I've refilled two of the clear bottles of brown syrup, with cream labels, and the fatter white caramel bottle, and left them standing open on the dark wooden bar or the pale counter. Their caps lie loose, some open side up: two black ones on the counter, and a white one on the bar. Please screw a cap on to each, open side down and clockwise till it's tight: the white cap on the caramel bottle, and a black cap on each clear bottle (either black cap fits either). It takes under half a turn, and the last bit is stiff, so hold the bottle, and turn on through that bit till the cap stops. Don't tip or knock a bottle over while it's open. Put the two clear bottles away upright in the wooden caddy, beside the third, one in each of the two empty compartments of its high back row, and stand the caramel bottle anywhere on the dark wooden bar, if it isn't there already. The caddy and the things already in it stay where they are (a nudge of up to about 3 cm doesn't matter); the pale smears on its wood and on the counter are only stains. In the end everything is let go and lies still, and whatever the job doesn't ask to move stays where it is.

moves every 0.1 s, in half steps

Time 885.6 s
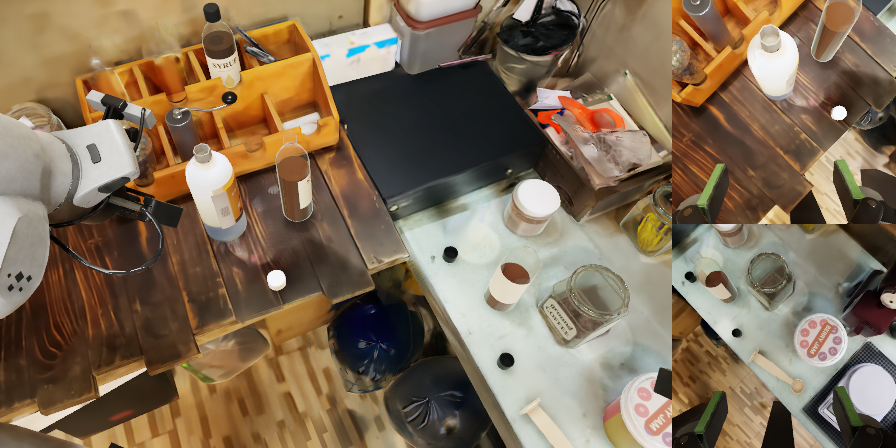C557 R605648292517588544594499466086e540605156 L437650356516588544593501464086e401603211

L509510500496500502468
L518520501494500502468
L542546506486500504471
L559562509481500506480
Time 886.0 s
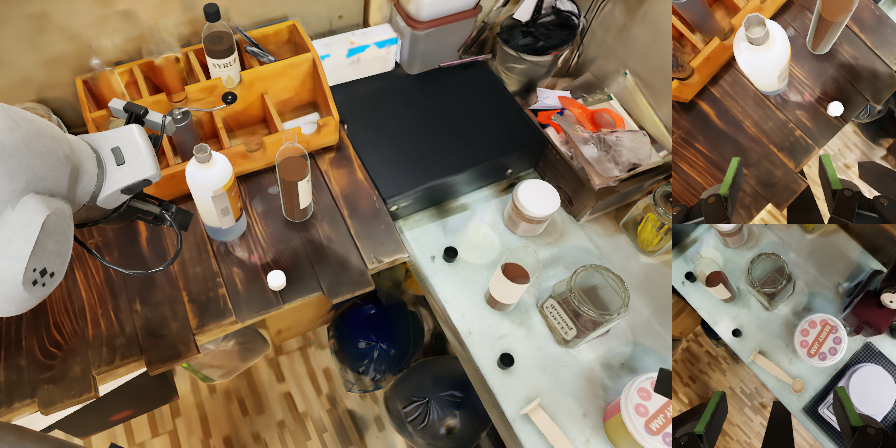C557 R605648292517588544594499466086e540605156 L442656356514592538593500464060e402599216

L575582513474500509490
L583586516472498512500
L587590515472498510500
L587590515474498509500
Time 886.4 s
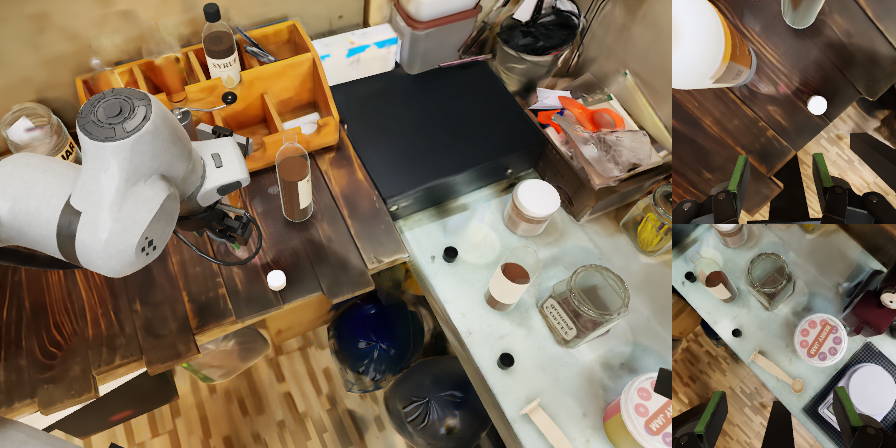C557 R605648292517588544594499466086e540605156 L459676358507598518593500464054e410584239

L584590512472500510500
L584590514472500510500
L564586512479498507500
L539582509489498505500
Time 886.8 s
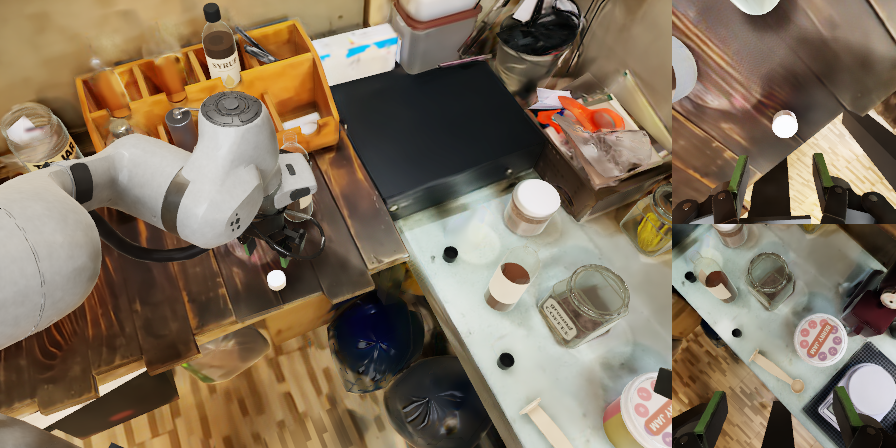C557 R605648292517588544594499466086e540605156 L473695360500600501594500465054e421577264

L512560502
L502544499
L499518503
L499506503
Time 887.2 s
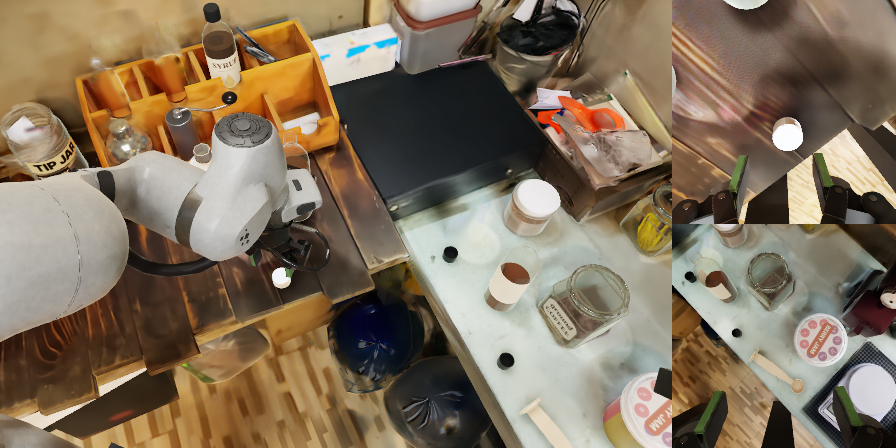C557 R605648292517588544594499466086e540605156 L474702360500600500594500465054e423577270

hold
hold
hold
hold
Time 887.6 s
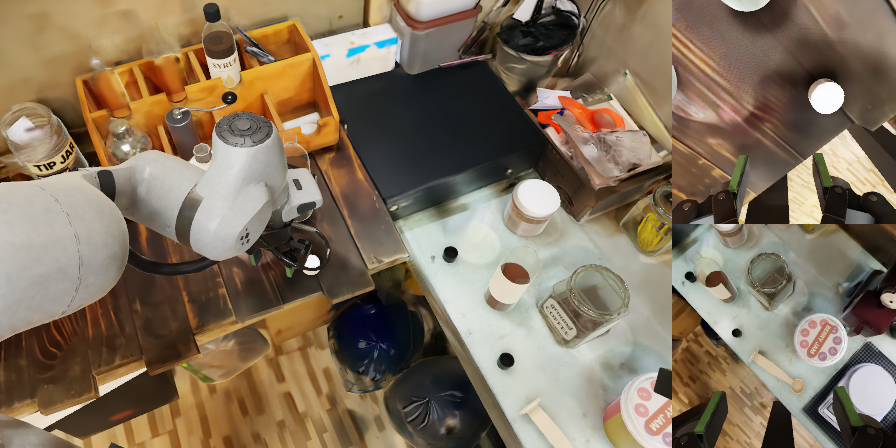C557 R605648292517588544594499466086e540605156 L474702360500600500594500465054e423577270

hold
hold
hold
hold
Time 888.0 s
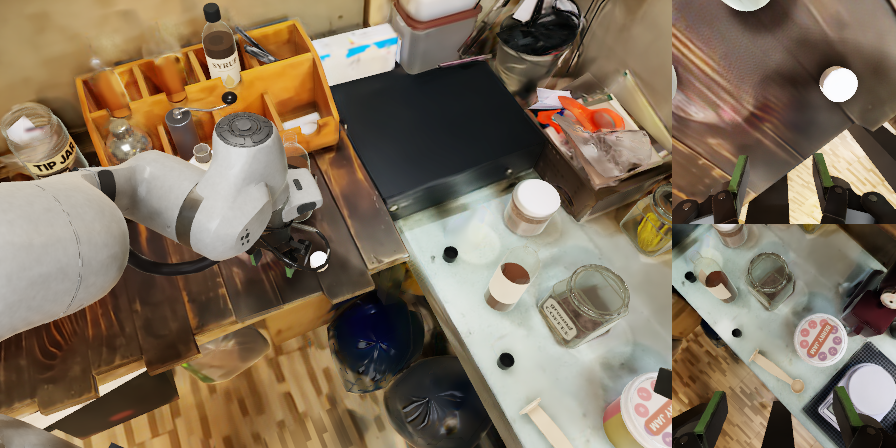C557 R605648292517588544594499466086e540605156 L474702360500600500594500465054e423577270

L511500495500508500500
L522500490500516500500
L545502483499530498500
L559502481499542498500
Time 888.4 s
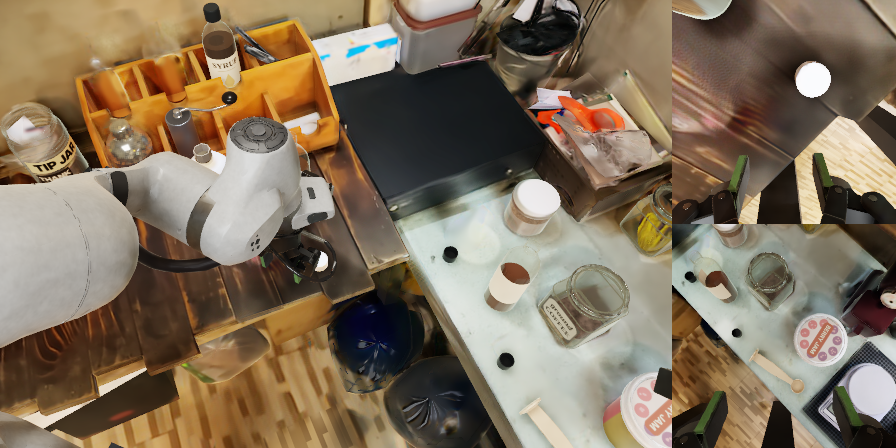C557 R605648292517588544594499466086e540605156 L480702358500600500586501449054e425578271

L559502505499548498500
L548502531500550500500
L532506558498550501500
L528510560498548501500
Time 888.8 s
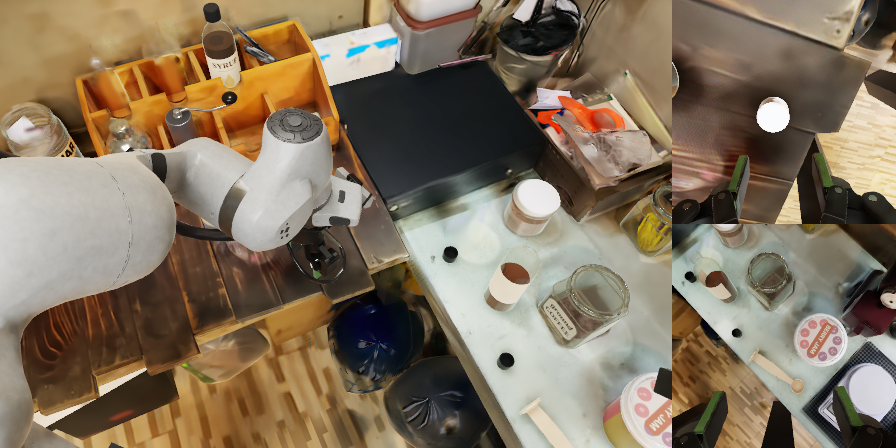C557 R605648292517588544594499466086e540605156 L489704364500600500562500421054e429579280

R497500503 L518520542499530498500
R493502505 L509534520500514500500
R478506520 L502540504
R465508535498500501500 L501536502
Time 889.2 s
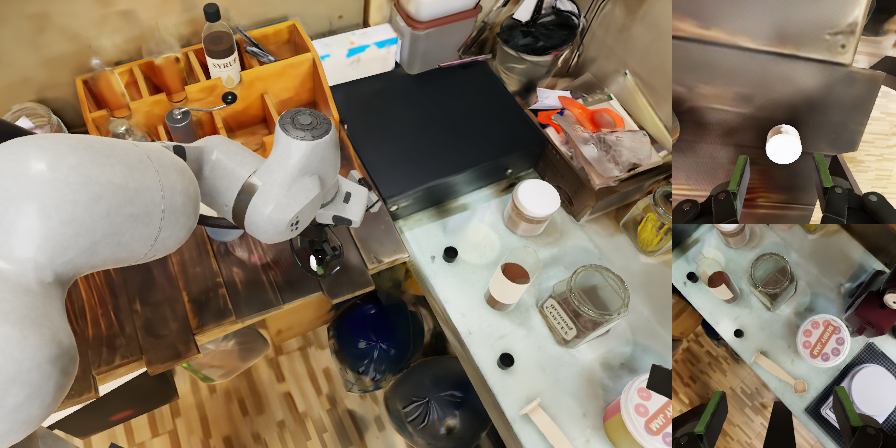C557 R602649294517588544594499466086e541604157 L491710368499600500553500415054e432581288

R445514554496502502500 L501522502
R437514562494502502500 L500514500
R429514568 L500506500500500500460
R430514565497502503500 L500502500500500500460
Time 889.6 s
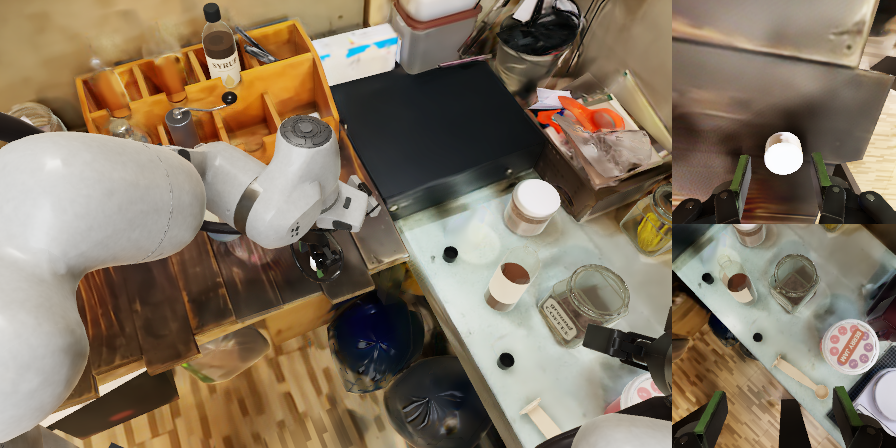C557 R589652306516590541594499466086e544596165 L491713368499600500553500415047e433581289

R430516565 L501500502502500499460
R431516567496502502500 L501498502502500499460
R429514568494502502500 L500500500500500500467
R429514568494500502500 L497500499500500500469
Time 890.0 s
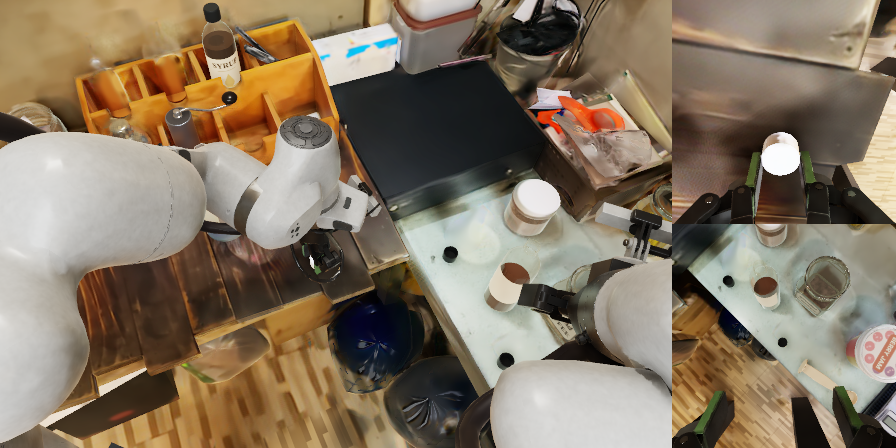C557 R574655319515591539594499465086e546588176 L491713368500600500553500415032e433581289

R431514567496500502500 L497486499500500500469
R430516565496502502500 L499472498500500500469
R428516566 L498434494500498500490
R432514569496502502500 L499410492
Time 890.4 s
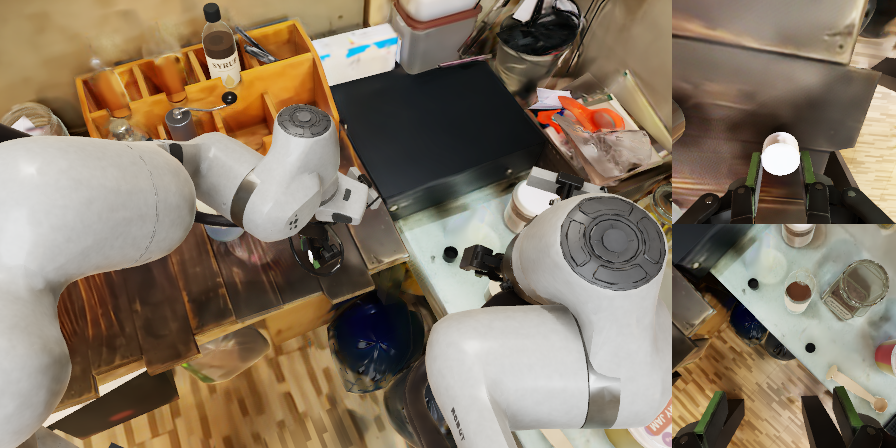C557 R559658333514592536594500465086e547582191 L491704368500600501554501416032e431580284

R435516567496502502500 L496380491499496498490
R433516566494502502500 L496370491497494499490
R429514563 L490376498497482499490
R428514560500500500500 L484386503498470501490
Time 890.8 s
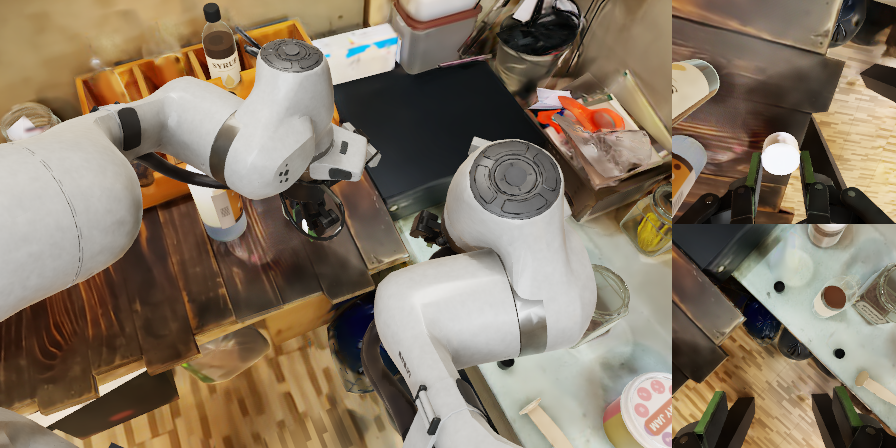C557 R545662346513593534593501464086e548579207 L489678367500600500563500422032e425578272

R425512552506496499500 L475406513498452501490
R420512548512494497500 L469416518498436501490
R415514539516492497500 L465422524500428500490
R411514536518492497500 L465426524500424500490
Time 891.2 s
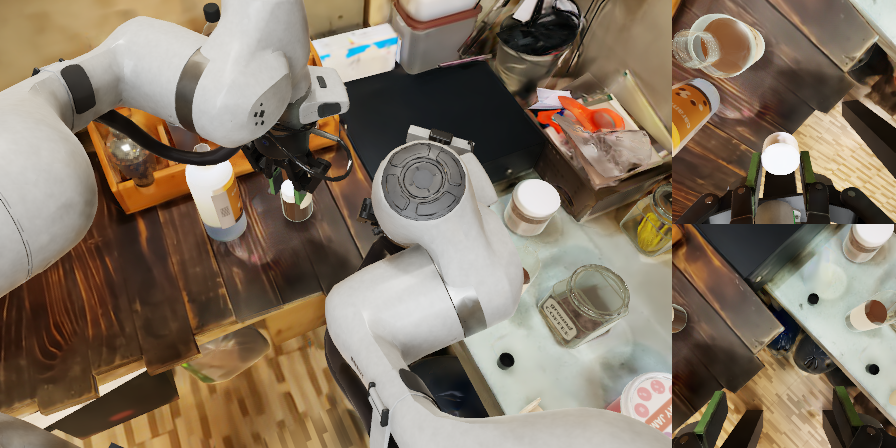C557 R527664355512590543595502469086e549578215 L482661372500600500592500461032e423577268

R411512530523488497500 L465426524500424500490
R407510527526486495500 L465428524498424501490
R406510523529486496500 L463440525498424501490
R406512523529488496500 L461450526500422500490
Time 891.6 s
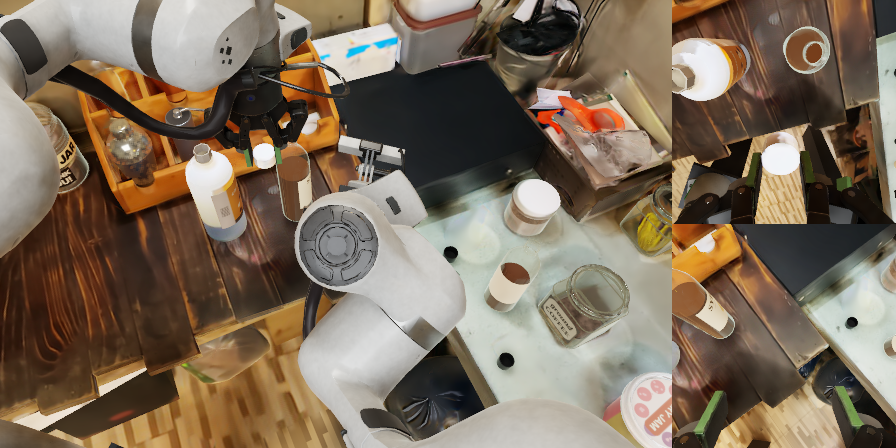C557 R507666359509580560598504480086e548579221 L474647377500600500598500519032e422577268

R403512527529486496500 L457472527500422500490
R407510527529486496500 L455484526500424500490
R445506519519492498500 L474494516498458501490
R443506518519492498500 L473498518500458500490
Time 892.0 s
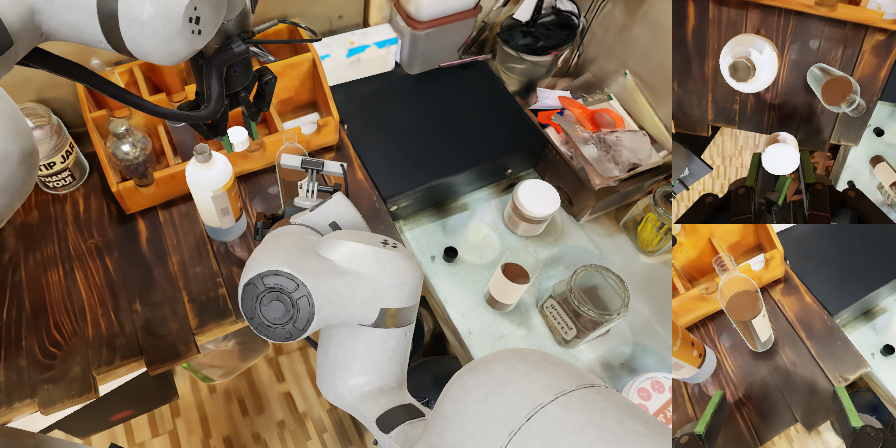C557 R491667363505568573599504490086e552580233 L466643381500600500580500561032e422577269

R417504519524488496500 L464502522500434500490
R392508523529486496500 L445506530500422500490
R402510530529488496500 L450506530500424500490
R405508528530486498500 L458504529500430500490
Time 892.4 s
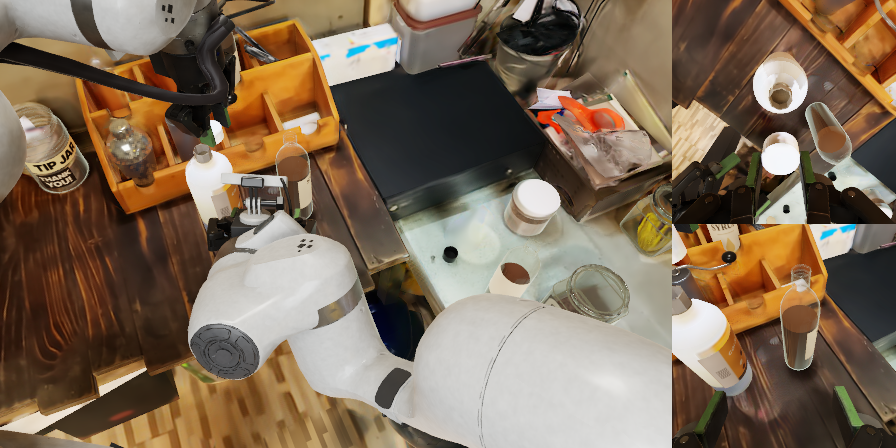C557 R471669368499553585600502500086e556586249 L455644386500600500535500594032e422577271

R399506524532486497500 L459502526500436500490
R412516527532480499500 L470502517500456500490
R423520533534476503500 L485502511500474500490
R451522528528476503500 L498500505500490500490
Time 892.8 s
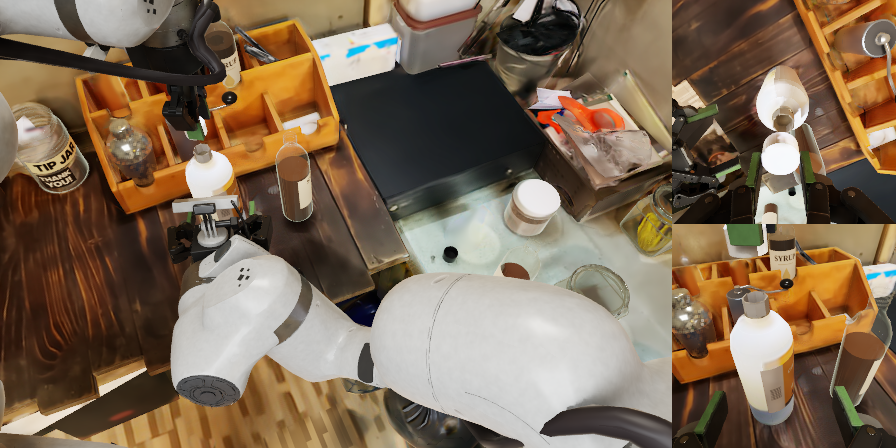C557 R455671372487535593599500514086e553593262 L450645389500600500507500600032e422577272

R468514521521482504500 L500500504
R483502507510492502500
R494500502
hold
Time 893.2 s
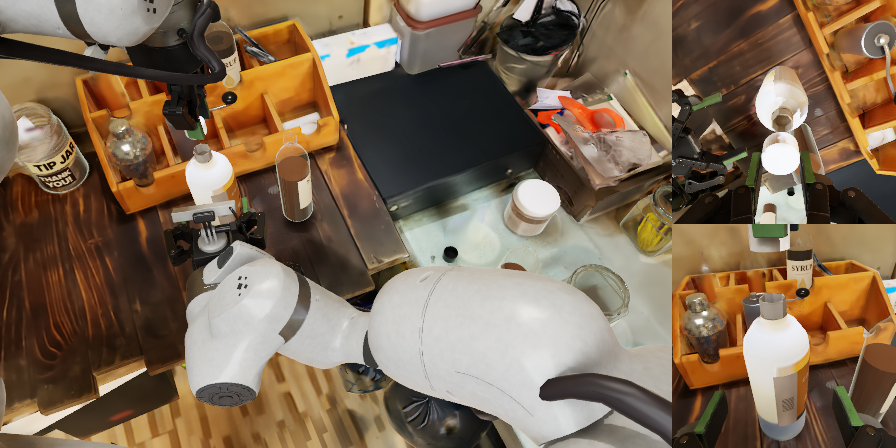C557 R451673374480526594598500521086e553597266 L450645390500600500507500600032e422577272

hold
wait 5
R497504512
R493506525
R484514548
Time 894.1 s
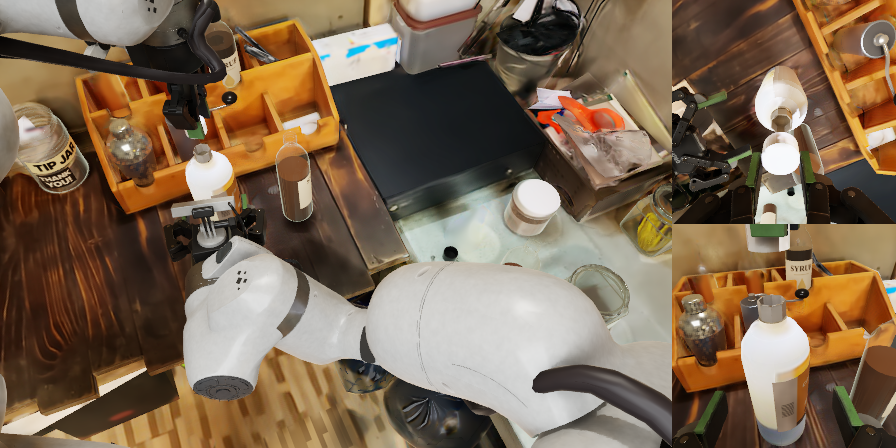C557 R451674378480526594598500520086e552599268 L450645390500600500507500600032e422578273

R479520563
R479520563
R484516553
R488506542 L496512500
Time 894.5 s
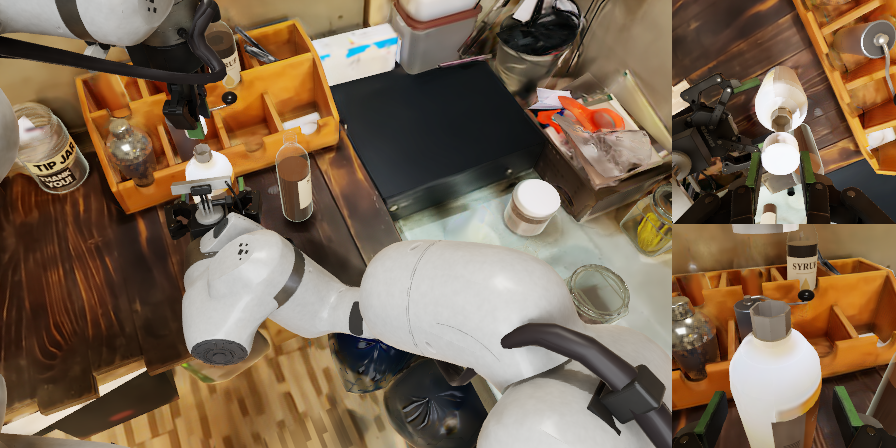C557 R448678389480527594598500520086e550607276 L450645390500600499507501600032e422578273

R489508540 L494524501
R491508530 L494532502
R493506518 L499532503
R497500508501498502460 L500522500
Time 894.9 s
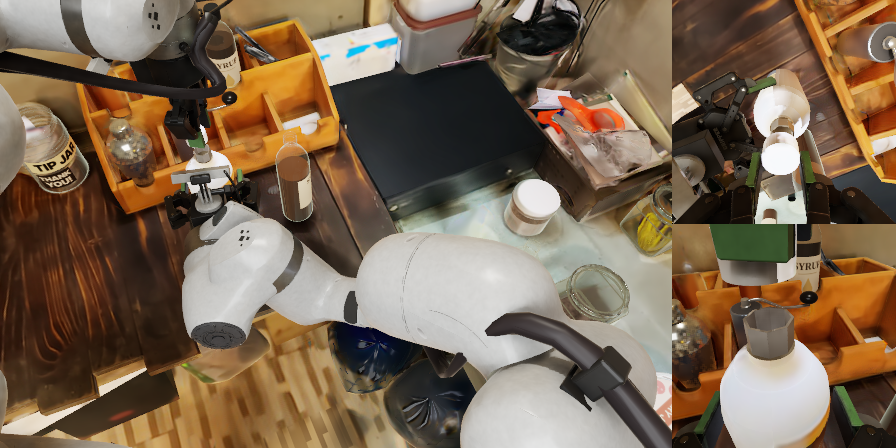C557 R447679394480527594598500521085e549612279 L449651390500600499507501600032e422578273

R497498503501498502460 L500514500
R499500503500498500460 L500504500
R500500504500500500460
R499500503500500500460
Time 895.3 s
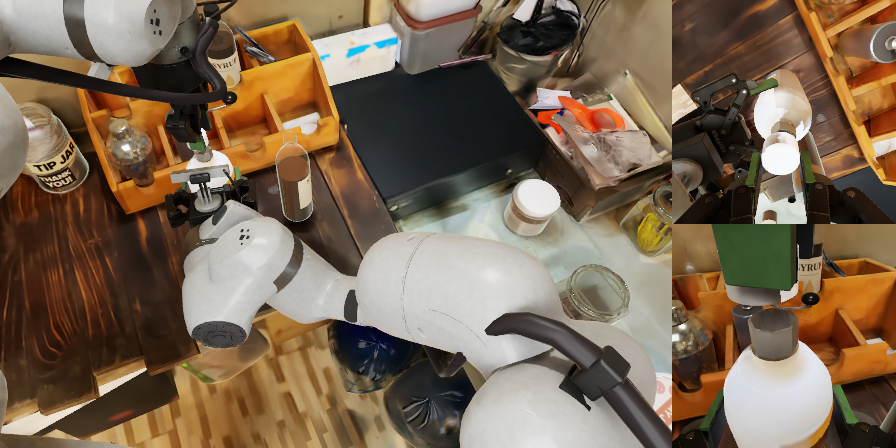C557 R446679394480526594598500521081e549612279 L449652390500600499507501600032e422578273

R501500502500500500460
hold
hold
hold
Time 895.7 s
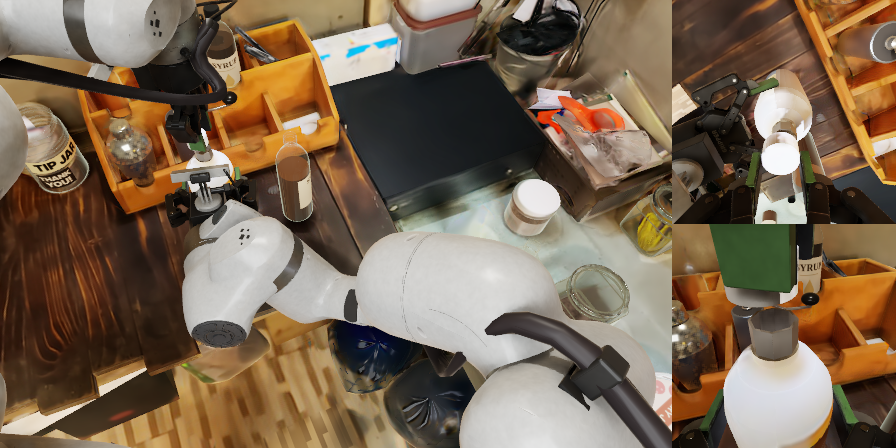C557 R446679395480526594598500521081e549612279 L449652390500600500507500600032e422578273

hold
L503506501
L503512503
L504514505
L503514507
L504514505
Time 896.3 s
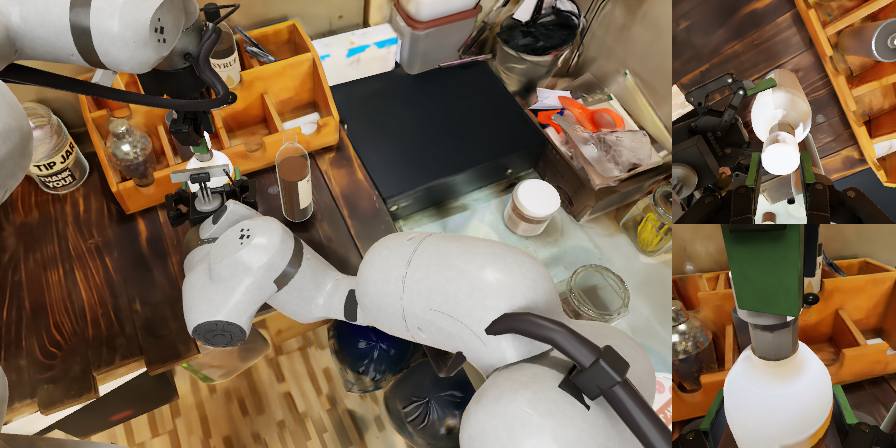C557 R446679395480526594598500521081e549612279 L449654390500600500507500600032e422578273

L503514503
L501514502
L501514502
L500514500
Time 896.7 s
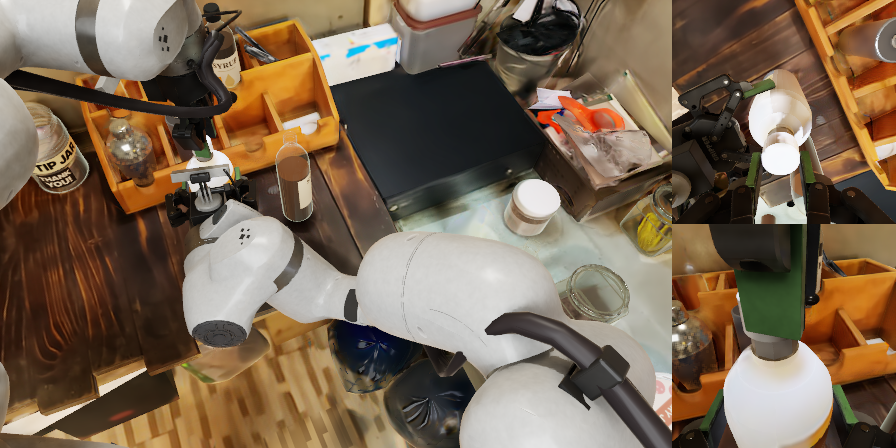C557 R446679395480526594598500521081e549612279 L450657391500600500507500600032e422578274

L500514500
L503512501
L503514501
L500514500
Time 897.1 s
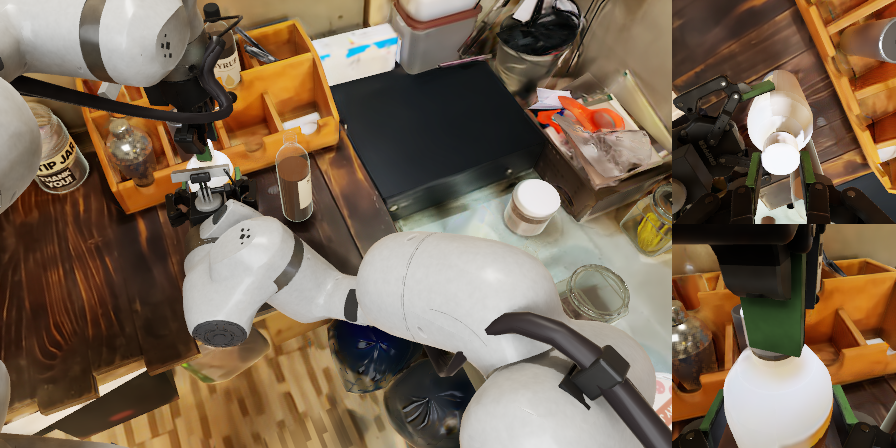C557 R446679395480526594598500521081e549612279 L450659391500600500507500600032e422578274

L500518500
L500500500
hold
hold
hold
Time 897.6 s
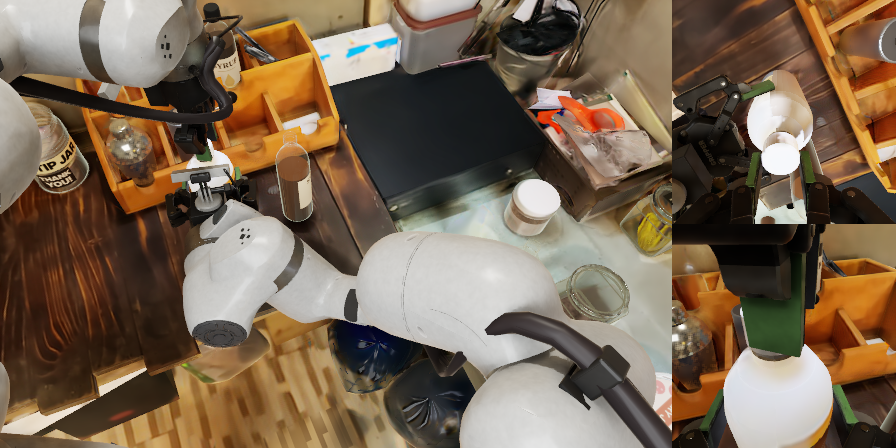C557 R446679395480526594598500521081e549612279 L450659391500600500507500600032e422578274

L500500500500500500514
L500498500500500500513
L496500500500500500513
L492502501500500500507
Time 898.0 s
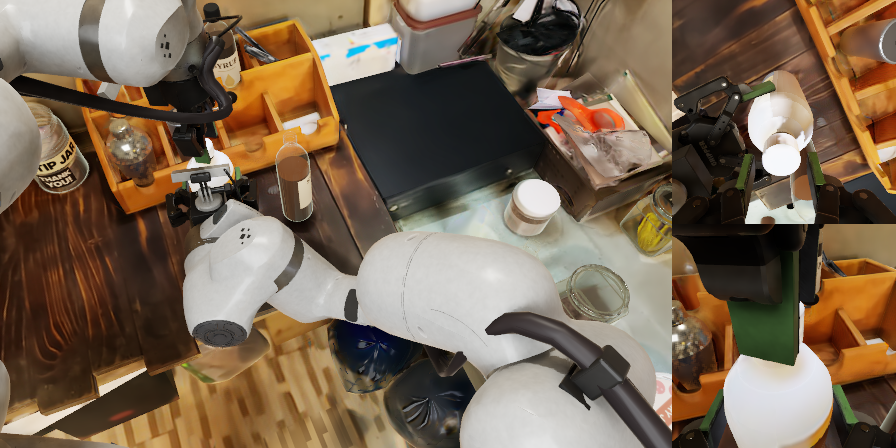C557 R446679395480526594598500521081e549612279 L449659391500600500507500600045e422578274

L489504500
L489504500
L494502501502500499460
L498502501502500499460
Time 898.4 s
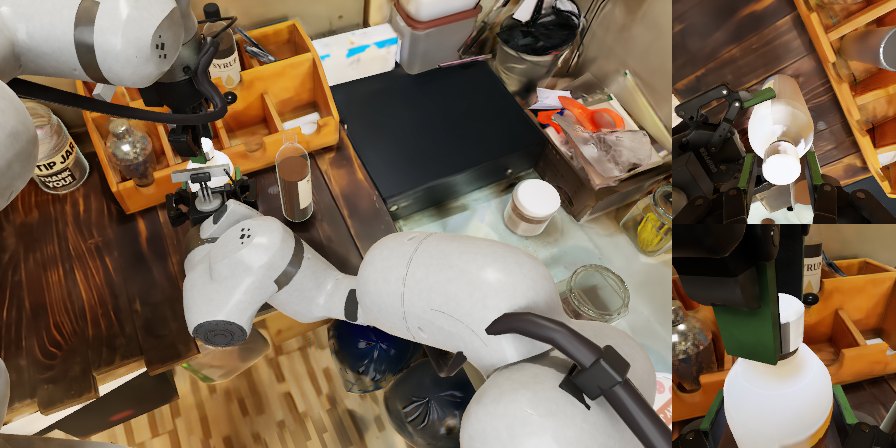C557 R446679395480526594598500521081e549612279 L448659391500600500507500600038e422578274

L500502500500500500460
L500500500500500500468
L500502500500500500468
L500502500500500500468
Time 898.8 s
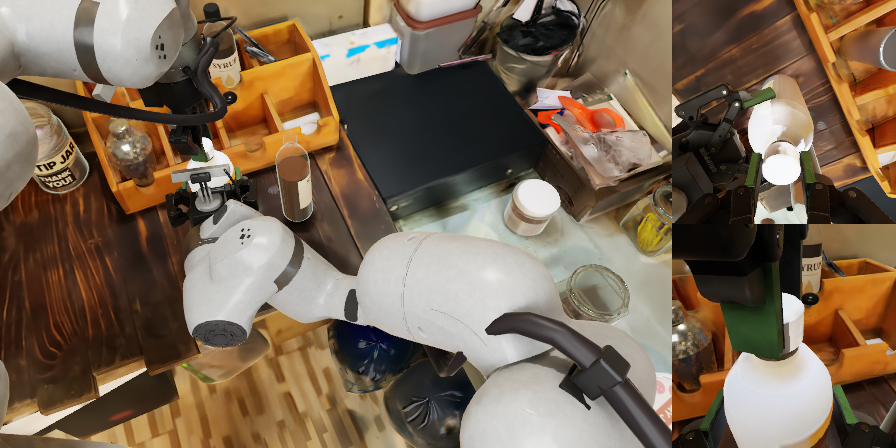C557 R446679395480526594598500521081e549612279 L448659391500600500507500600033e422578274

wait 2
L500502500500512500490
L500508500500524500490
L500512500500544500490
L500514500500562500490
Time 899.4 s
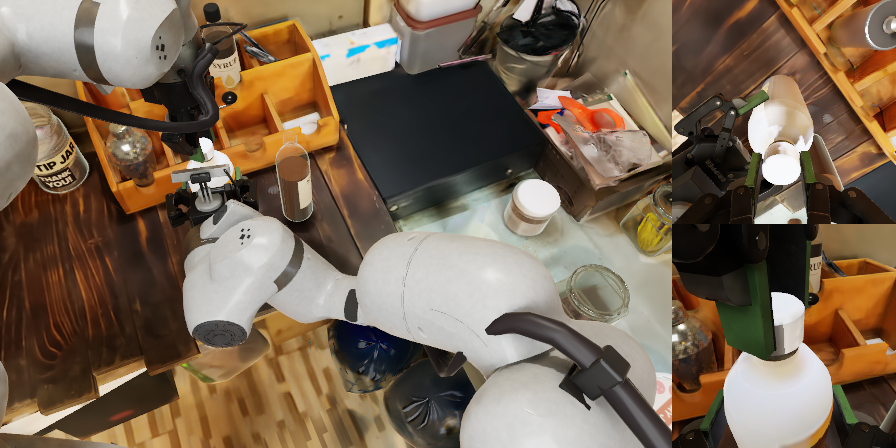C557 R446679395480526594598500521081e549612279 L448659391500600500525500597033e422578274

L500514500500566500490
L500512500500566500490
L502510499500566500490
L502510499499564498490
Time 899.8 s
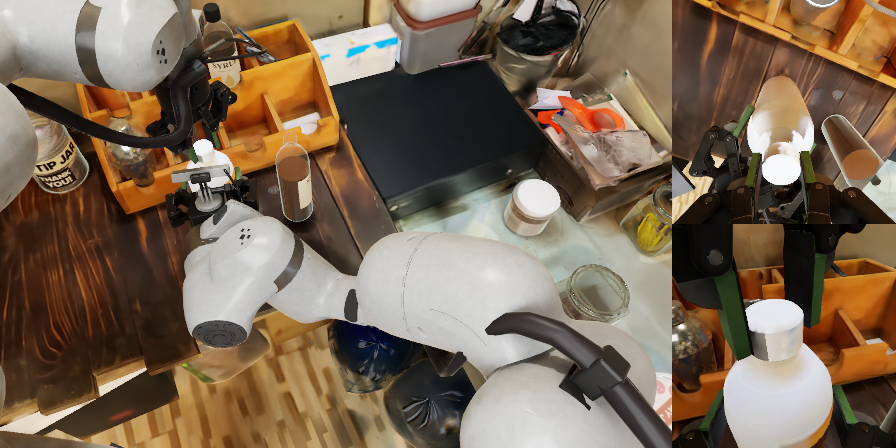C557 R446679395480526594598500521081e549612279 L448661391500600500573500568033e422578274

L502508499499566498490
L502508499499566498490
L500506500500566500490
L500506500500566500490
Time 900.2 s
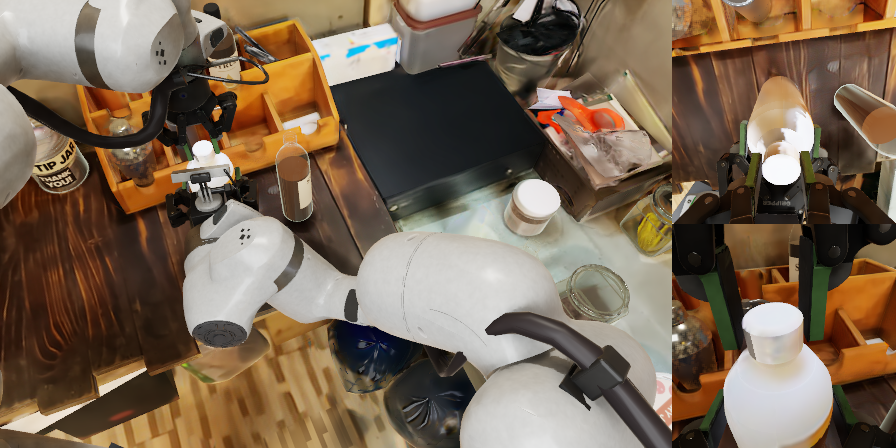C557 R446679395480526594598500521081e549612279 L448661391500600500595500530033e421578274

L500508500500566500490
L500508500500566500490
L502508499500566500490
L502504499500566500490
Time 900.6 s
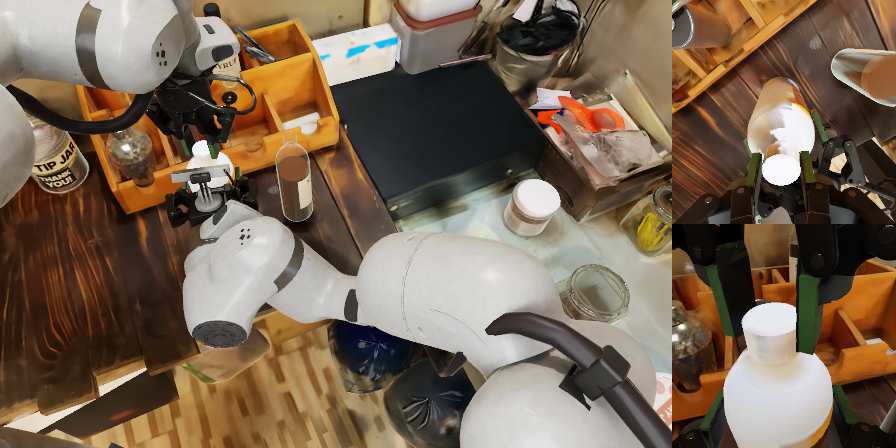C557 R446679395480526594598500521081e549612279 L448661391500600501597500475033e421578274

L500504500497566499490
L499502498497566499490
L499500498497566499490
L499504498500566500490
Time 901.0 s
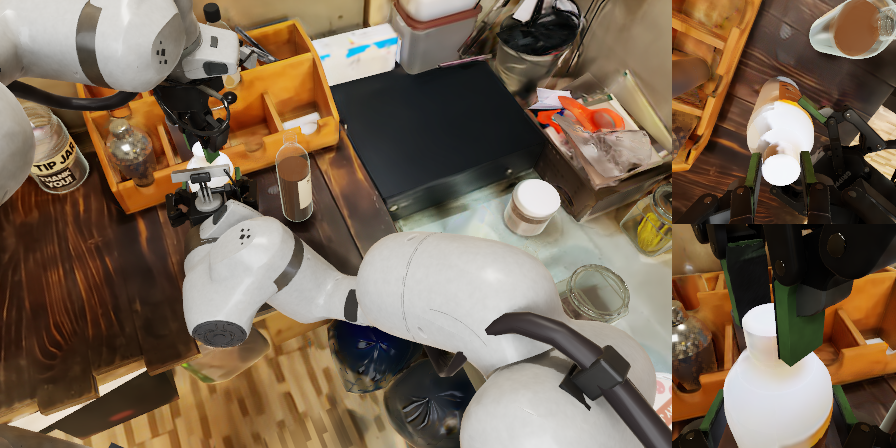C557 R446679395480526594598500521081e549612279 L448661391500600500578500437033e420578275

L500500500500500500490
L500500500500500500490
L502498499500516500490
L502498499500510500490
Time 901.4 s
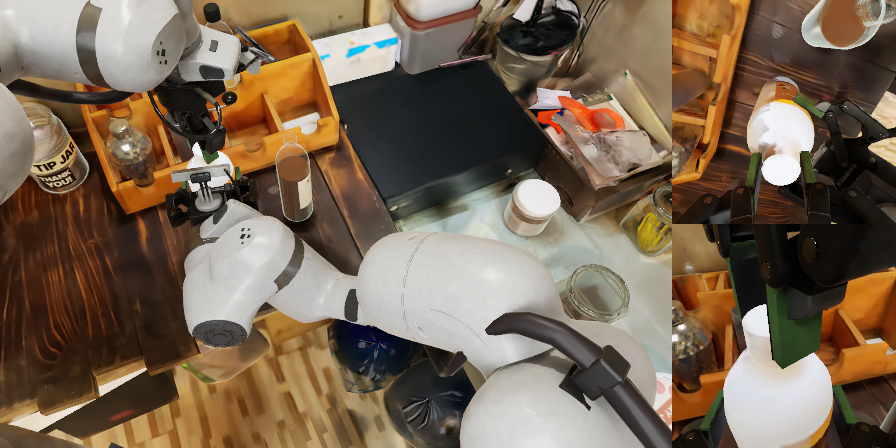C557 R446679395480527594598500521081e549612279 L448661391500600500569500428033e420578275

hold
hold
L500498500500508500490
L500498500500516500490
L500496500500512500522
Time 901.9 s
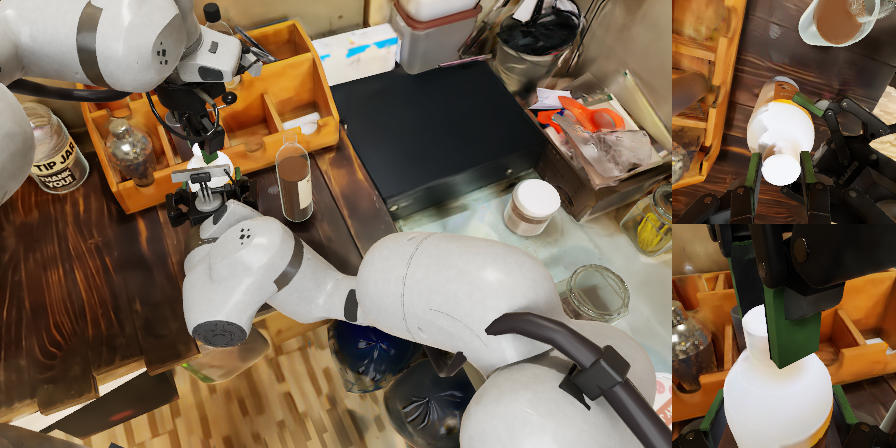C557 R446679395480526594598500521081e549612279 L448661391500600500566500425033e420578275

L500496500500506500522
R500500500500500500514 L500488500500502500522
R500500500501500502505 L500480500500500500516
R502500499501500502505 L499458498500500500507
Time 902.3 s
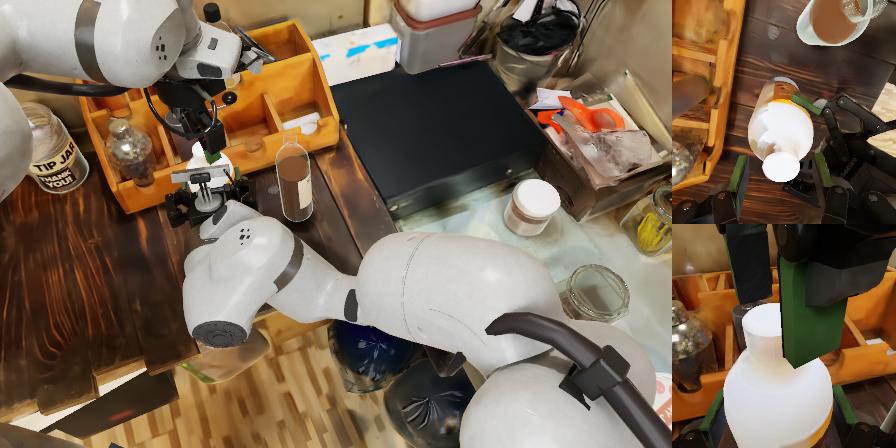C557 R446679394479526594598500521084e549612279 L448659391500600501564501423055e420578275

L499444498
R504498489 L499432498
R506494478 L497432499
R512484447 L497450499
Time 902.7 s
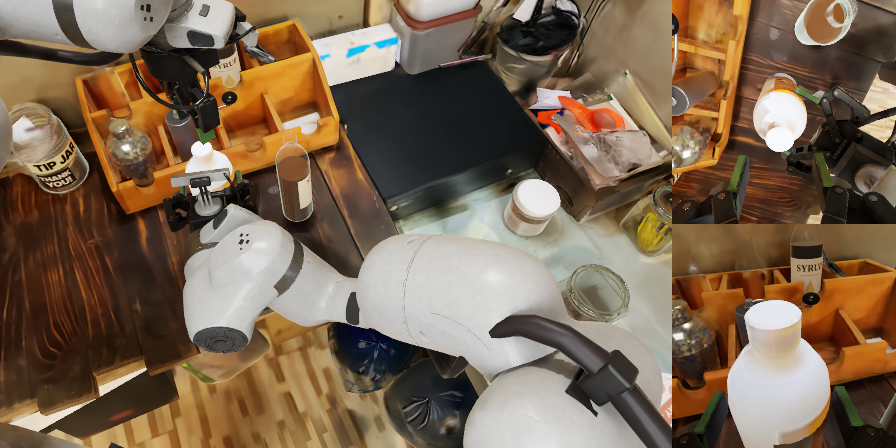C557 R446679393479526594598500522086e549610278 L448648391500600501564501423055e420578274

R520480426 L497466499
R538478412493506499468 L500488500
R551478412486510497468 L500496500
R577482427469518498471
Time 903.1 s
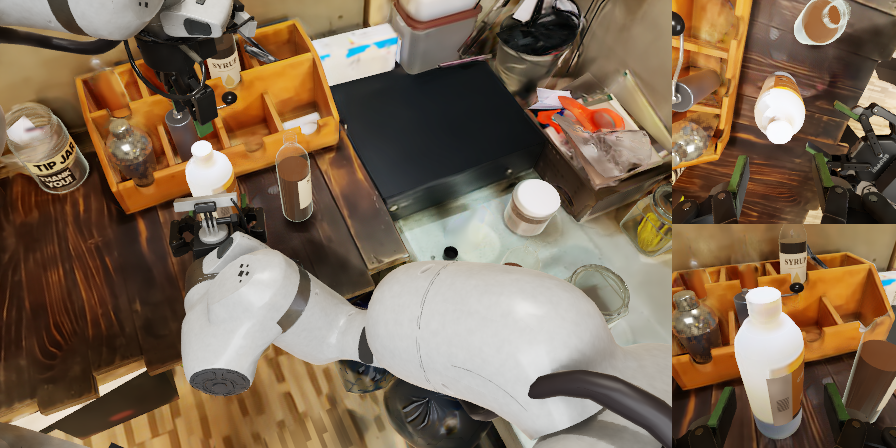C557 R454674375484533593599501516069e552596264 L448644391500600501564500423055e420578274

R596490439457524497481
R611496459448528496490
R568500477467516499500
R566502482467516499500
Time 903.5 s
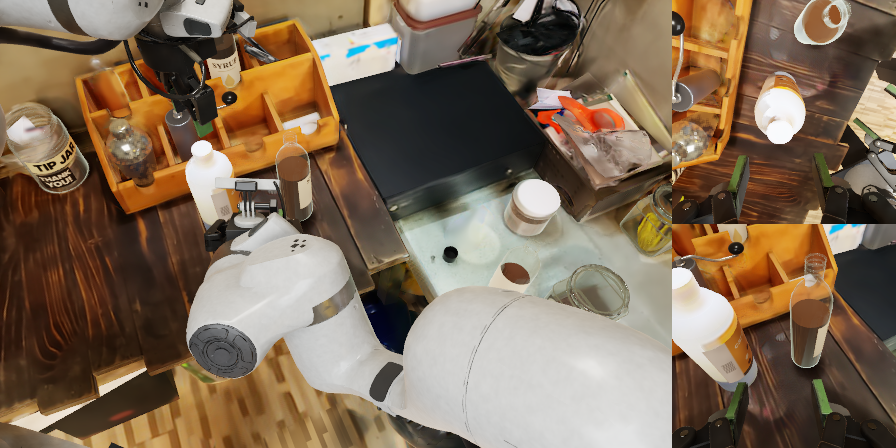C557 R471672368498556583600502502054e555586250 L448644391500600501564500423055e420578274

R548506486476512500500
R583502490465514500500
R602506495460516502500
R583510501468510501500
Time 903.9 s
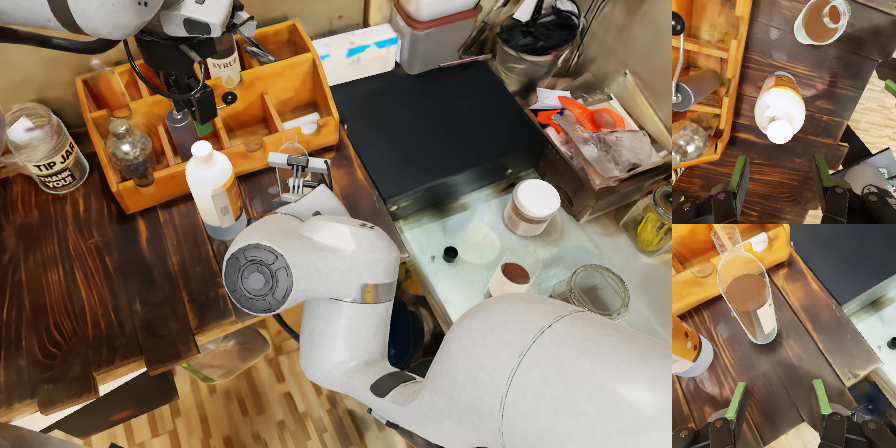C557 R491675367506576565599501489054e558583244 L448643391500600501564500423055e420578274

R577508512471506504500
R601522513461510506500
R646520535452510510500
R639520538455506511500
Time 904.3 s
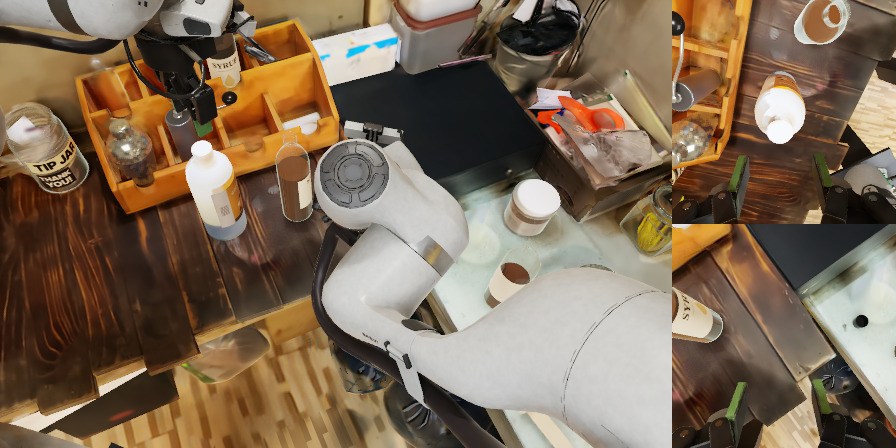C557 R515679371507591541598501481054e564584246 L448643391500600501564500423055e420578274

R626526528454508509500
R631518535456508508500
R624528535460506509500
R613540534465506509500
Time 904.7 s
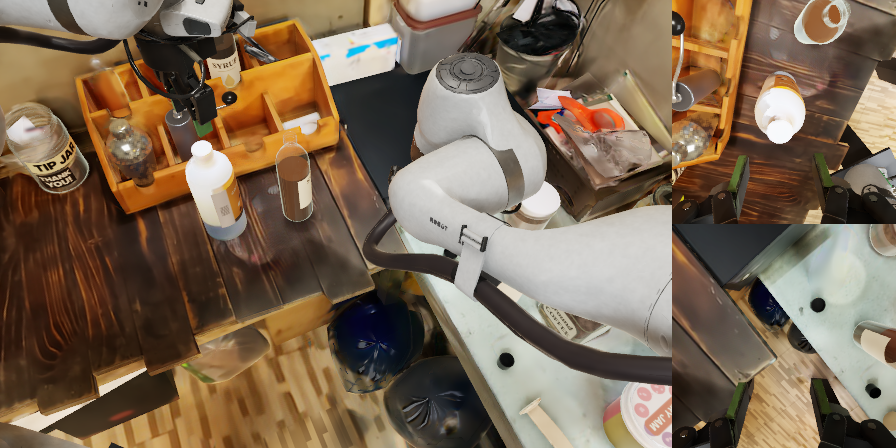C557 R543685378502599512597501475054e578593259 L448643391500600501564501423055e420578274

R590560531474506505500
R575572528480504504500
R556592524490500502500
R550604524
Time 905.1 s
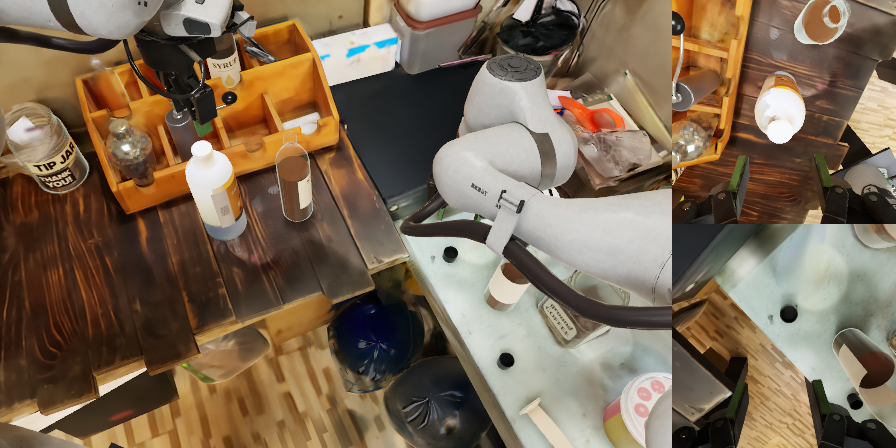C557 R557699382499600499596501473054e584603269 L448643391500600501564501423055e420578274

R538610523
R533610521
R523596514
R513586510
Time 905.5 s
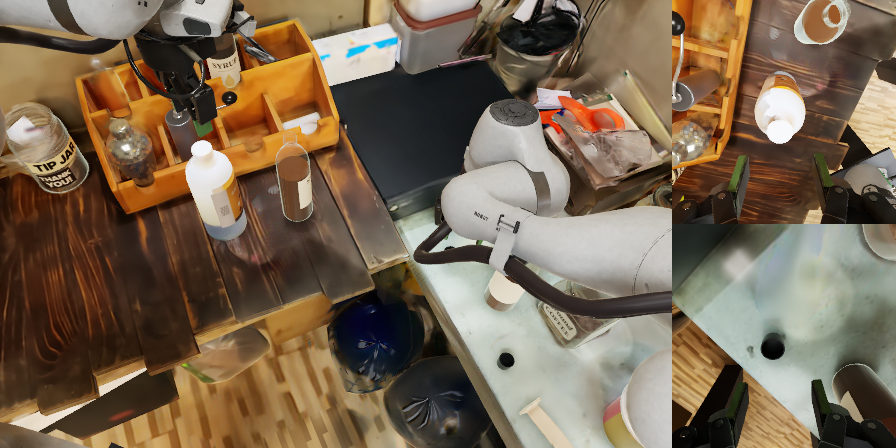C557 R564724385499600499596501473054e588614277 L448643391500600501564501423055e420578274

R502556506
R500538504
R502514504
R502504504
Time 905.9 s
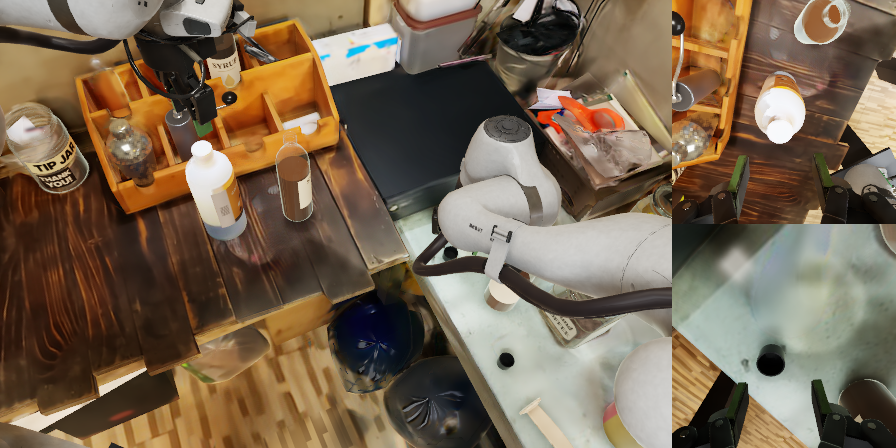C557 R564730385499600500596501473054e588617279 L448643391500600501564501423055e420578274

hold
hold
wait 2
R493518509
R486534517
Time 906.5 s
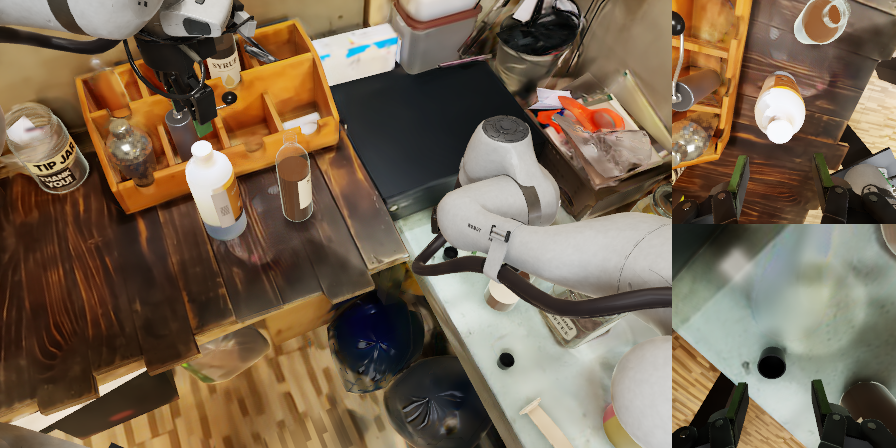C557 R563732386500600500596500473054e587618280 L448643391500600501564500423055e420578274

R487548514
R497546508
R505530502
R501518502
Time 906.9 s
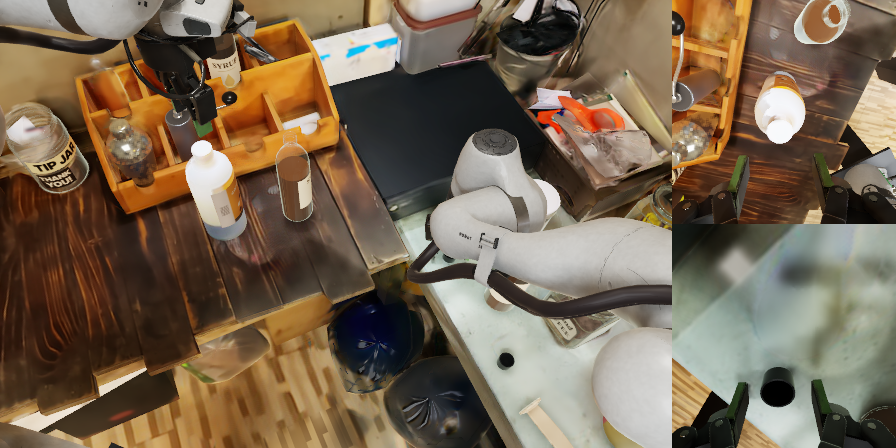C557 R562740388499600500596500473054e586623283 L448643391500600501564500423055e420578274

R498508501500500500460
R499502503500502500460
R501500502502502499460
R500500500500500500460
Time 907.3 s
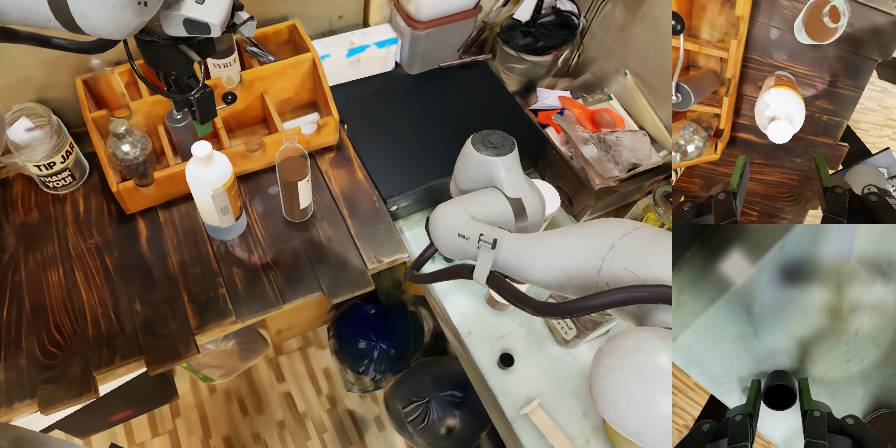C557 R562741388500600500596500473031e586624283 L448643391500600501564500423055e420578274

R500500500500500500468
R502500499500500500471
R500500500500500500471
R499500498500500500471
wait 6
L504500498500500496500
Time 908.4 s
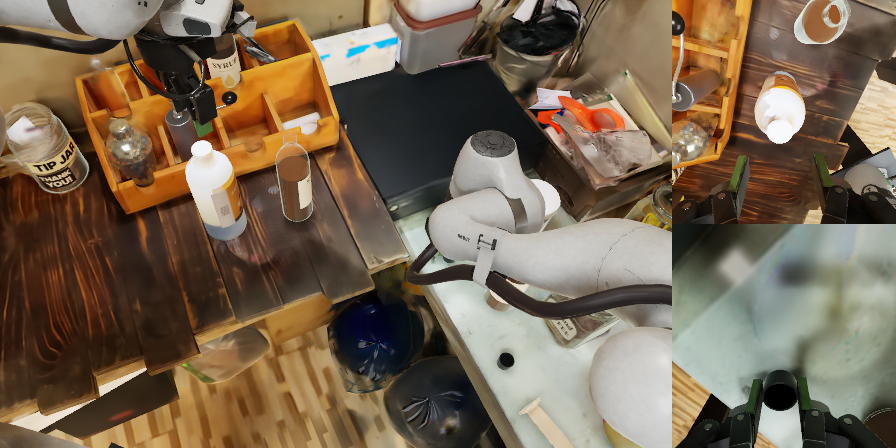C557 R562741388500600500596500473029e586623283 L448643391500600500564500423055e420577273

L505500496501502493500
R498488501 L517500484508510477500
R498476501 L527502473512518462500
R497444499 L535504459515522450500
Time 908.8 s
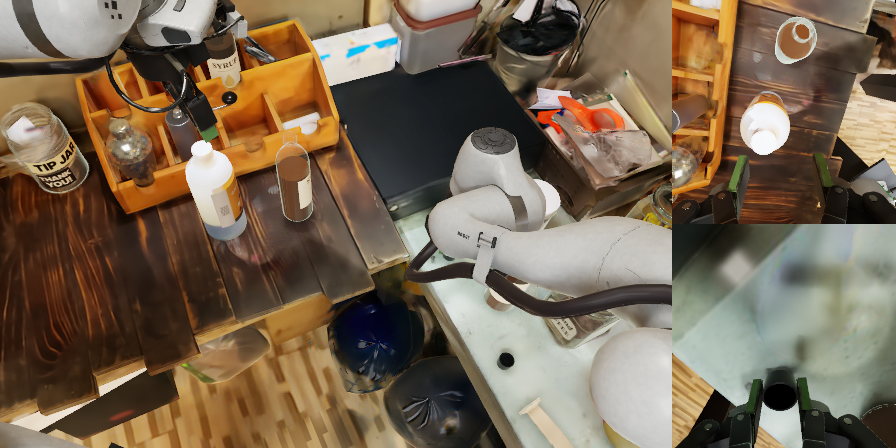C557 R562738388500600500596500472029e585621282 L452643387520598505556493417055e416578266

R495420493 L536506458516524447500
R492396491 L543504459516526447500
R490386491 L542502460516526447500
R479388487500498511490 L542500460517524445500
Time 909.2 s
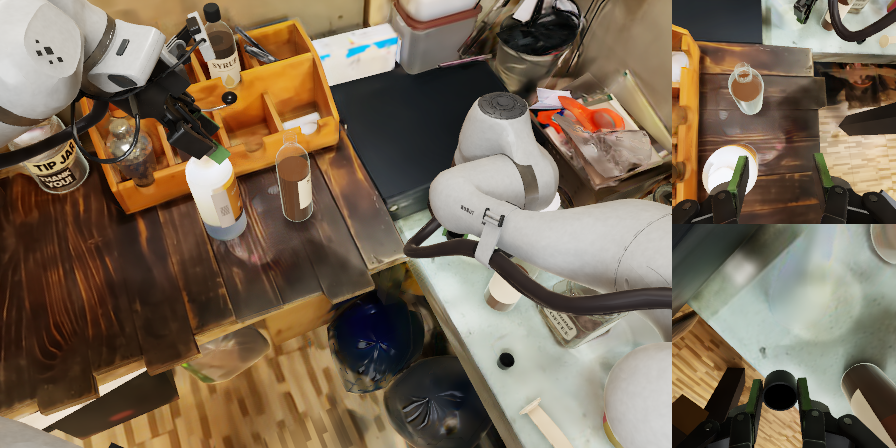C557 R560720387500600500596500472029e583612277 L459643379552585508538486408055e409579255

R471394482503498516490 L540500461517524445500
R459408472506498528490 L542502460517526445500
R446414467507498536490 L540498461516526447500
R431420462509496546490 L540498461516524445500
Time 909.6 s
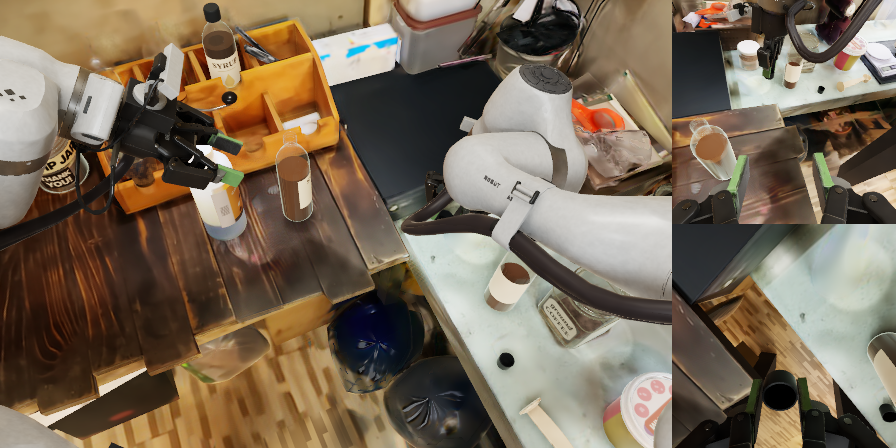C557 R549697382477597505594523474029e586601266 L469643369585553503511488401055e400581252

R429424457511496552490 L537496460517524445500
R421424454512496554490 L539500464516522445500
R424424455514496553490 L541504469513522449500
R422422455514496553490 L549514481508516453500
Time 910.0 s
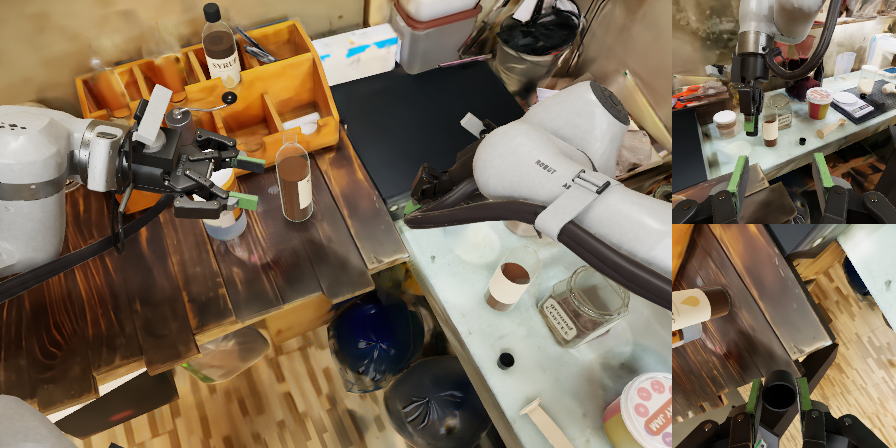C557 R533681374442581512578559480029e593596254 L477644360598517491492497400055e397581259

R423422457514496553490 L554520488502514455500
R423420457512496554490 L553524492499510461500
R422418460513496555490 L551524497497508464500
R424418456515496555490 L534516503498504475500
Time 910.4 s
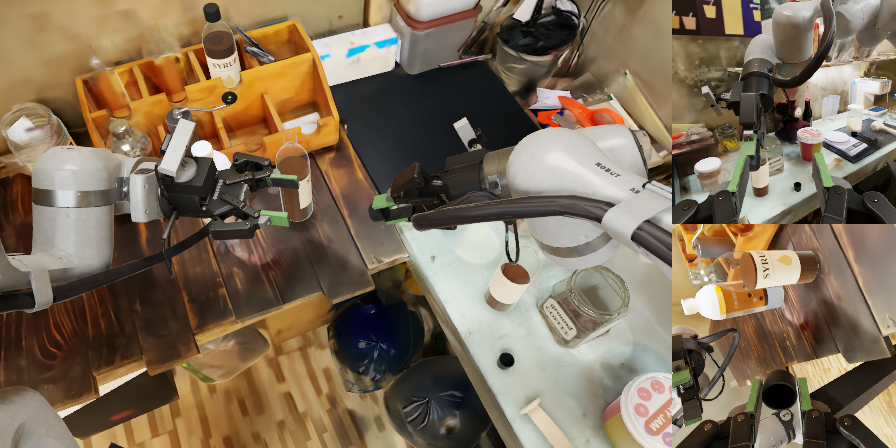C557 R517666365416552515550585488029e605599247 L488649358598491484484499401055e406579277

R424418456515498555490 L521510504499502483500
R431424460513498549490 L505498507499500494500
R436430467513498545490 L500496504
R458448479509498531490
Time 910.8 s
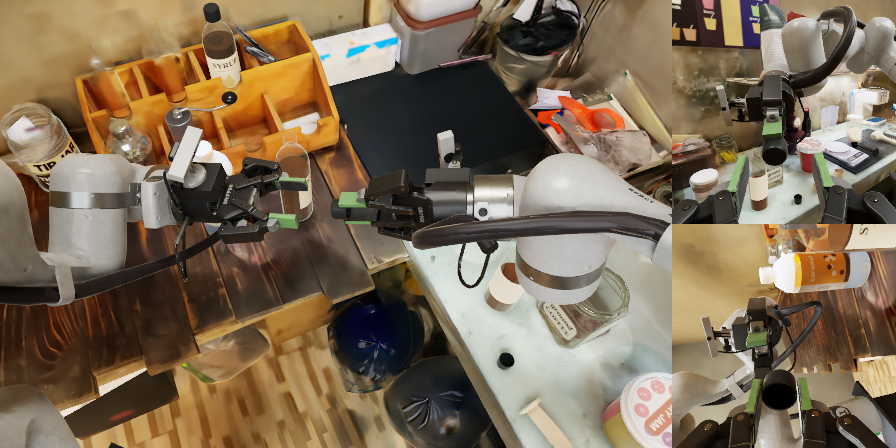C557 R504653358404523516522597495029e619610246 L490650358598485483483499401055e412579282

R475462487506500519490
R492480497505500507490
R497484499
R503492501
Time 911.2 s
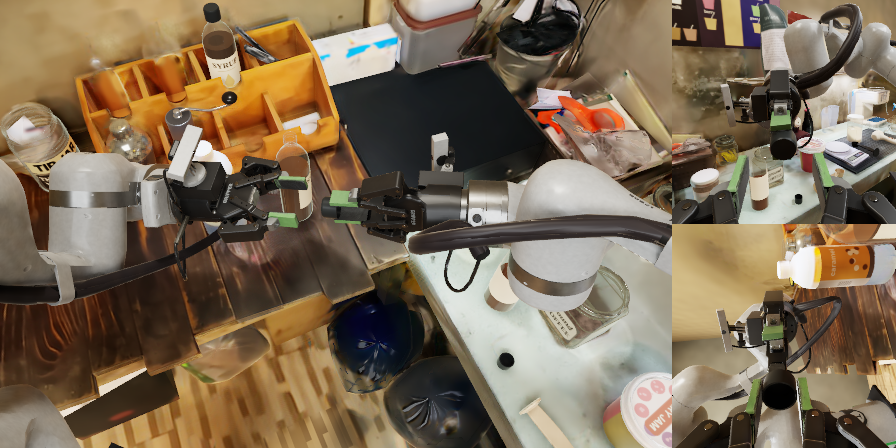C557 R500650356403515517514599497029e622615247 L490649358598486483483499401055e412579282

R503492501
R503492501
R503490501
R503492501
R500496500
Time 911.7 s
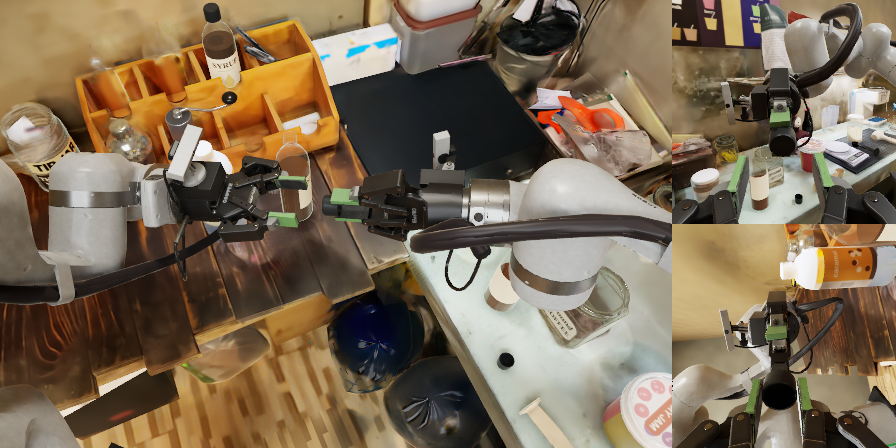C557 R500649356402514517514599498029e622615247 L490649358598486483483499401055e412579282

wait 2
L510500498
L519500494
L535498489
L543496488
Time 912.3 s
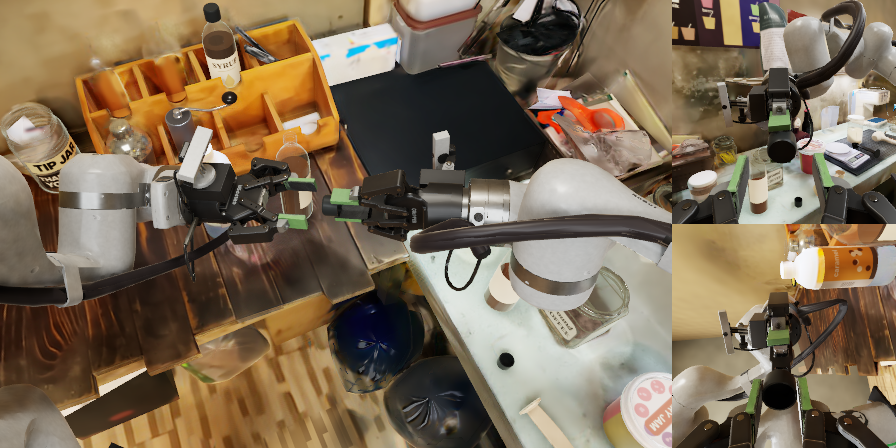C557 R500649356402514517514599498029e622615247 L494649357598486483483499401055e412579282

L542494491
L538496492
L524496494
L514496496
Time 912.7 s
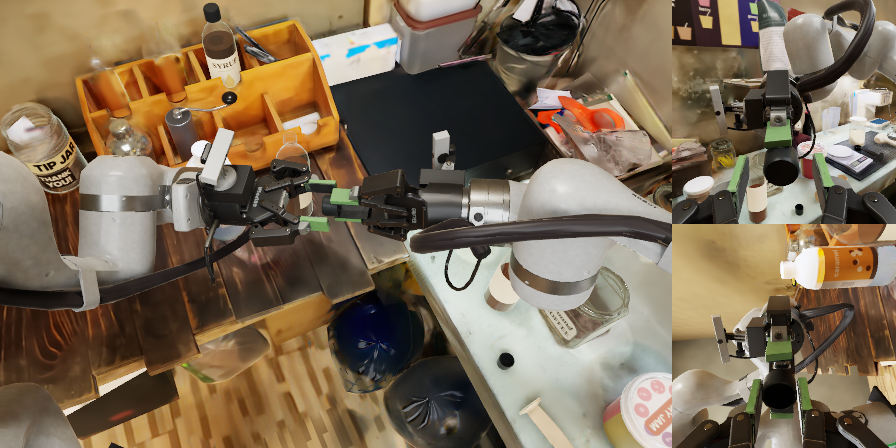C557 R500649356402514517514599498029e622615247 L501648356598486483483499401055e412579281

L504498498500498500460
L504498498500500500460
L503500497500500500460
L503498497502500499460
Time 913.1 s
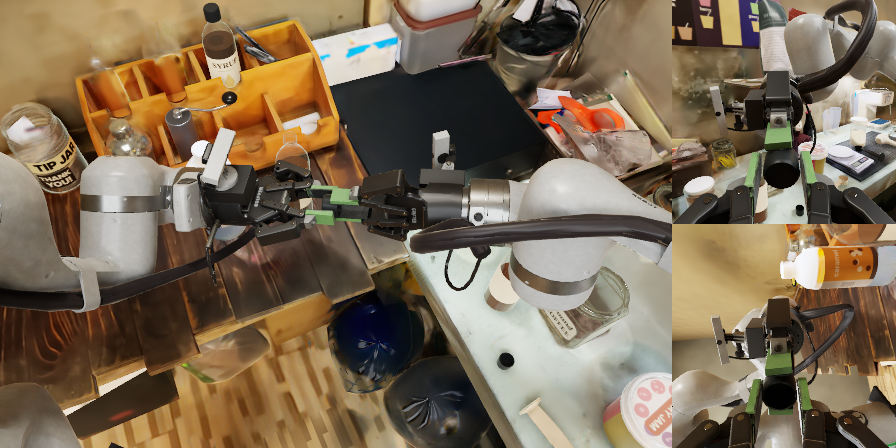C557 R500649356402514517514599498029e622615247 L501648356598486484483499401032e412579281

L502498499502500499467
L502498499500500500471
L502500499500500500471
L502500499500500500471
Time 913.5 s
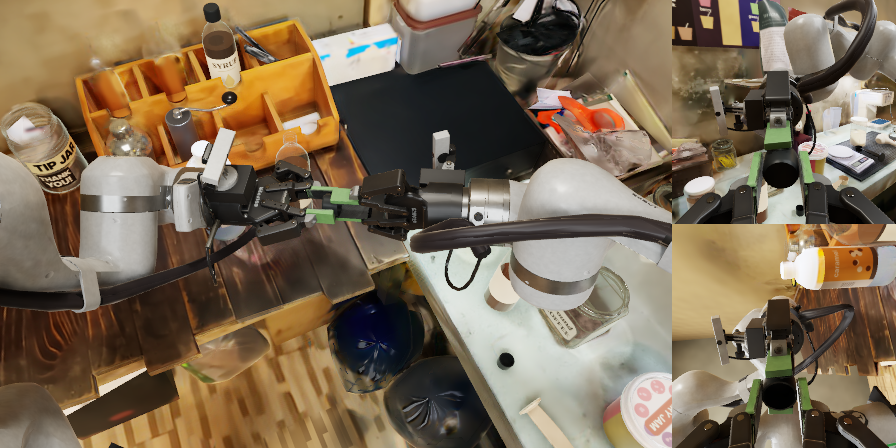C557 R500649356402514517514599498029e622615247 L501648356598486484484500401030e412579281

R502500499500500500540
R502500499500500500540
R514498498500500500540
R524496496500500500540
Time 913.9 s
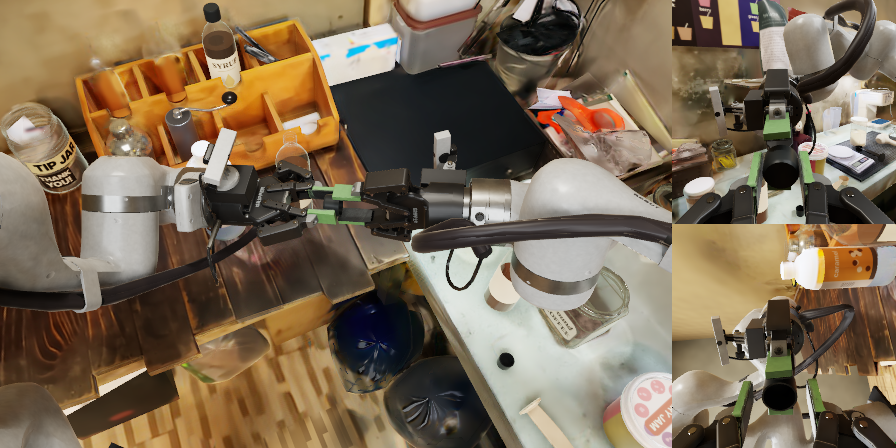C557 R501649356402514517514599498046e622615247 L502648356598486484483500401030e412579281

R546496491498500496540 L494494501500498504490
R558496488499500492530 L490490502500496511490
R544512492499498472521 L478472505500490524490
R524528496499498457512 L469462509498484536490
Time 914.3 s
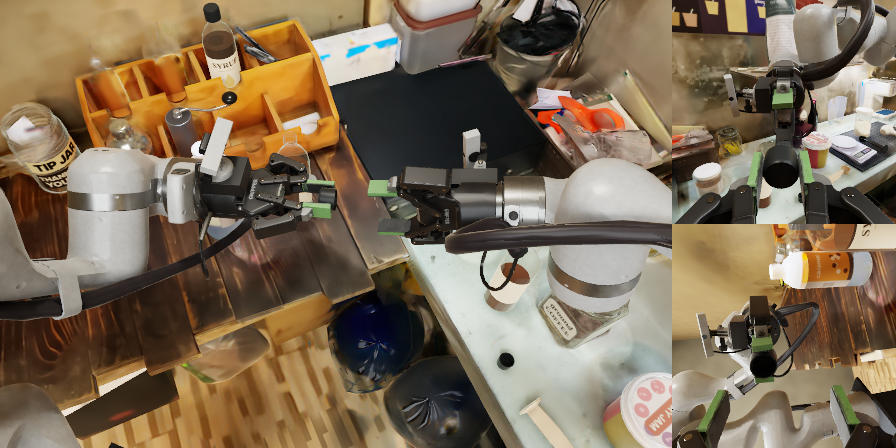C557 R511649355404521517520598498083e622611239 L500646357599494487487498401030e405579274

R499540503498498440500 L459446511497478549490
R498540505498498435500 L455444511498476555490
R504544505496498434500 L454444515497474558490
R507544506496498436500 L455446517495476559490
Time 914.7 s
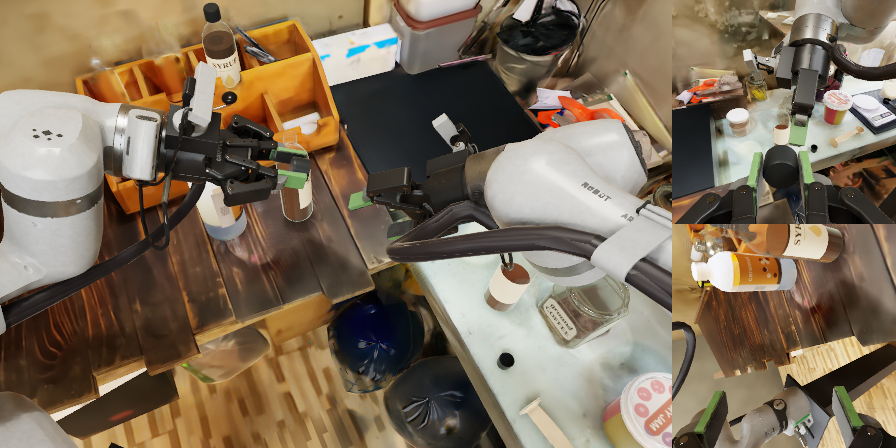C557 R511659356426565514566575497086e595589237 L490633361593535507509496400030e392585246

R504546505496498436500 L458452518492474556490
R501544506496498436500 L461454517489470550490
R503542507498498435500 L470468515484466544490
R503536507500500444500 L476476515480462539490
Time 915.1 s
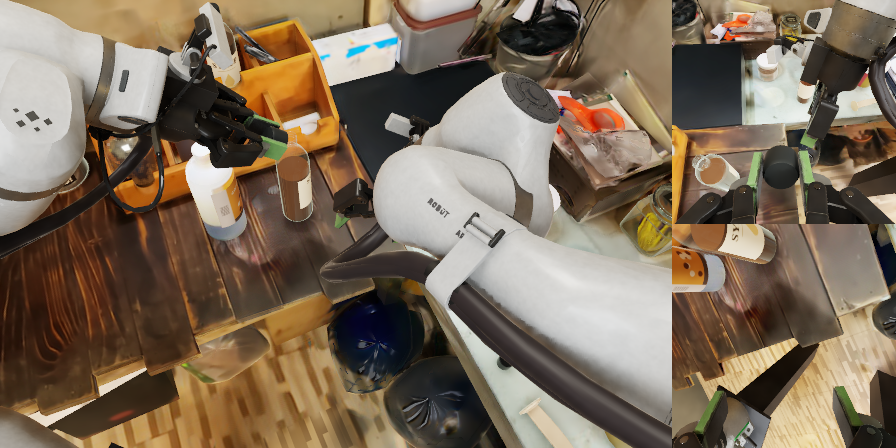C557 R511668357463592512593538498086e569581237 L483624364573565521533494406030e400586236

R503524507500500465500 L486490508487478521490
R500526511506500469500 L491496510485474515490
R502530519511502460500 L490502513477462517490
R471524519526506458500 L496496517473452523490
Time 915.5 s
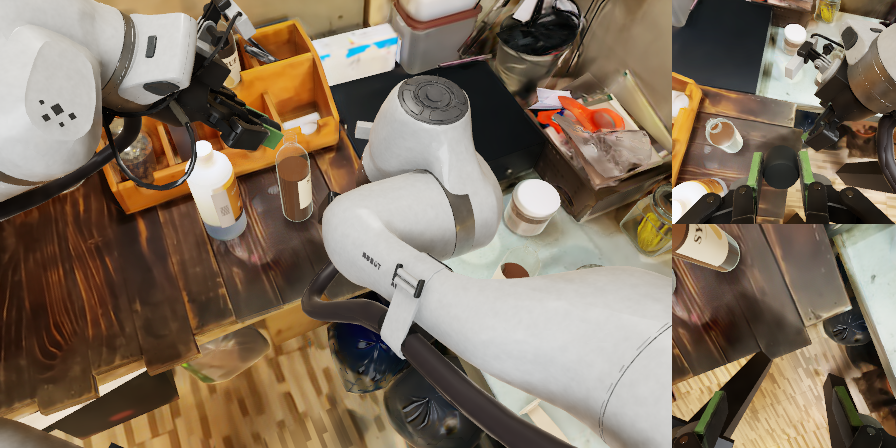C557 R509674359489598518599511499086e563582240 L481622366557577528557487418030e408585235

R458514523534508468500 L500494515471450519490
R464510533546508480500 L494502516471450519490
R452506536554506488500 L495500513471450519490
R449502533556506493500 L497498514471450519490
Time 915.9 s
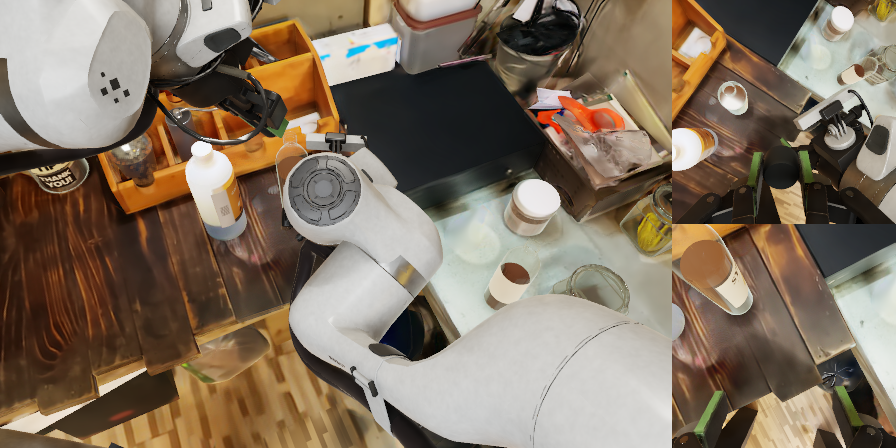C557 R499675364503587549600499495086e558582240 L480622369536589528584482448030e418583238

R472500521536504497500 L497500512483472512490
R473498523532504497500 L498500510481472512490
R476496521526502500500 L493502505487478506490
R461498521538504497500 L498498510481472512490
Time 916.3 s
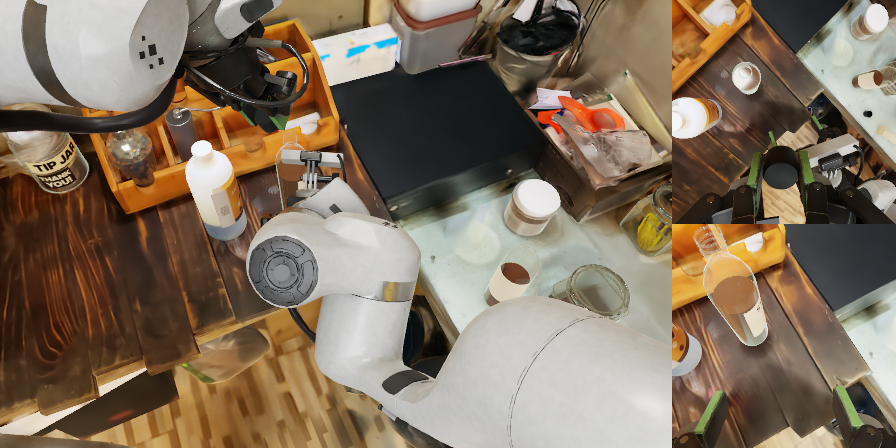C557 R493675368506575566600498493086e557582242 L480621370526594524592483465030e423581243

R476496519530504498500 L499500507487478506490
R461494526540504498500 L496498511481470512490
R473496518528502499500 L496498506488478507490
R464496527539502499500 L497498508482472514490
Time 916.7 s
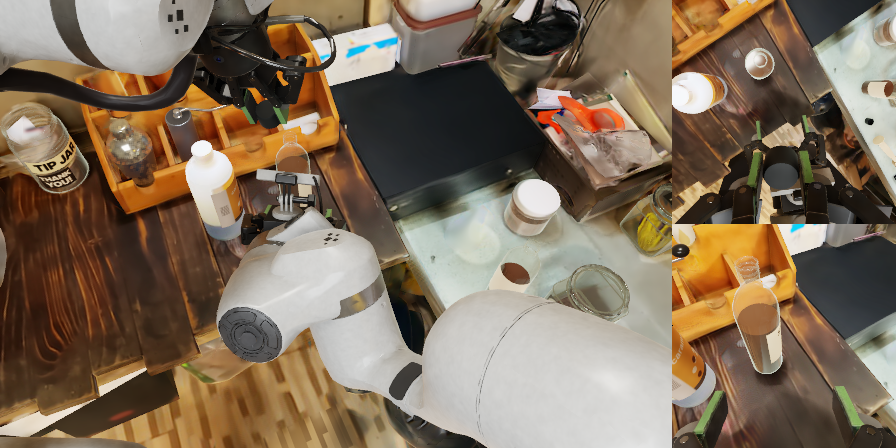C557 R486674372509555583600499490086e555585249 L480621372516597517598486488030e426579252

R460494535547504497500 L497500512476458515490
R459500546549502498500 L497498514473454518490
R478514549536500497500 L499494518474458516490
R505504548521498498500 L495496509482470510490
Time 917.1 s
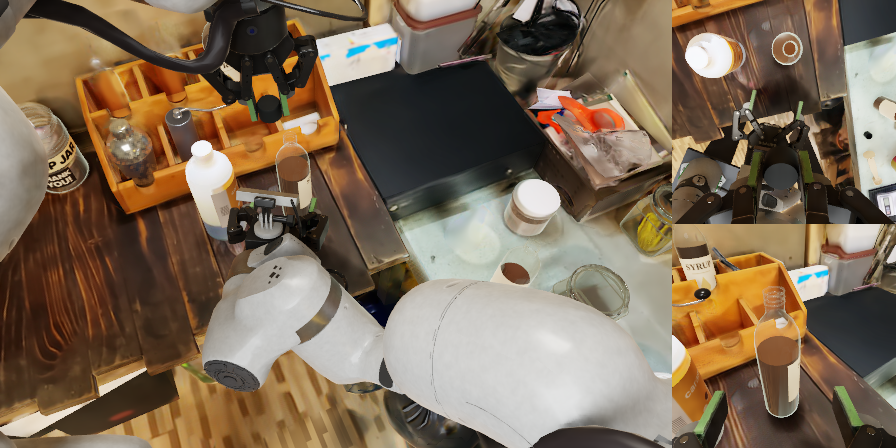C557 R481676380510530595599499489086e552591258 L480621374503600503598497519030e429578265

R503500532513498499500 L497494503488482507490
R498496510 L496498502495492504490
R499494503
L496502502
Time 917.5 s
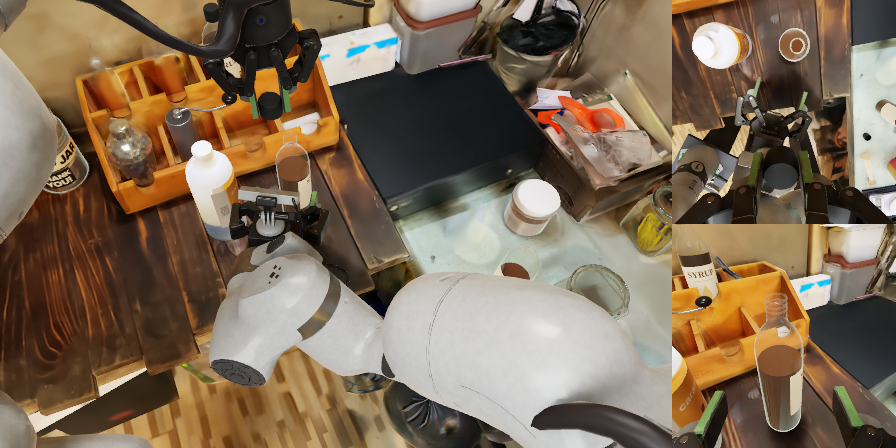C557 R481676383510526596599499490086e552593261 L480620374500600500597500525030e429578270

L494502502
L494502502
hold
hold
hold
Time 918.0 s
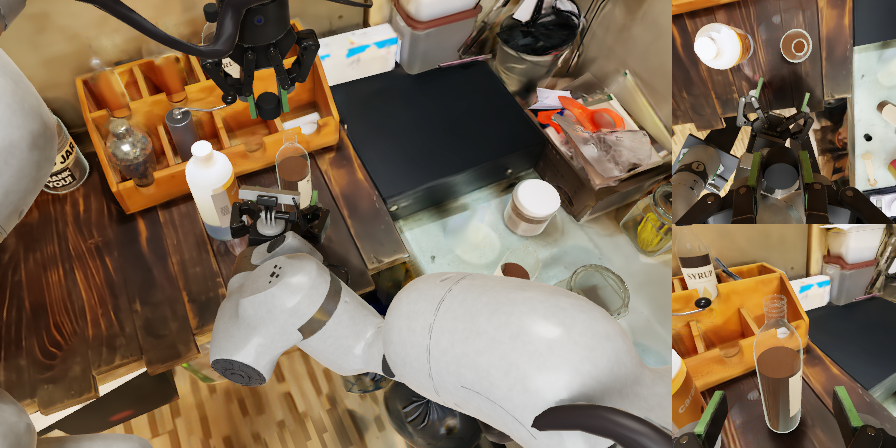C557 R481675383510526596599500490086e552593261 L480621375500600500597500525030e429578270

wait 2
R501502506
R502504514
R502510534
R499516548
R499522564
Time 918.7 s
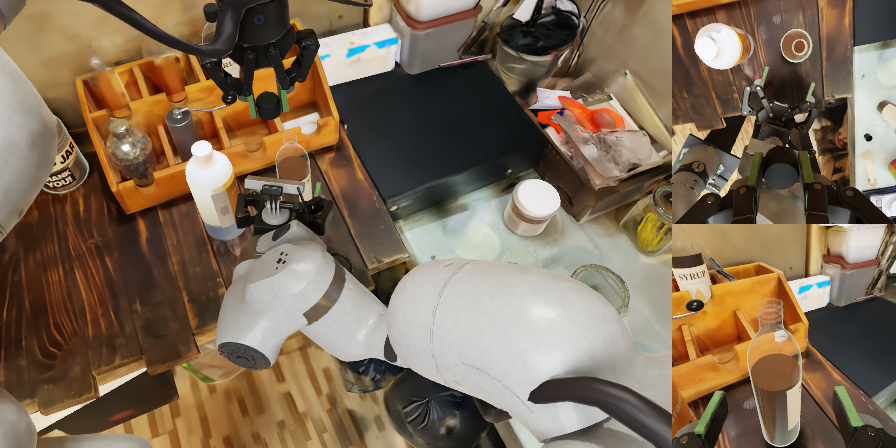C557 R482677388510526596599500489086e553595264 L479621375500600500597500525030e429578270

R500522570
R499518564
R499514553
R496508532
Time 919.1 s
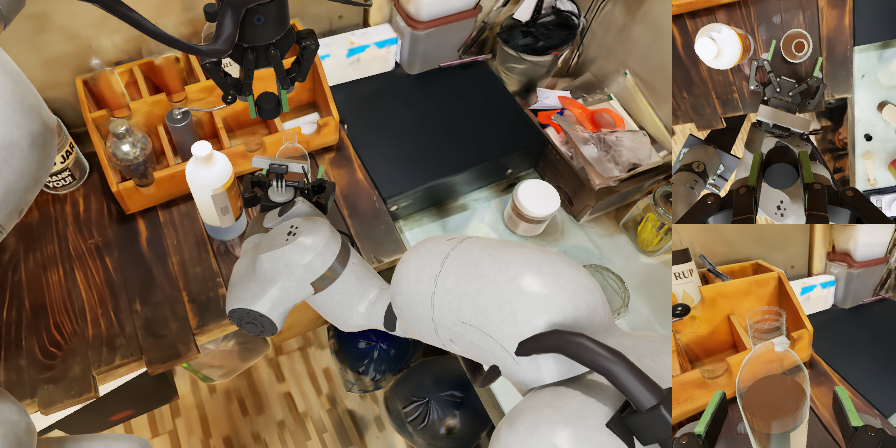C557 R483681401510526596599500489086e553603273 L479621375500600500597500525030e429578270

R495504519
R498504510500498500460
R499502507500498500460
R498502505500500500460
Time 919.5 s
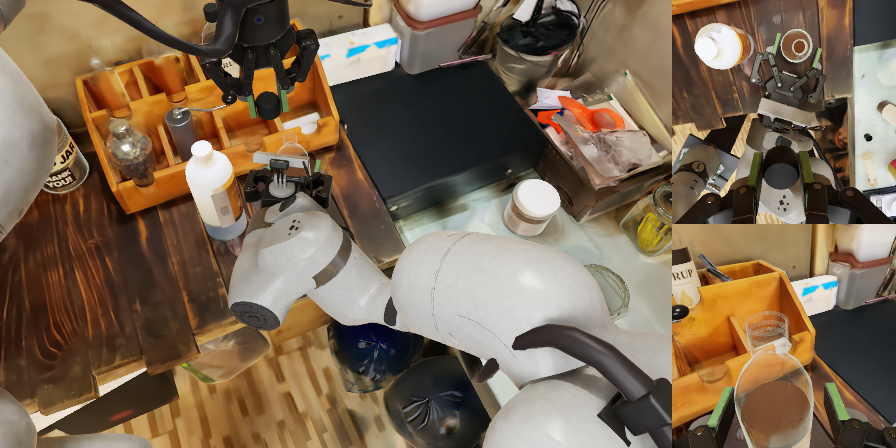C557 R483681403510526596600500490073e553604274 L479621375500600500597500525030e429578270

R497502503500500500460
R496504502500500500460
R498504501500500500460
R498504501500500500460
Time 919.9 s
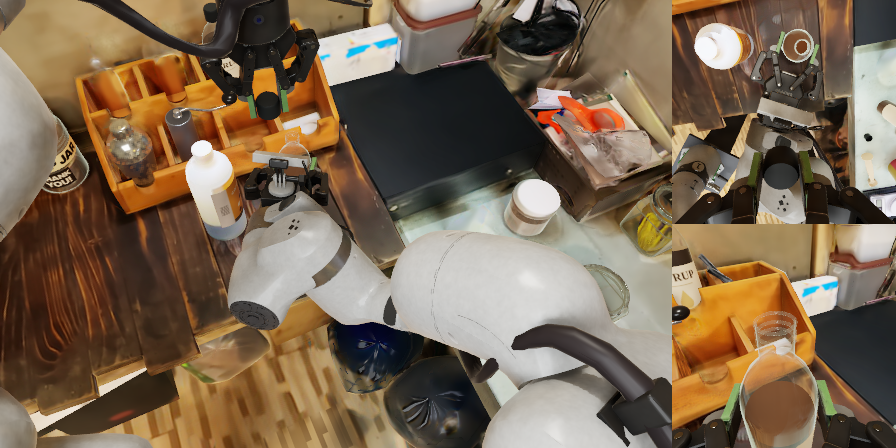C557 R483681403510526596600500490059e553605274 L479621375500600500597500525030e429578270

R498504501500500500460
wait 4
R501498497
R501492497
R509482490498502501490
R515472480498506501490
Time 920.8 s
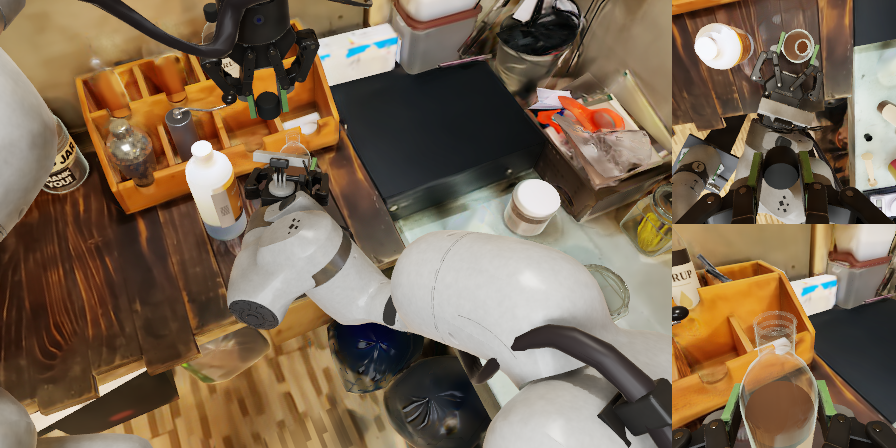C557 R483681403510527596599500489059e553604274 L479621375500600500597500525030e429578270

R532472458502514499490 L502500499
R544480442502520499490 L502502499
R553492431502522499490 L512512497500490500490
R554488433502524499490 L520524496500480500490
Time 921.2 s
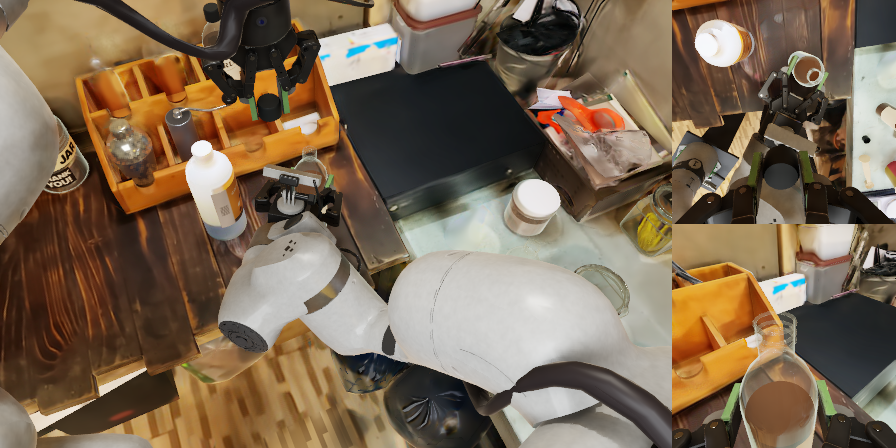C557 R491679393521527594597500478059e553597267 L480621374500600499596500528030e429578270

R555486435502524499490 L538542497502468499490
R551490432501524497490 L546552495502460499490
R548492440502522499490 L551560493502456499490
R544496446502520499490 L554560494500454500490
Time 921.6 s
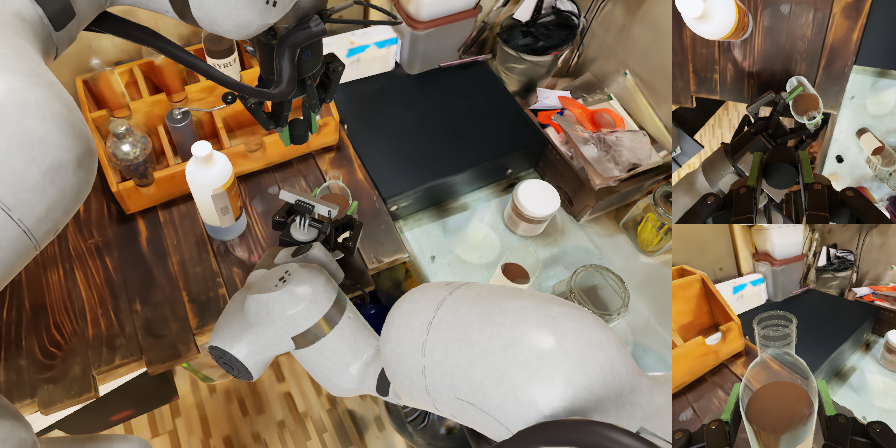C557 R502679379538527588592500460059e551592259 L490633373500600500582500557030e430578270

R525504467502512499490 L552560495500452500490
R513508484 L553560497500452500490
R503508497 L549560496502456499490
R504504500 L546560495502460499490
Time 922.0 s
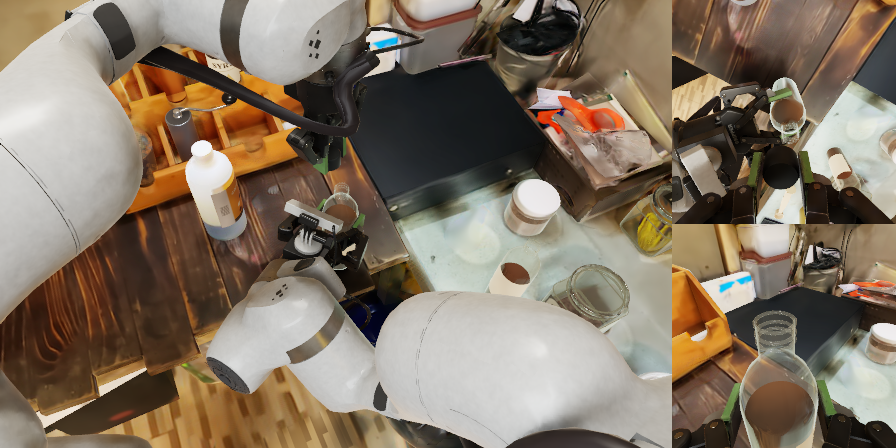C557 R504681376542526587590500457059e551591258 L499643372500600499562501579030e431578273

R504502500 L530556498503474501490
R504502500 L515552500501488502490
R504502500 L504536500
R504502500 L501526502
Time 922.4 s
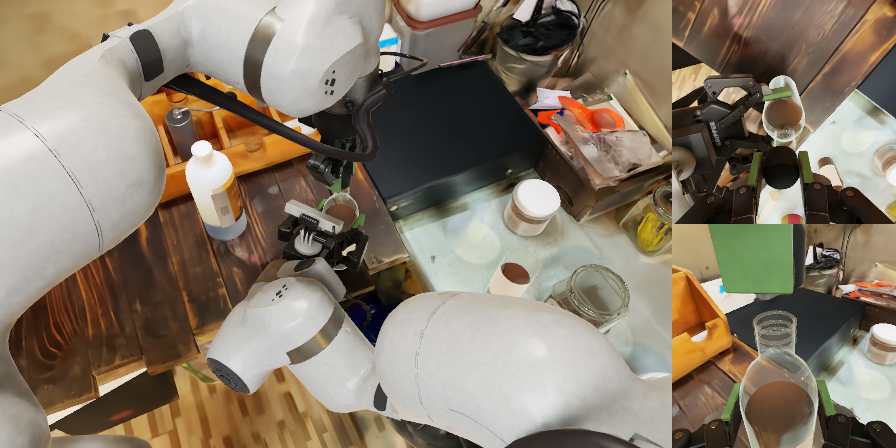C557 R505681376542526587590500457059e551591258 L503654371500600499551501586030e432579275

R504502500 L501510502
L500504500
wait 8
L501506502
L502512506
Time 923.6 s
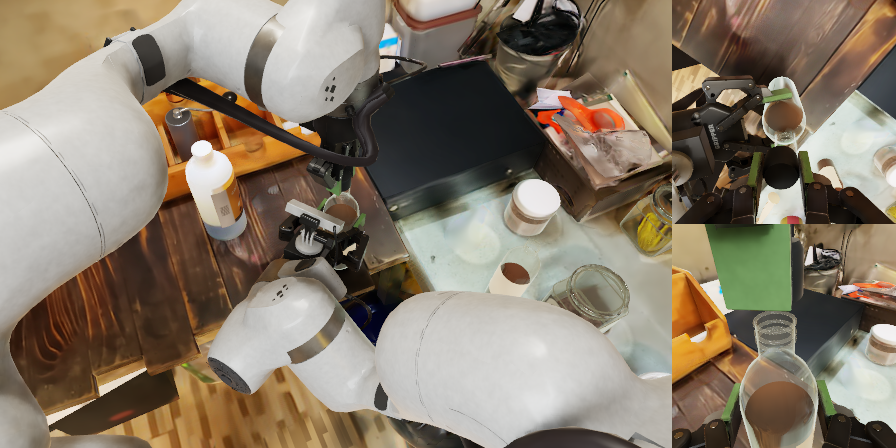C557 R505681376542525587590500457059e551591258 L503656371500600500551500586030e432579275

L502514506
L502514506
L502514504
L503512503
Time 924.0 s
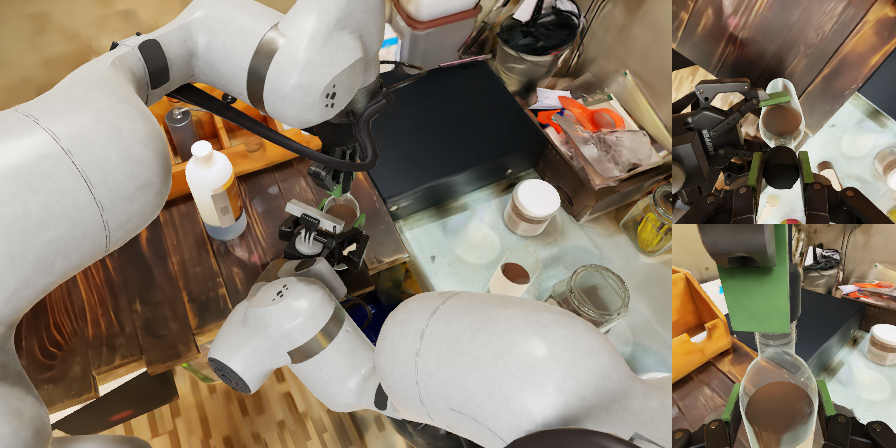C557 R505681376542525587590500457059e551591258 L503658372500600500551500586030e432579276

L503514503
L503514501
L500514500
L500514500
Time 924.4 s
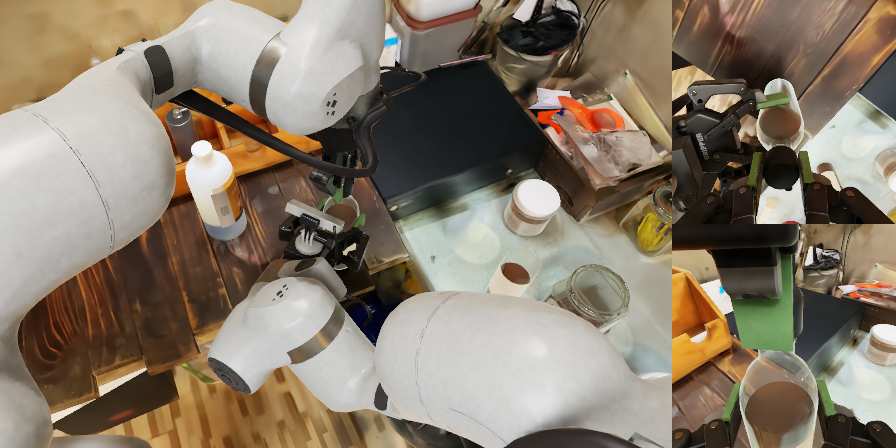C557 R505681376542525587590500457059e551591258 L504661372500600500551500586030e432579276

L500514500
L500514500
L500514500
L500516500
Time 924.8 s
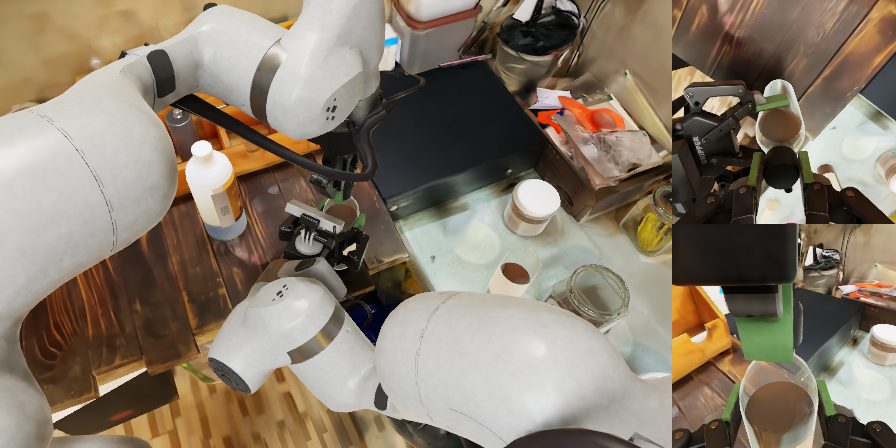C557 R505681376542525587590500457059e551591258 L504662372500600500551500586030e432579277

L500518500
L500500500
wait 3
L500502500500512500490
L500508500500522500490
L500512500500544500490
L500514500500562500490
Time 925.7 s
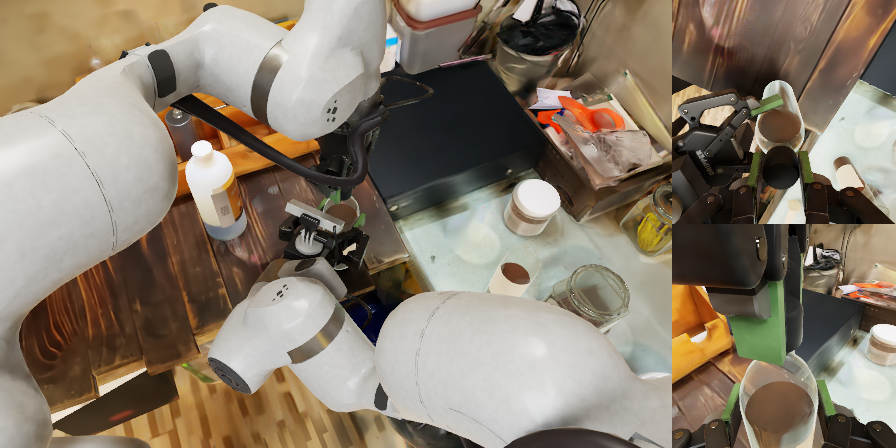C557 R505681376542525587590500457059e551591258 L504662372500600500566500575030e432579277

L500514500500566500490
L500514500498566501490
L500514500497566499490
L500514500497566499490
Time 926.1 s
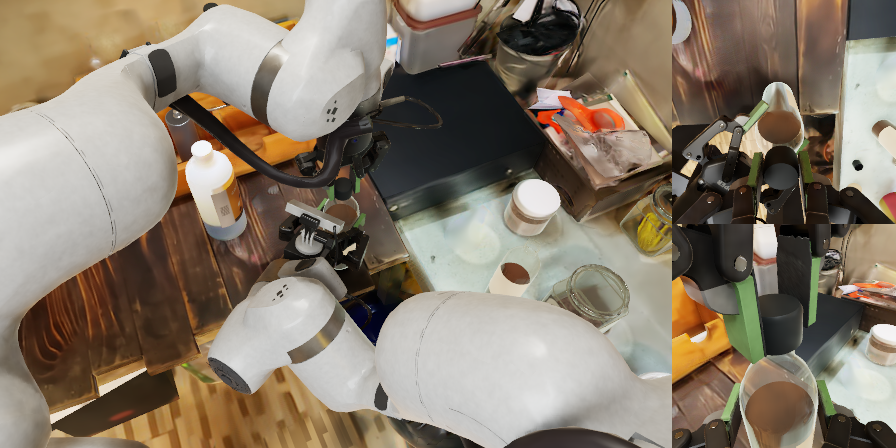C557 R505681376542525587590500457059e551591258 L504663372499600501594500534030e432579277

L499512498497566499490
L499512498500564500490
L499510498500566500490
L499510498500566500490
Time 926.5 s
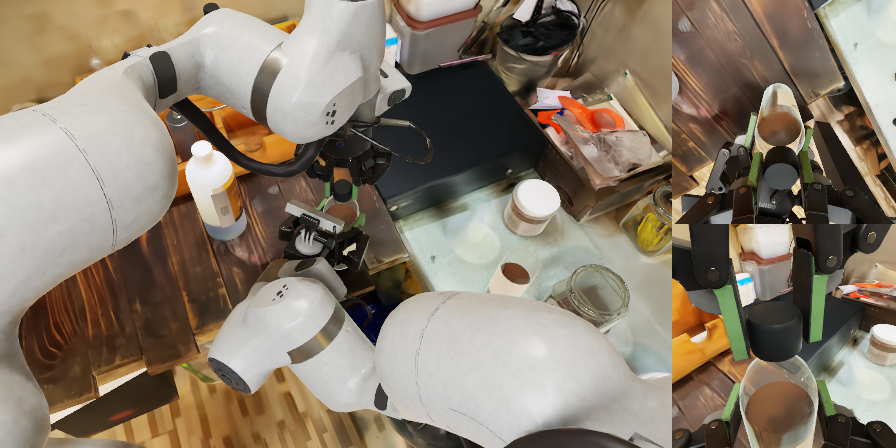C557 R505681376542525587590500457059e551591258 L504664372500600501598500478030e431579278

L499512498498566501490
L500512500498566501490
L500514500498566501490
L498516501497564499490
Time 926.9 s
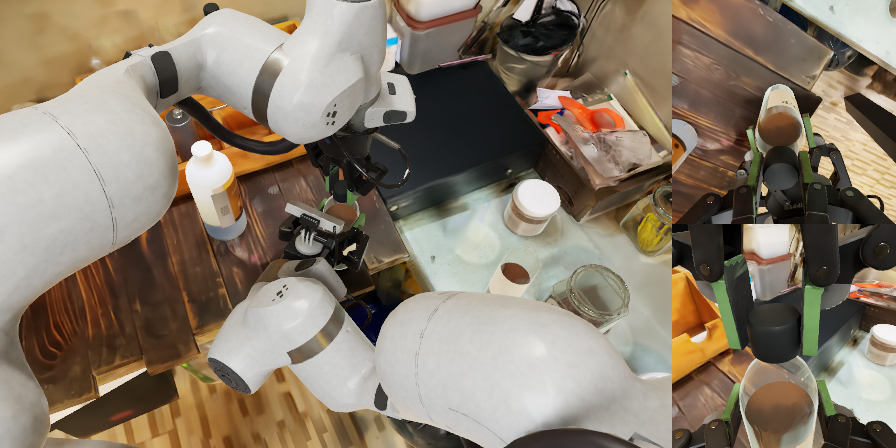C557 R505681376542525587590500457059e551591258 L504664372500600501576501434030e431579278

L497514499497564499490
L497516499498566501490
L498516501500566500490
L498516501500592500490
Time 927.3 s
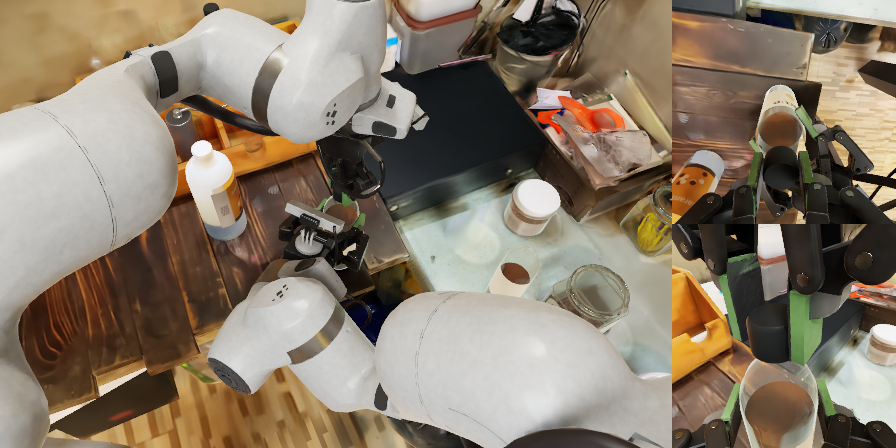C557 R505681376542525587590500457059e551591258 L504664372500600501542501409030e431579278

L497520499498592501490
L497524499498576501490
L500500500500500500490
L500500500500500500490
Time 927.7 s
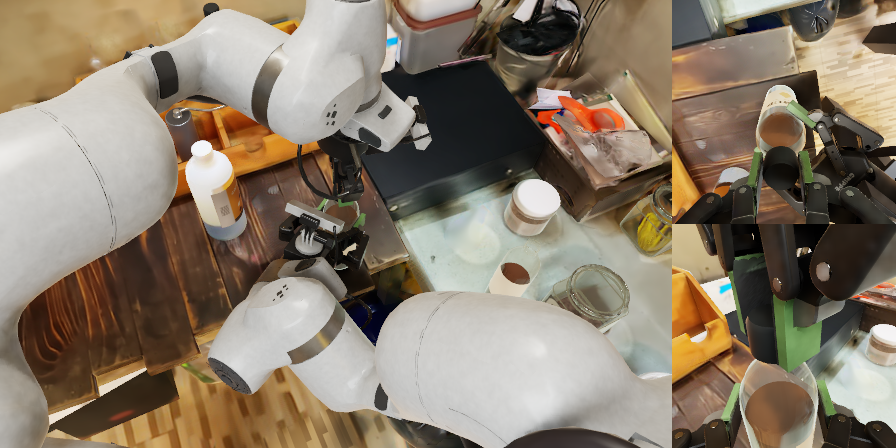C557 R505681376542525587590500457059e551591258 L504664372500600501521501402030e431579278

L500500500500490500490
hold
hold
hold
L500500500500508500490
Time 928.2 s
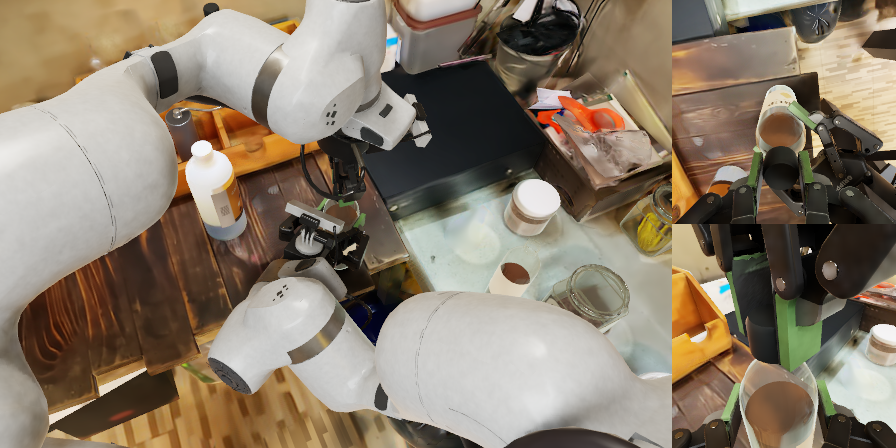C557 R505681376542525587590500457059e551591258 L504664372500600501523501403030e431579278

L500500500500516500490
L500498500500510500525
L500498500500502500525
R501502497498500501527 L500486500500500500525
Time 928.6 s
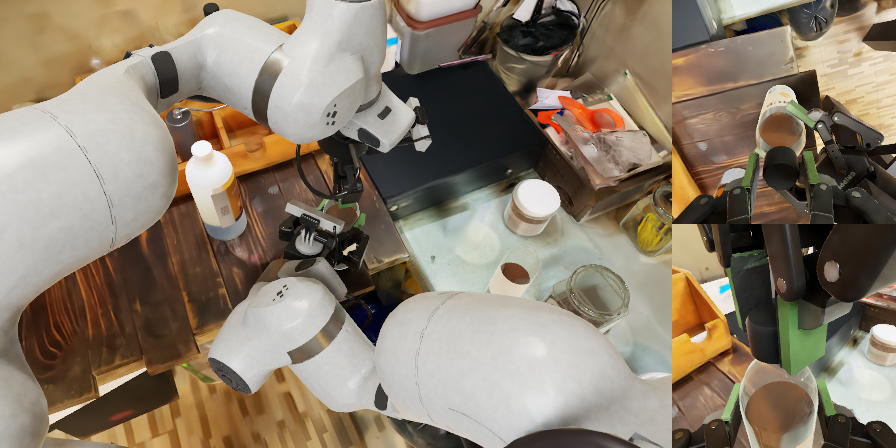C557 R505681376542525587590500457059e551591258 L504664372500600501518501402042e431579278

R500502496498500501527 L500476500500500500517
R500502496498500501527 L496456500499500498509
R499496498500500500520 L493446499500500496500
R493488488500500500511 L483456496501498487531
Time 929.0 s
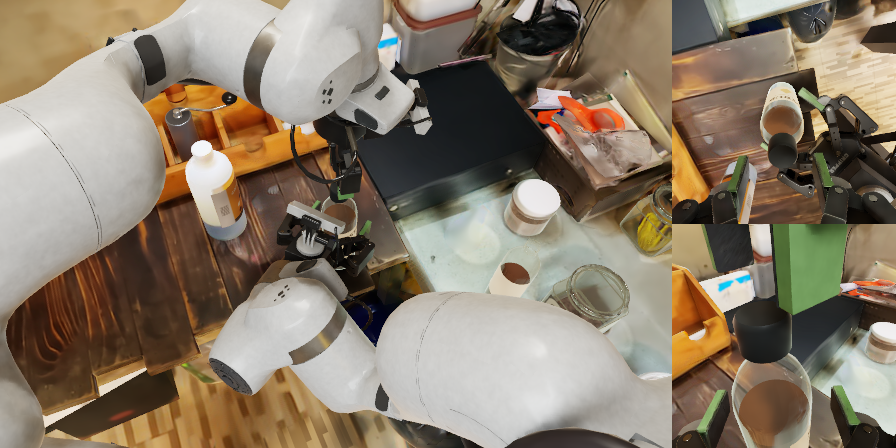C557 R505681375542526587590500457084e550591257 L503655373502600501518501402056e430579275

R487488475 L475472493503496481531
R476484445 L465490494505496476529
R471478423498502501500 L466492493506498473520
R498482405480502509469 L466492491505498472511
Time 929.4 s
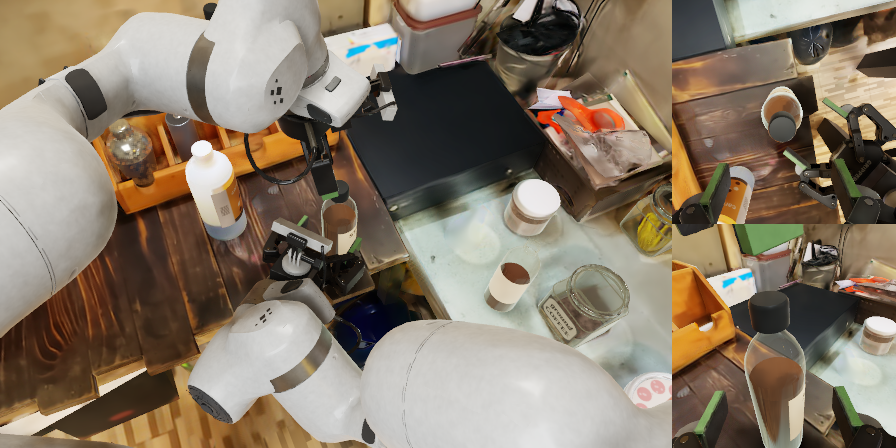C557 R500679363542530586590500456085e549587248 L496652372519598504520500402085e428578263

R530486402463500516469 L464492492505496472500
R568494411449498524471 L466490493508496473500
R550498444466498517481 L482494495505498482500
R549508448463498516491 L482496495504498483500
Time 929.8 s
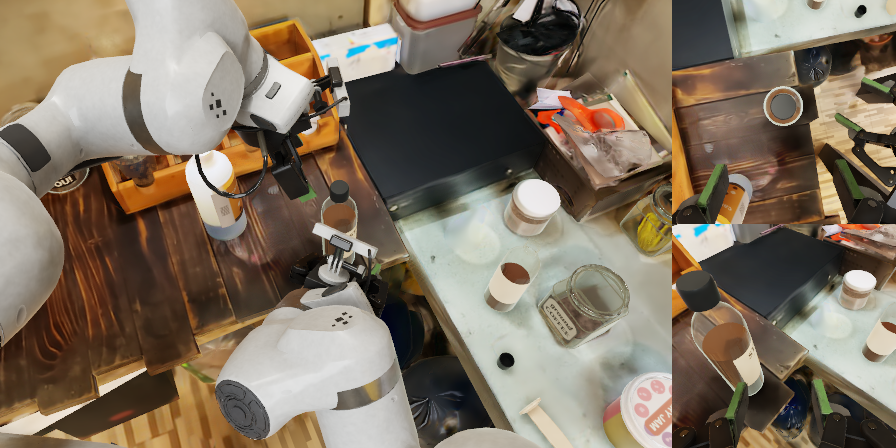C557 R510677349536555576590500457054e548579222 L490650370533594508523501403086e425579254

R532514464470498511500 L493498499502498488500
R552506460465488511500 L480504498506498478500
R540504467476486506500 L493504494504500485500
R553518462469484509500 L485510496506498478500
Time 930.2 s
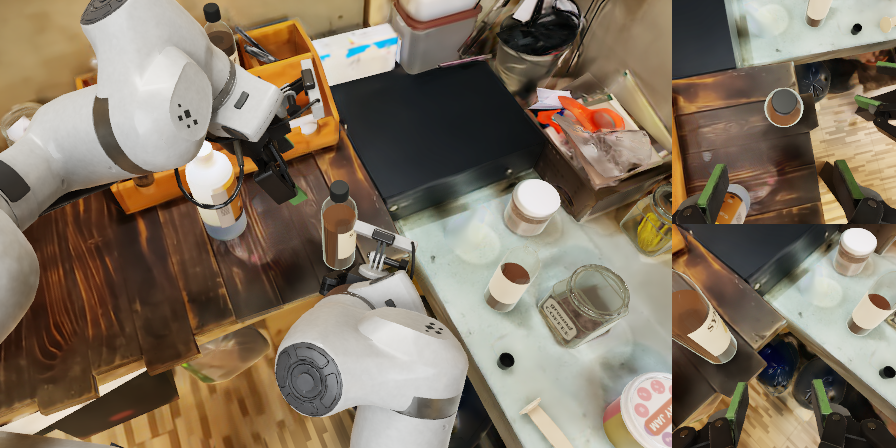C557 R520680341527574562593497464054e549578210 L488651370545589511524500403086e422579249

R542508471474484505500 L495502498503498486500
R555516470471476504500 L492518497508498473500
R547514482478472501500 L500514496505500482500
R576528478470460500500 L495528498508500473500
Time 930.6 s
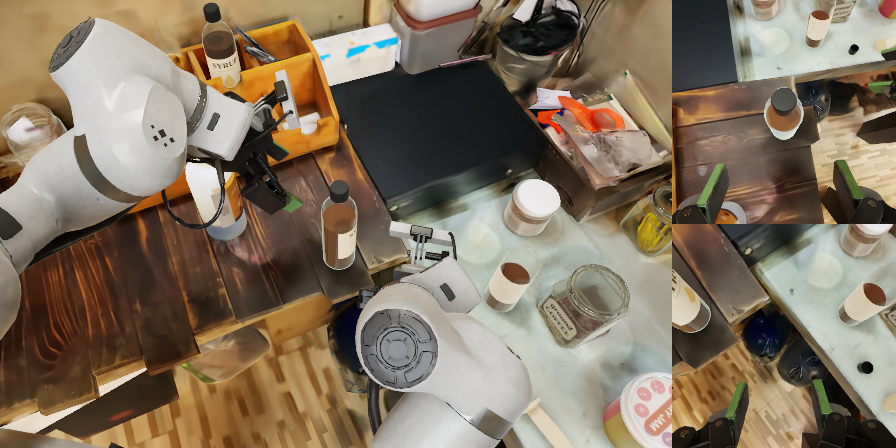C557 R532684336516585550598492482054e555578206 L486654369557581514524500403086e418580247

R595536474462444497500 L501536497510500458500
R621546467451432497500e573498512 L501560497515498443500
R637552465446422497500e570500526 L501574493516498445500
R643558462442414497500e560500542 L508558499516500447500
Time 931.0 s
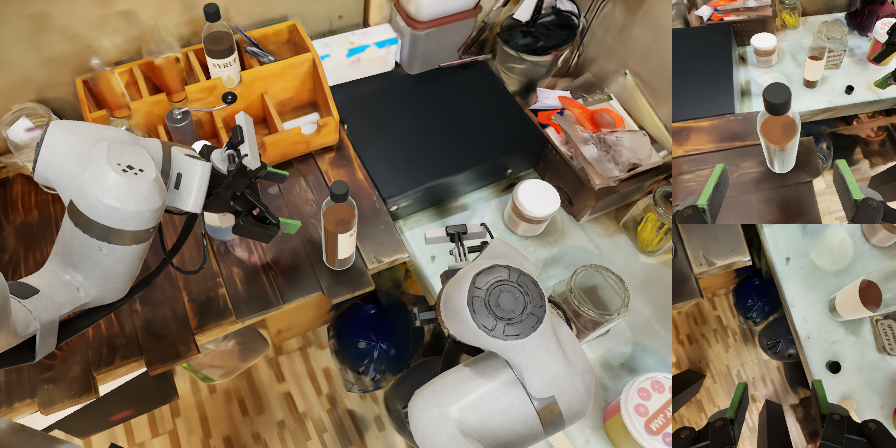C557 R546689333508593536599488510054e563578207 L487664368579558519524499403086e413580249

R612548471454430500500e543500540 L503530507508500468500
R614548472454430500500e530500555 L502532504508498473500
R616548471452428499500e515502565 L507526501511498465500
R592534480462444499500e504502559 L501542497509498466500
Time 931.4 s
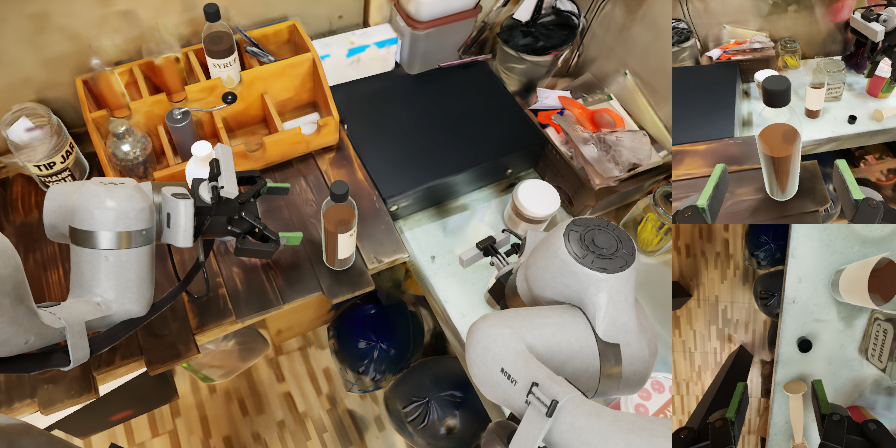C557 R567697327501599511585494552054e569578215 L488671368591534523525500403086e412578259

R560522492476464500500 L497532503506500480500
R517506499492486501500 L503496507503500492500
hold
R497498499
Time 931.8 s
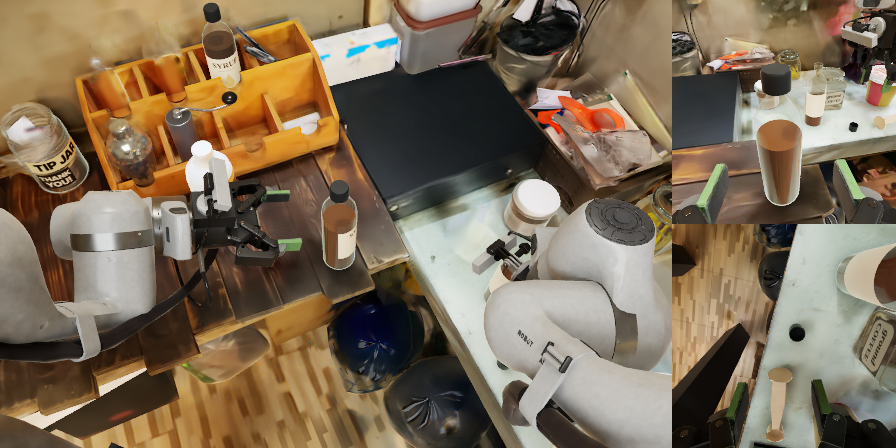C557 R575700326500600500577500564054e568578221 L488675368594526523524500403086e413577267

hold
hold
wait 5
R503508501500496500500 L505502502
R504516505500494500500 L512504503
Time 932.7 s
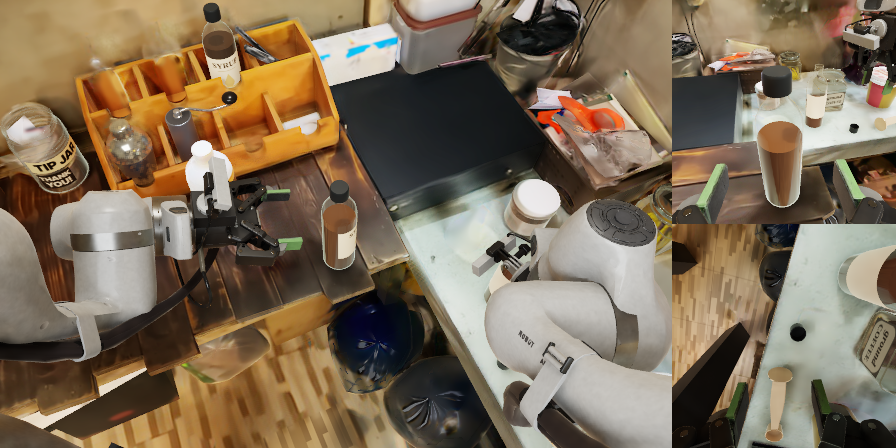C557 R575700326500600500575500566054e568578221 L488675368594525524525500403086e413577266

R514538512500488500500 L533512510
R521554517500480500500 L546516515
R524570520500476500500 L562522521
R523572523502476499500 L564522522
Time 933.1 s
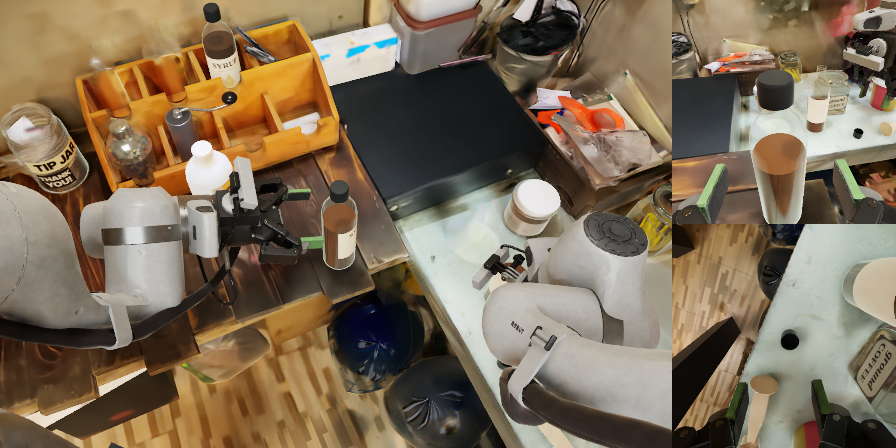C557 R579712328500600500564500576054e565579232 L498678371594525524524500403086e418578273

R517572519502482499500 L559520520
R514570513500488500500 L551516517
R506562508 L531508511
R502558506 L518506507
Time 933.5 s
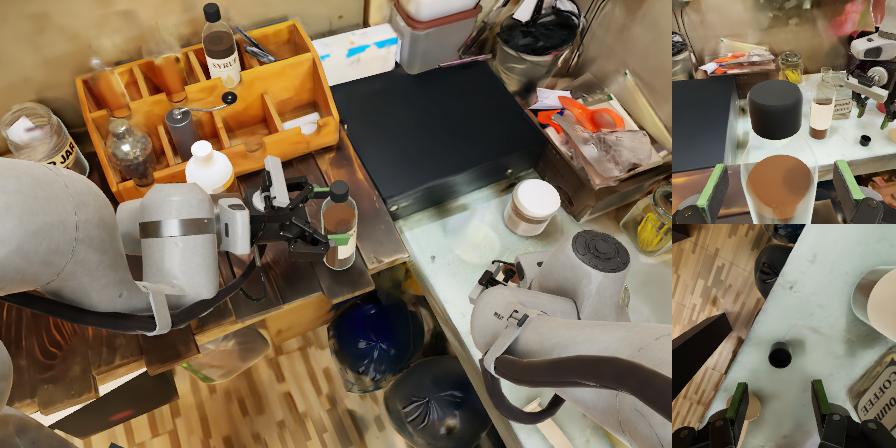C557 R581724330500600499559501581054e562583243 L507680373594525524524500403086e422578279

R500540504 L506504504500500500460
R501526502 L504504505500500500460
R501508502 L505504502500500500460
R501504502 L504502500500500500460
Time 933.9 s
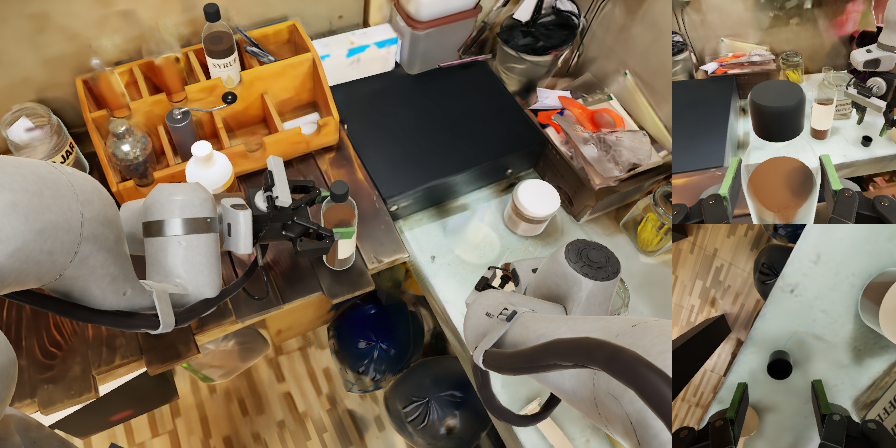C557 R581730330500600499559501581054e560585248 L507681374594525524525500403065e423578280

R501504502 L503502501500500500460
R501504502 L500502500500500500460
R501504502 L500502500500500500460
L500502500500500500460
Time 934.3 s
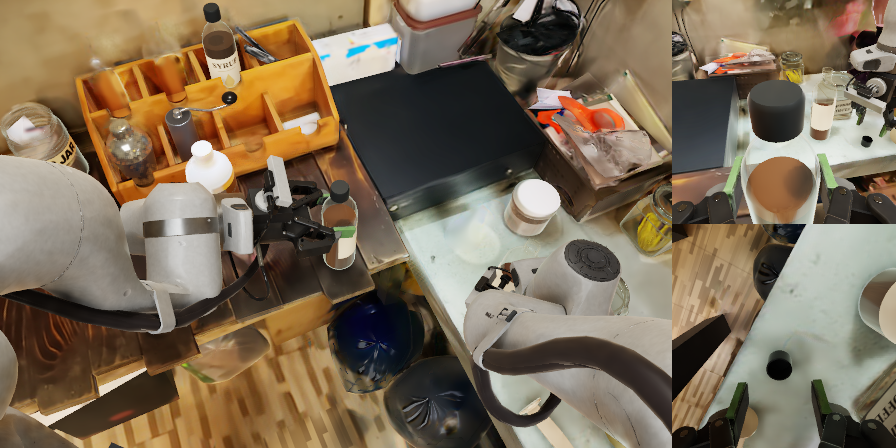C557 R581730330500600500559500581054e560585248 L508681373594525524525500403059e423578280

hold
hold
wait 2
R500508500 L499488503
R500514500 L498474505
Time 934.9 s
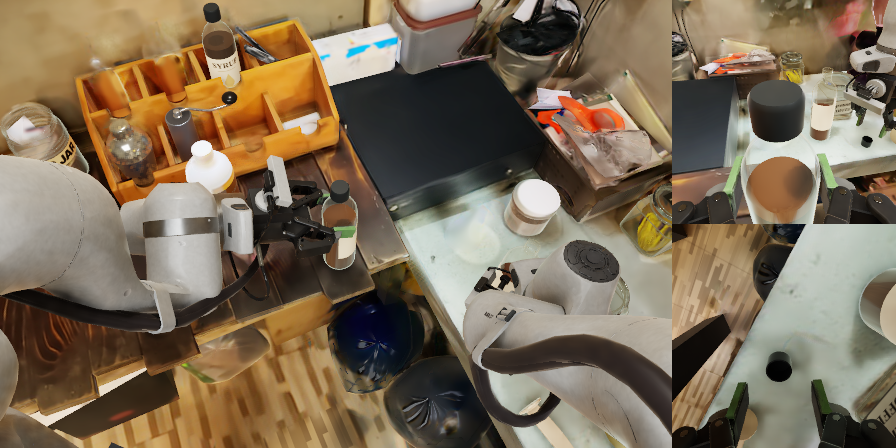C557 R581731330500600500559500581054e560585249 L507680374594525524525500403059e422578279

R501530497 L496434511500498500490
R499540498 L495398513500496500490
R499542498 L488374518500494500490
R500536500 L485370522498494501490
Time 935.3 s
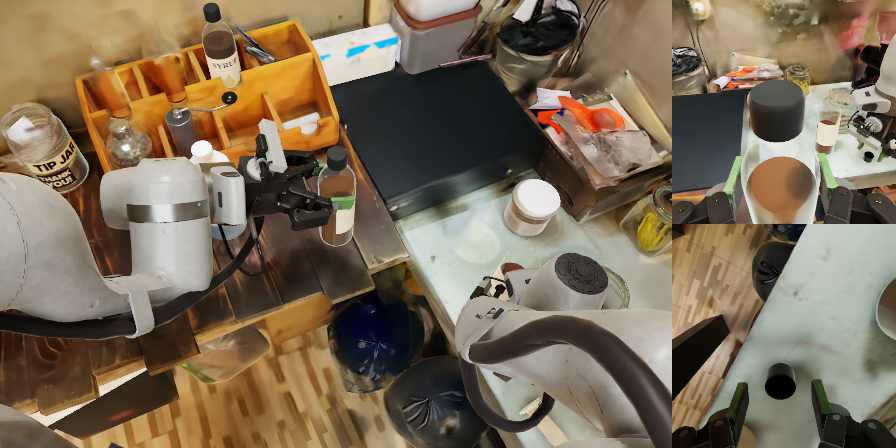C557 R581739330500600499559500581054e558588255 L506661377593526527528500404059e417577268

R501520502 L471382534498492501490
R501512502 L458394544500490500490
R498504501500500500460 L438416557500486500490
R498502501500500500460 L425426569499484498490
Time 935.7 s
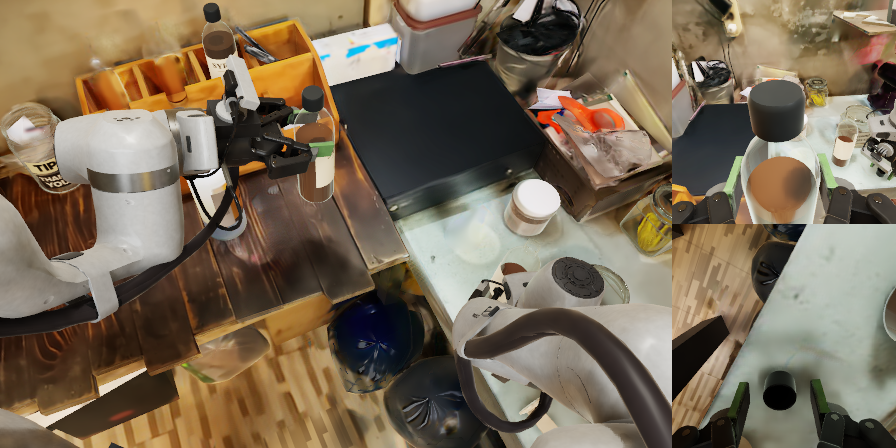C557 R581741330500600499558501581047e558590257 L496642388590526535537500407059e413578261

R500500500502500499460 L410438580499482498490
R500500500502500499460 L404446585499482498490
R499500498500500500468 L399454589500480500490
R499500498498500501471 L404452590500480500490
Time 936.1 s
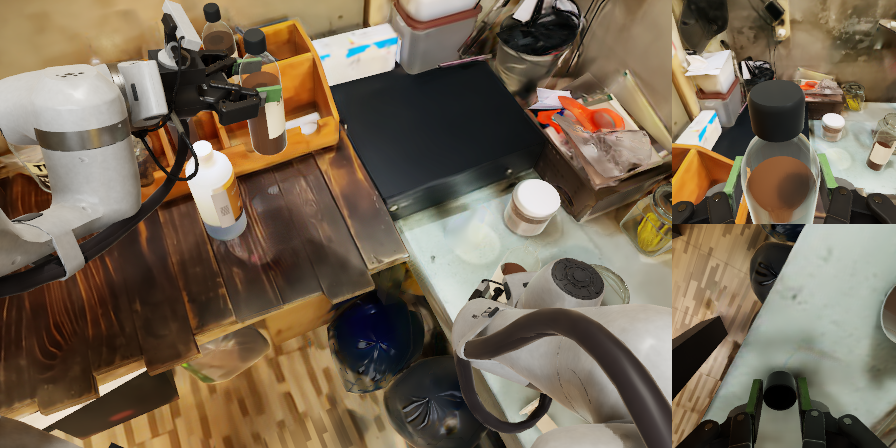C557 R581741330500600500559500581029e558589256 L475633406584526548550500413059e413578264

R498486496498500501471 L406458589500478500490
R497470497500500500471 L404464590499478498490
R491430495 L406476591499476498490
R484400489 L408480590502474499490
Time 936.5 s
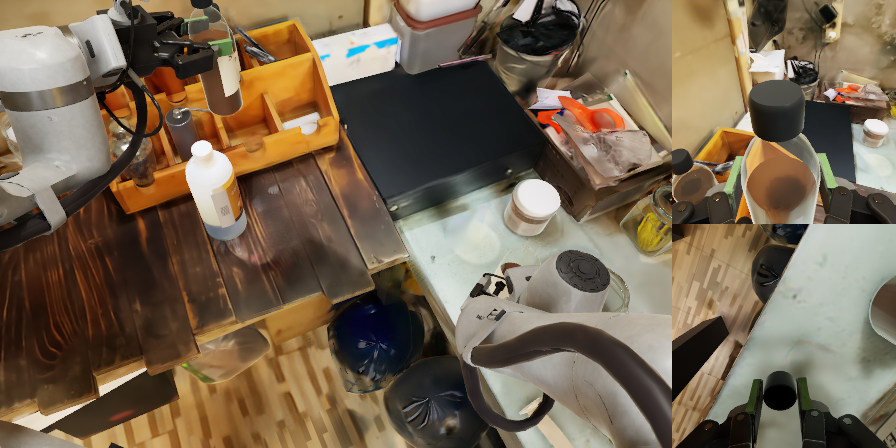C557 R579732330500600501558500581029e560586249 L455628425574527562564500423059e414578273

R481374486 L410484589502472499490
R481366486498502501490 L410486589502474499490
R467374495493508509490 L408486590501474497490
R456384504490512517490 L409486592501472497490
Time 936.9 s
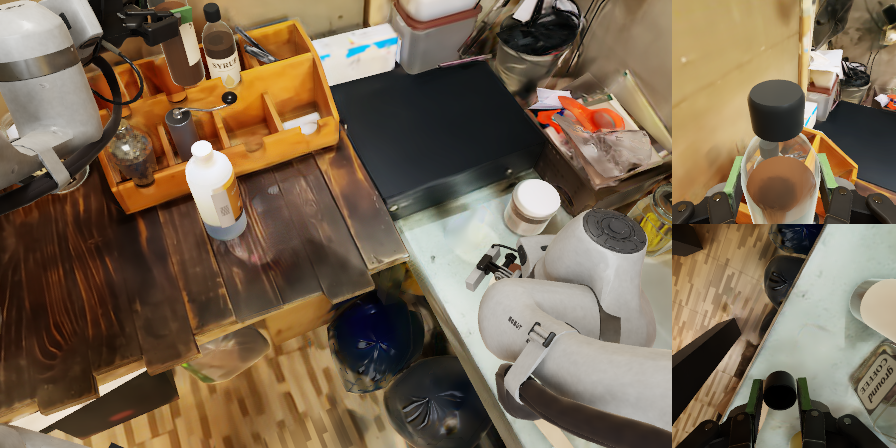C557 R575709328497600500560502580029e566579229 L438628441562527574576500436059e416579283

R440402517488516527490 L419490581502476499490
R427412523484522533490 L428494570502478499490
R412424527482528543490 L452506545501486497490
R407430536479532548490 L474516526502492499490
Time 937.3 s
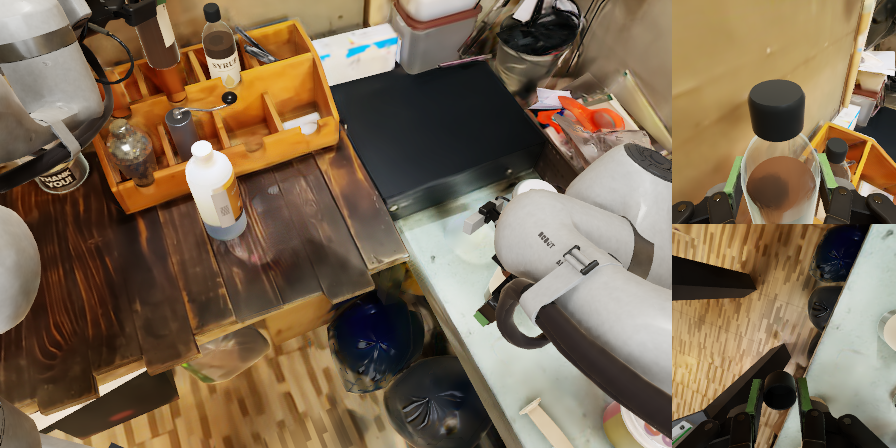C557 R560690332472596492569526567029e566579228 L423630455550527582586500448059e418582294

R404436540479532553490 L494530507
R406434539478532551490 L496538502
R404432540478532551490 L499556498
R406432539478532551490 L497566499
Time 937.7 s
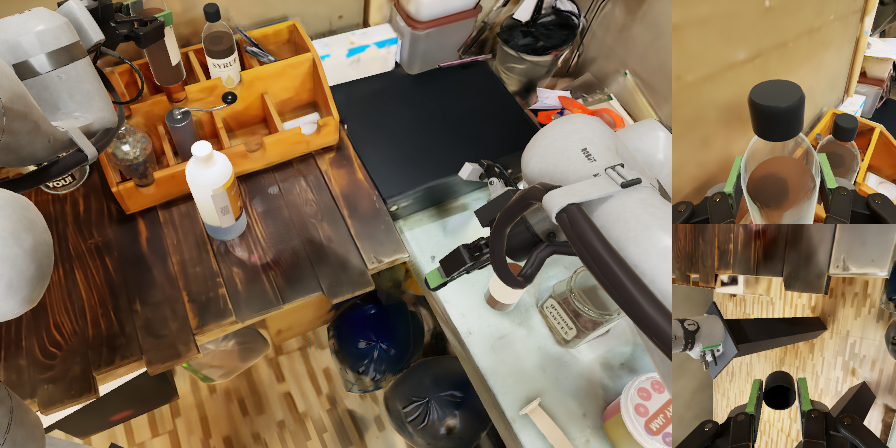C557 R536674342432573490564565540029e563581237 L423644456549527583586500449059e419583299

R406434539479534553490 L496574502
R406432539479534553490 L498574501
R405432537478534551490 L500558500
R406432539478532551490 L500544500
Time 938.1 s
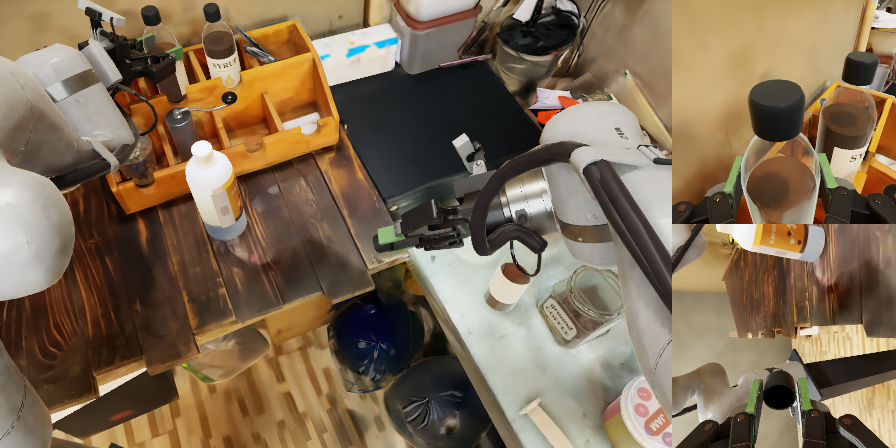C557 R516660350409541502541590514029e561582241 L423661456549527583586500449059e419586305

R411438536481530547490 L498516501
R417442534482530545490 L498504501
R442460523487522530490
R464474511493514518490
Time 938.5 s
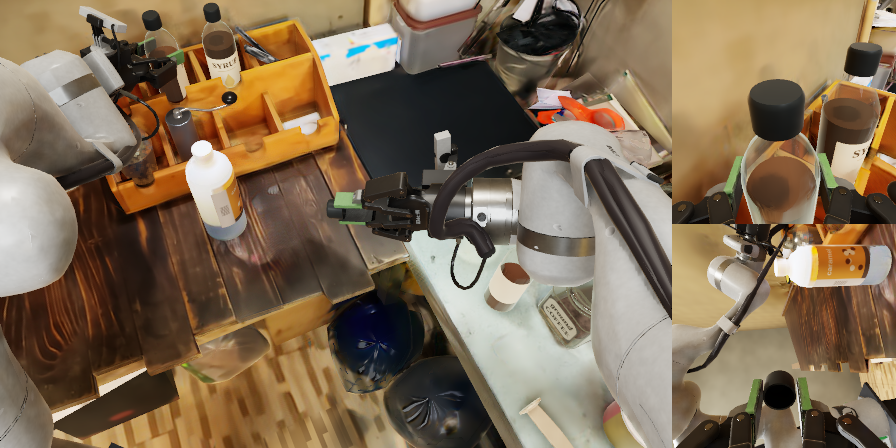C557 R501650356403516516516599499029e560582240 L423662456549525583586500449059e419587306

R488486503497504508490
R497496499
hold
hold
hold
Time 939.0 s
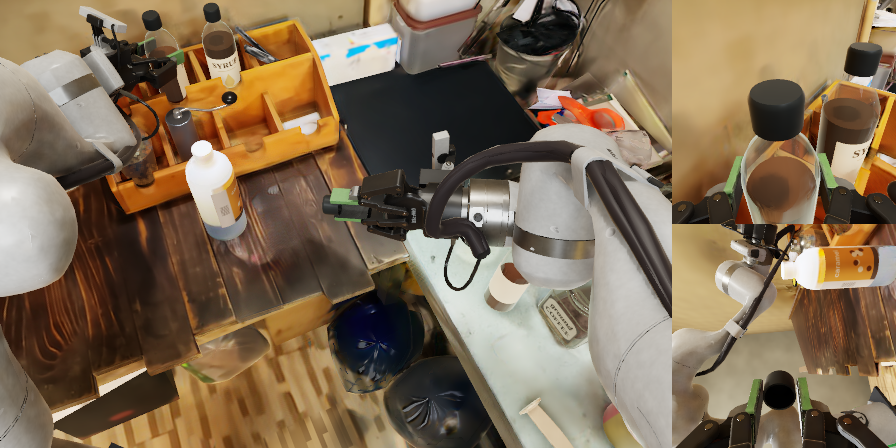C557 R500649356402514517513599498029e560582240 L423662456549525583586500449059e419587306

hold
hold
hold
hold
L497502499498500501527
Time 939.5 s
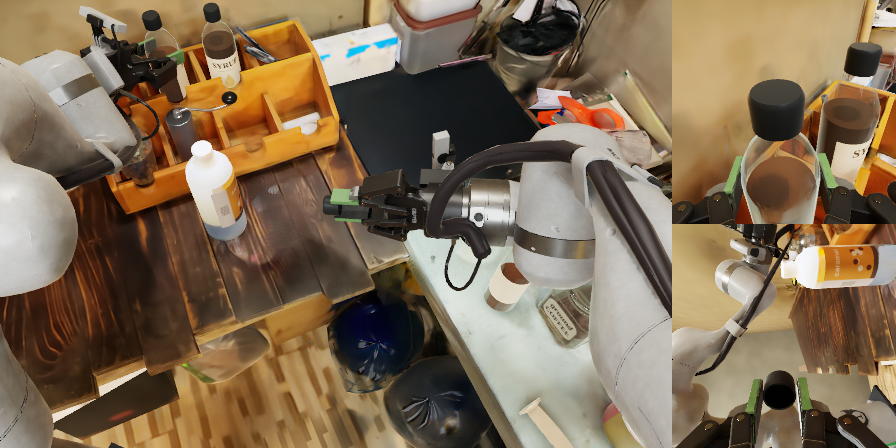C557 R500649356402514517514599498029e560582240 L423662456549525583586500449059e419587306

L497502499498500501527
L497502499498500501527
L499496498499500498520
L494488492500500500512
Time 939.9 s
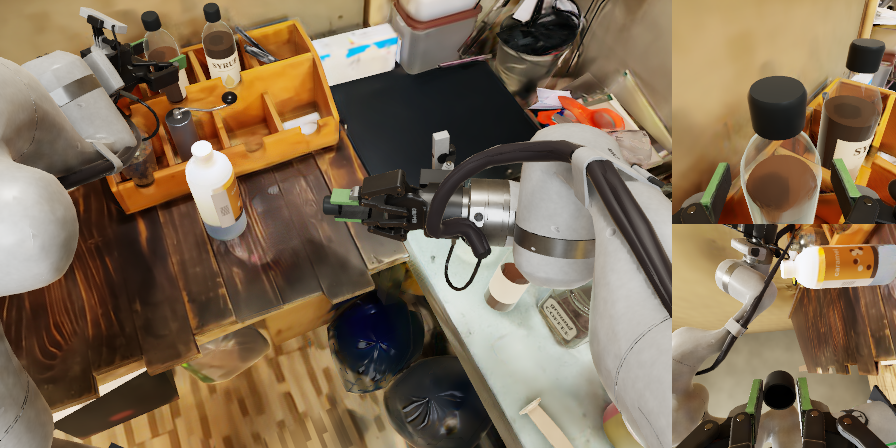C557 R500649356402514516514599498029e560582240 L422663456549526583586500449083e419587306

L490486482
L479478461
L470470445
L476462423501508497469
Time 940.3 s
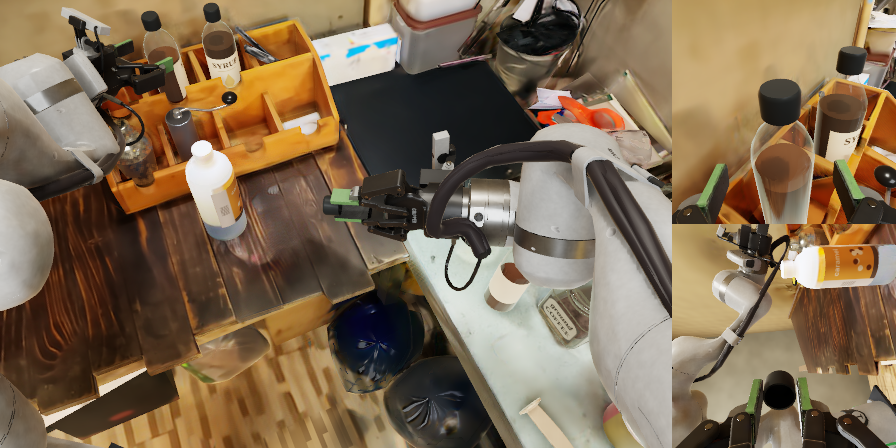C557 R500649356402514516514599498029e560582240 L418657448550526583586500448085e417583298

L487458410502516495469
L508460392504530494471
L520458380506538493481
L530458374505546491490
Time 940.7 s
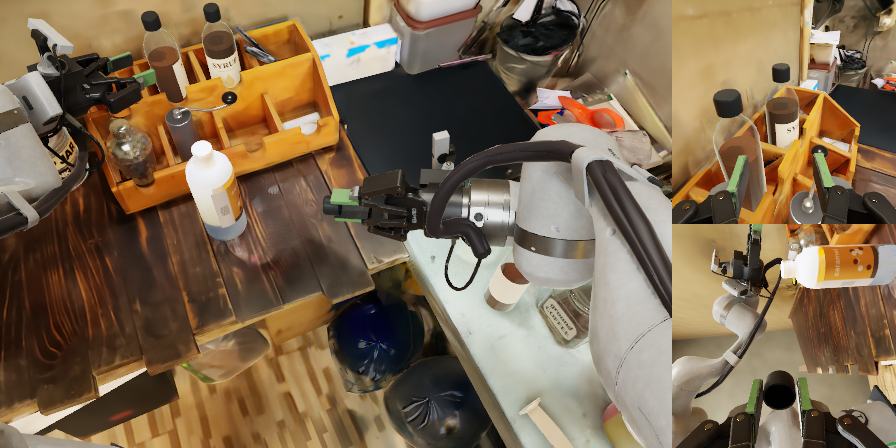C557 R500649356402514516514599498029e560582240 L420648426568521570572499430055e412579282

L529460372506546493500
L542464380505546491500
L552472384505542491500
L568486394504540489500
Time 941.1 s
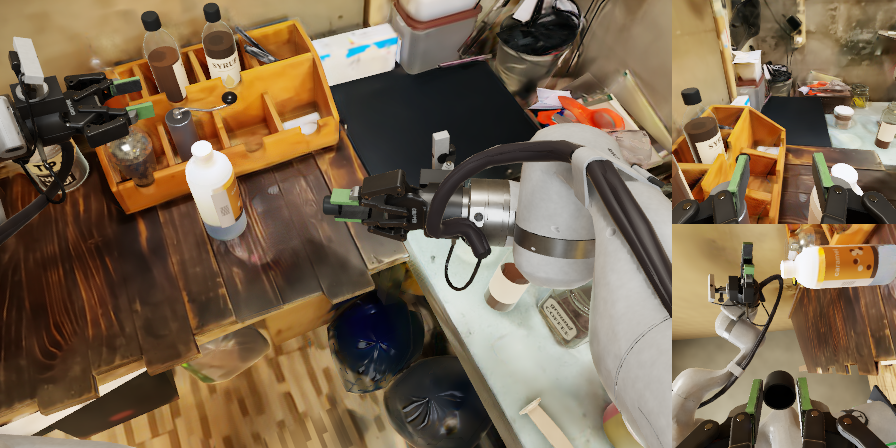C557 R500649356402514516514599498029e560582240 L430642401588513545545499411054e410578272

L574492400504538489500
L589504409503536488500
L599512416503532488500
L607516419503530488500
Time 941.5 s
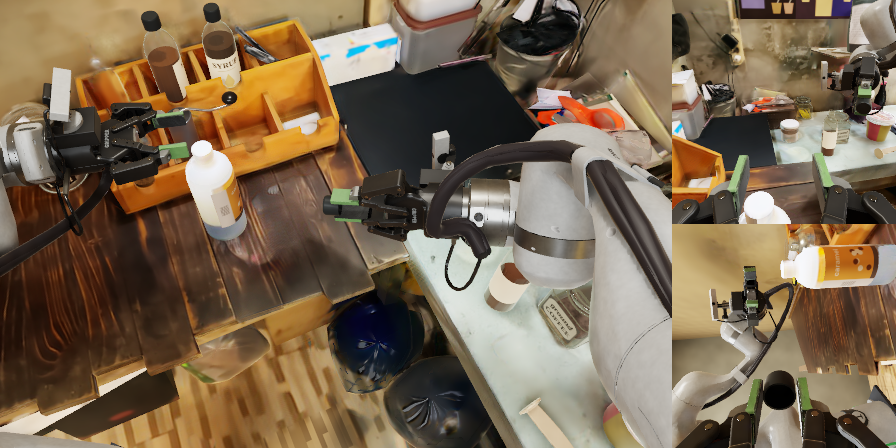C557 R500649356402514516514599498029e560582240 L447642384597505523523498403054e410578270

L607516419503532488500
L604512422503532486500
L601514426501530487500
L596518439502526488500
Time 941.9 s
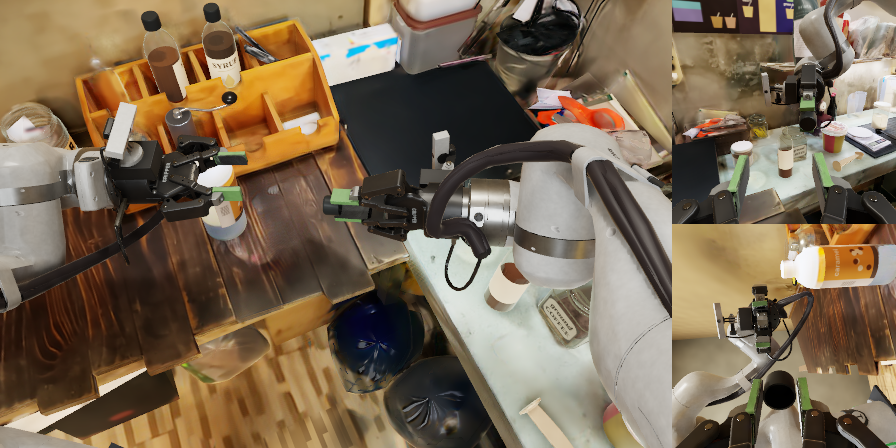C557 R500649356402514516514599498029e560582240 L472646365600495497497499400054e412578273

L591516449502524488500
L576516469501518487500
L568518481499514487500
L543512494499508494500
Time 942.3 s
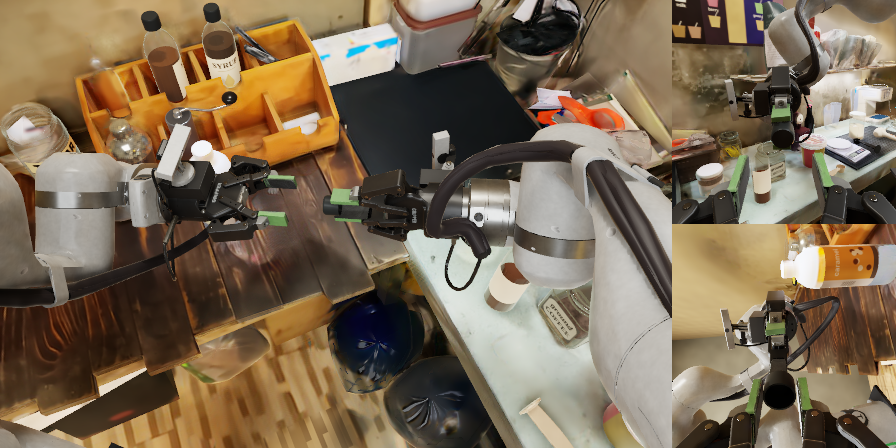C557 R500649356402514516514599498029e560582240 L486649359598487485485499401054e415578280

L529504496500504496500
L509498500
hold
hold
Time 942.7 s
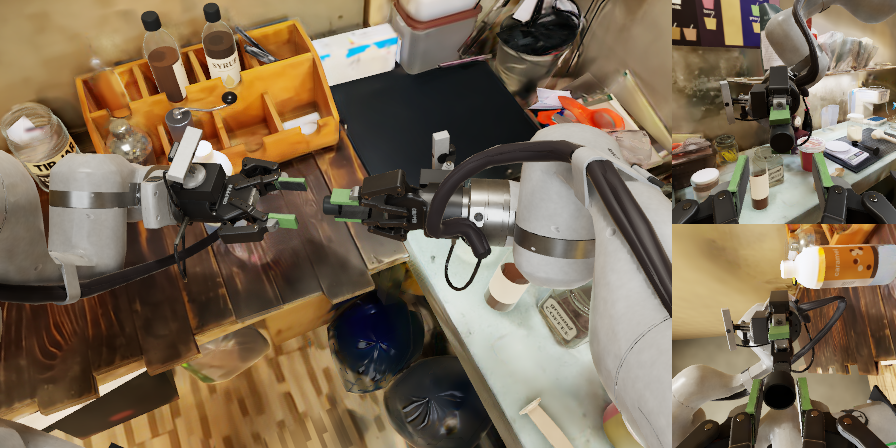C557 R500649356402514516514599498029e560582240 L490650358598486483483500401054e417579283

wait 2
L506498499
L512498497
L524496494
L534496492
L537494490
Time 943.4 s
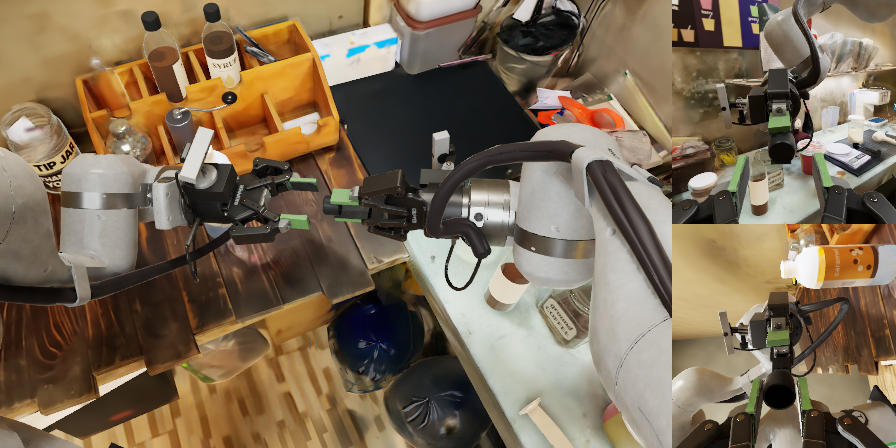C557 R500649356402514516514599498029e560582240 L495649357597485483483500401054e417578282

L534494492
L526494495
L524496496
L516498497
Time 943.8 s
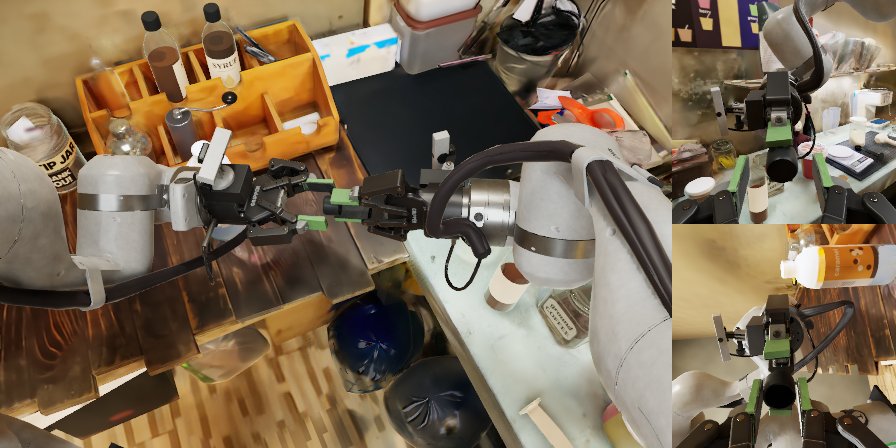C557 R500649356402514516514599498029e560582240 L501648356597485483483500401054e418578280

L510498498
L502498499500500500460
L504500498500500500460
L502500499498500501460
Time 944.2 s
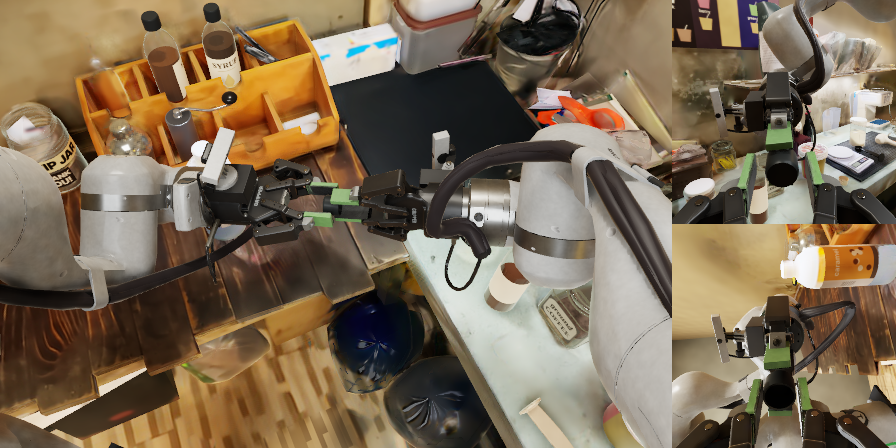C557 R500649356402514516514599498029e560582240 L501648356597485483483500401038e418578280

L502500499499500503460
L500500500501500502467
L500500500501500502471
L500500500500500500471
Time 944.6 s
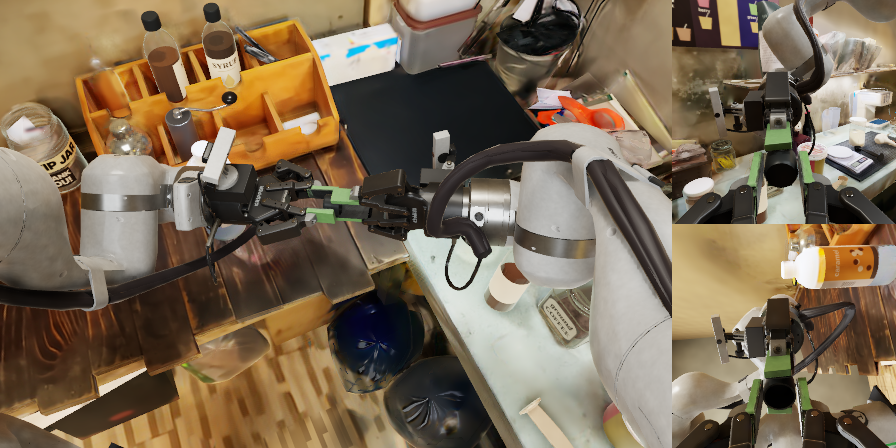C557 R500649356402514517514599498029e560582240 L501648356597486483483500401030e418578280

L500500500500500500471
R500500500500500500540
R502500499500500500540
R512498497500500500540
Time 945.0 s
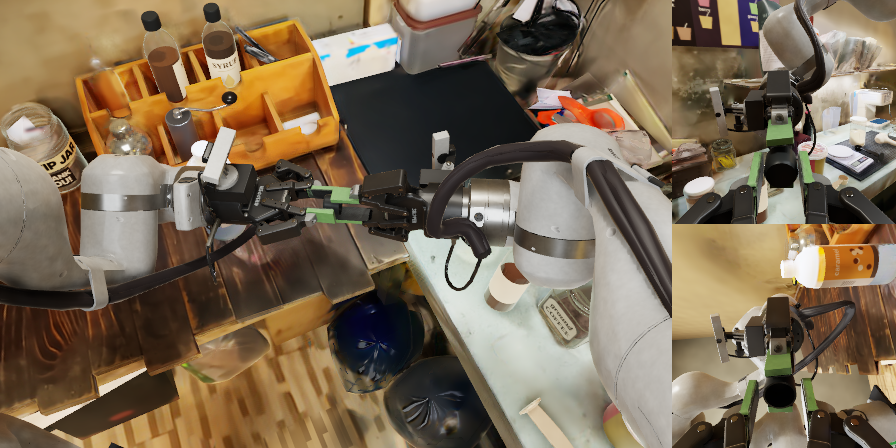C557 R501649356402514516514599498041e560582240 L501648356598486483483500401030e418578280

R525496498500502500540
R550494494498502496540
R565496489497504493530
R563508490491510474521 L496498502500496509490
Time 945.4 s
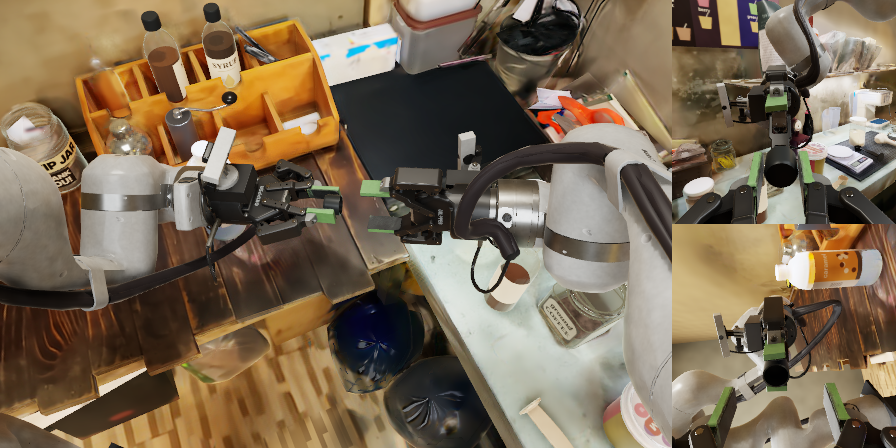C557 R511649355404519519519598495078e562581236 L501648356598486483483500401030e417578278

R551524491486516458512 L493496505500494515490
R537532495482522444500 L487490510500490530490
R535538496480524443500 L484488513500486539490
R540544498481526441500 L481486517500482550490
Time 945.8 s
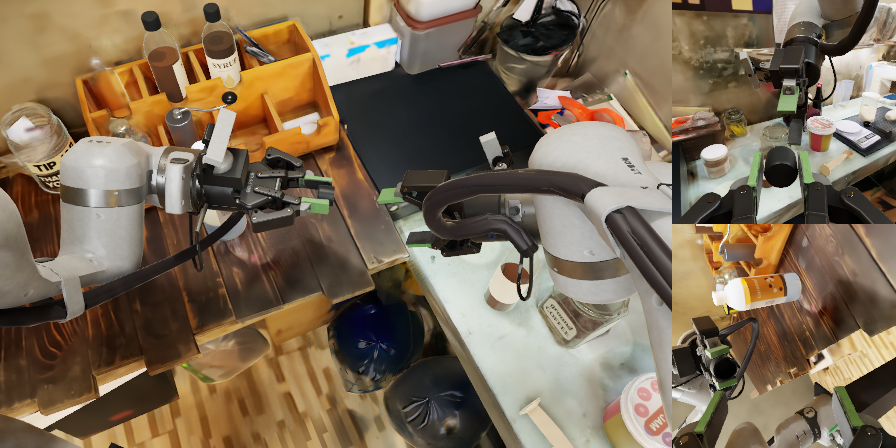C557 R520656354422556527552583477086e566578224 L499646359599509492492497400030e413578265

R540540496481524441500 L480484515501482552490
R543538494479524442500 L478488520500482555490
R546538495479524442500 L479488522499482553490
R548538499478526440500 L480488520495478550490
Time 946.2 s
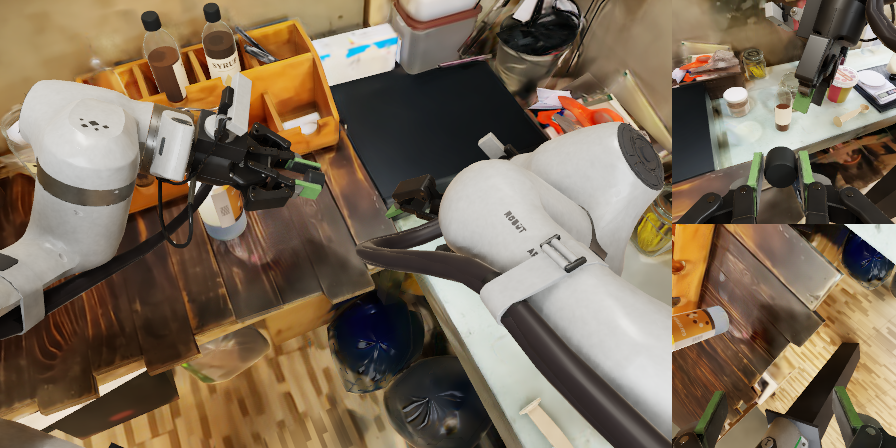C557 R529664352457586527574550456086e565578221 L494643363589546505507496400030e411580248

R545536498480526439500 L479488518494476546490
R545536502485526441500 L483490516490472542490
R548538501488526442500 L486490519485468537490
R549542503498526444500 L490492517481462528490
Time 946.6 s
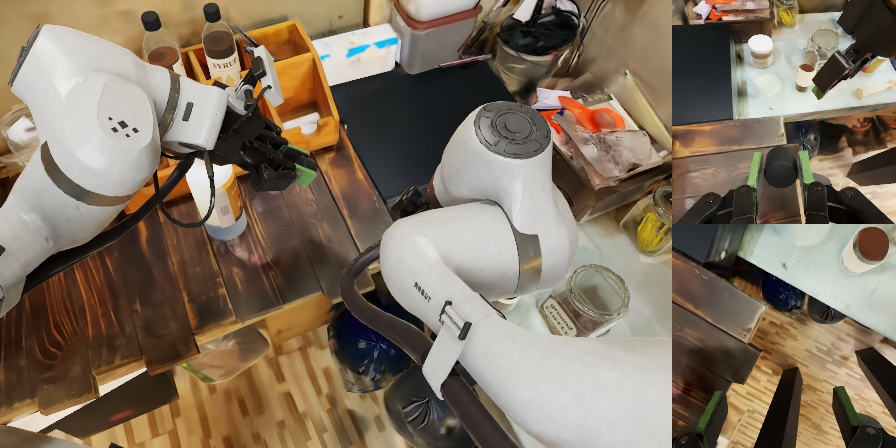C557 R538673352502598521578512438086e560578225 L491641367570569517531492405030e416582241

R546542506507526447500 L489490516479458522490
R550548509519526448500 L491492515478456520490
R550552511526526449500 L493490514476454519490
R549554513535526450500 L496490515475452517490
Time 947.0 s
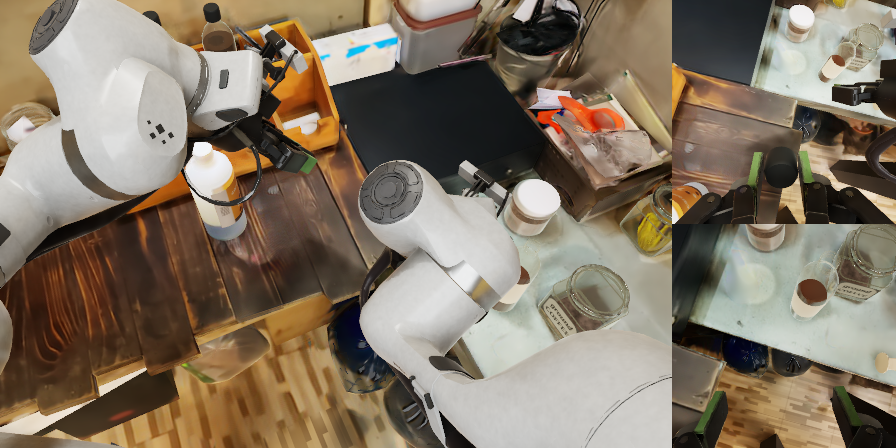C557 R548683353542586529565494424086e557579231 L490639370553581525561483423030e423583239

R549554513538524451500 L493492514475454517490
R550552511539524450500 L496492515475454517490
R547554512539524450500 L496490515475454517490
R543552514536522452500 L494490516477454517490
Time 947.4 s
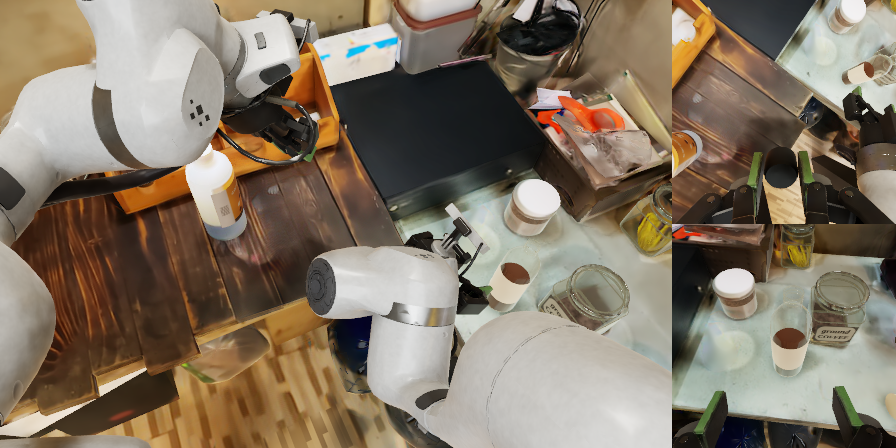C557 R559694354574555538548496412086e551584244 L488637372534591524586481452030e430582243

R544550516533520455500 L494490516477454517490
R540544517523514464500 L494490516475452517490
R539538520516510471500 L496488515475452517490
R527524517511506484500 L496486515475454517490
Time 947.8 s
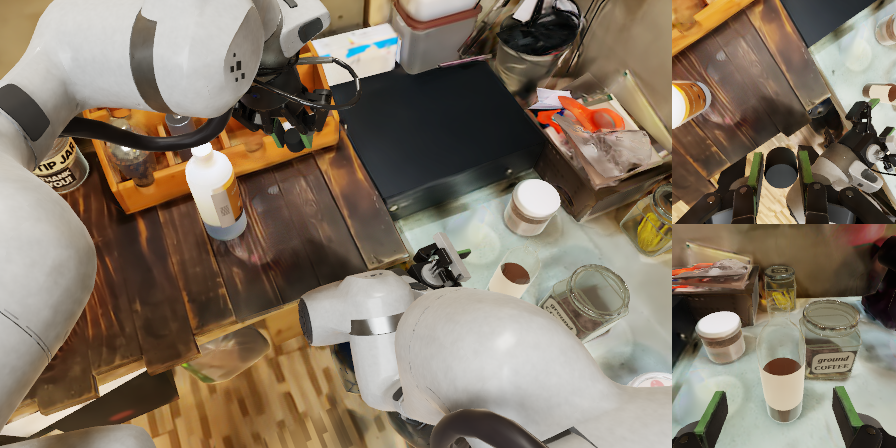C557 R568703357588529537539499408086e543594259 L487636375516598516598486489030e434580252

R516516513507504491500 L496488515475454517490
R504506505 L497488514477458517490
L497488514479462516490
L498492510485472511490
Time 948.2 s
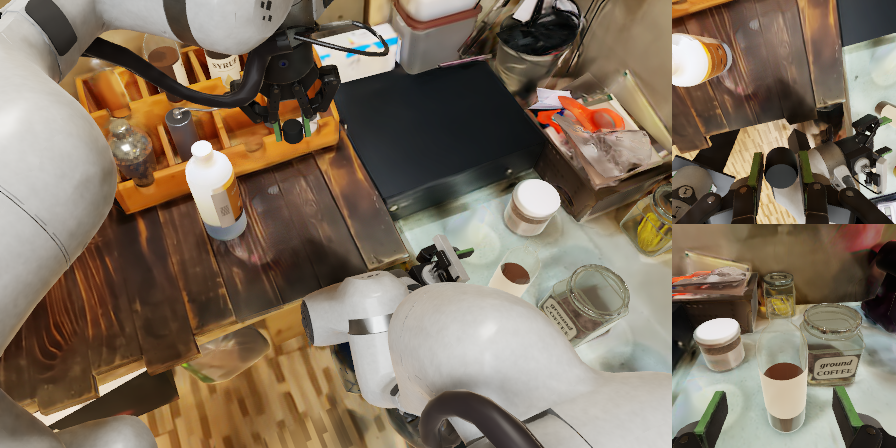C557 R569704358590526536538500407086e541596262 L486634377502600502598497519030e434579266

L499494507492482506490
L499496503497492503490
hold
hold
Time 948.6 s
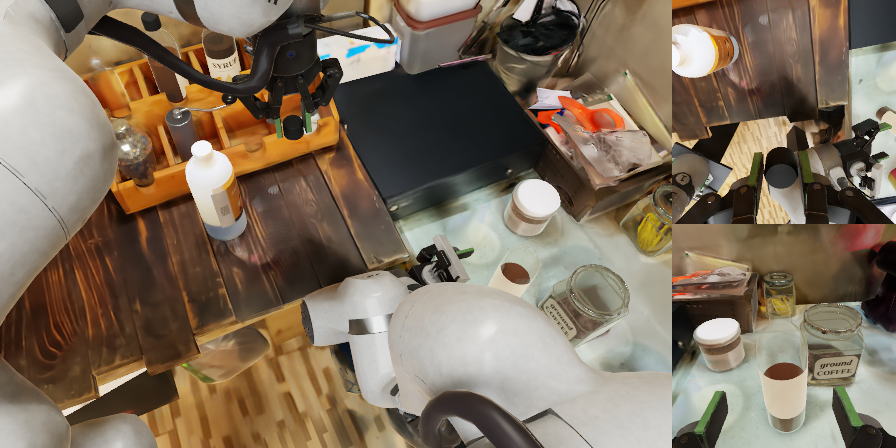C557 R569704358590526536538500407086e541596262 L486633377500600500597500525030e434579271

hold
hold
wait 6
R510502502
R520506506
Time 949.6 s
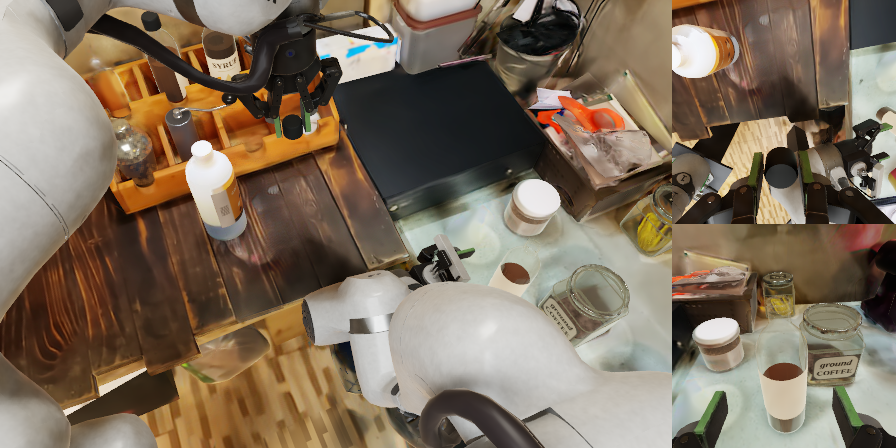C557 R570704358590526536537500407086e541596262 L486633378500600500597500525030e433579271

R541512515
R556516519
R560518522
R553516523
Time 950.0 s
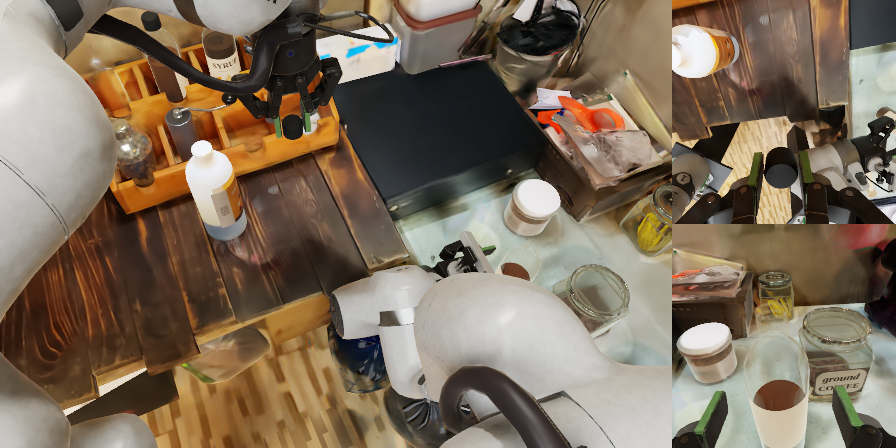C557 R581708361590526536537500407086e544598265 L486633378500600500597500525030e433579271

R544514520
R541512519
R525508513
R515504509
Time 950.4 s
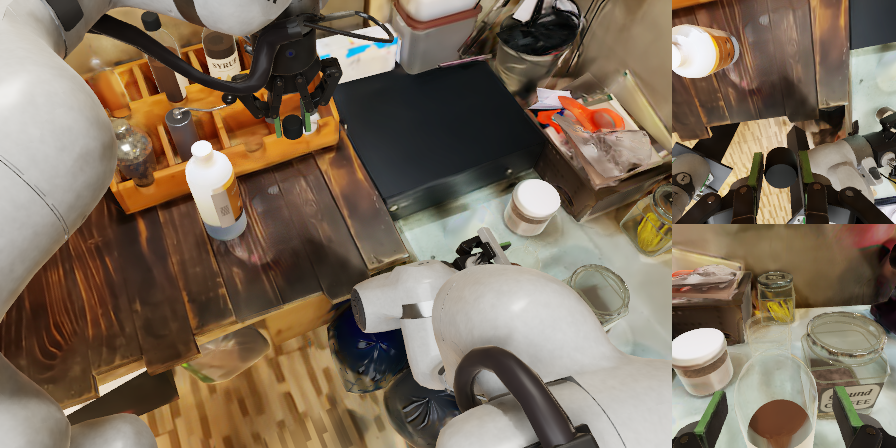C557 R588710364590526536537500407086e546599268 L486633378500600500597500525030e433579271

R503500503500498500460
R503500503500498500460
R503500501500498500460
R503500501500500500460
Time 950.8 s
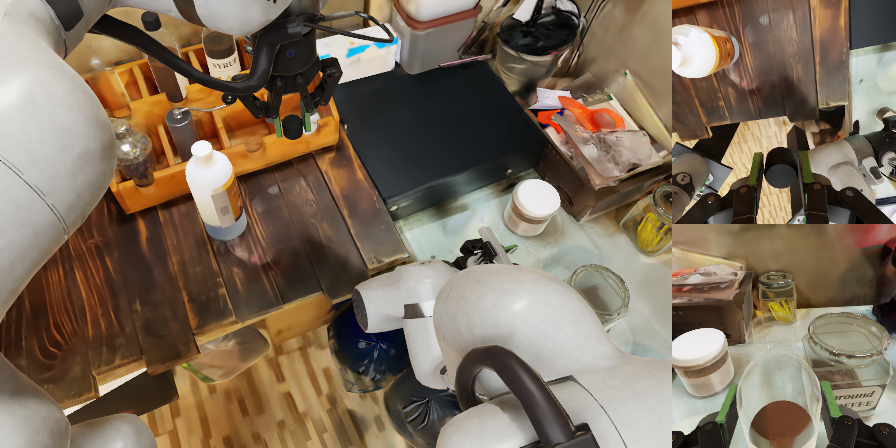C557 R589710365589526536538500407065e546599268 L486633378500600500597500525030e433579271

R500500500500500500460
R500500500500500500460
R500500500500500500460
hold
R499490498
R497480497
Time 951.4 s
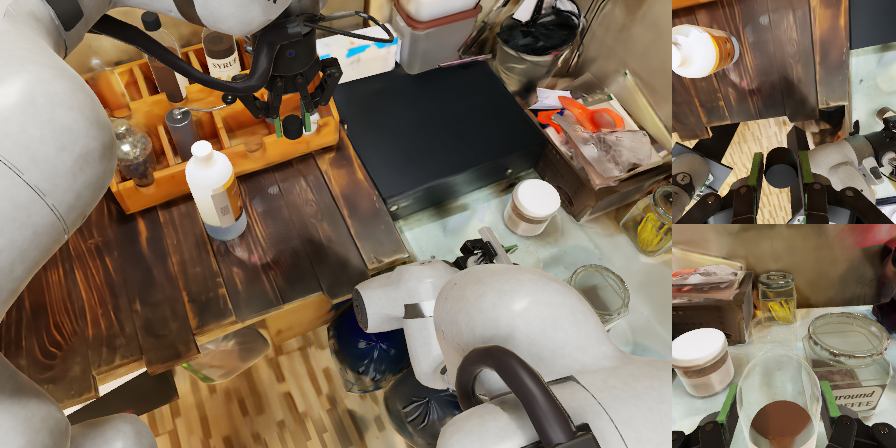C557 R589710365589526536538500407064e546599267 L486633378500600500597500525030e433579271

R485454496
R476432495
R456418493499496498490
R442420492499494498490
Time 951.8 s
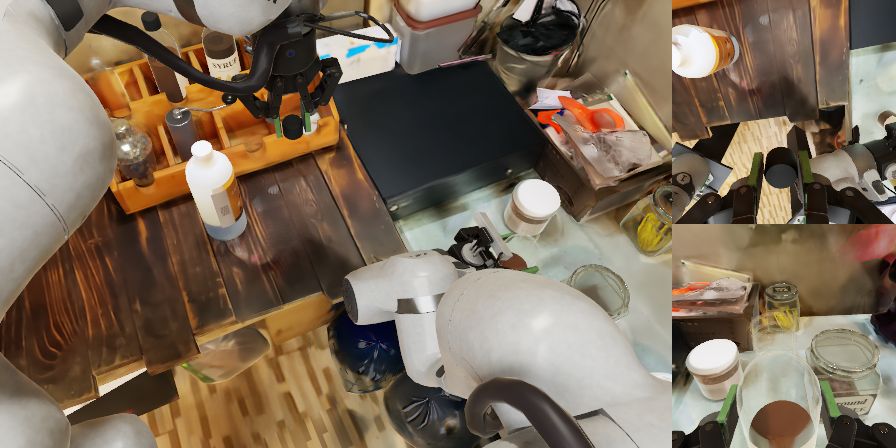C557 R584699365589527538539500408064e547594261 L486633378500600500597500525030e433579271

R431420493501492497490
R430418495501492497490
R427422497500492500490
R427426497500492500490
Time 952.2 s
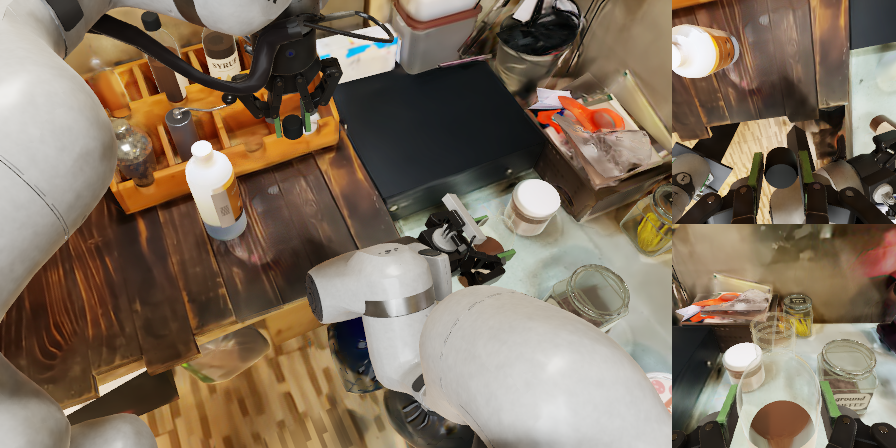C557 R569684364586526544545500411064e546588251 L486633378500600500597500525030e433579271

R420440502499486498490
R415454506499482498490
R410474513502476499490
R404484520502470499490
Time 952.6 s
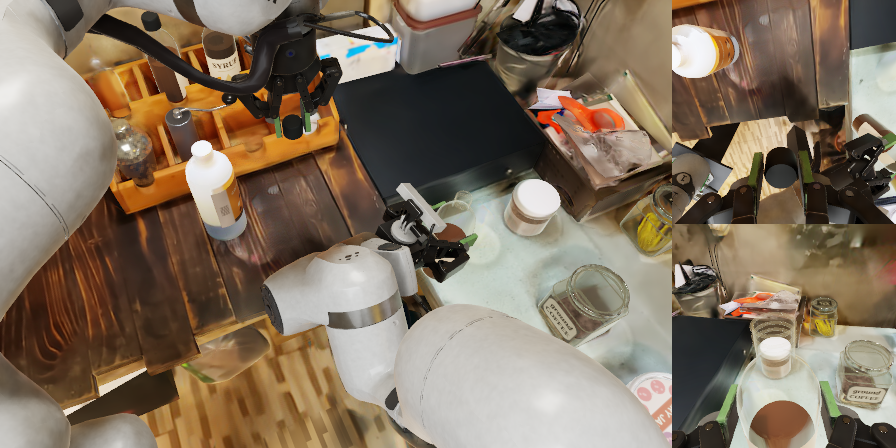C557 R548675366578527557559500419064e545586246 L486633378500600500597500525030e433579271

R400496521501468497490 L502502499500498500490
R400498521501468497490 L504504498500496500490
R399498524502466499490 L515514495500482500490
R397500525500466500490 L525522493500470500490
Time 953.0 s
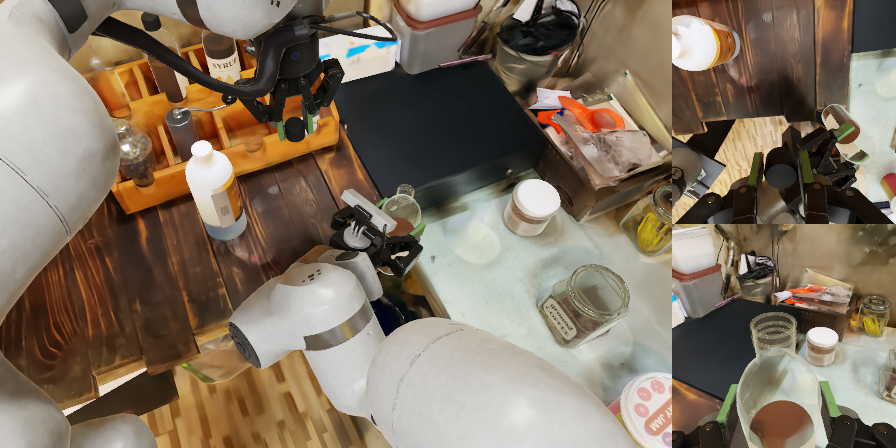C557 R527676371562527574577500436064e542586245 L488635377500600499594501534030e434579271

R399498524502468499490 L539534490502458499490
R397498525502468499490 L543540488502448499490
R417504521502474499490 L546544486500444500490
R440508517502480499490 L546542486500442500490
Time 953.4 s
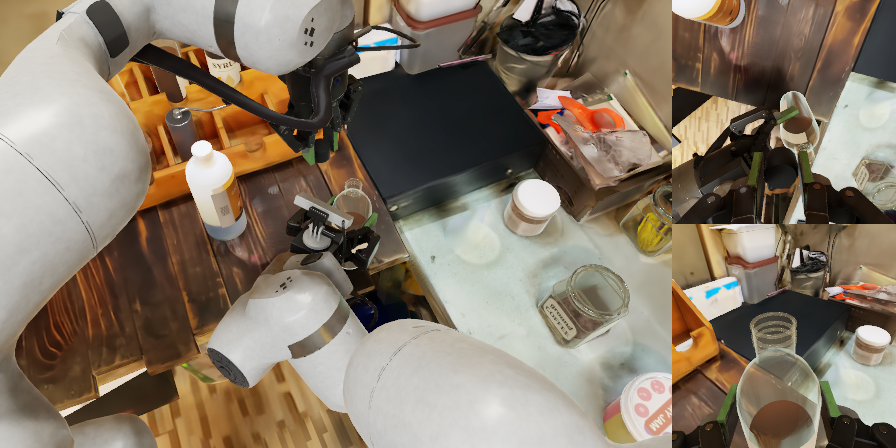C557 R508677375545527585588499453064e540587247 L497643374500600499574501567030e435579271

R467514510502490499490 L542540491502446499490
R480518504 L538544492502452499490
R496512502 L524548494500470500490
R496506502 L513550499500486500490
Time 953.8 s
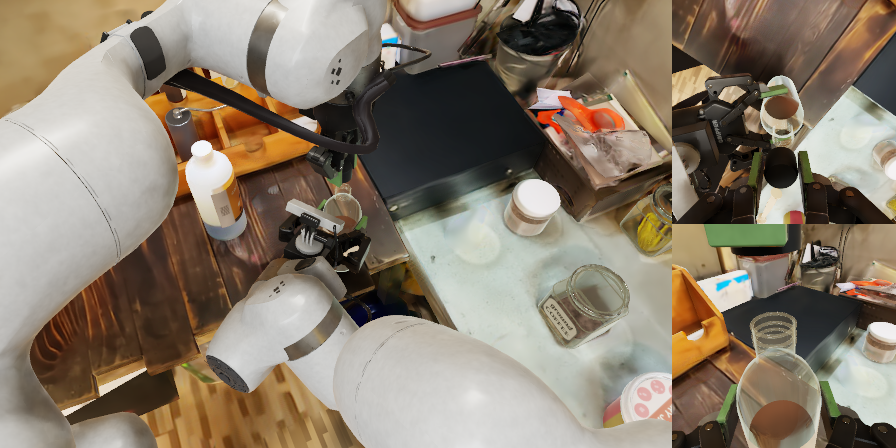C557 R505681375543527586590499456064e538589249 L503652372500600499552501585030e435579273

L500538504
L501528502
L500510500
L501504502
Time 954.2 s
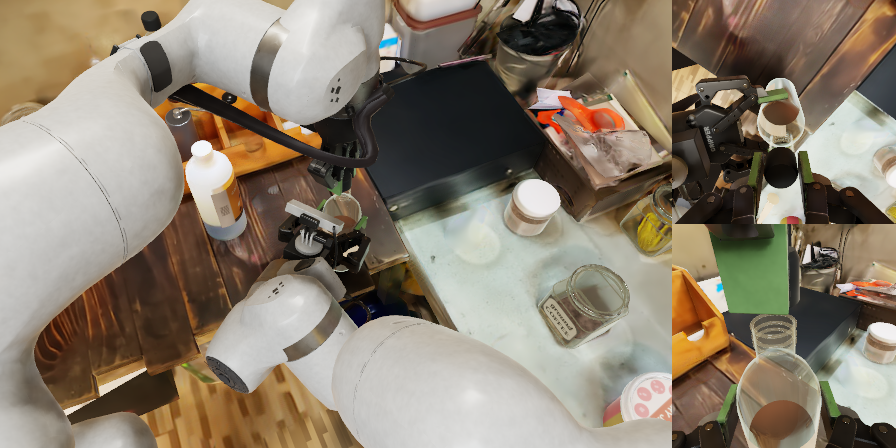C557 R505681375543526587590499456064e538589249 L503656372500600499551500586030e435579273

hold
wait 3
L498508501
L498514501
L498514501
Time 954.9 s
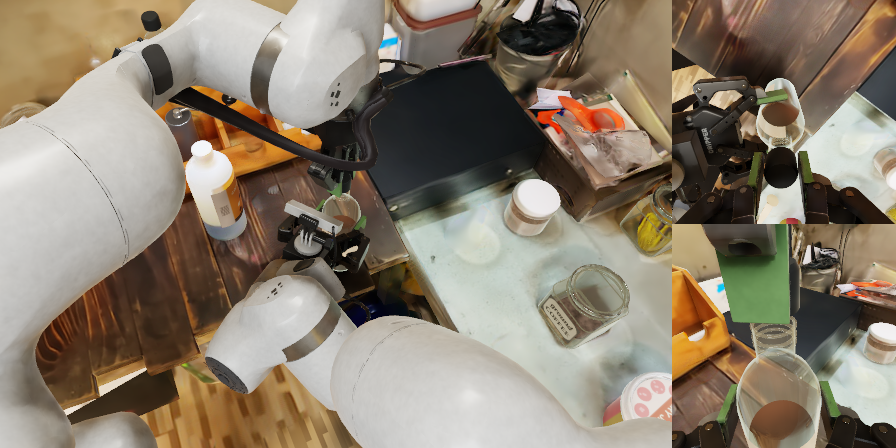C557 R505681376543526587590500456064e538589249 L503658372500600500551500586030e435579273

L500512500
L500512500
L500514500
L501514502
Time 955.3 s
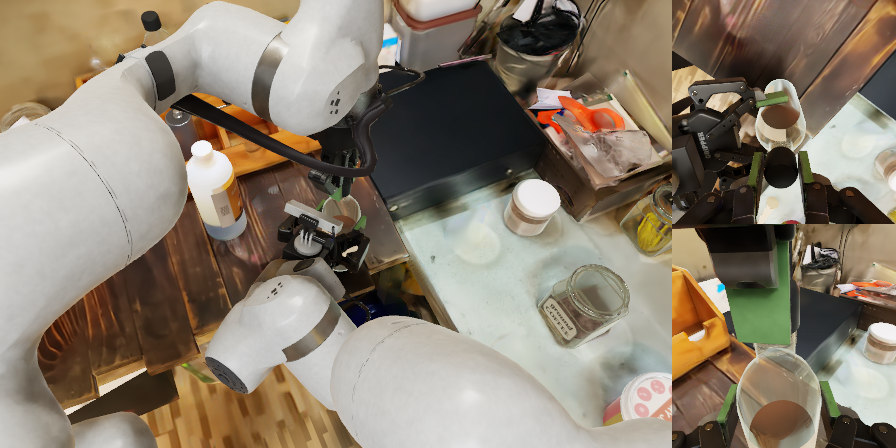C557 R505681376543526587590500456064e538589249 L503660372500600500551500586030e435579274

L501514502
L500512500
L500512500
L500512500
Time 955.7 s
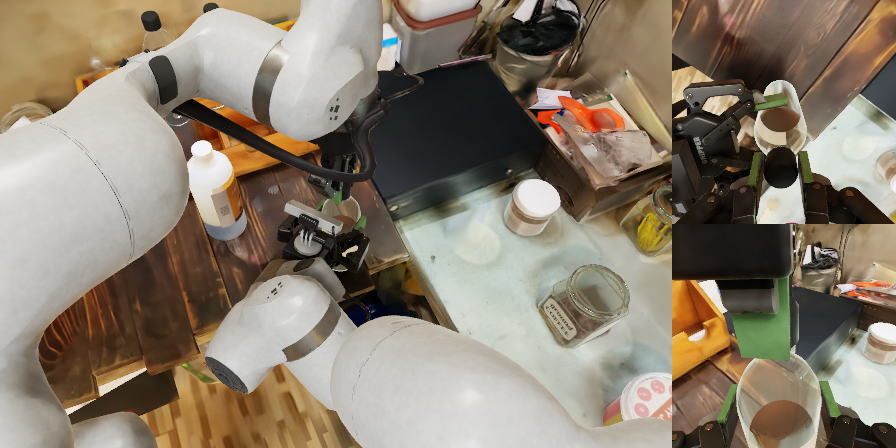C557 R505681376543526587590500456064e538589249 L503662372500600500551500586030e435579274

L500514500
L500516500
L500500500
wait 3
L500502500500512500490
L500508500500522500490
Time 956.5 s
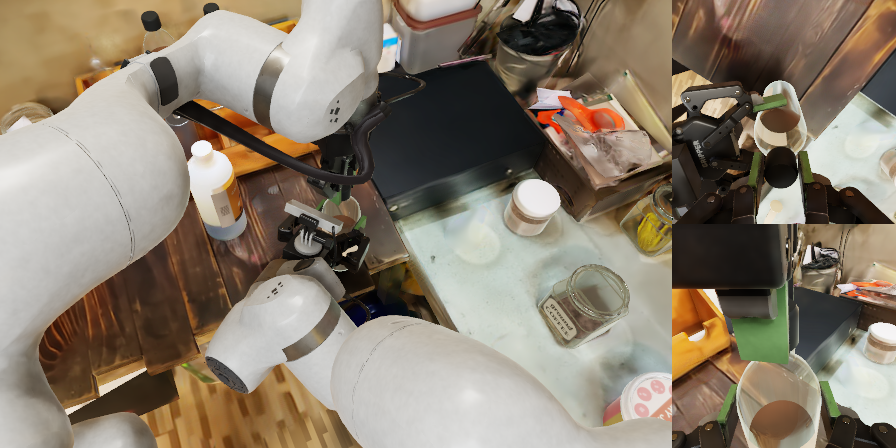C557 R505681376543526587590500456064e538589249 L503663372500600500556500583030e435579274

L500510500500544500490
L500512500500562500490
L500512500499566498490
L500512500499566498490
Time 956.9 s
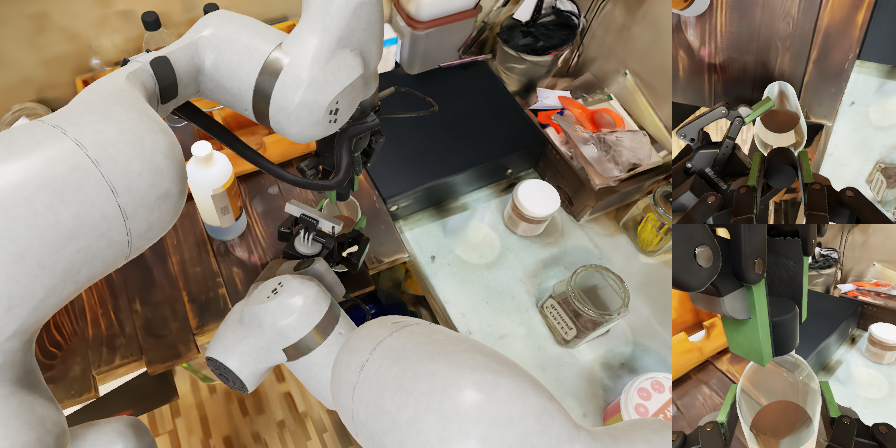C557 R505681376543526587590500456064e538589249 L503663372500600500586500551030e434579275

L500512500500566500490
L500512500500566500490
L499510498498566501490
L497510499497564499490
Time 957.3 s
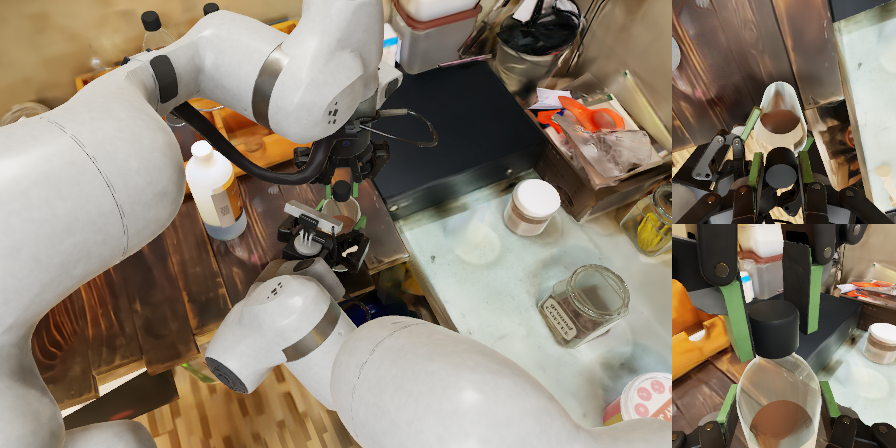C557 R505681376543526587590500456064e538589249 L503664372500600500600500503030e434579276

L497506499500564500490
L497504499500566500490
L498506501500566500490
L498508501500566500490
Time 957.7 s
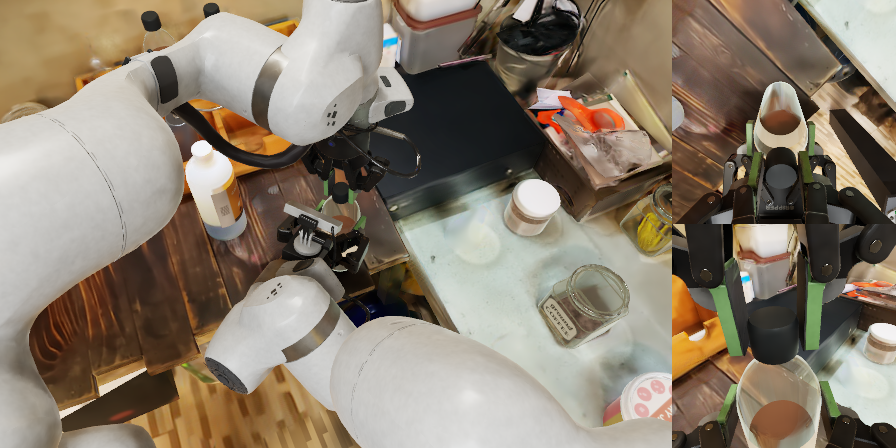C557 R505681375543526587590499456064e538589249 L503665372500600500592500461030e433579276

L498512501500566500490
L498514501500566500490
L498514501500566500490
L496512500500564500490
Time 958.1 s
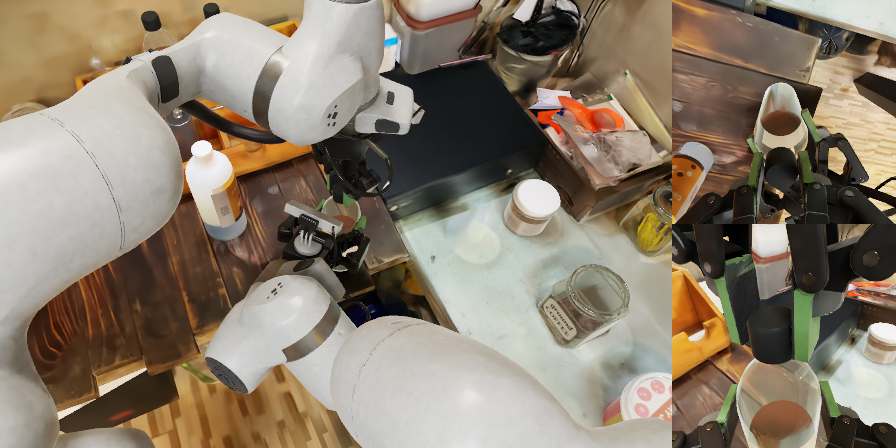C557 R505681375543526587590500456064e538589249 L504665372500600501557500418030e433579277

L496510500498564501490
L496508500498566501490
L496508500498566501490
L496512500501598502490
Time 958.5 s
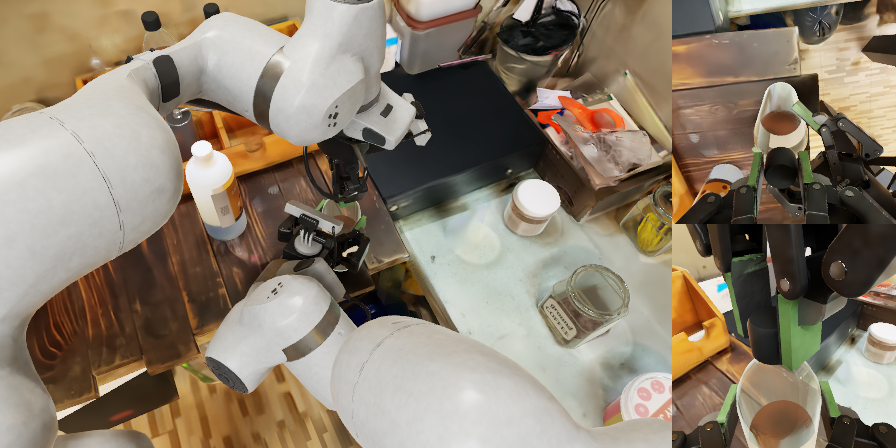C557 R505681376543526587590500456064e538589249 L504665372500600500529500404030e433579277

L494514502498594501490
L494518502500578500490
L500500500500500500470
L500500500500500500470
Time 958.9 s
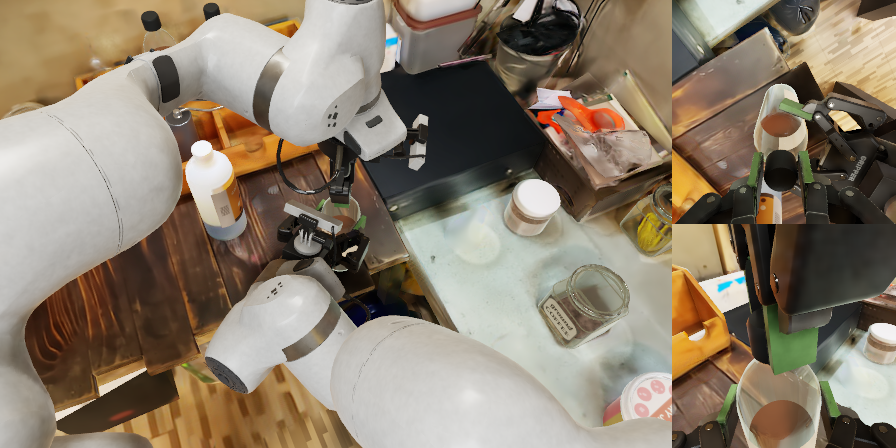C557 R505681376543526587590499456064e538589249 L504665372501600500488500401030e432579277

L502500499500518500471
L500500500500510500471
L498500501500500500471
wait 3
L498500501500508500490
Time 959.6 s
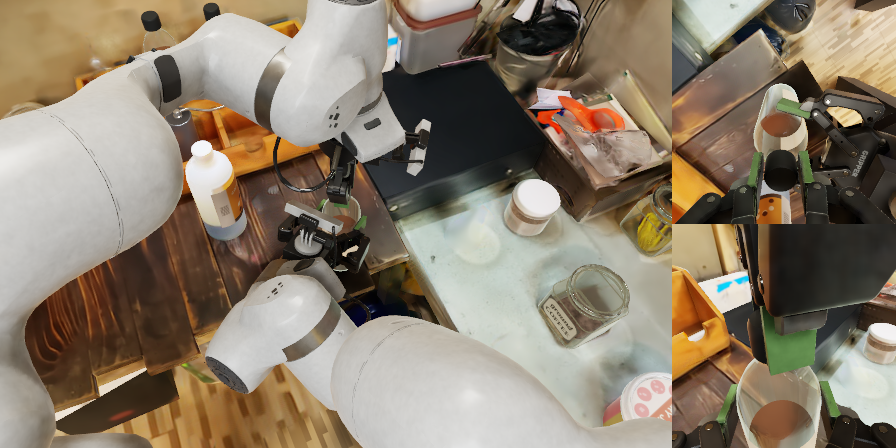C557 R505681376543526587590500456064e538589249 L504665372500600500479500402030e432579278

L498500501500516500490
L500500500500510500525
L498498501500504500525
R500498500500498500522 L498488501500502500525
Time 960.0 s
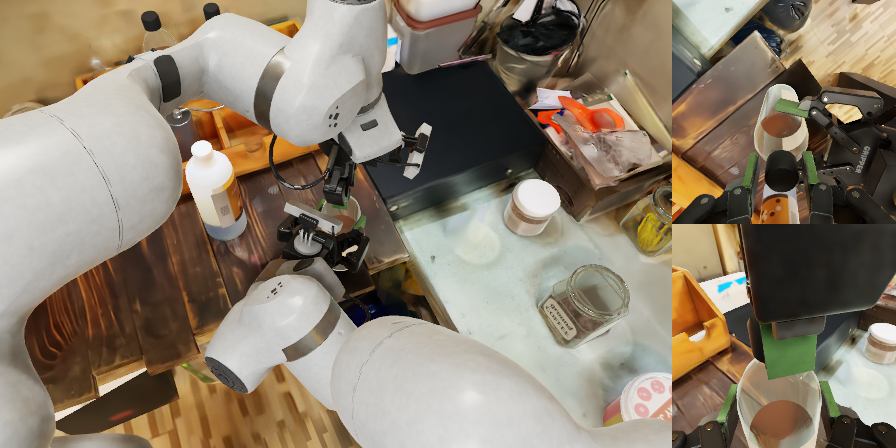C557 R505681376542526587590500456064e538589249 L504665372501600500473500404041e432579277

R502500499500498500522 L500476500500500500518
R502502499500500500522 L498456496499498498509
R502504499498500501516 L496444495498496496500
R494504487498500501507 L482454495499490487531
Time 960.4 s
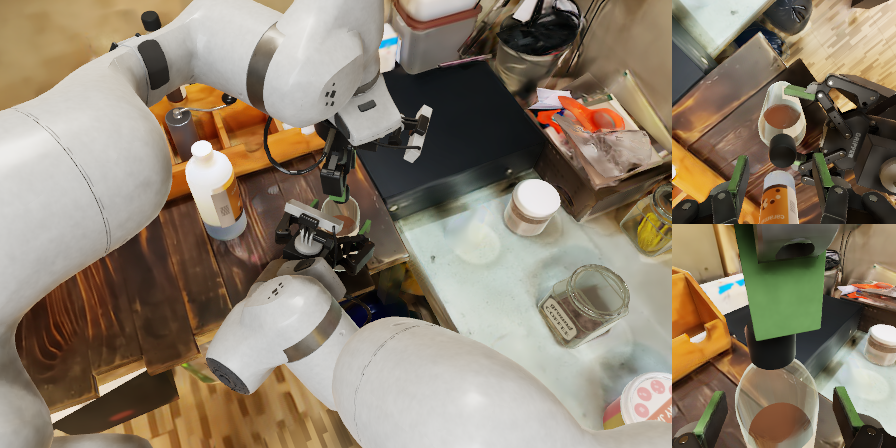C557 R505680375542525587590500456086e538589249 L504657372502600500475501403055e432579276

R490498476 L473470494498484481531
R479486446 L460486493499478477529
R472478425 L464488492500476474520
R491480408494502502500 L464488492501478471511
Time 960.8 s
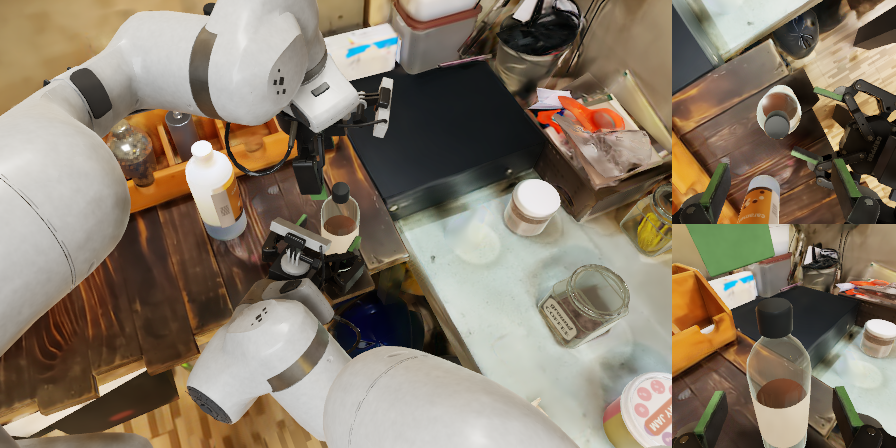C557 R500678364542527587590500457086e540586242 L496652371520598501492502400085e431578264

R516484406489502505500 L461490491501478471500
R551490406483500507500 L463490490499476472500
R563494403480498509500 L466490491499476472500
R568498410480500509500 L471500493502480469500
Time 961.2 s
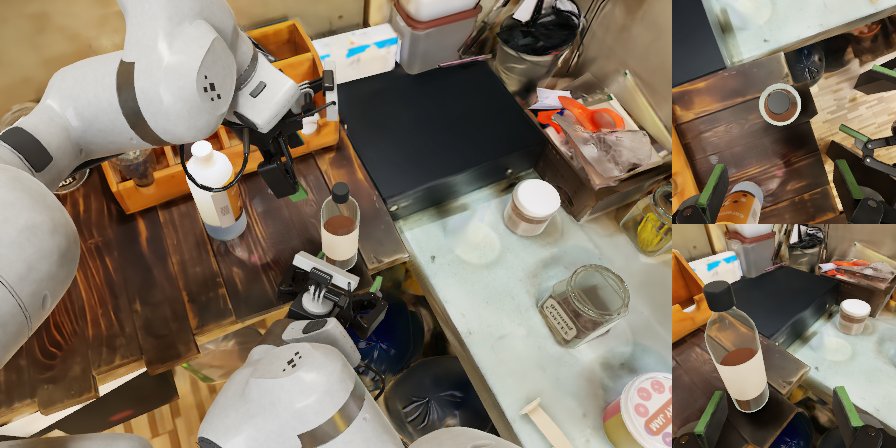C557 R509676345540538583590500457086e550579225 L488650370539592505510501401086e429579253

R563496418482500508500 L475510493503482466500
R541498443487500506500 L486528493505486461500
R527502462491500504500 L492536492507490456500
R510502487 L499550494511492450500
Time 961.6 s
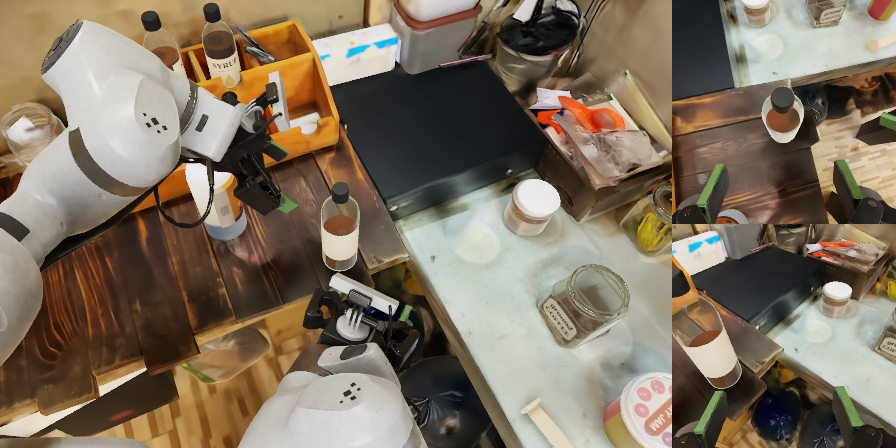C557 R517675334539546580590500456086e560577213 L485656369563576512520500402086e425580247

R503504497 L504558494512494447500
L507560495514496446500
L506560499514496446500
L505554502513496451500
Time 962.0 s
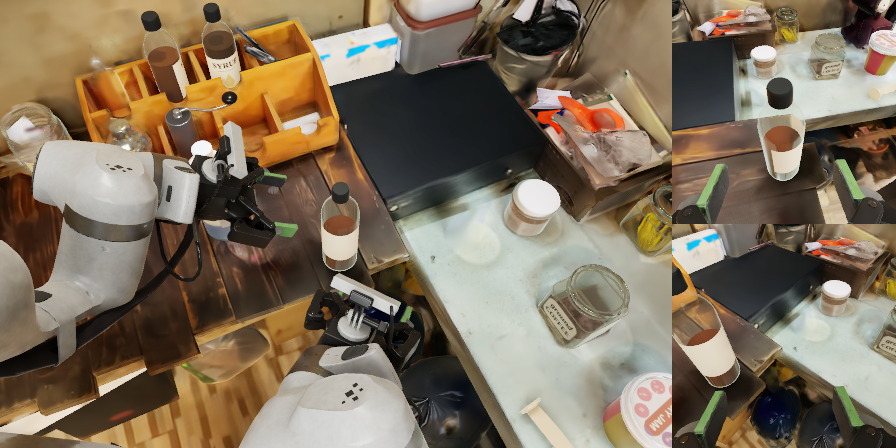C557 R517675334539547579590500456086e560577213 L486669368586546520523500403086e420579253

L506550499512496453500
L503530501508496468500
L501518502506498480500
L503498503503500492500
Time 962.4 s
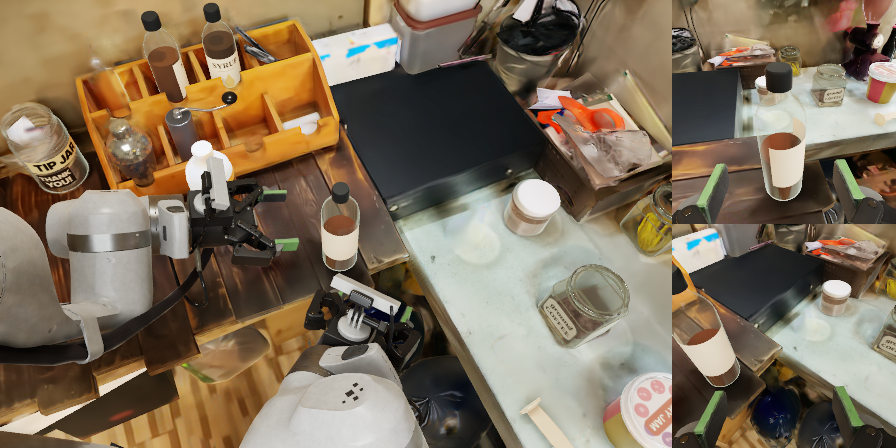C557 R517675334539547579590500456086e560577213 L486675368593527524525500403086e419577265

hold
hold
hold
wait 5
L507502501
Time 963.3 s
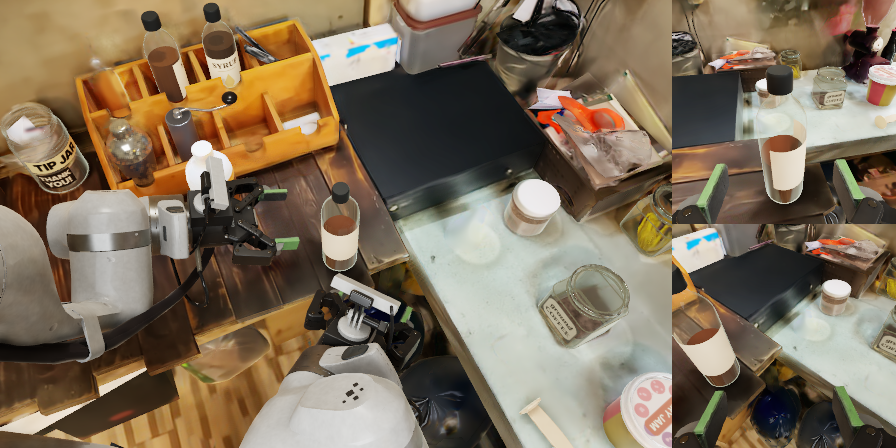C557 R517675334539547579590500456086e560577213 L487675368594526524525500403086e419577266

L514504503
L534510507
L548516514
L563520519
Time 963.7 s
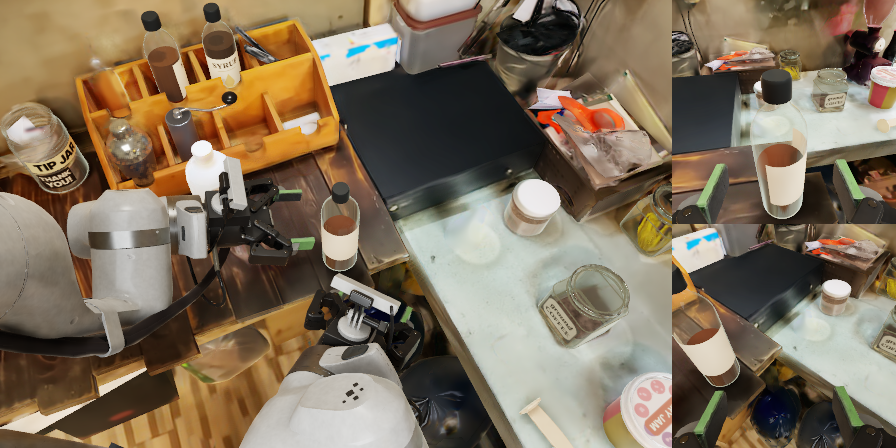C557 R517675334539547579590500456086e560577213 L493676369594526524524500403086e420577268

L568522521
L561518519
L551516517
L530510513
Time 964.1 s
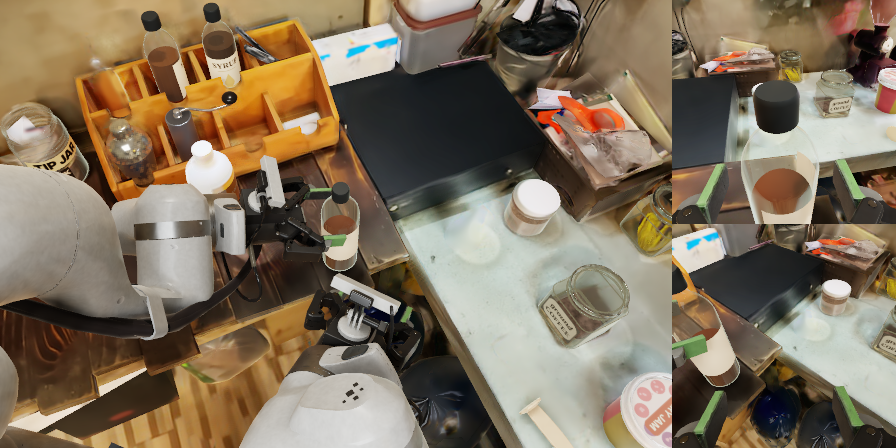C557 R517675334539547579590500456086e560577213 L506680373594526524525500403086e424578277

L518508507
L509504505500500500460
L505502502500500500460
L503502503500500500460
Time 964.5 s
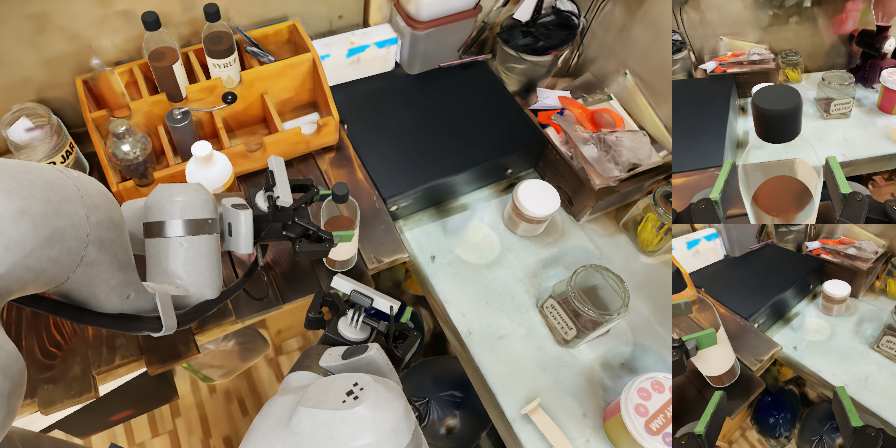C557 R517675334539547579590500456086e560577213 L508681373594526524525500403074e424578279

L501502502500500500460
L501502502500500500460
L501502502500500500460
L501502502500500500460
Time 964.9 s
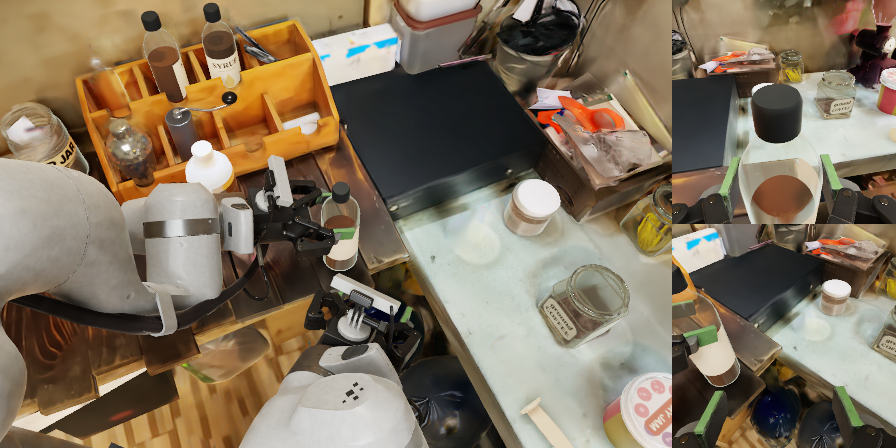C557 R517675334539547579590500456086e560577213 L508681373594526524525500403064e424578278

hold
L499488503
L497474503
L495434509500498500490
L492398512501496497490
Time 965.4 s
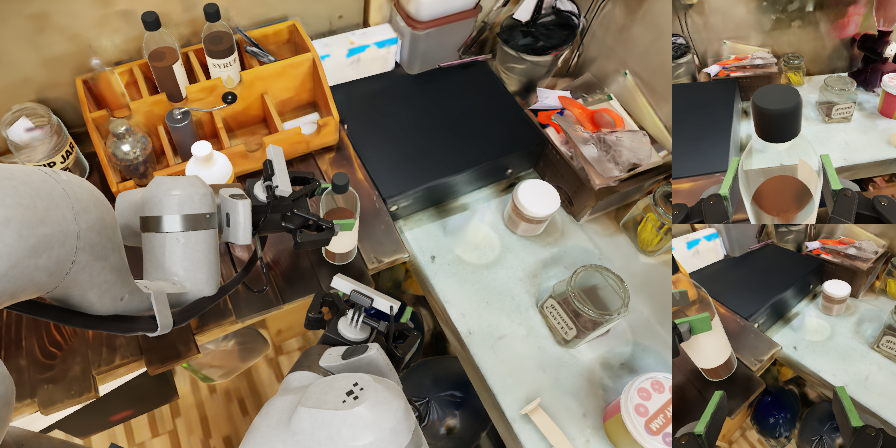C557 R517675334539547579590500456086e560577213 L507673375593526525526500403064e423578274

L487374516502494499490
L486370517500496500490
L471378530498494501490
L458390540500492500490
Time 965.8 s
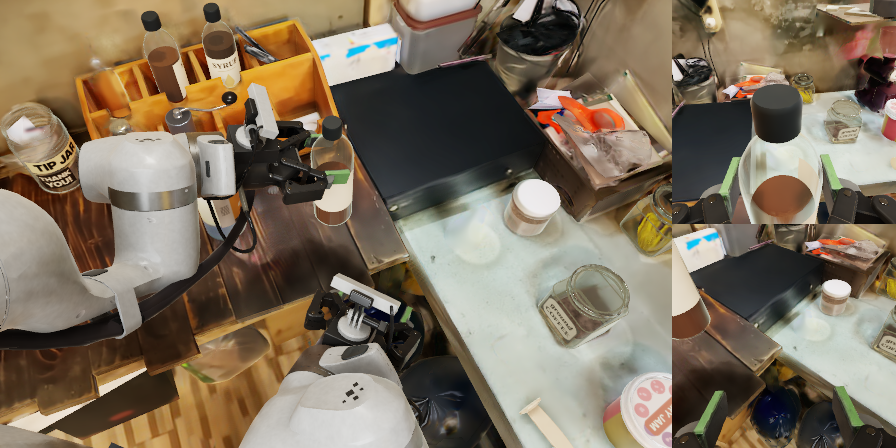C557 R517675334539547579590500456086e560577213 L504650379592526529530500404064e420578260

L437414551500488500490
L429422557499486498490
L410438569500484500490
L401448573500482500490
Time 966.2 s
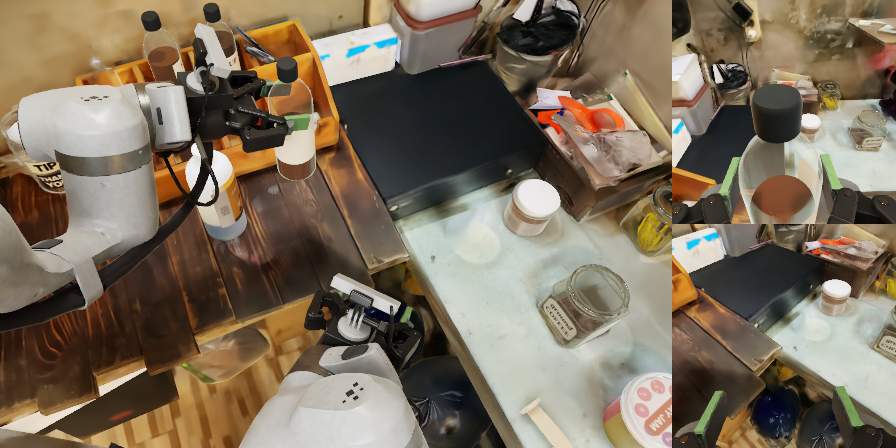C557 R517675334539547579590500456086e560577213 L489635392589526539540500408064e418578257

L395454580500482500490
L397452579499482498490
L396456578499482498490
L393464575500482500490
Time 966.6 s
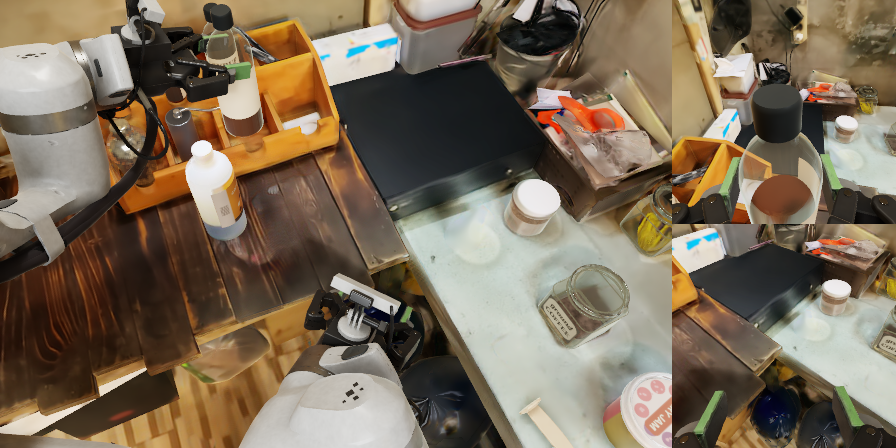C557 R517675334539547579590500456086e560577213 L464627411581526553555500416064e417578263

L390476569500480500490
L389482566500478500490
L386490558500478500490
L385494556502478499490
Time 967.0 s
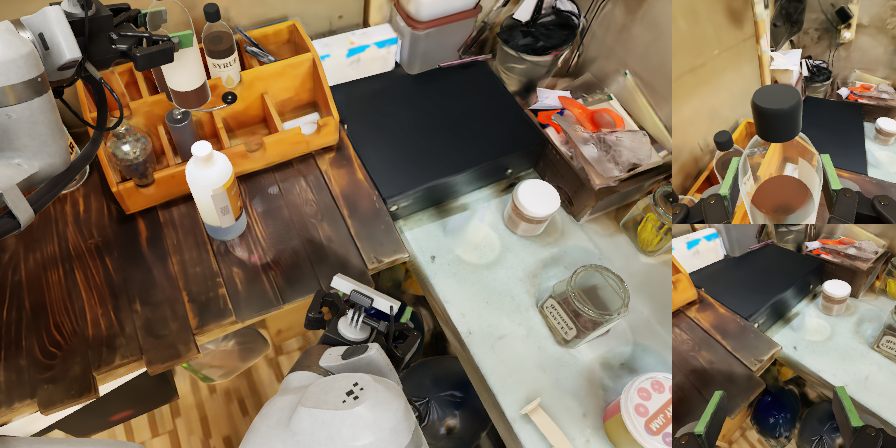C557 R517675334539547579590500456086e560577213 L439625424571527565568500427064e416577270

L381496558502478499490
L384498559502478499490
L384494559502478499490
L382494560501476497490
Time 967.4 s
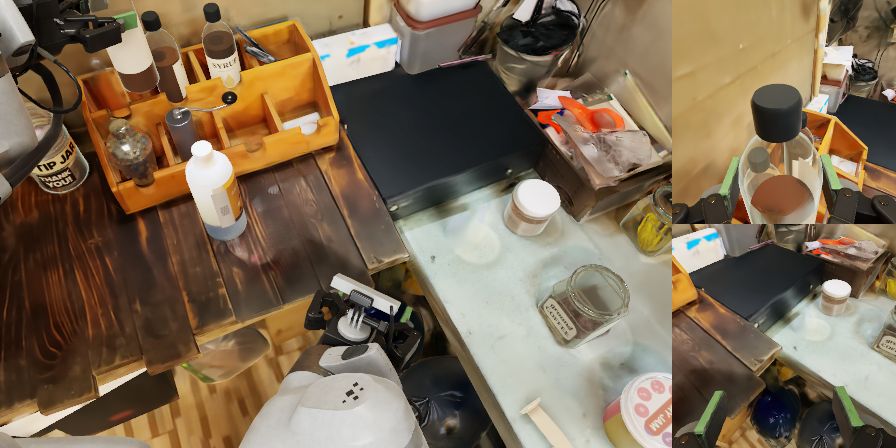C557 R517675334539547579590500456086e560577213 L414626437559527577579500439064e414578280

L396500552502478499490
L409504546502482499490
L445514528502490499490
L466522517502494499490
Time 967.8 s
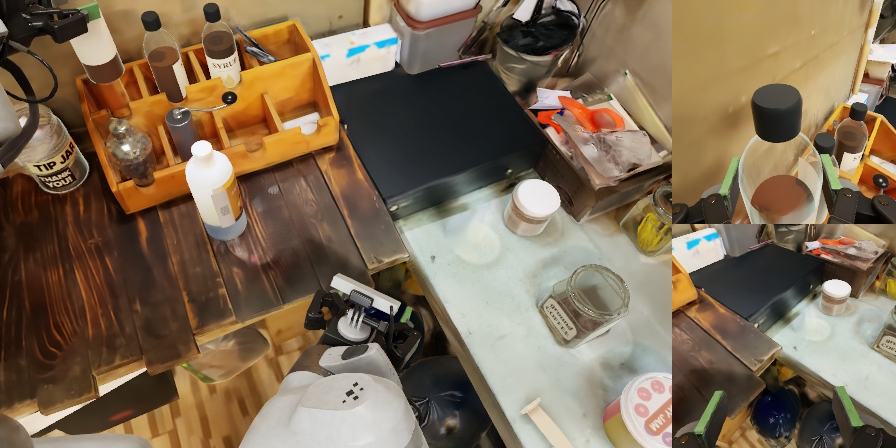C557 R517675334539547579590500456086e560577213 L398629445550527583586500448064e412580288

L493534503
L497540499
L499558498
L499570498
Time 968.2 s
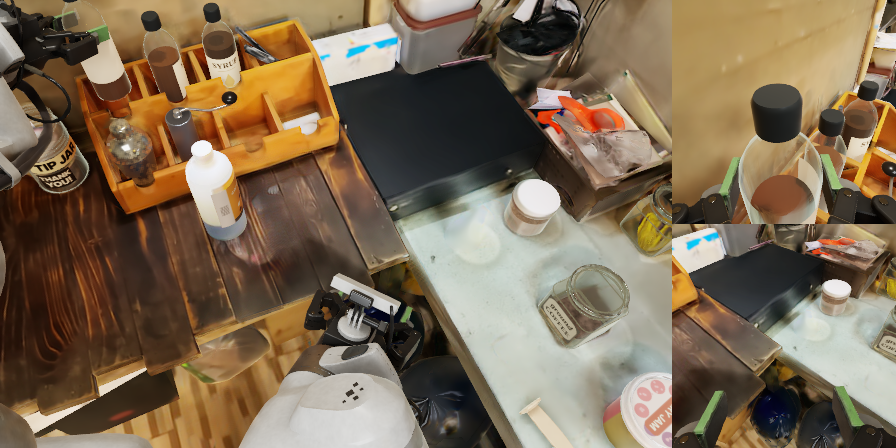C557 R517675334539547579590500456086e560577213 L398640445549527583586500449064e412581292

L497578499
L497578499
L497560499
L500548500
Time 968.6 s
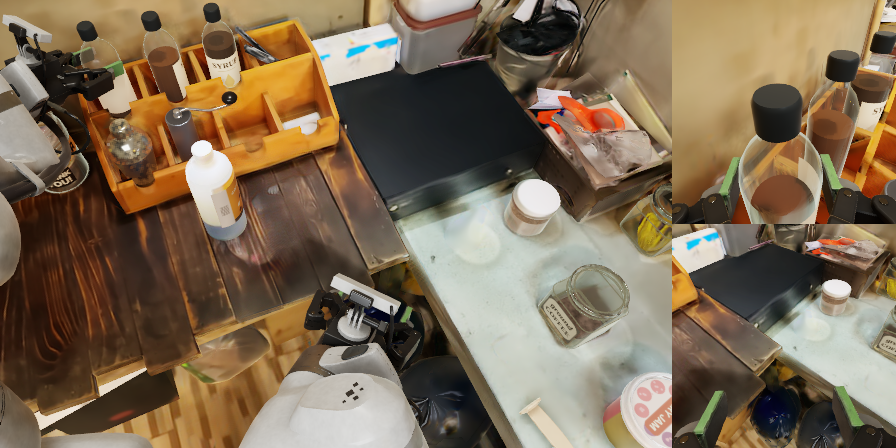C557 R517675334539547579590500456086e560577213 L397660445549527583586500449064e411584299

L500520500
L499506498
hold
hold
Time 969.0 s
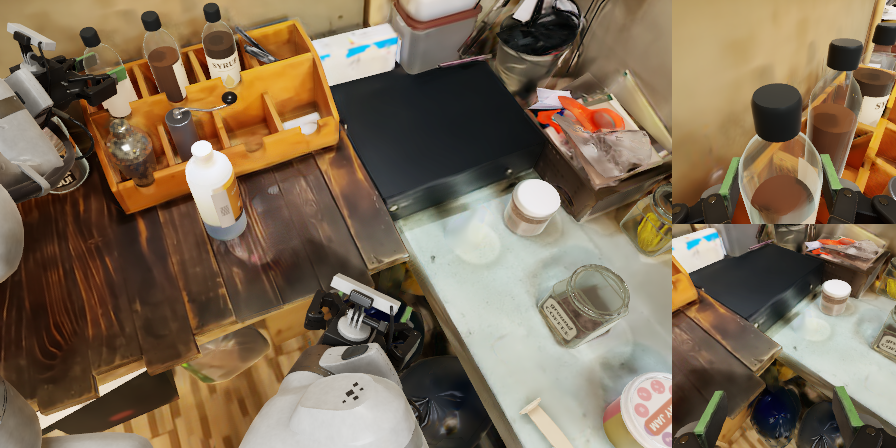C557 R517675334539547579590500456086e560577213 L398662445549526583586500449064e411585301

hold
hold
L498500496500500500522
L497500497500500500522
L498500496500500500522
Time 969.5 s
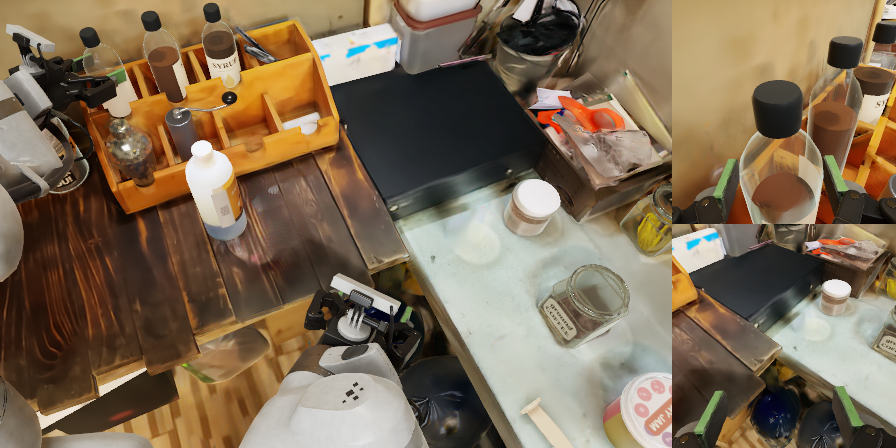C557 R517675334539547579590500456086e560577213 L397662445549526583586500449075e411585300

L500498500500500500515
L498492494500502500507
L493492488
L483482470
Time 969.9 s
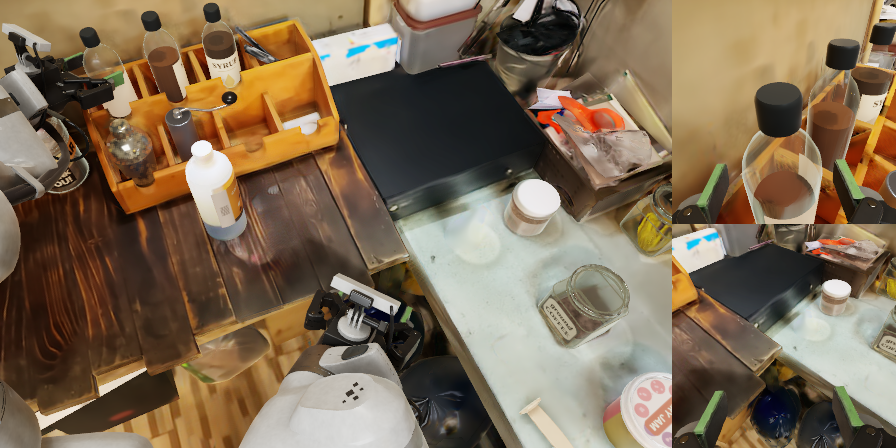C557 R517675334539547579590500456086e560577213 L396661443549526583586500449086e410584299

L476474456
L473470448
L474472450
L484484468
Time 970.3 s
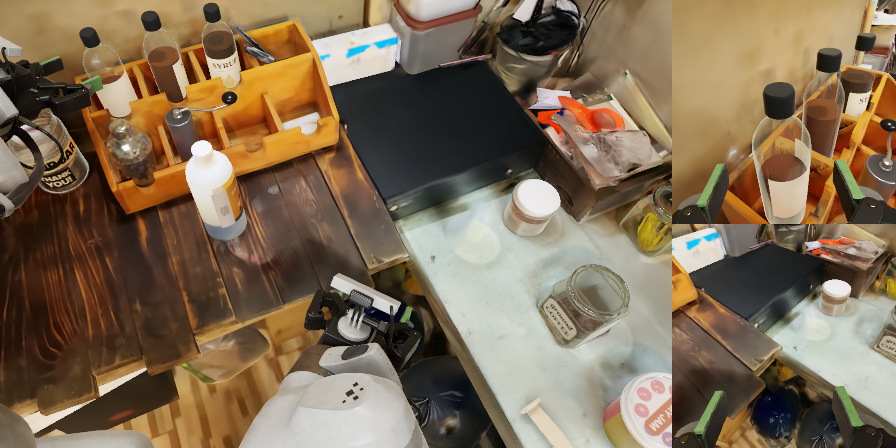C557 R517675334539547579590500456086e560577213 L391655434549526583586500449086e410581291

L489488481
L497496493
hold
hold
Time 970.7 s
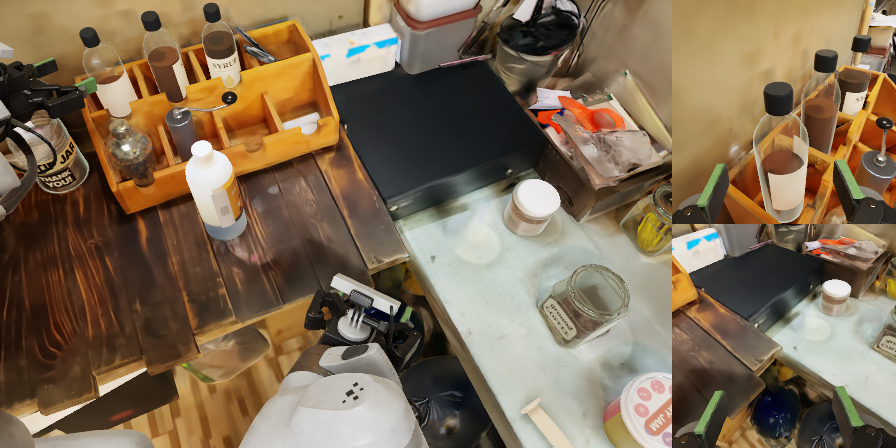C557 R517675334539547579590500456086e560577213 L390654432549526583586500449086e410580289

hold
hold
hold
hold
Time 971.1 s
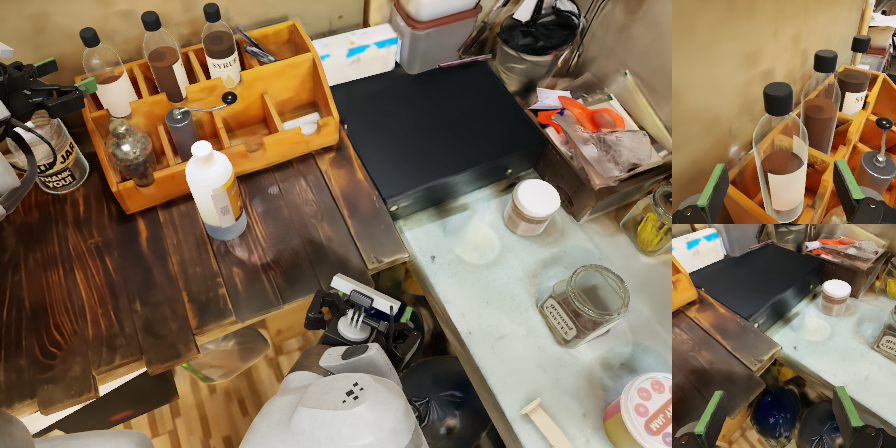C557 R517675334539547579590500456086e560577213 L390654432550526583586500449086e410580289

hold
hold
hold
hold
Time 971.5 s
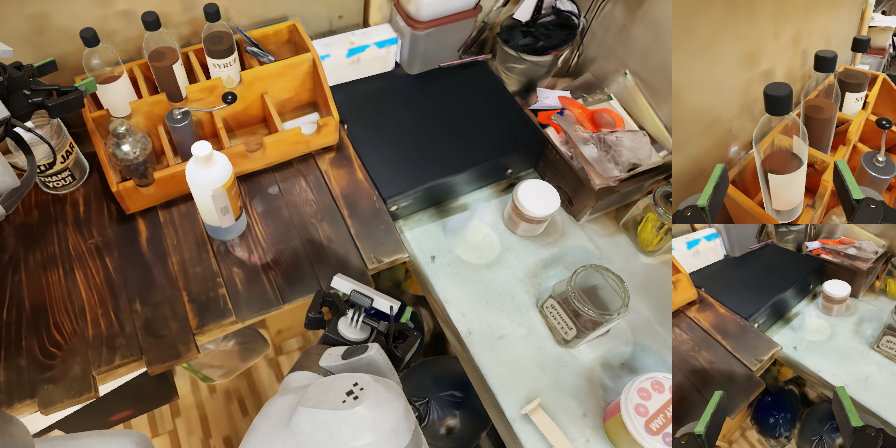C557 R517675334539547579590500456086e560577213 L390654432550526583586500449086e410580289

hold
hold
hold
hold
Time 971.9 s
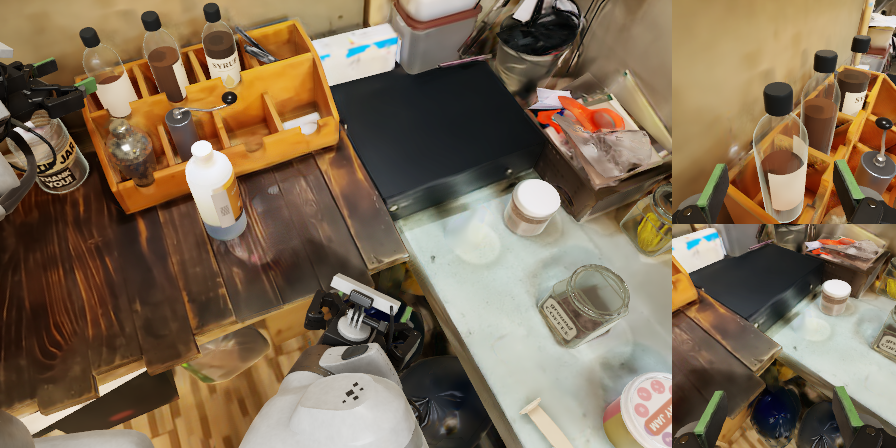C557 R517675334539547579590500456086e560577213 L390654432550526583586500449086e410580289

done
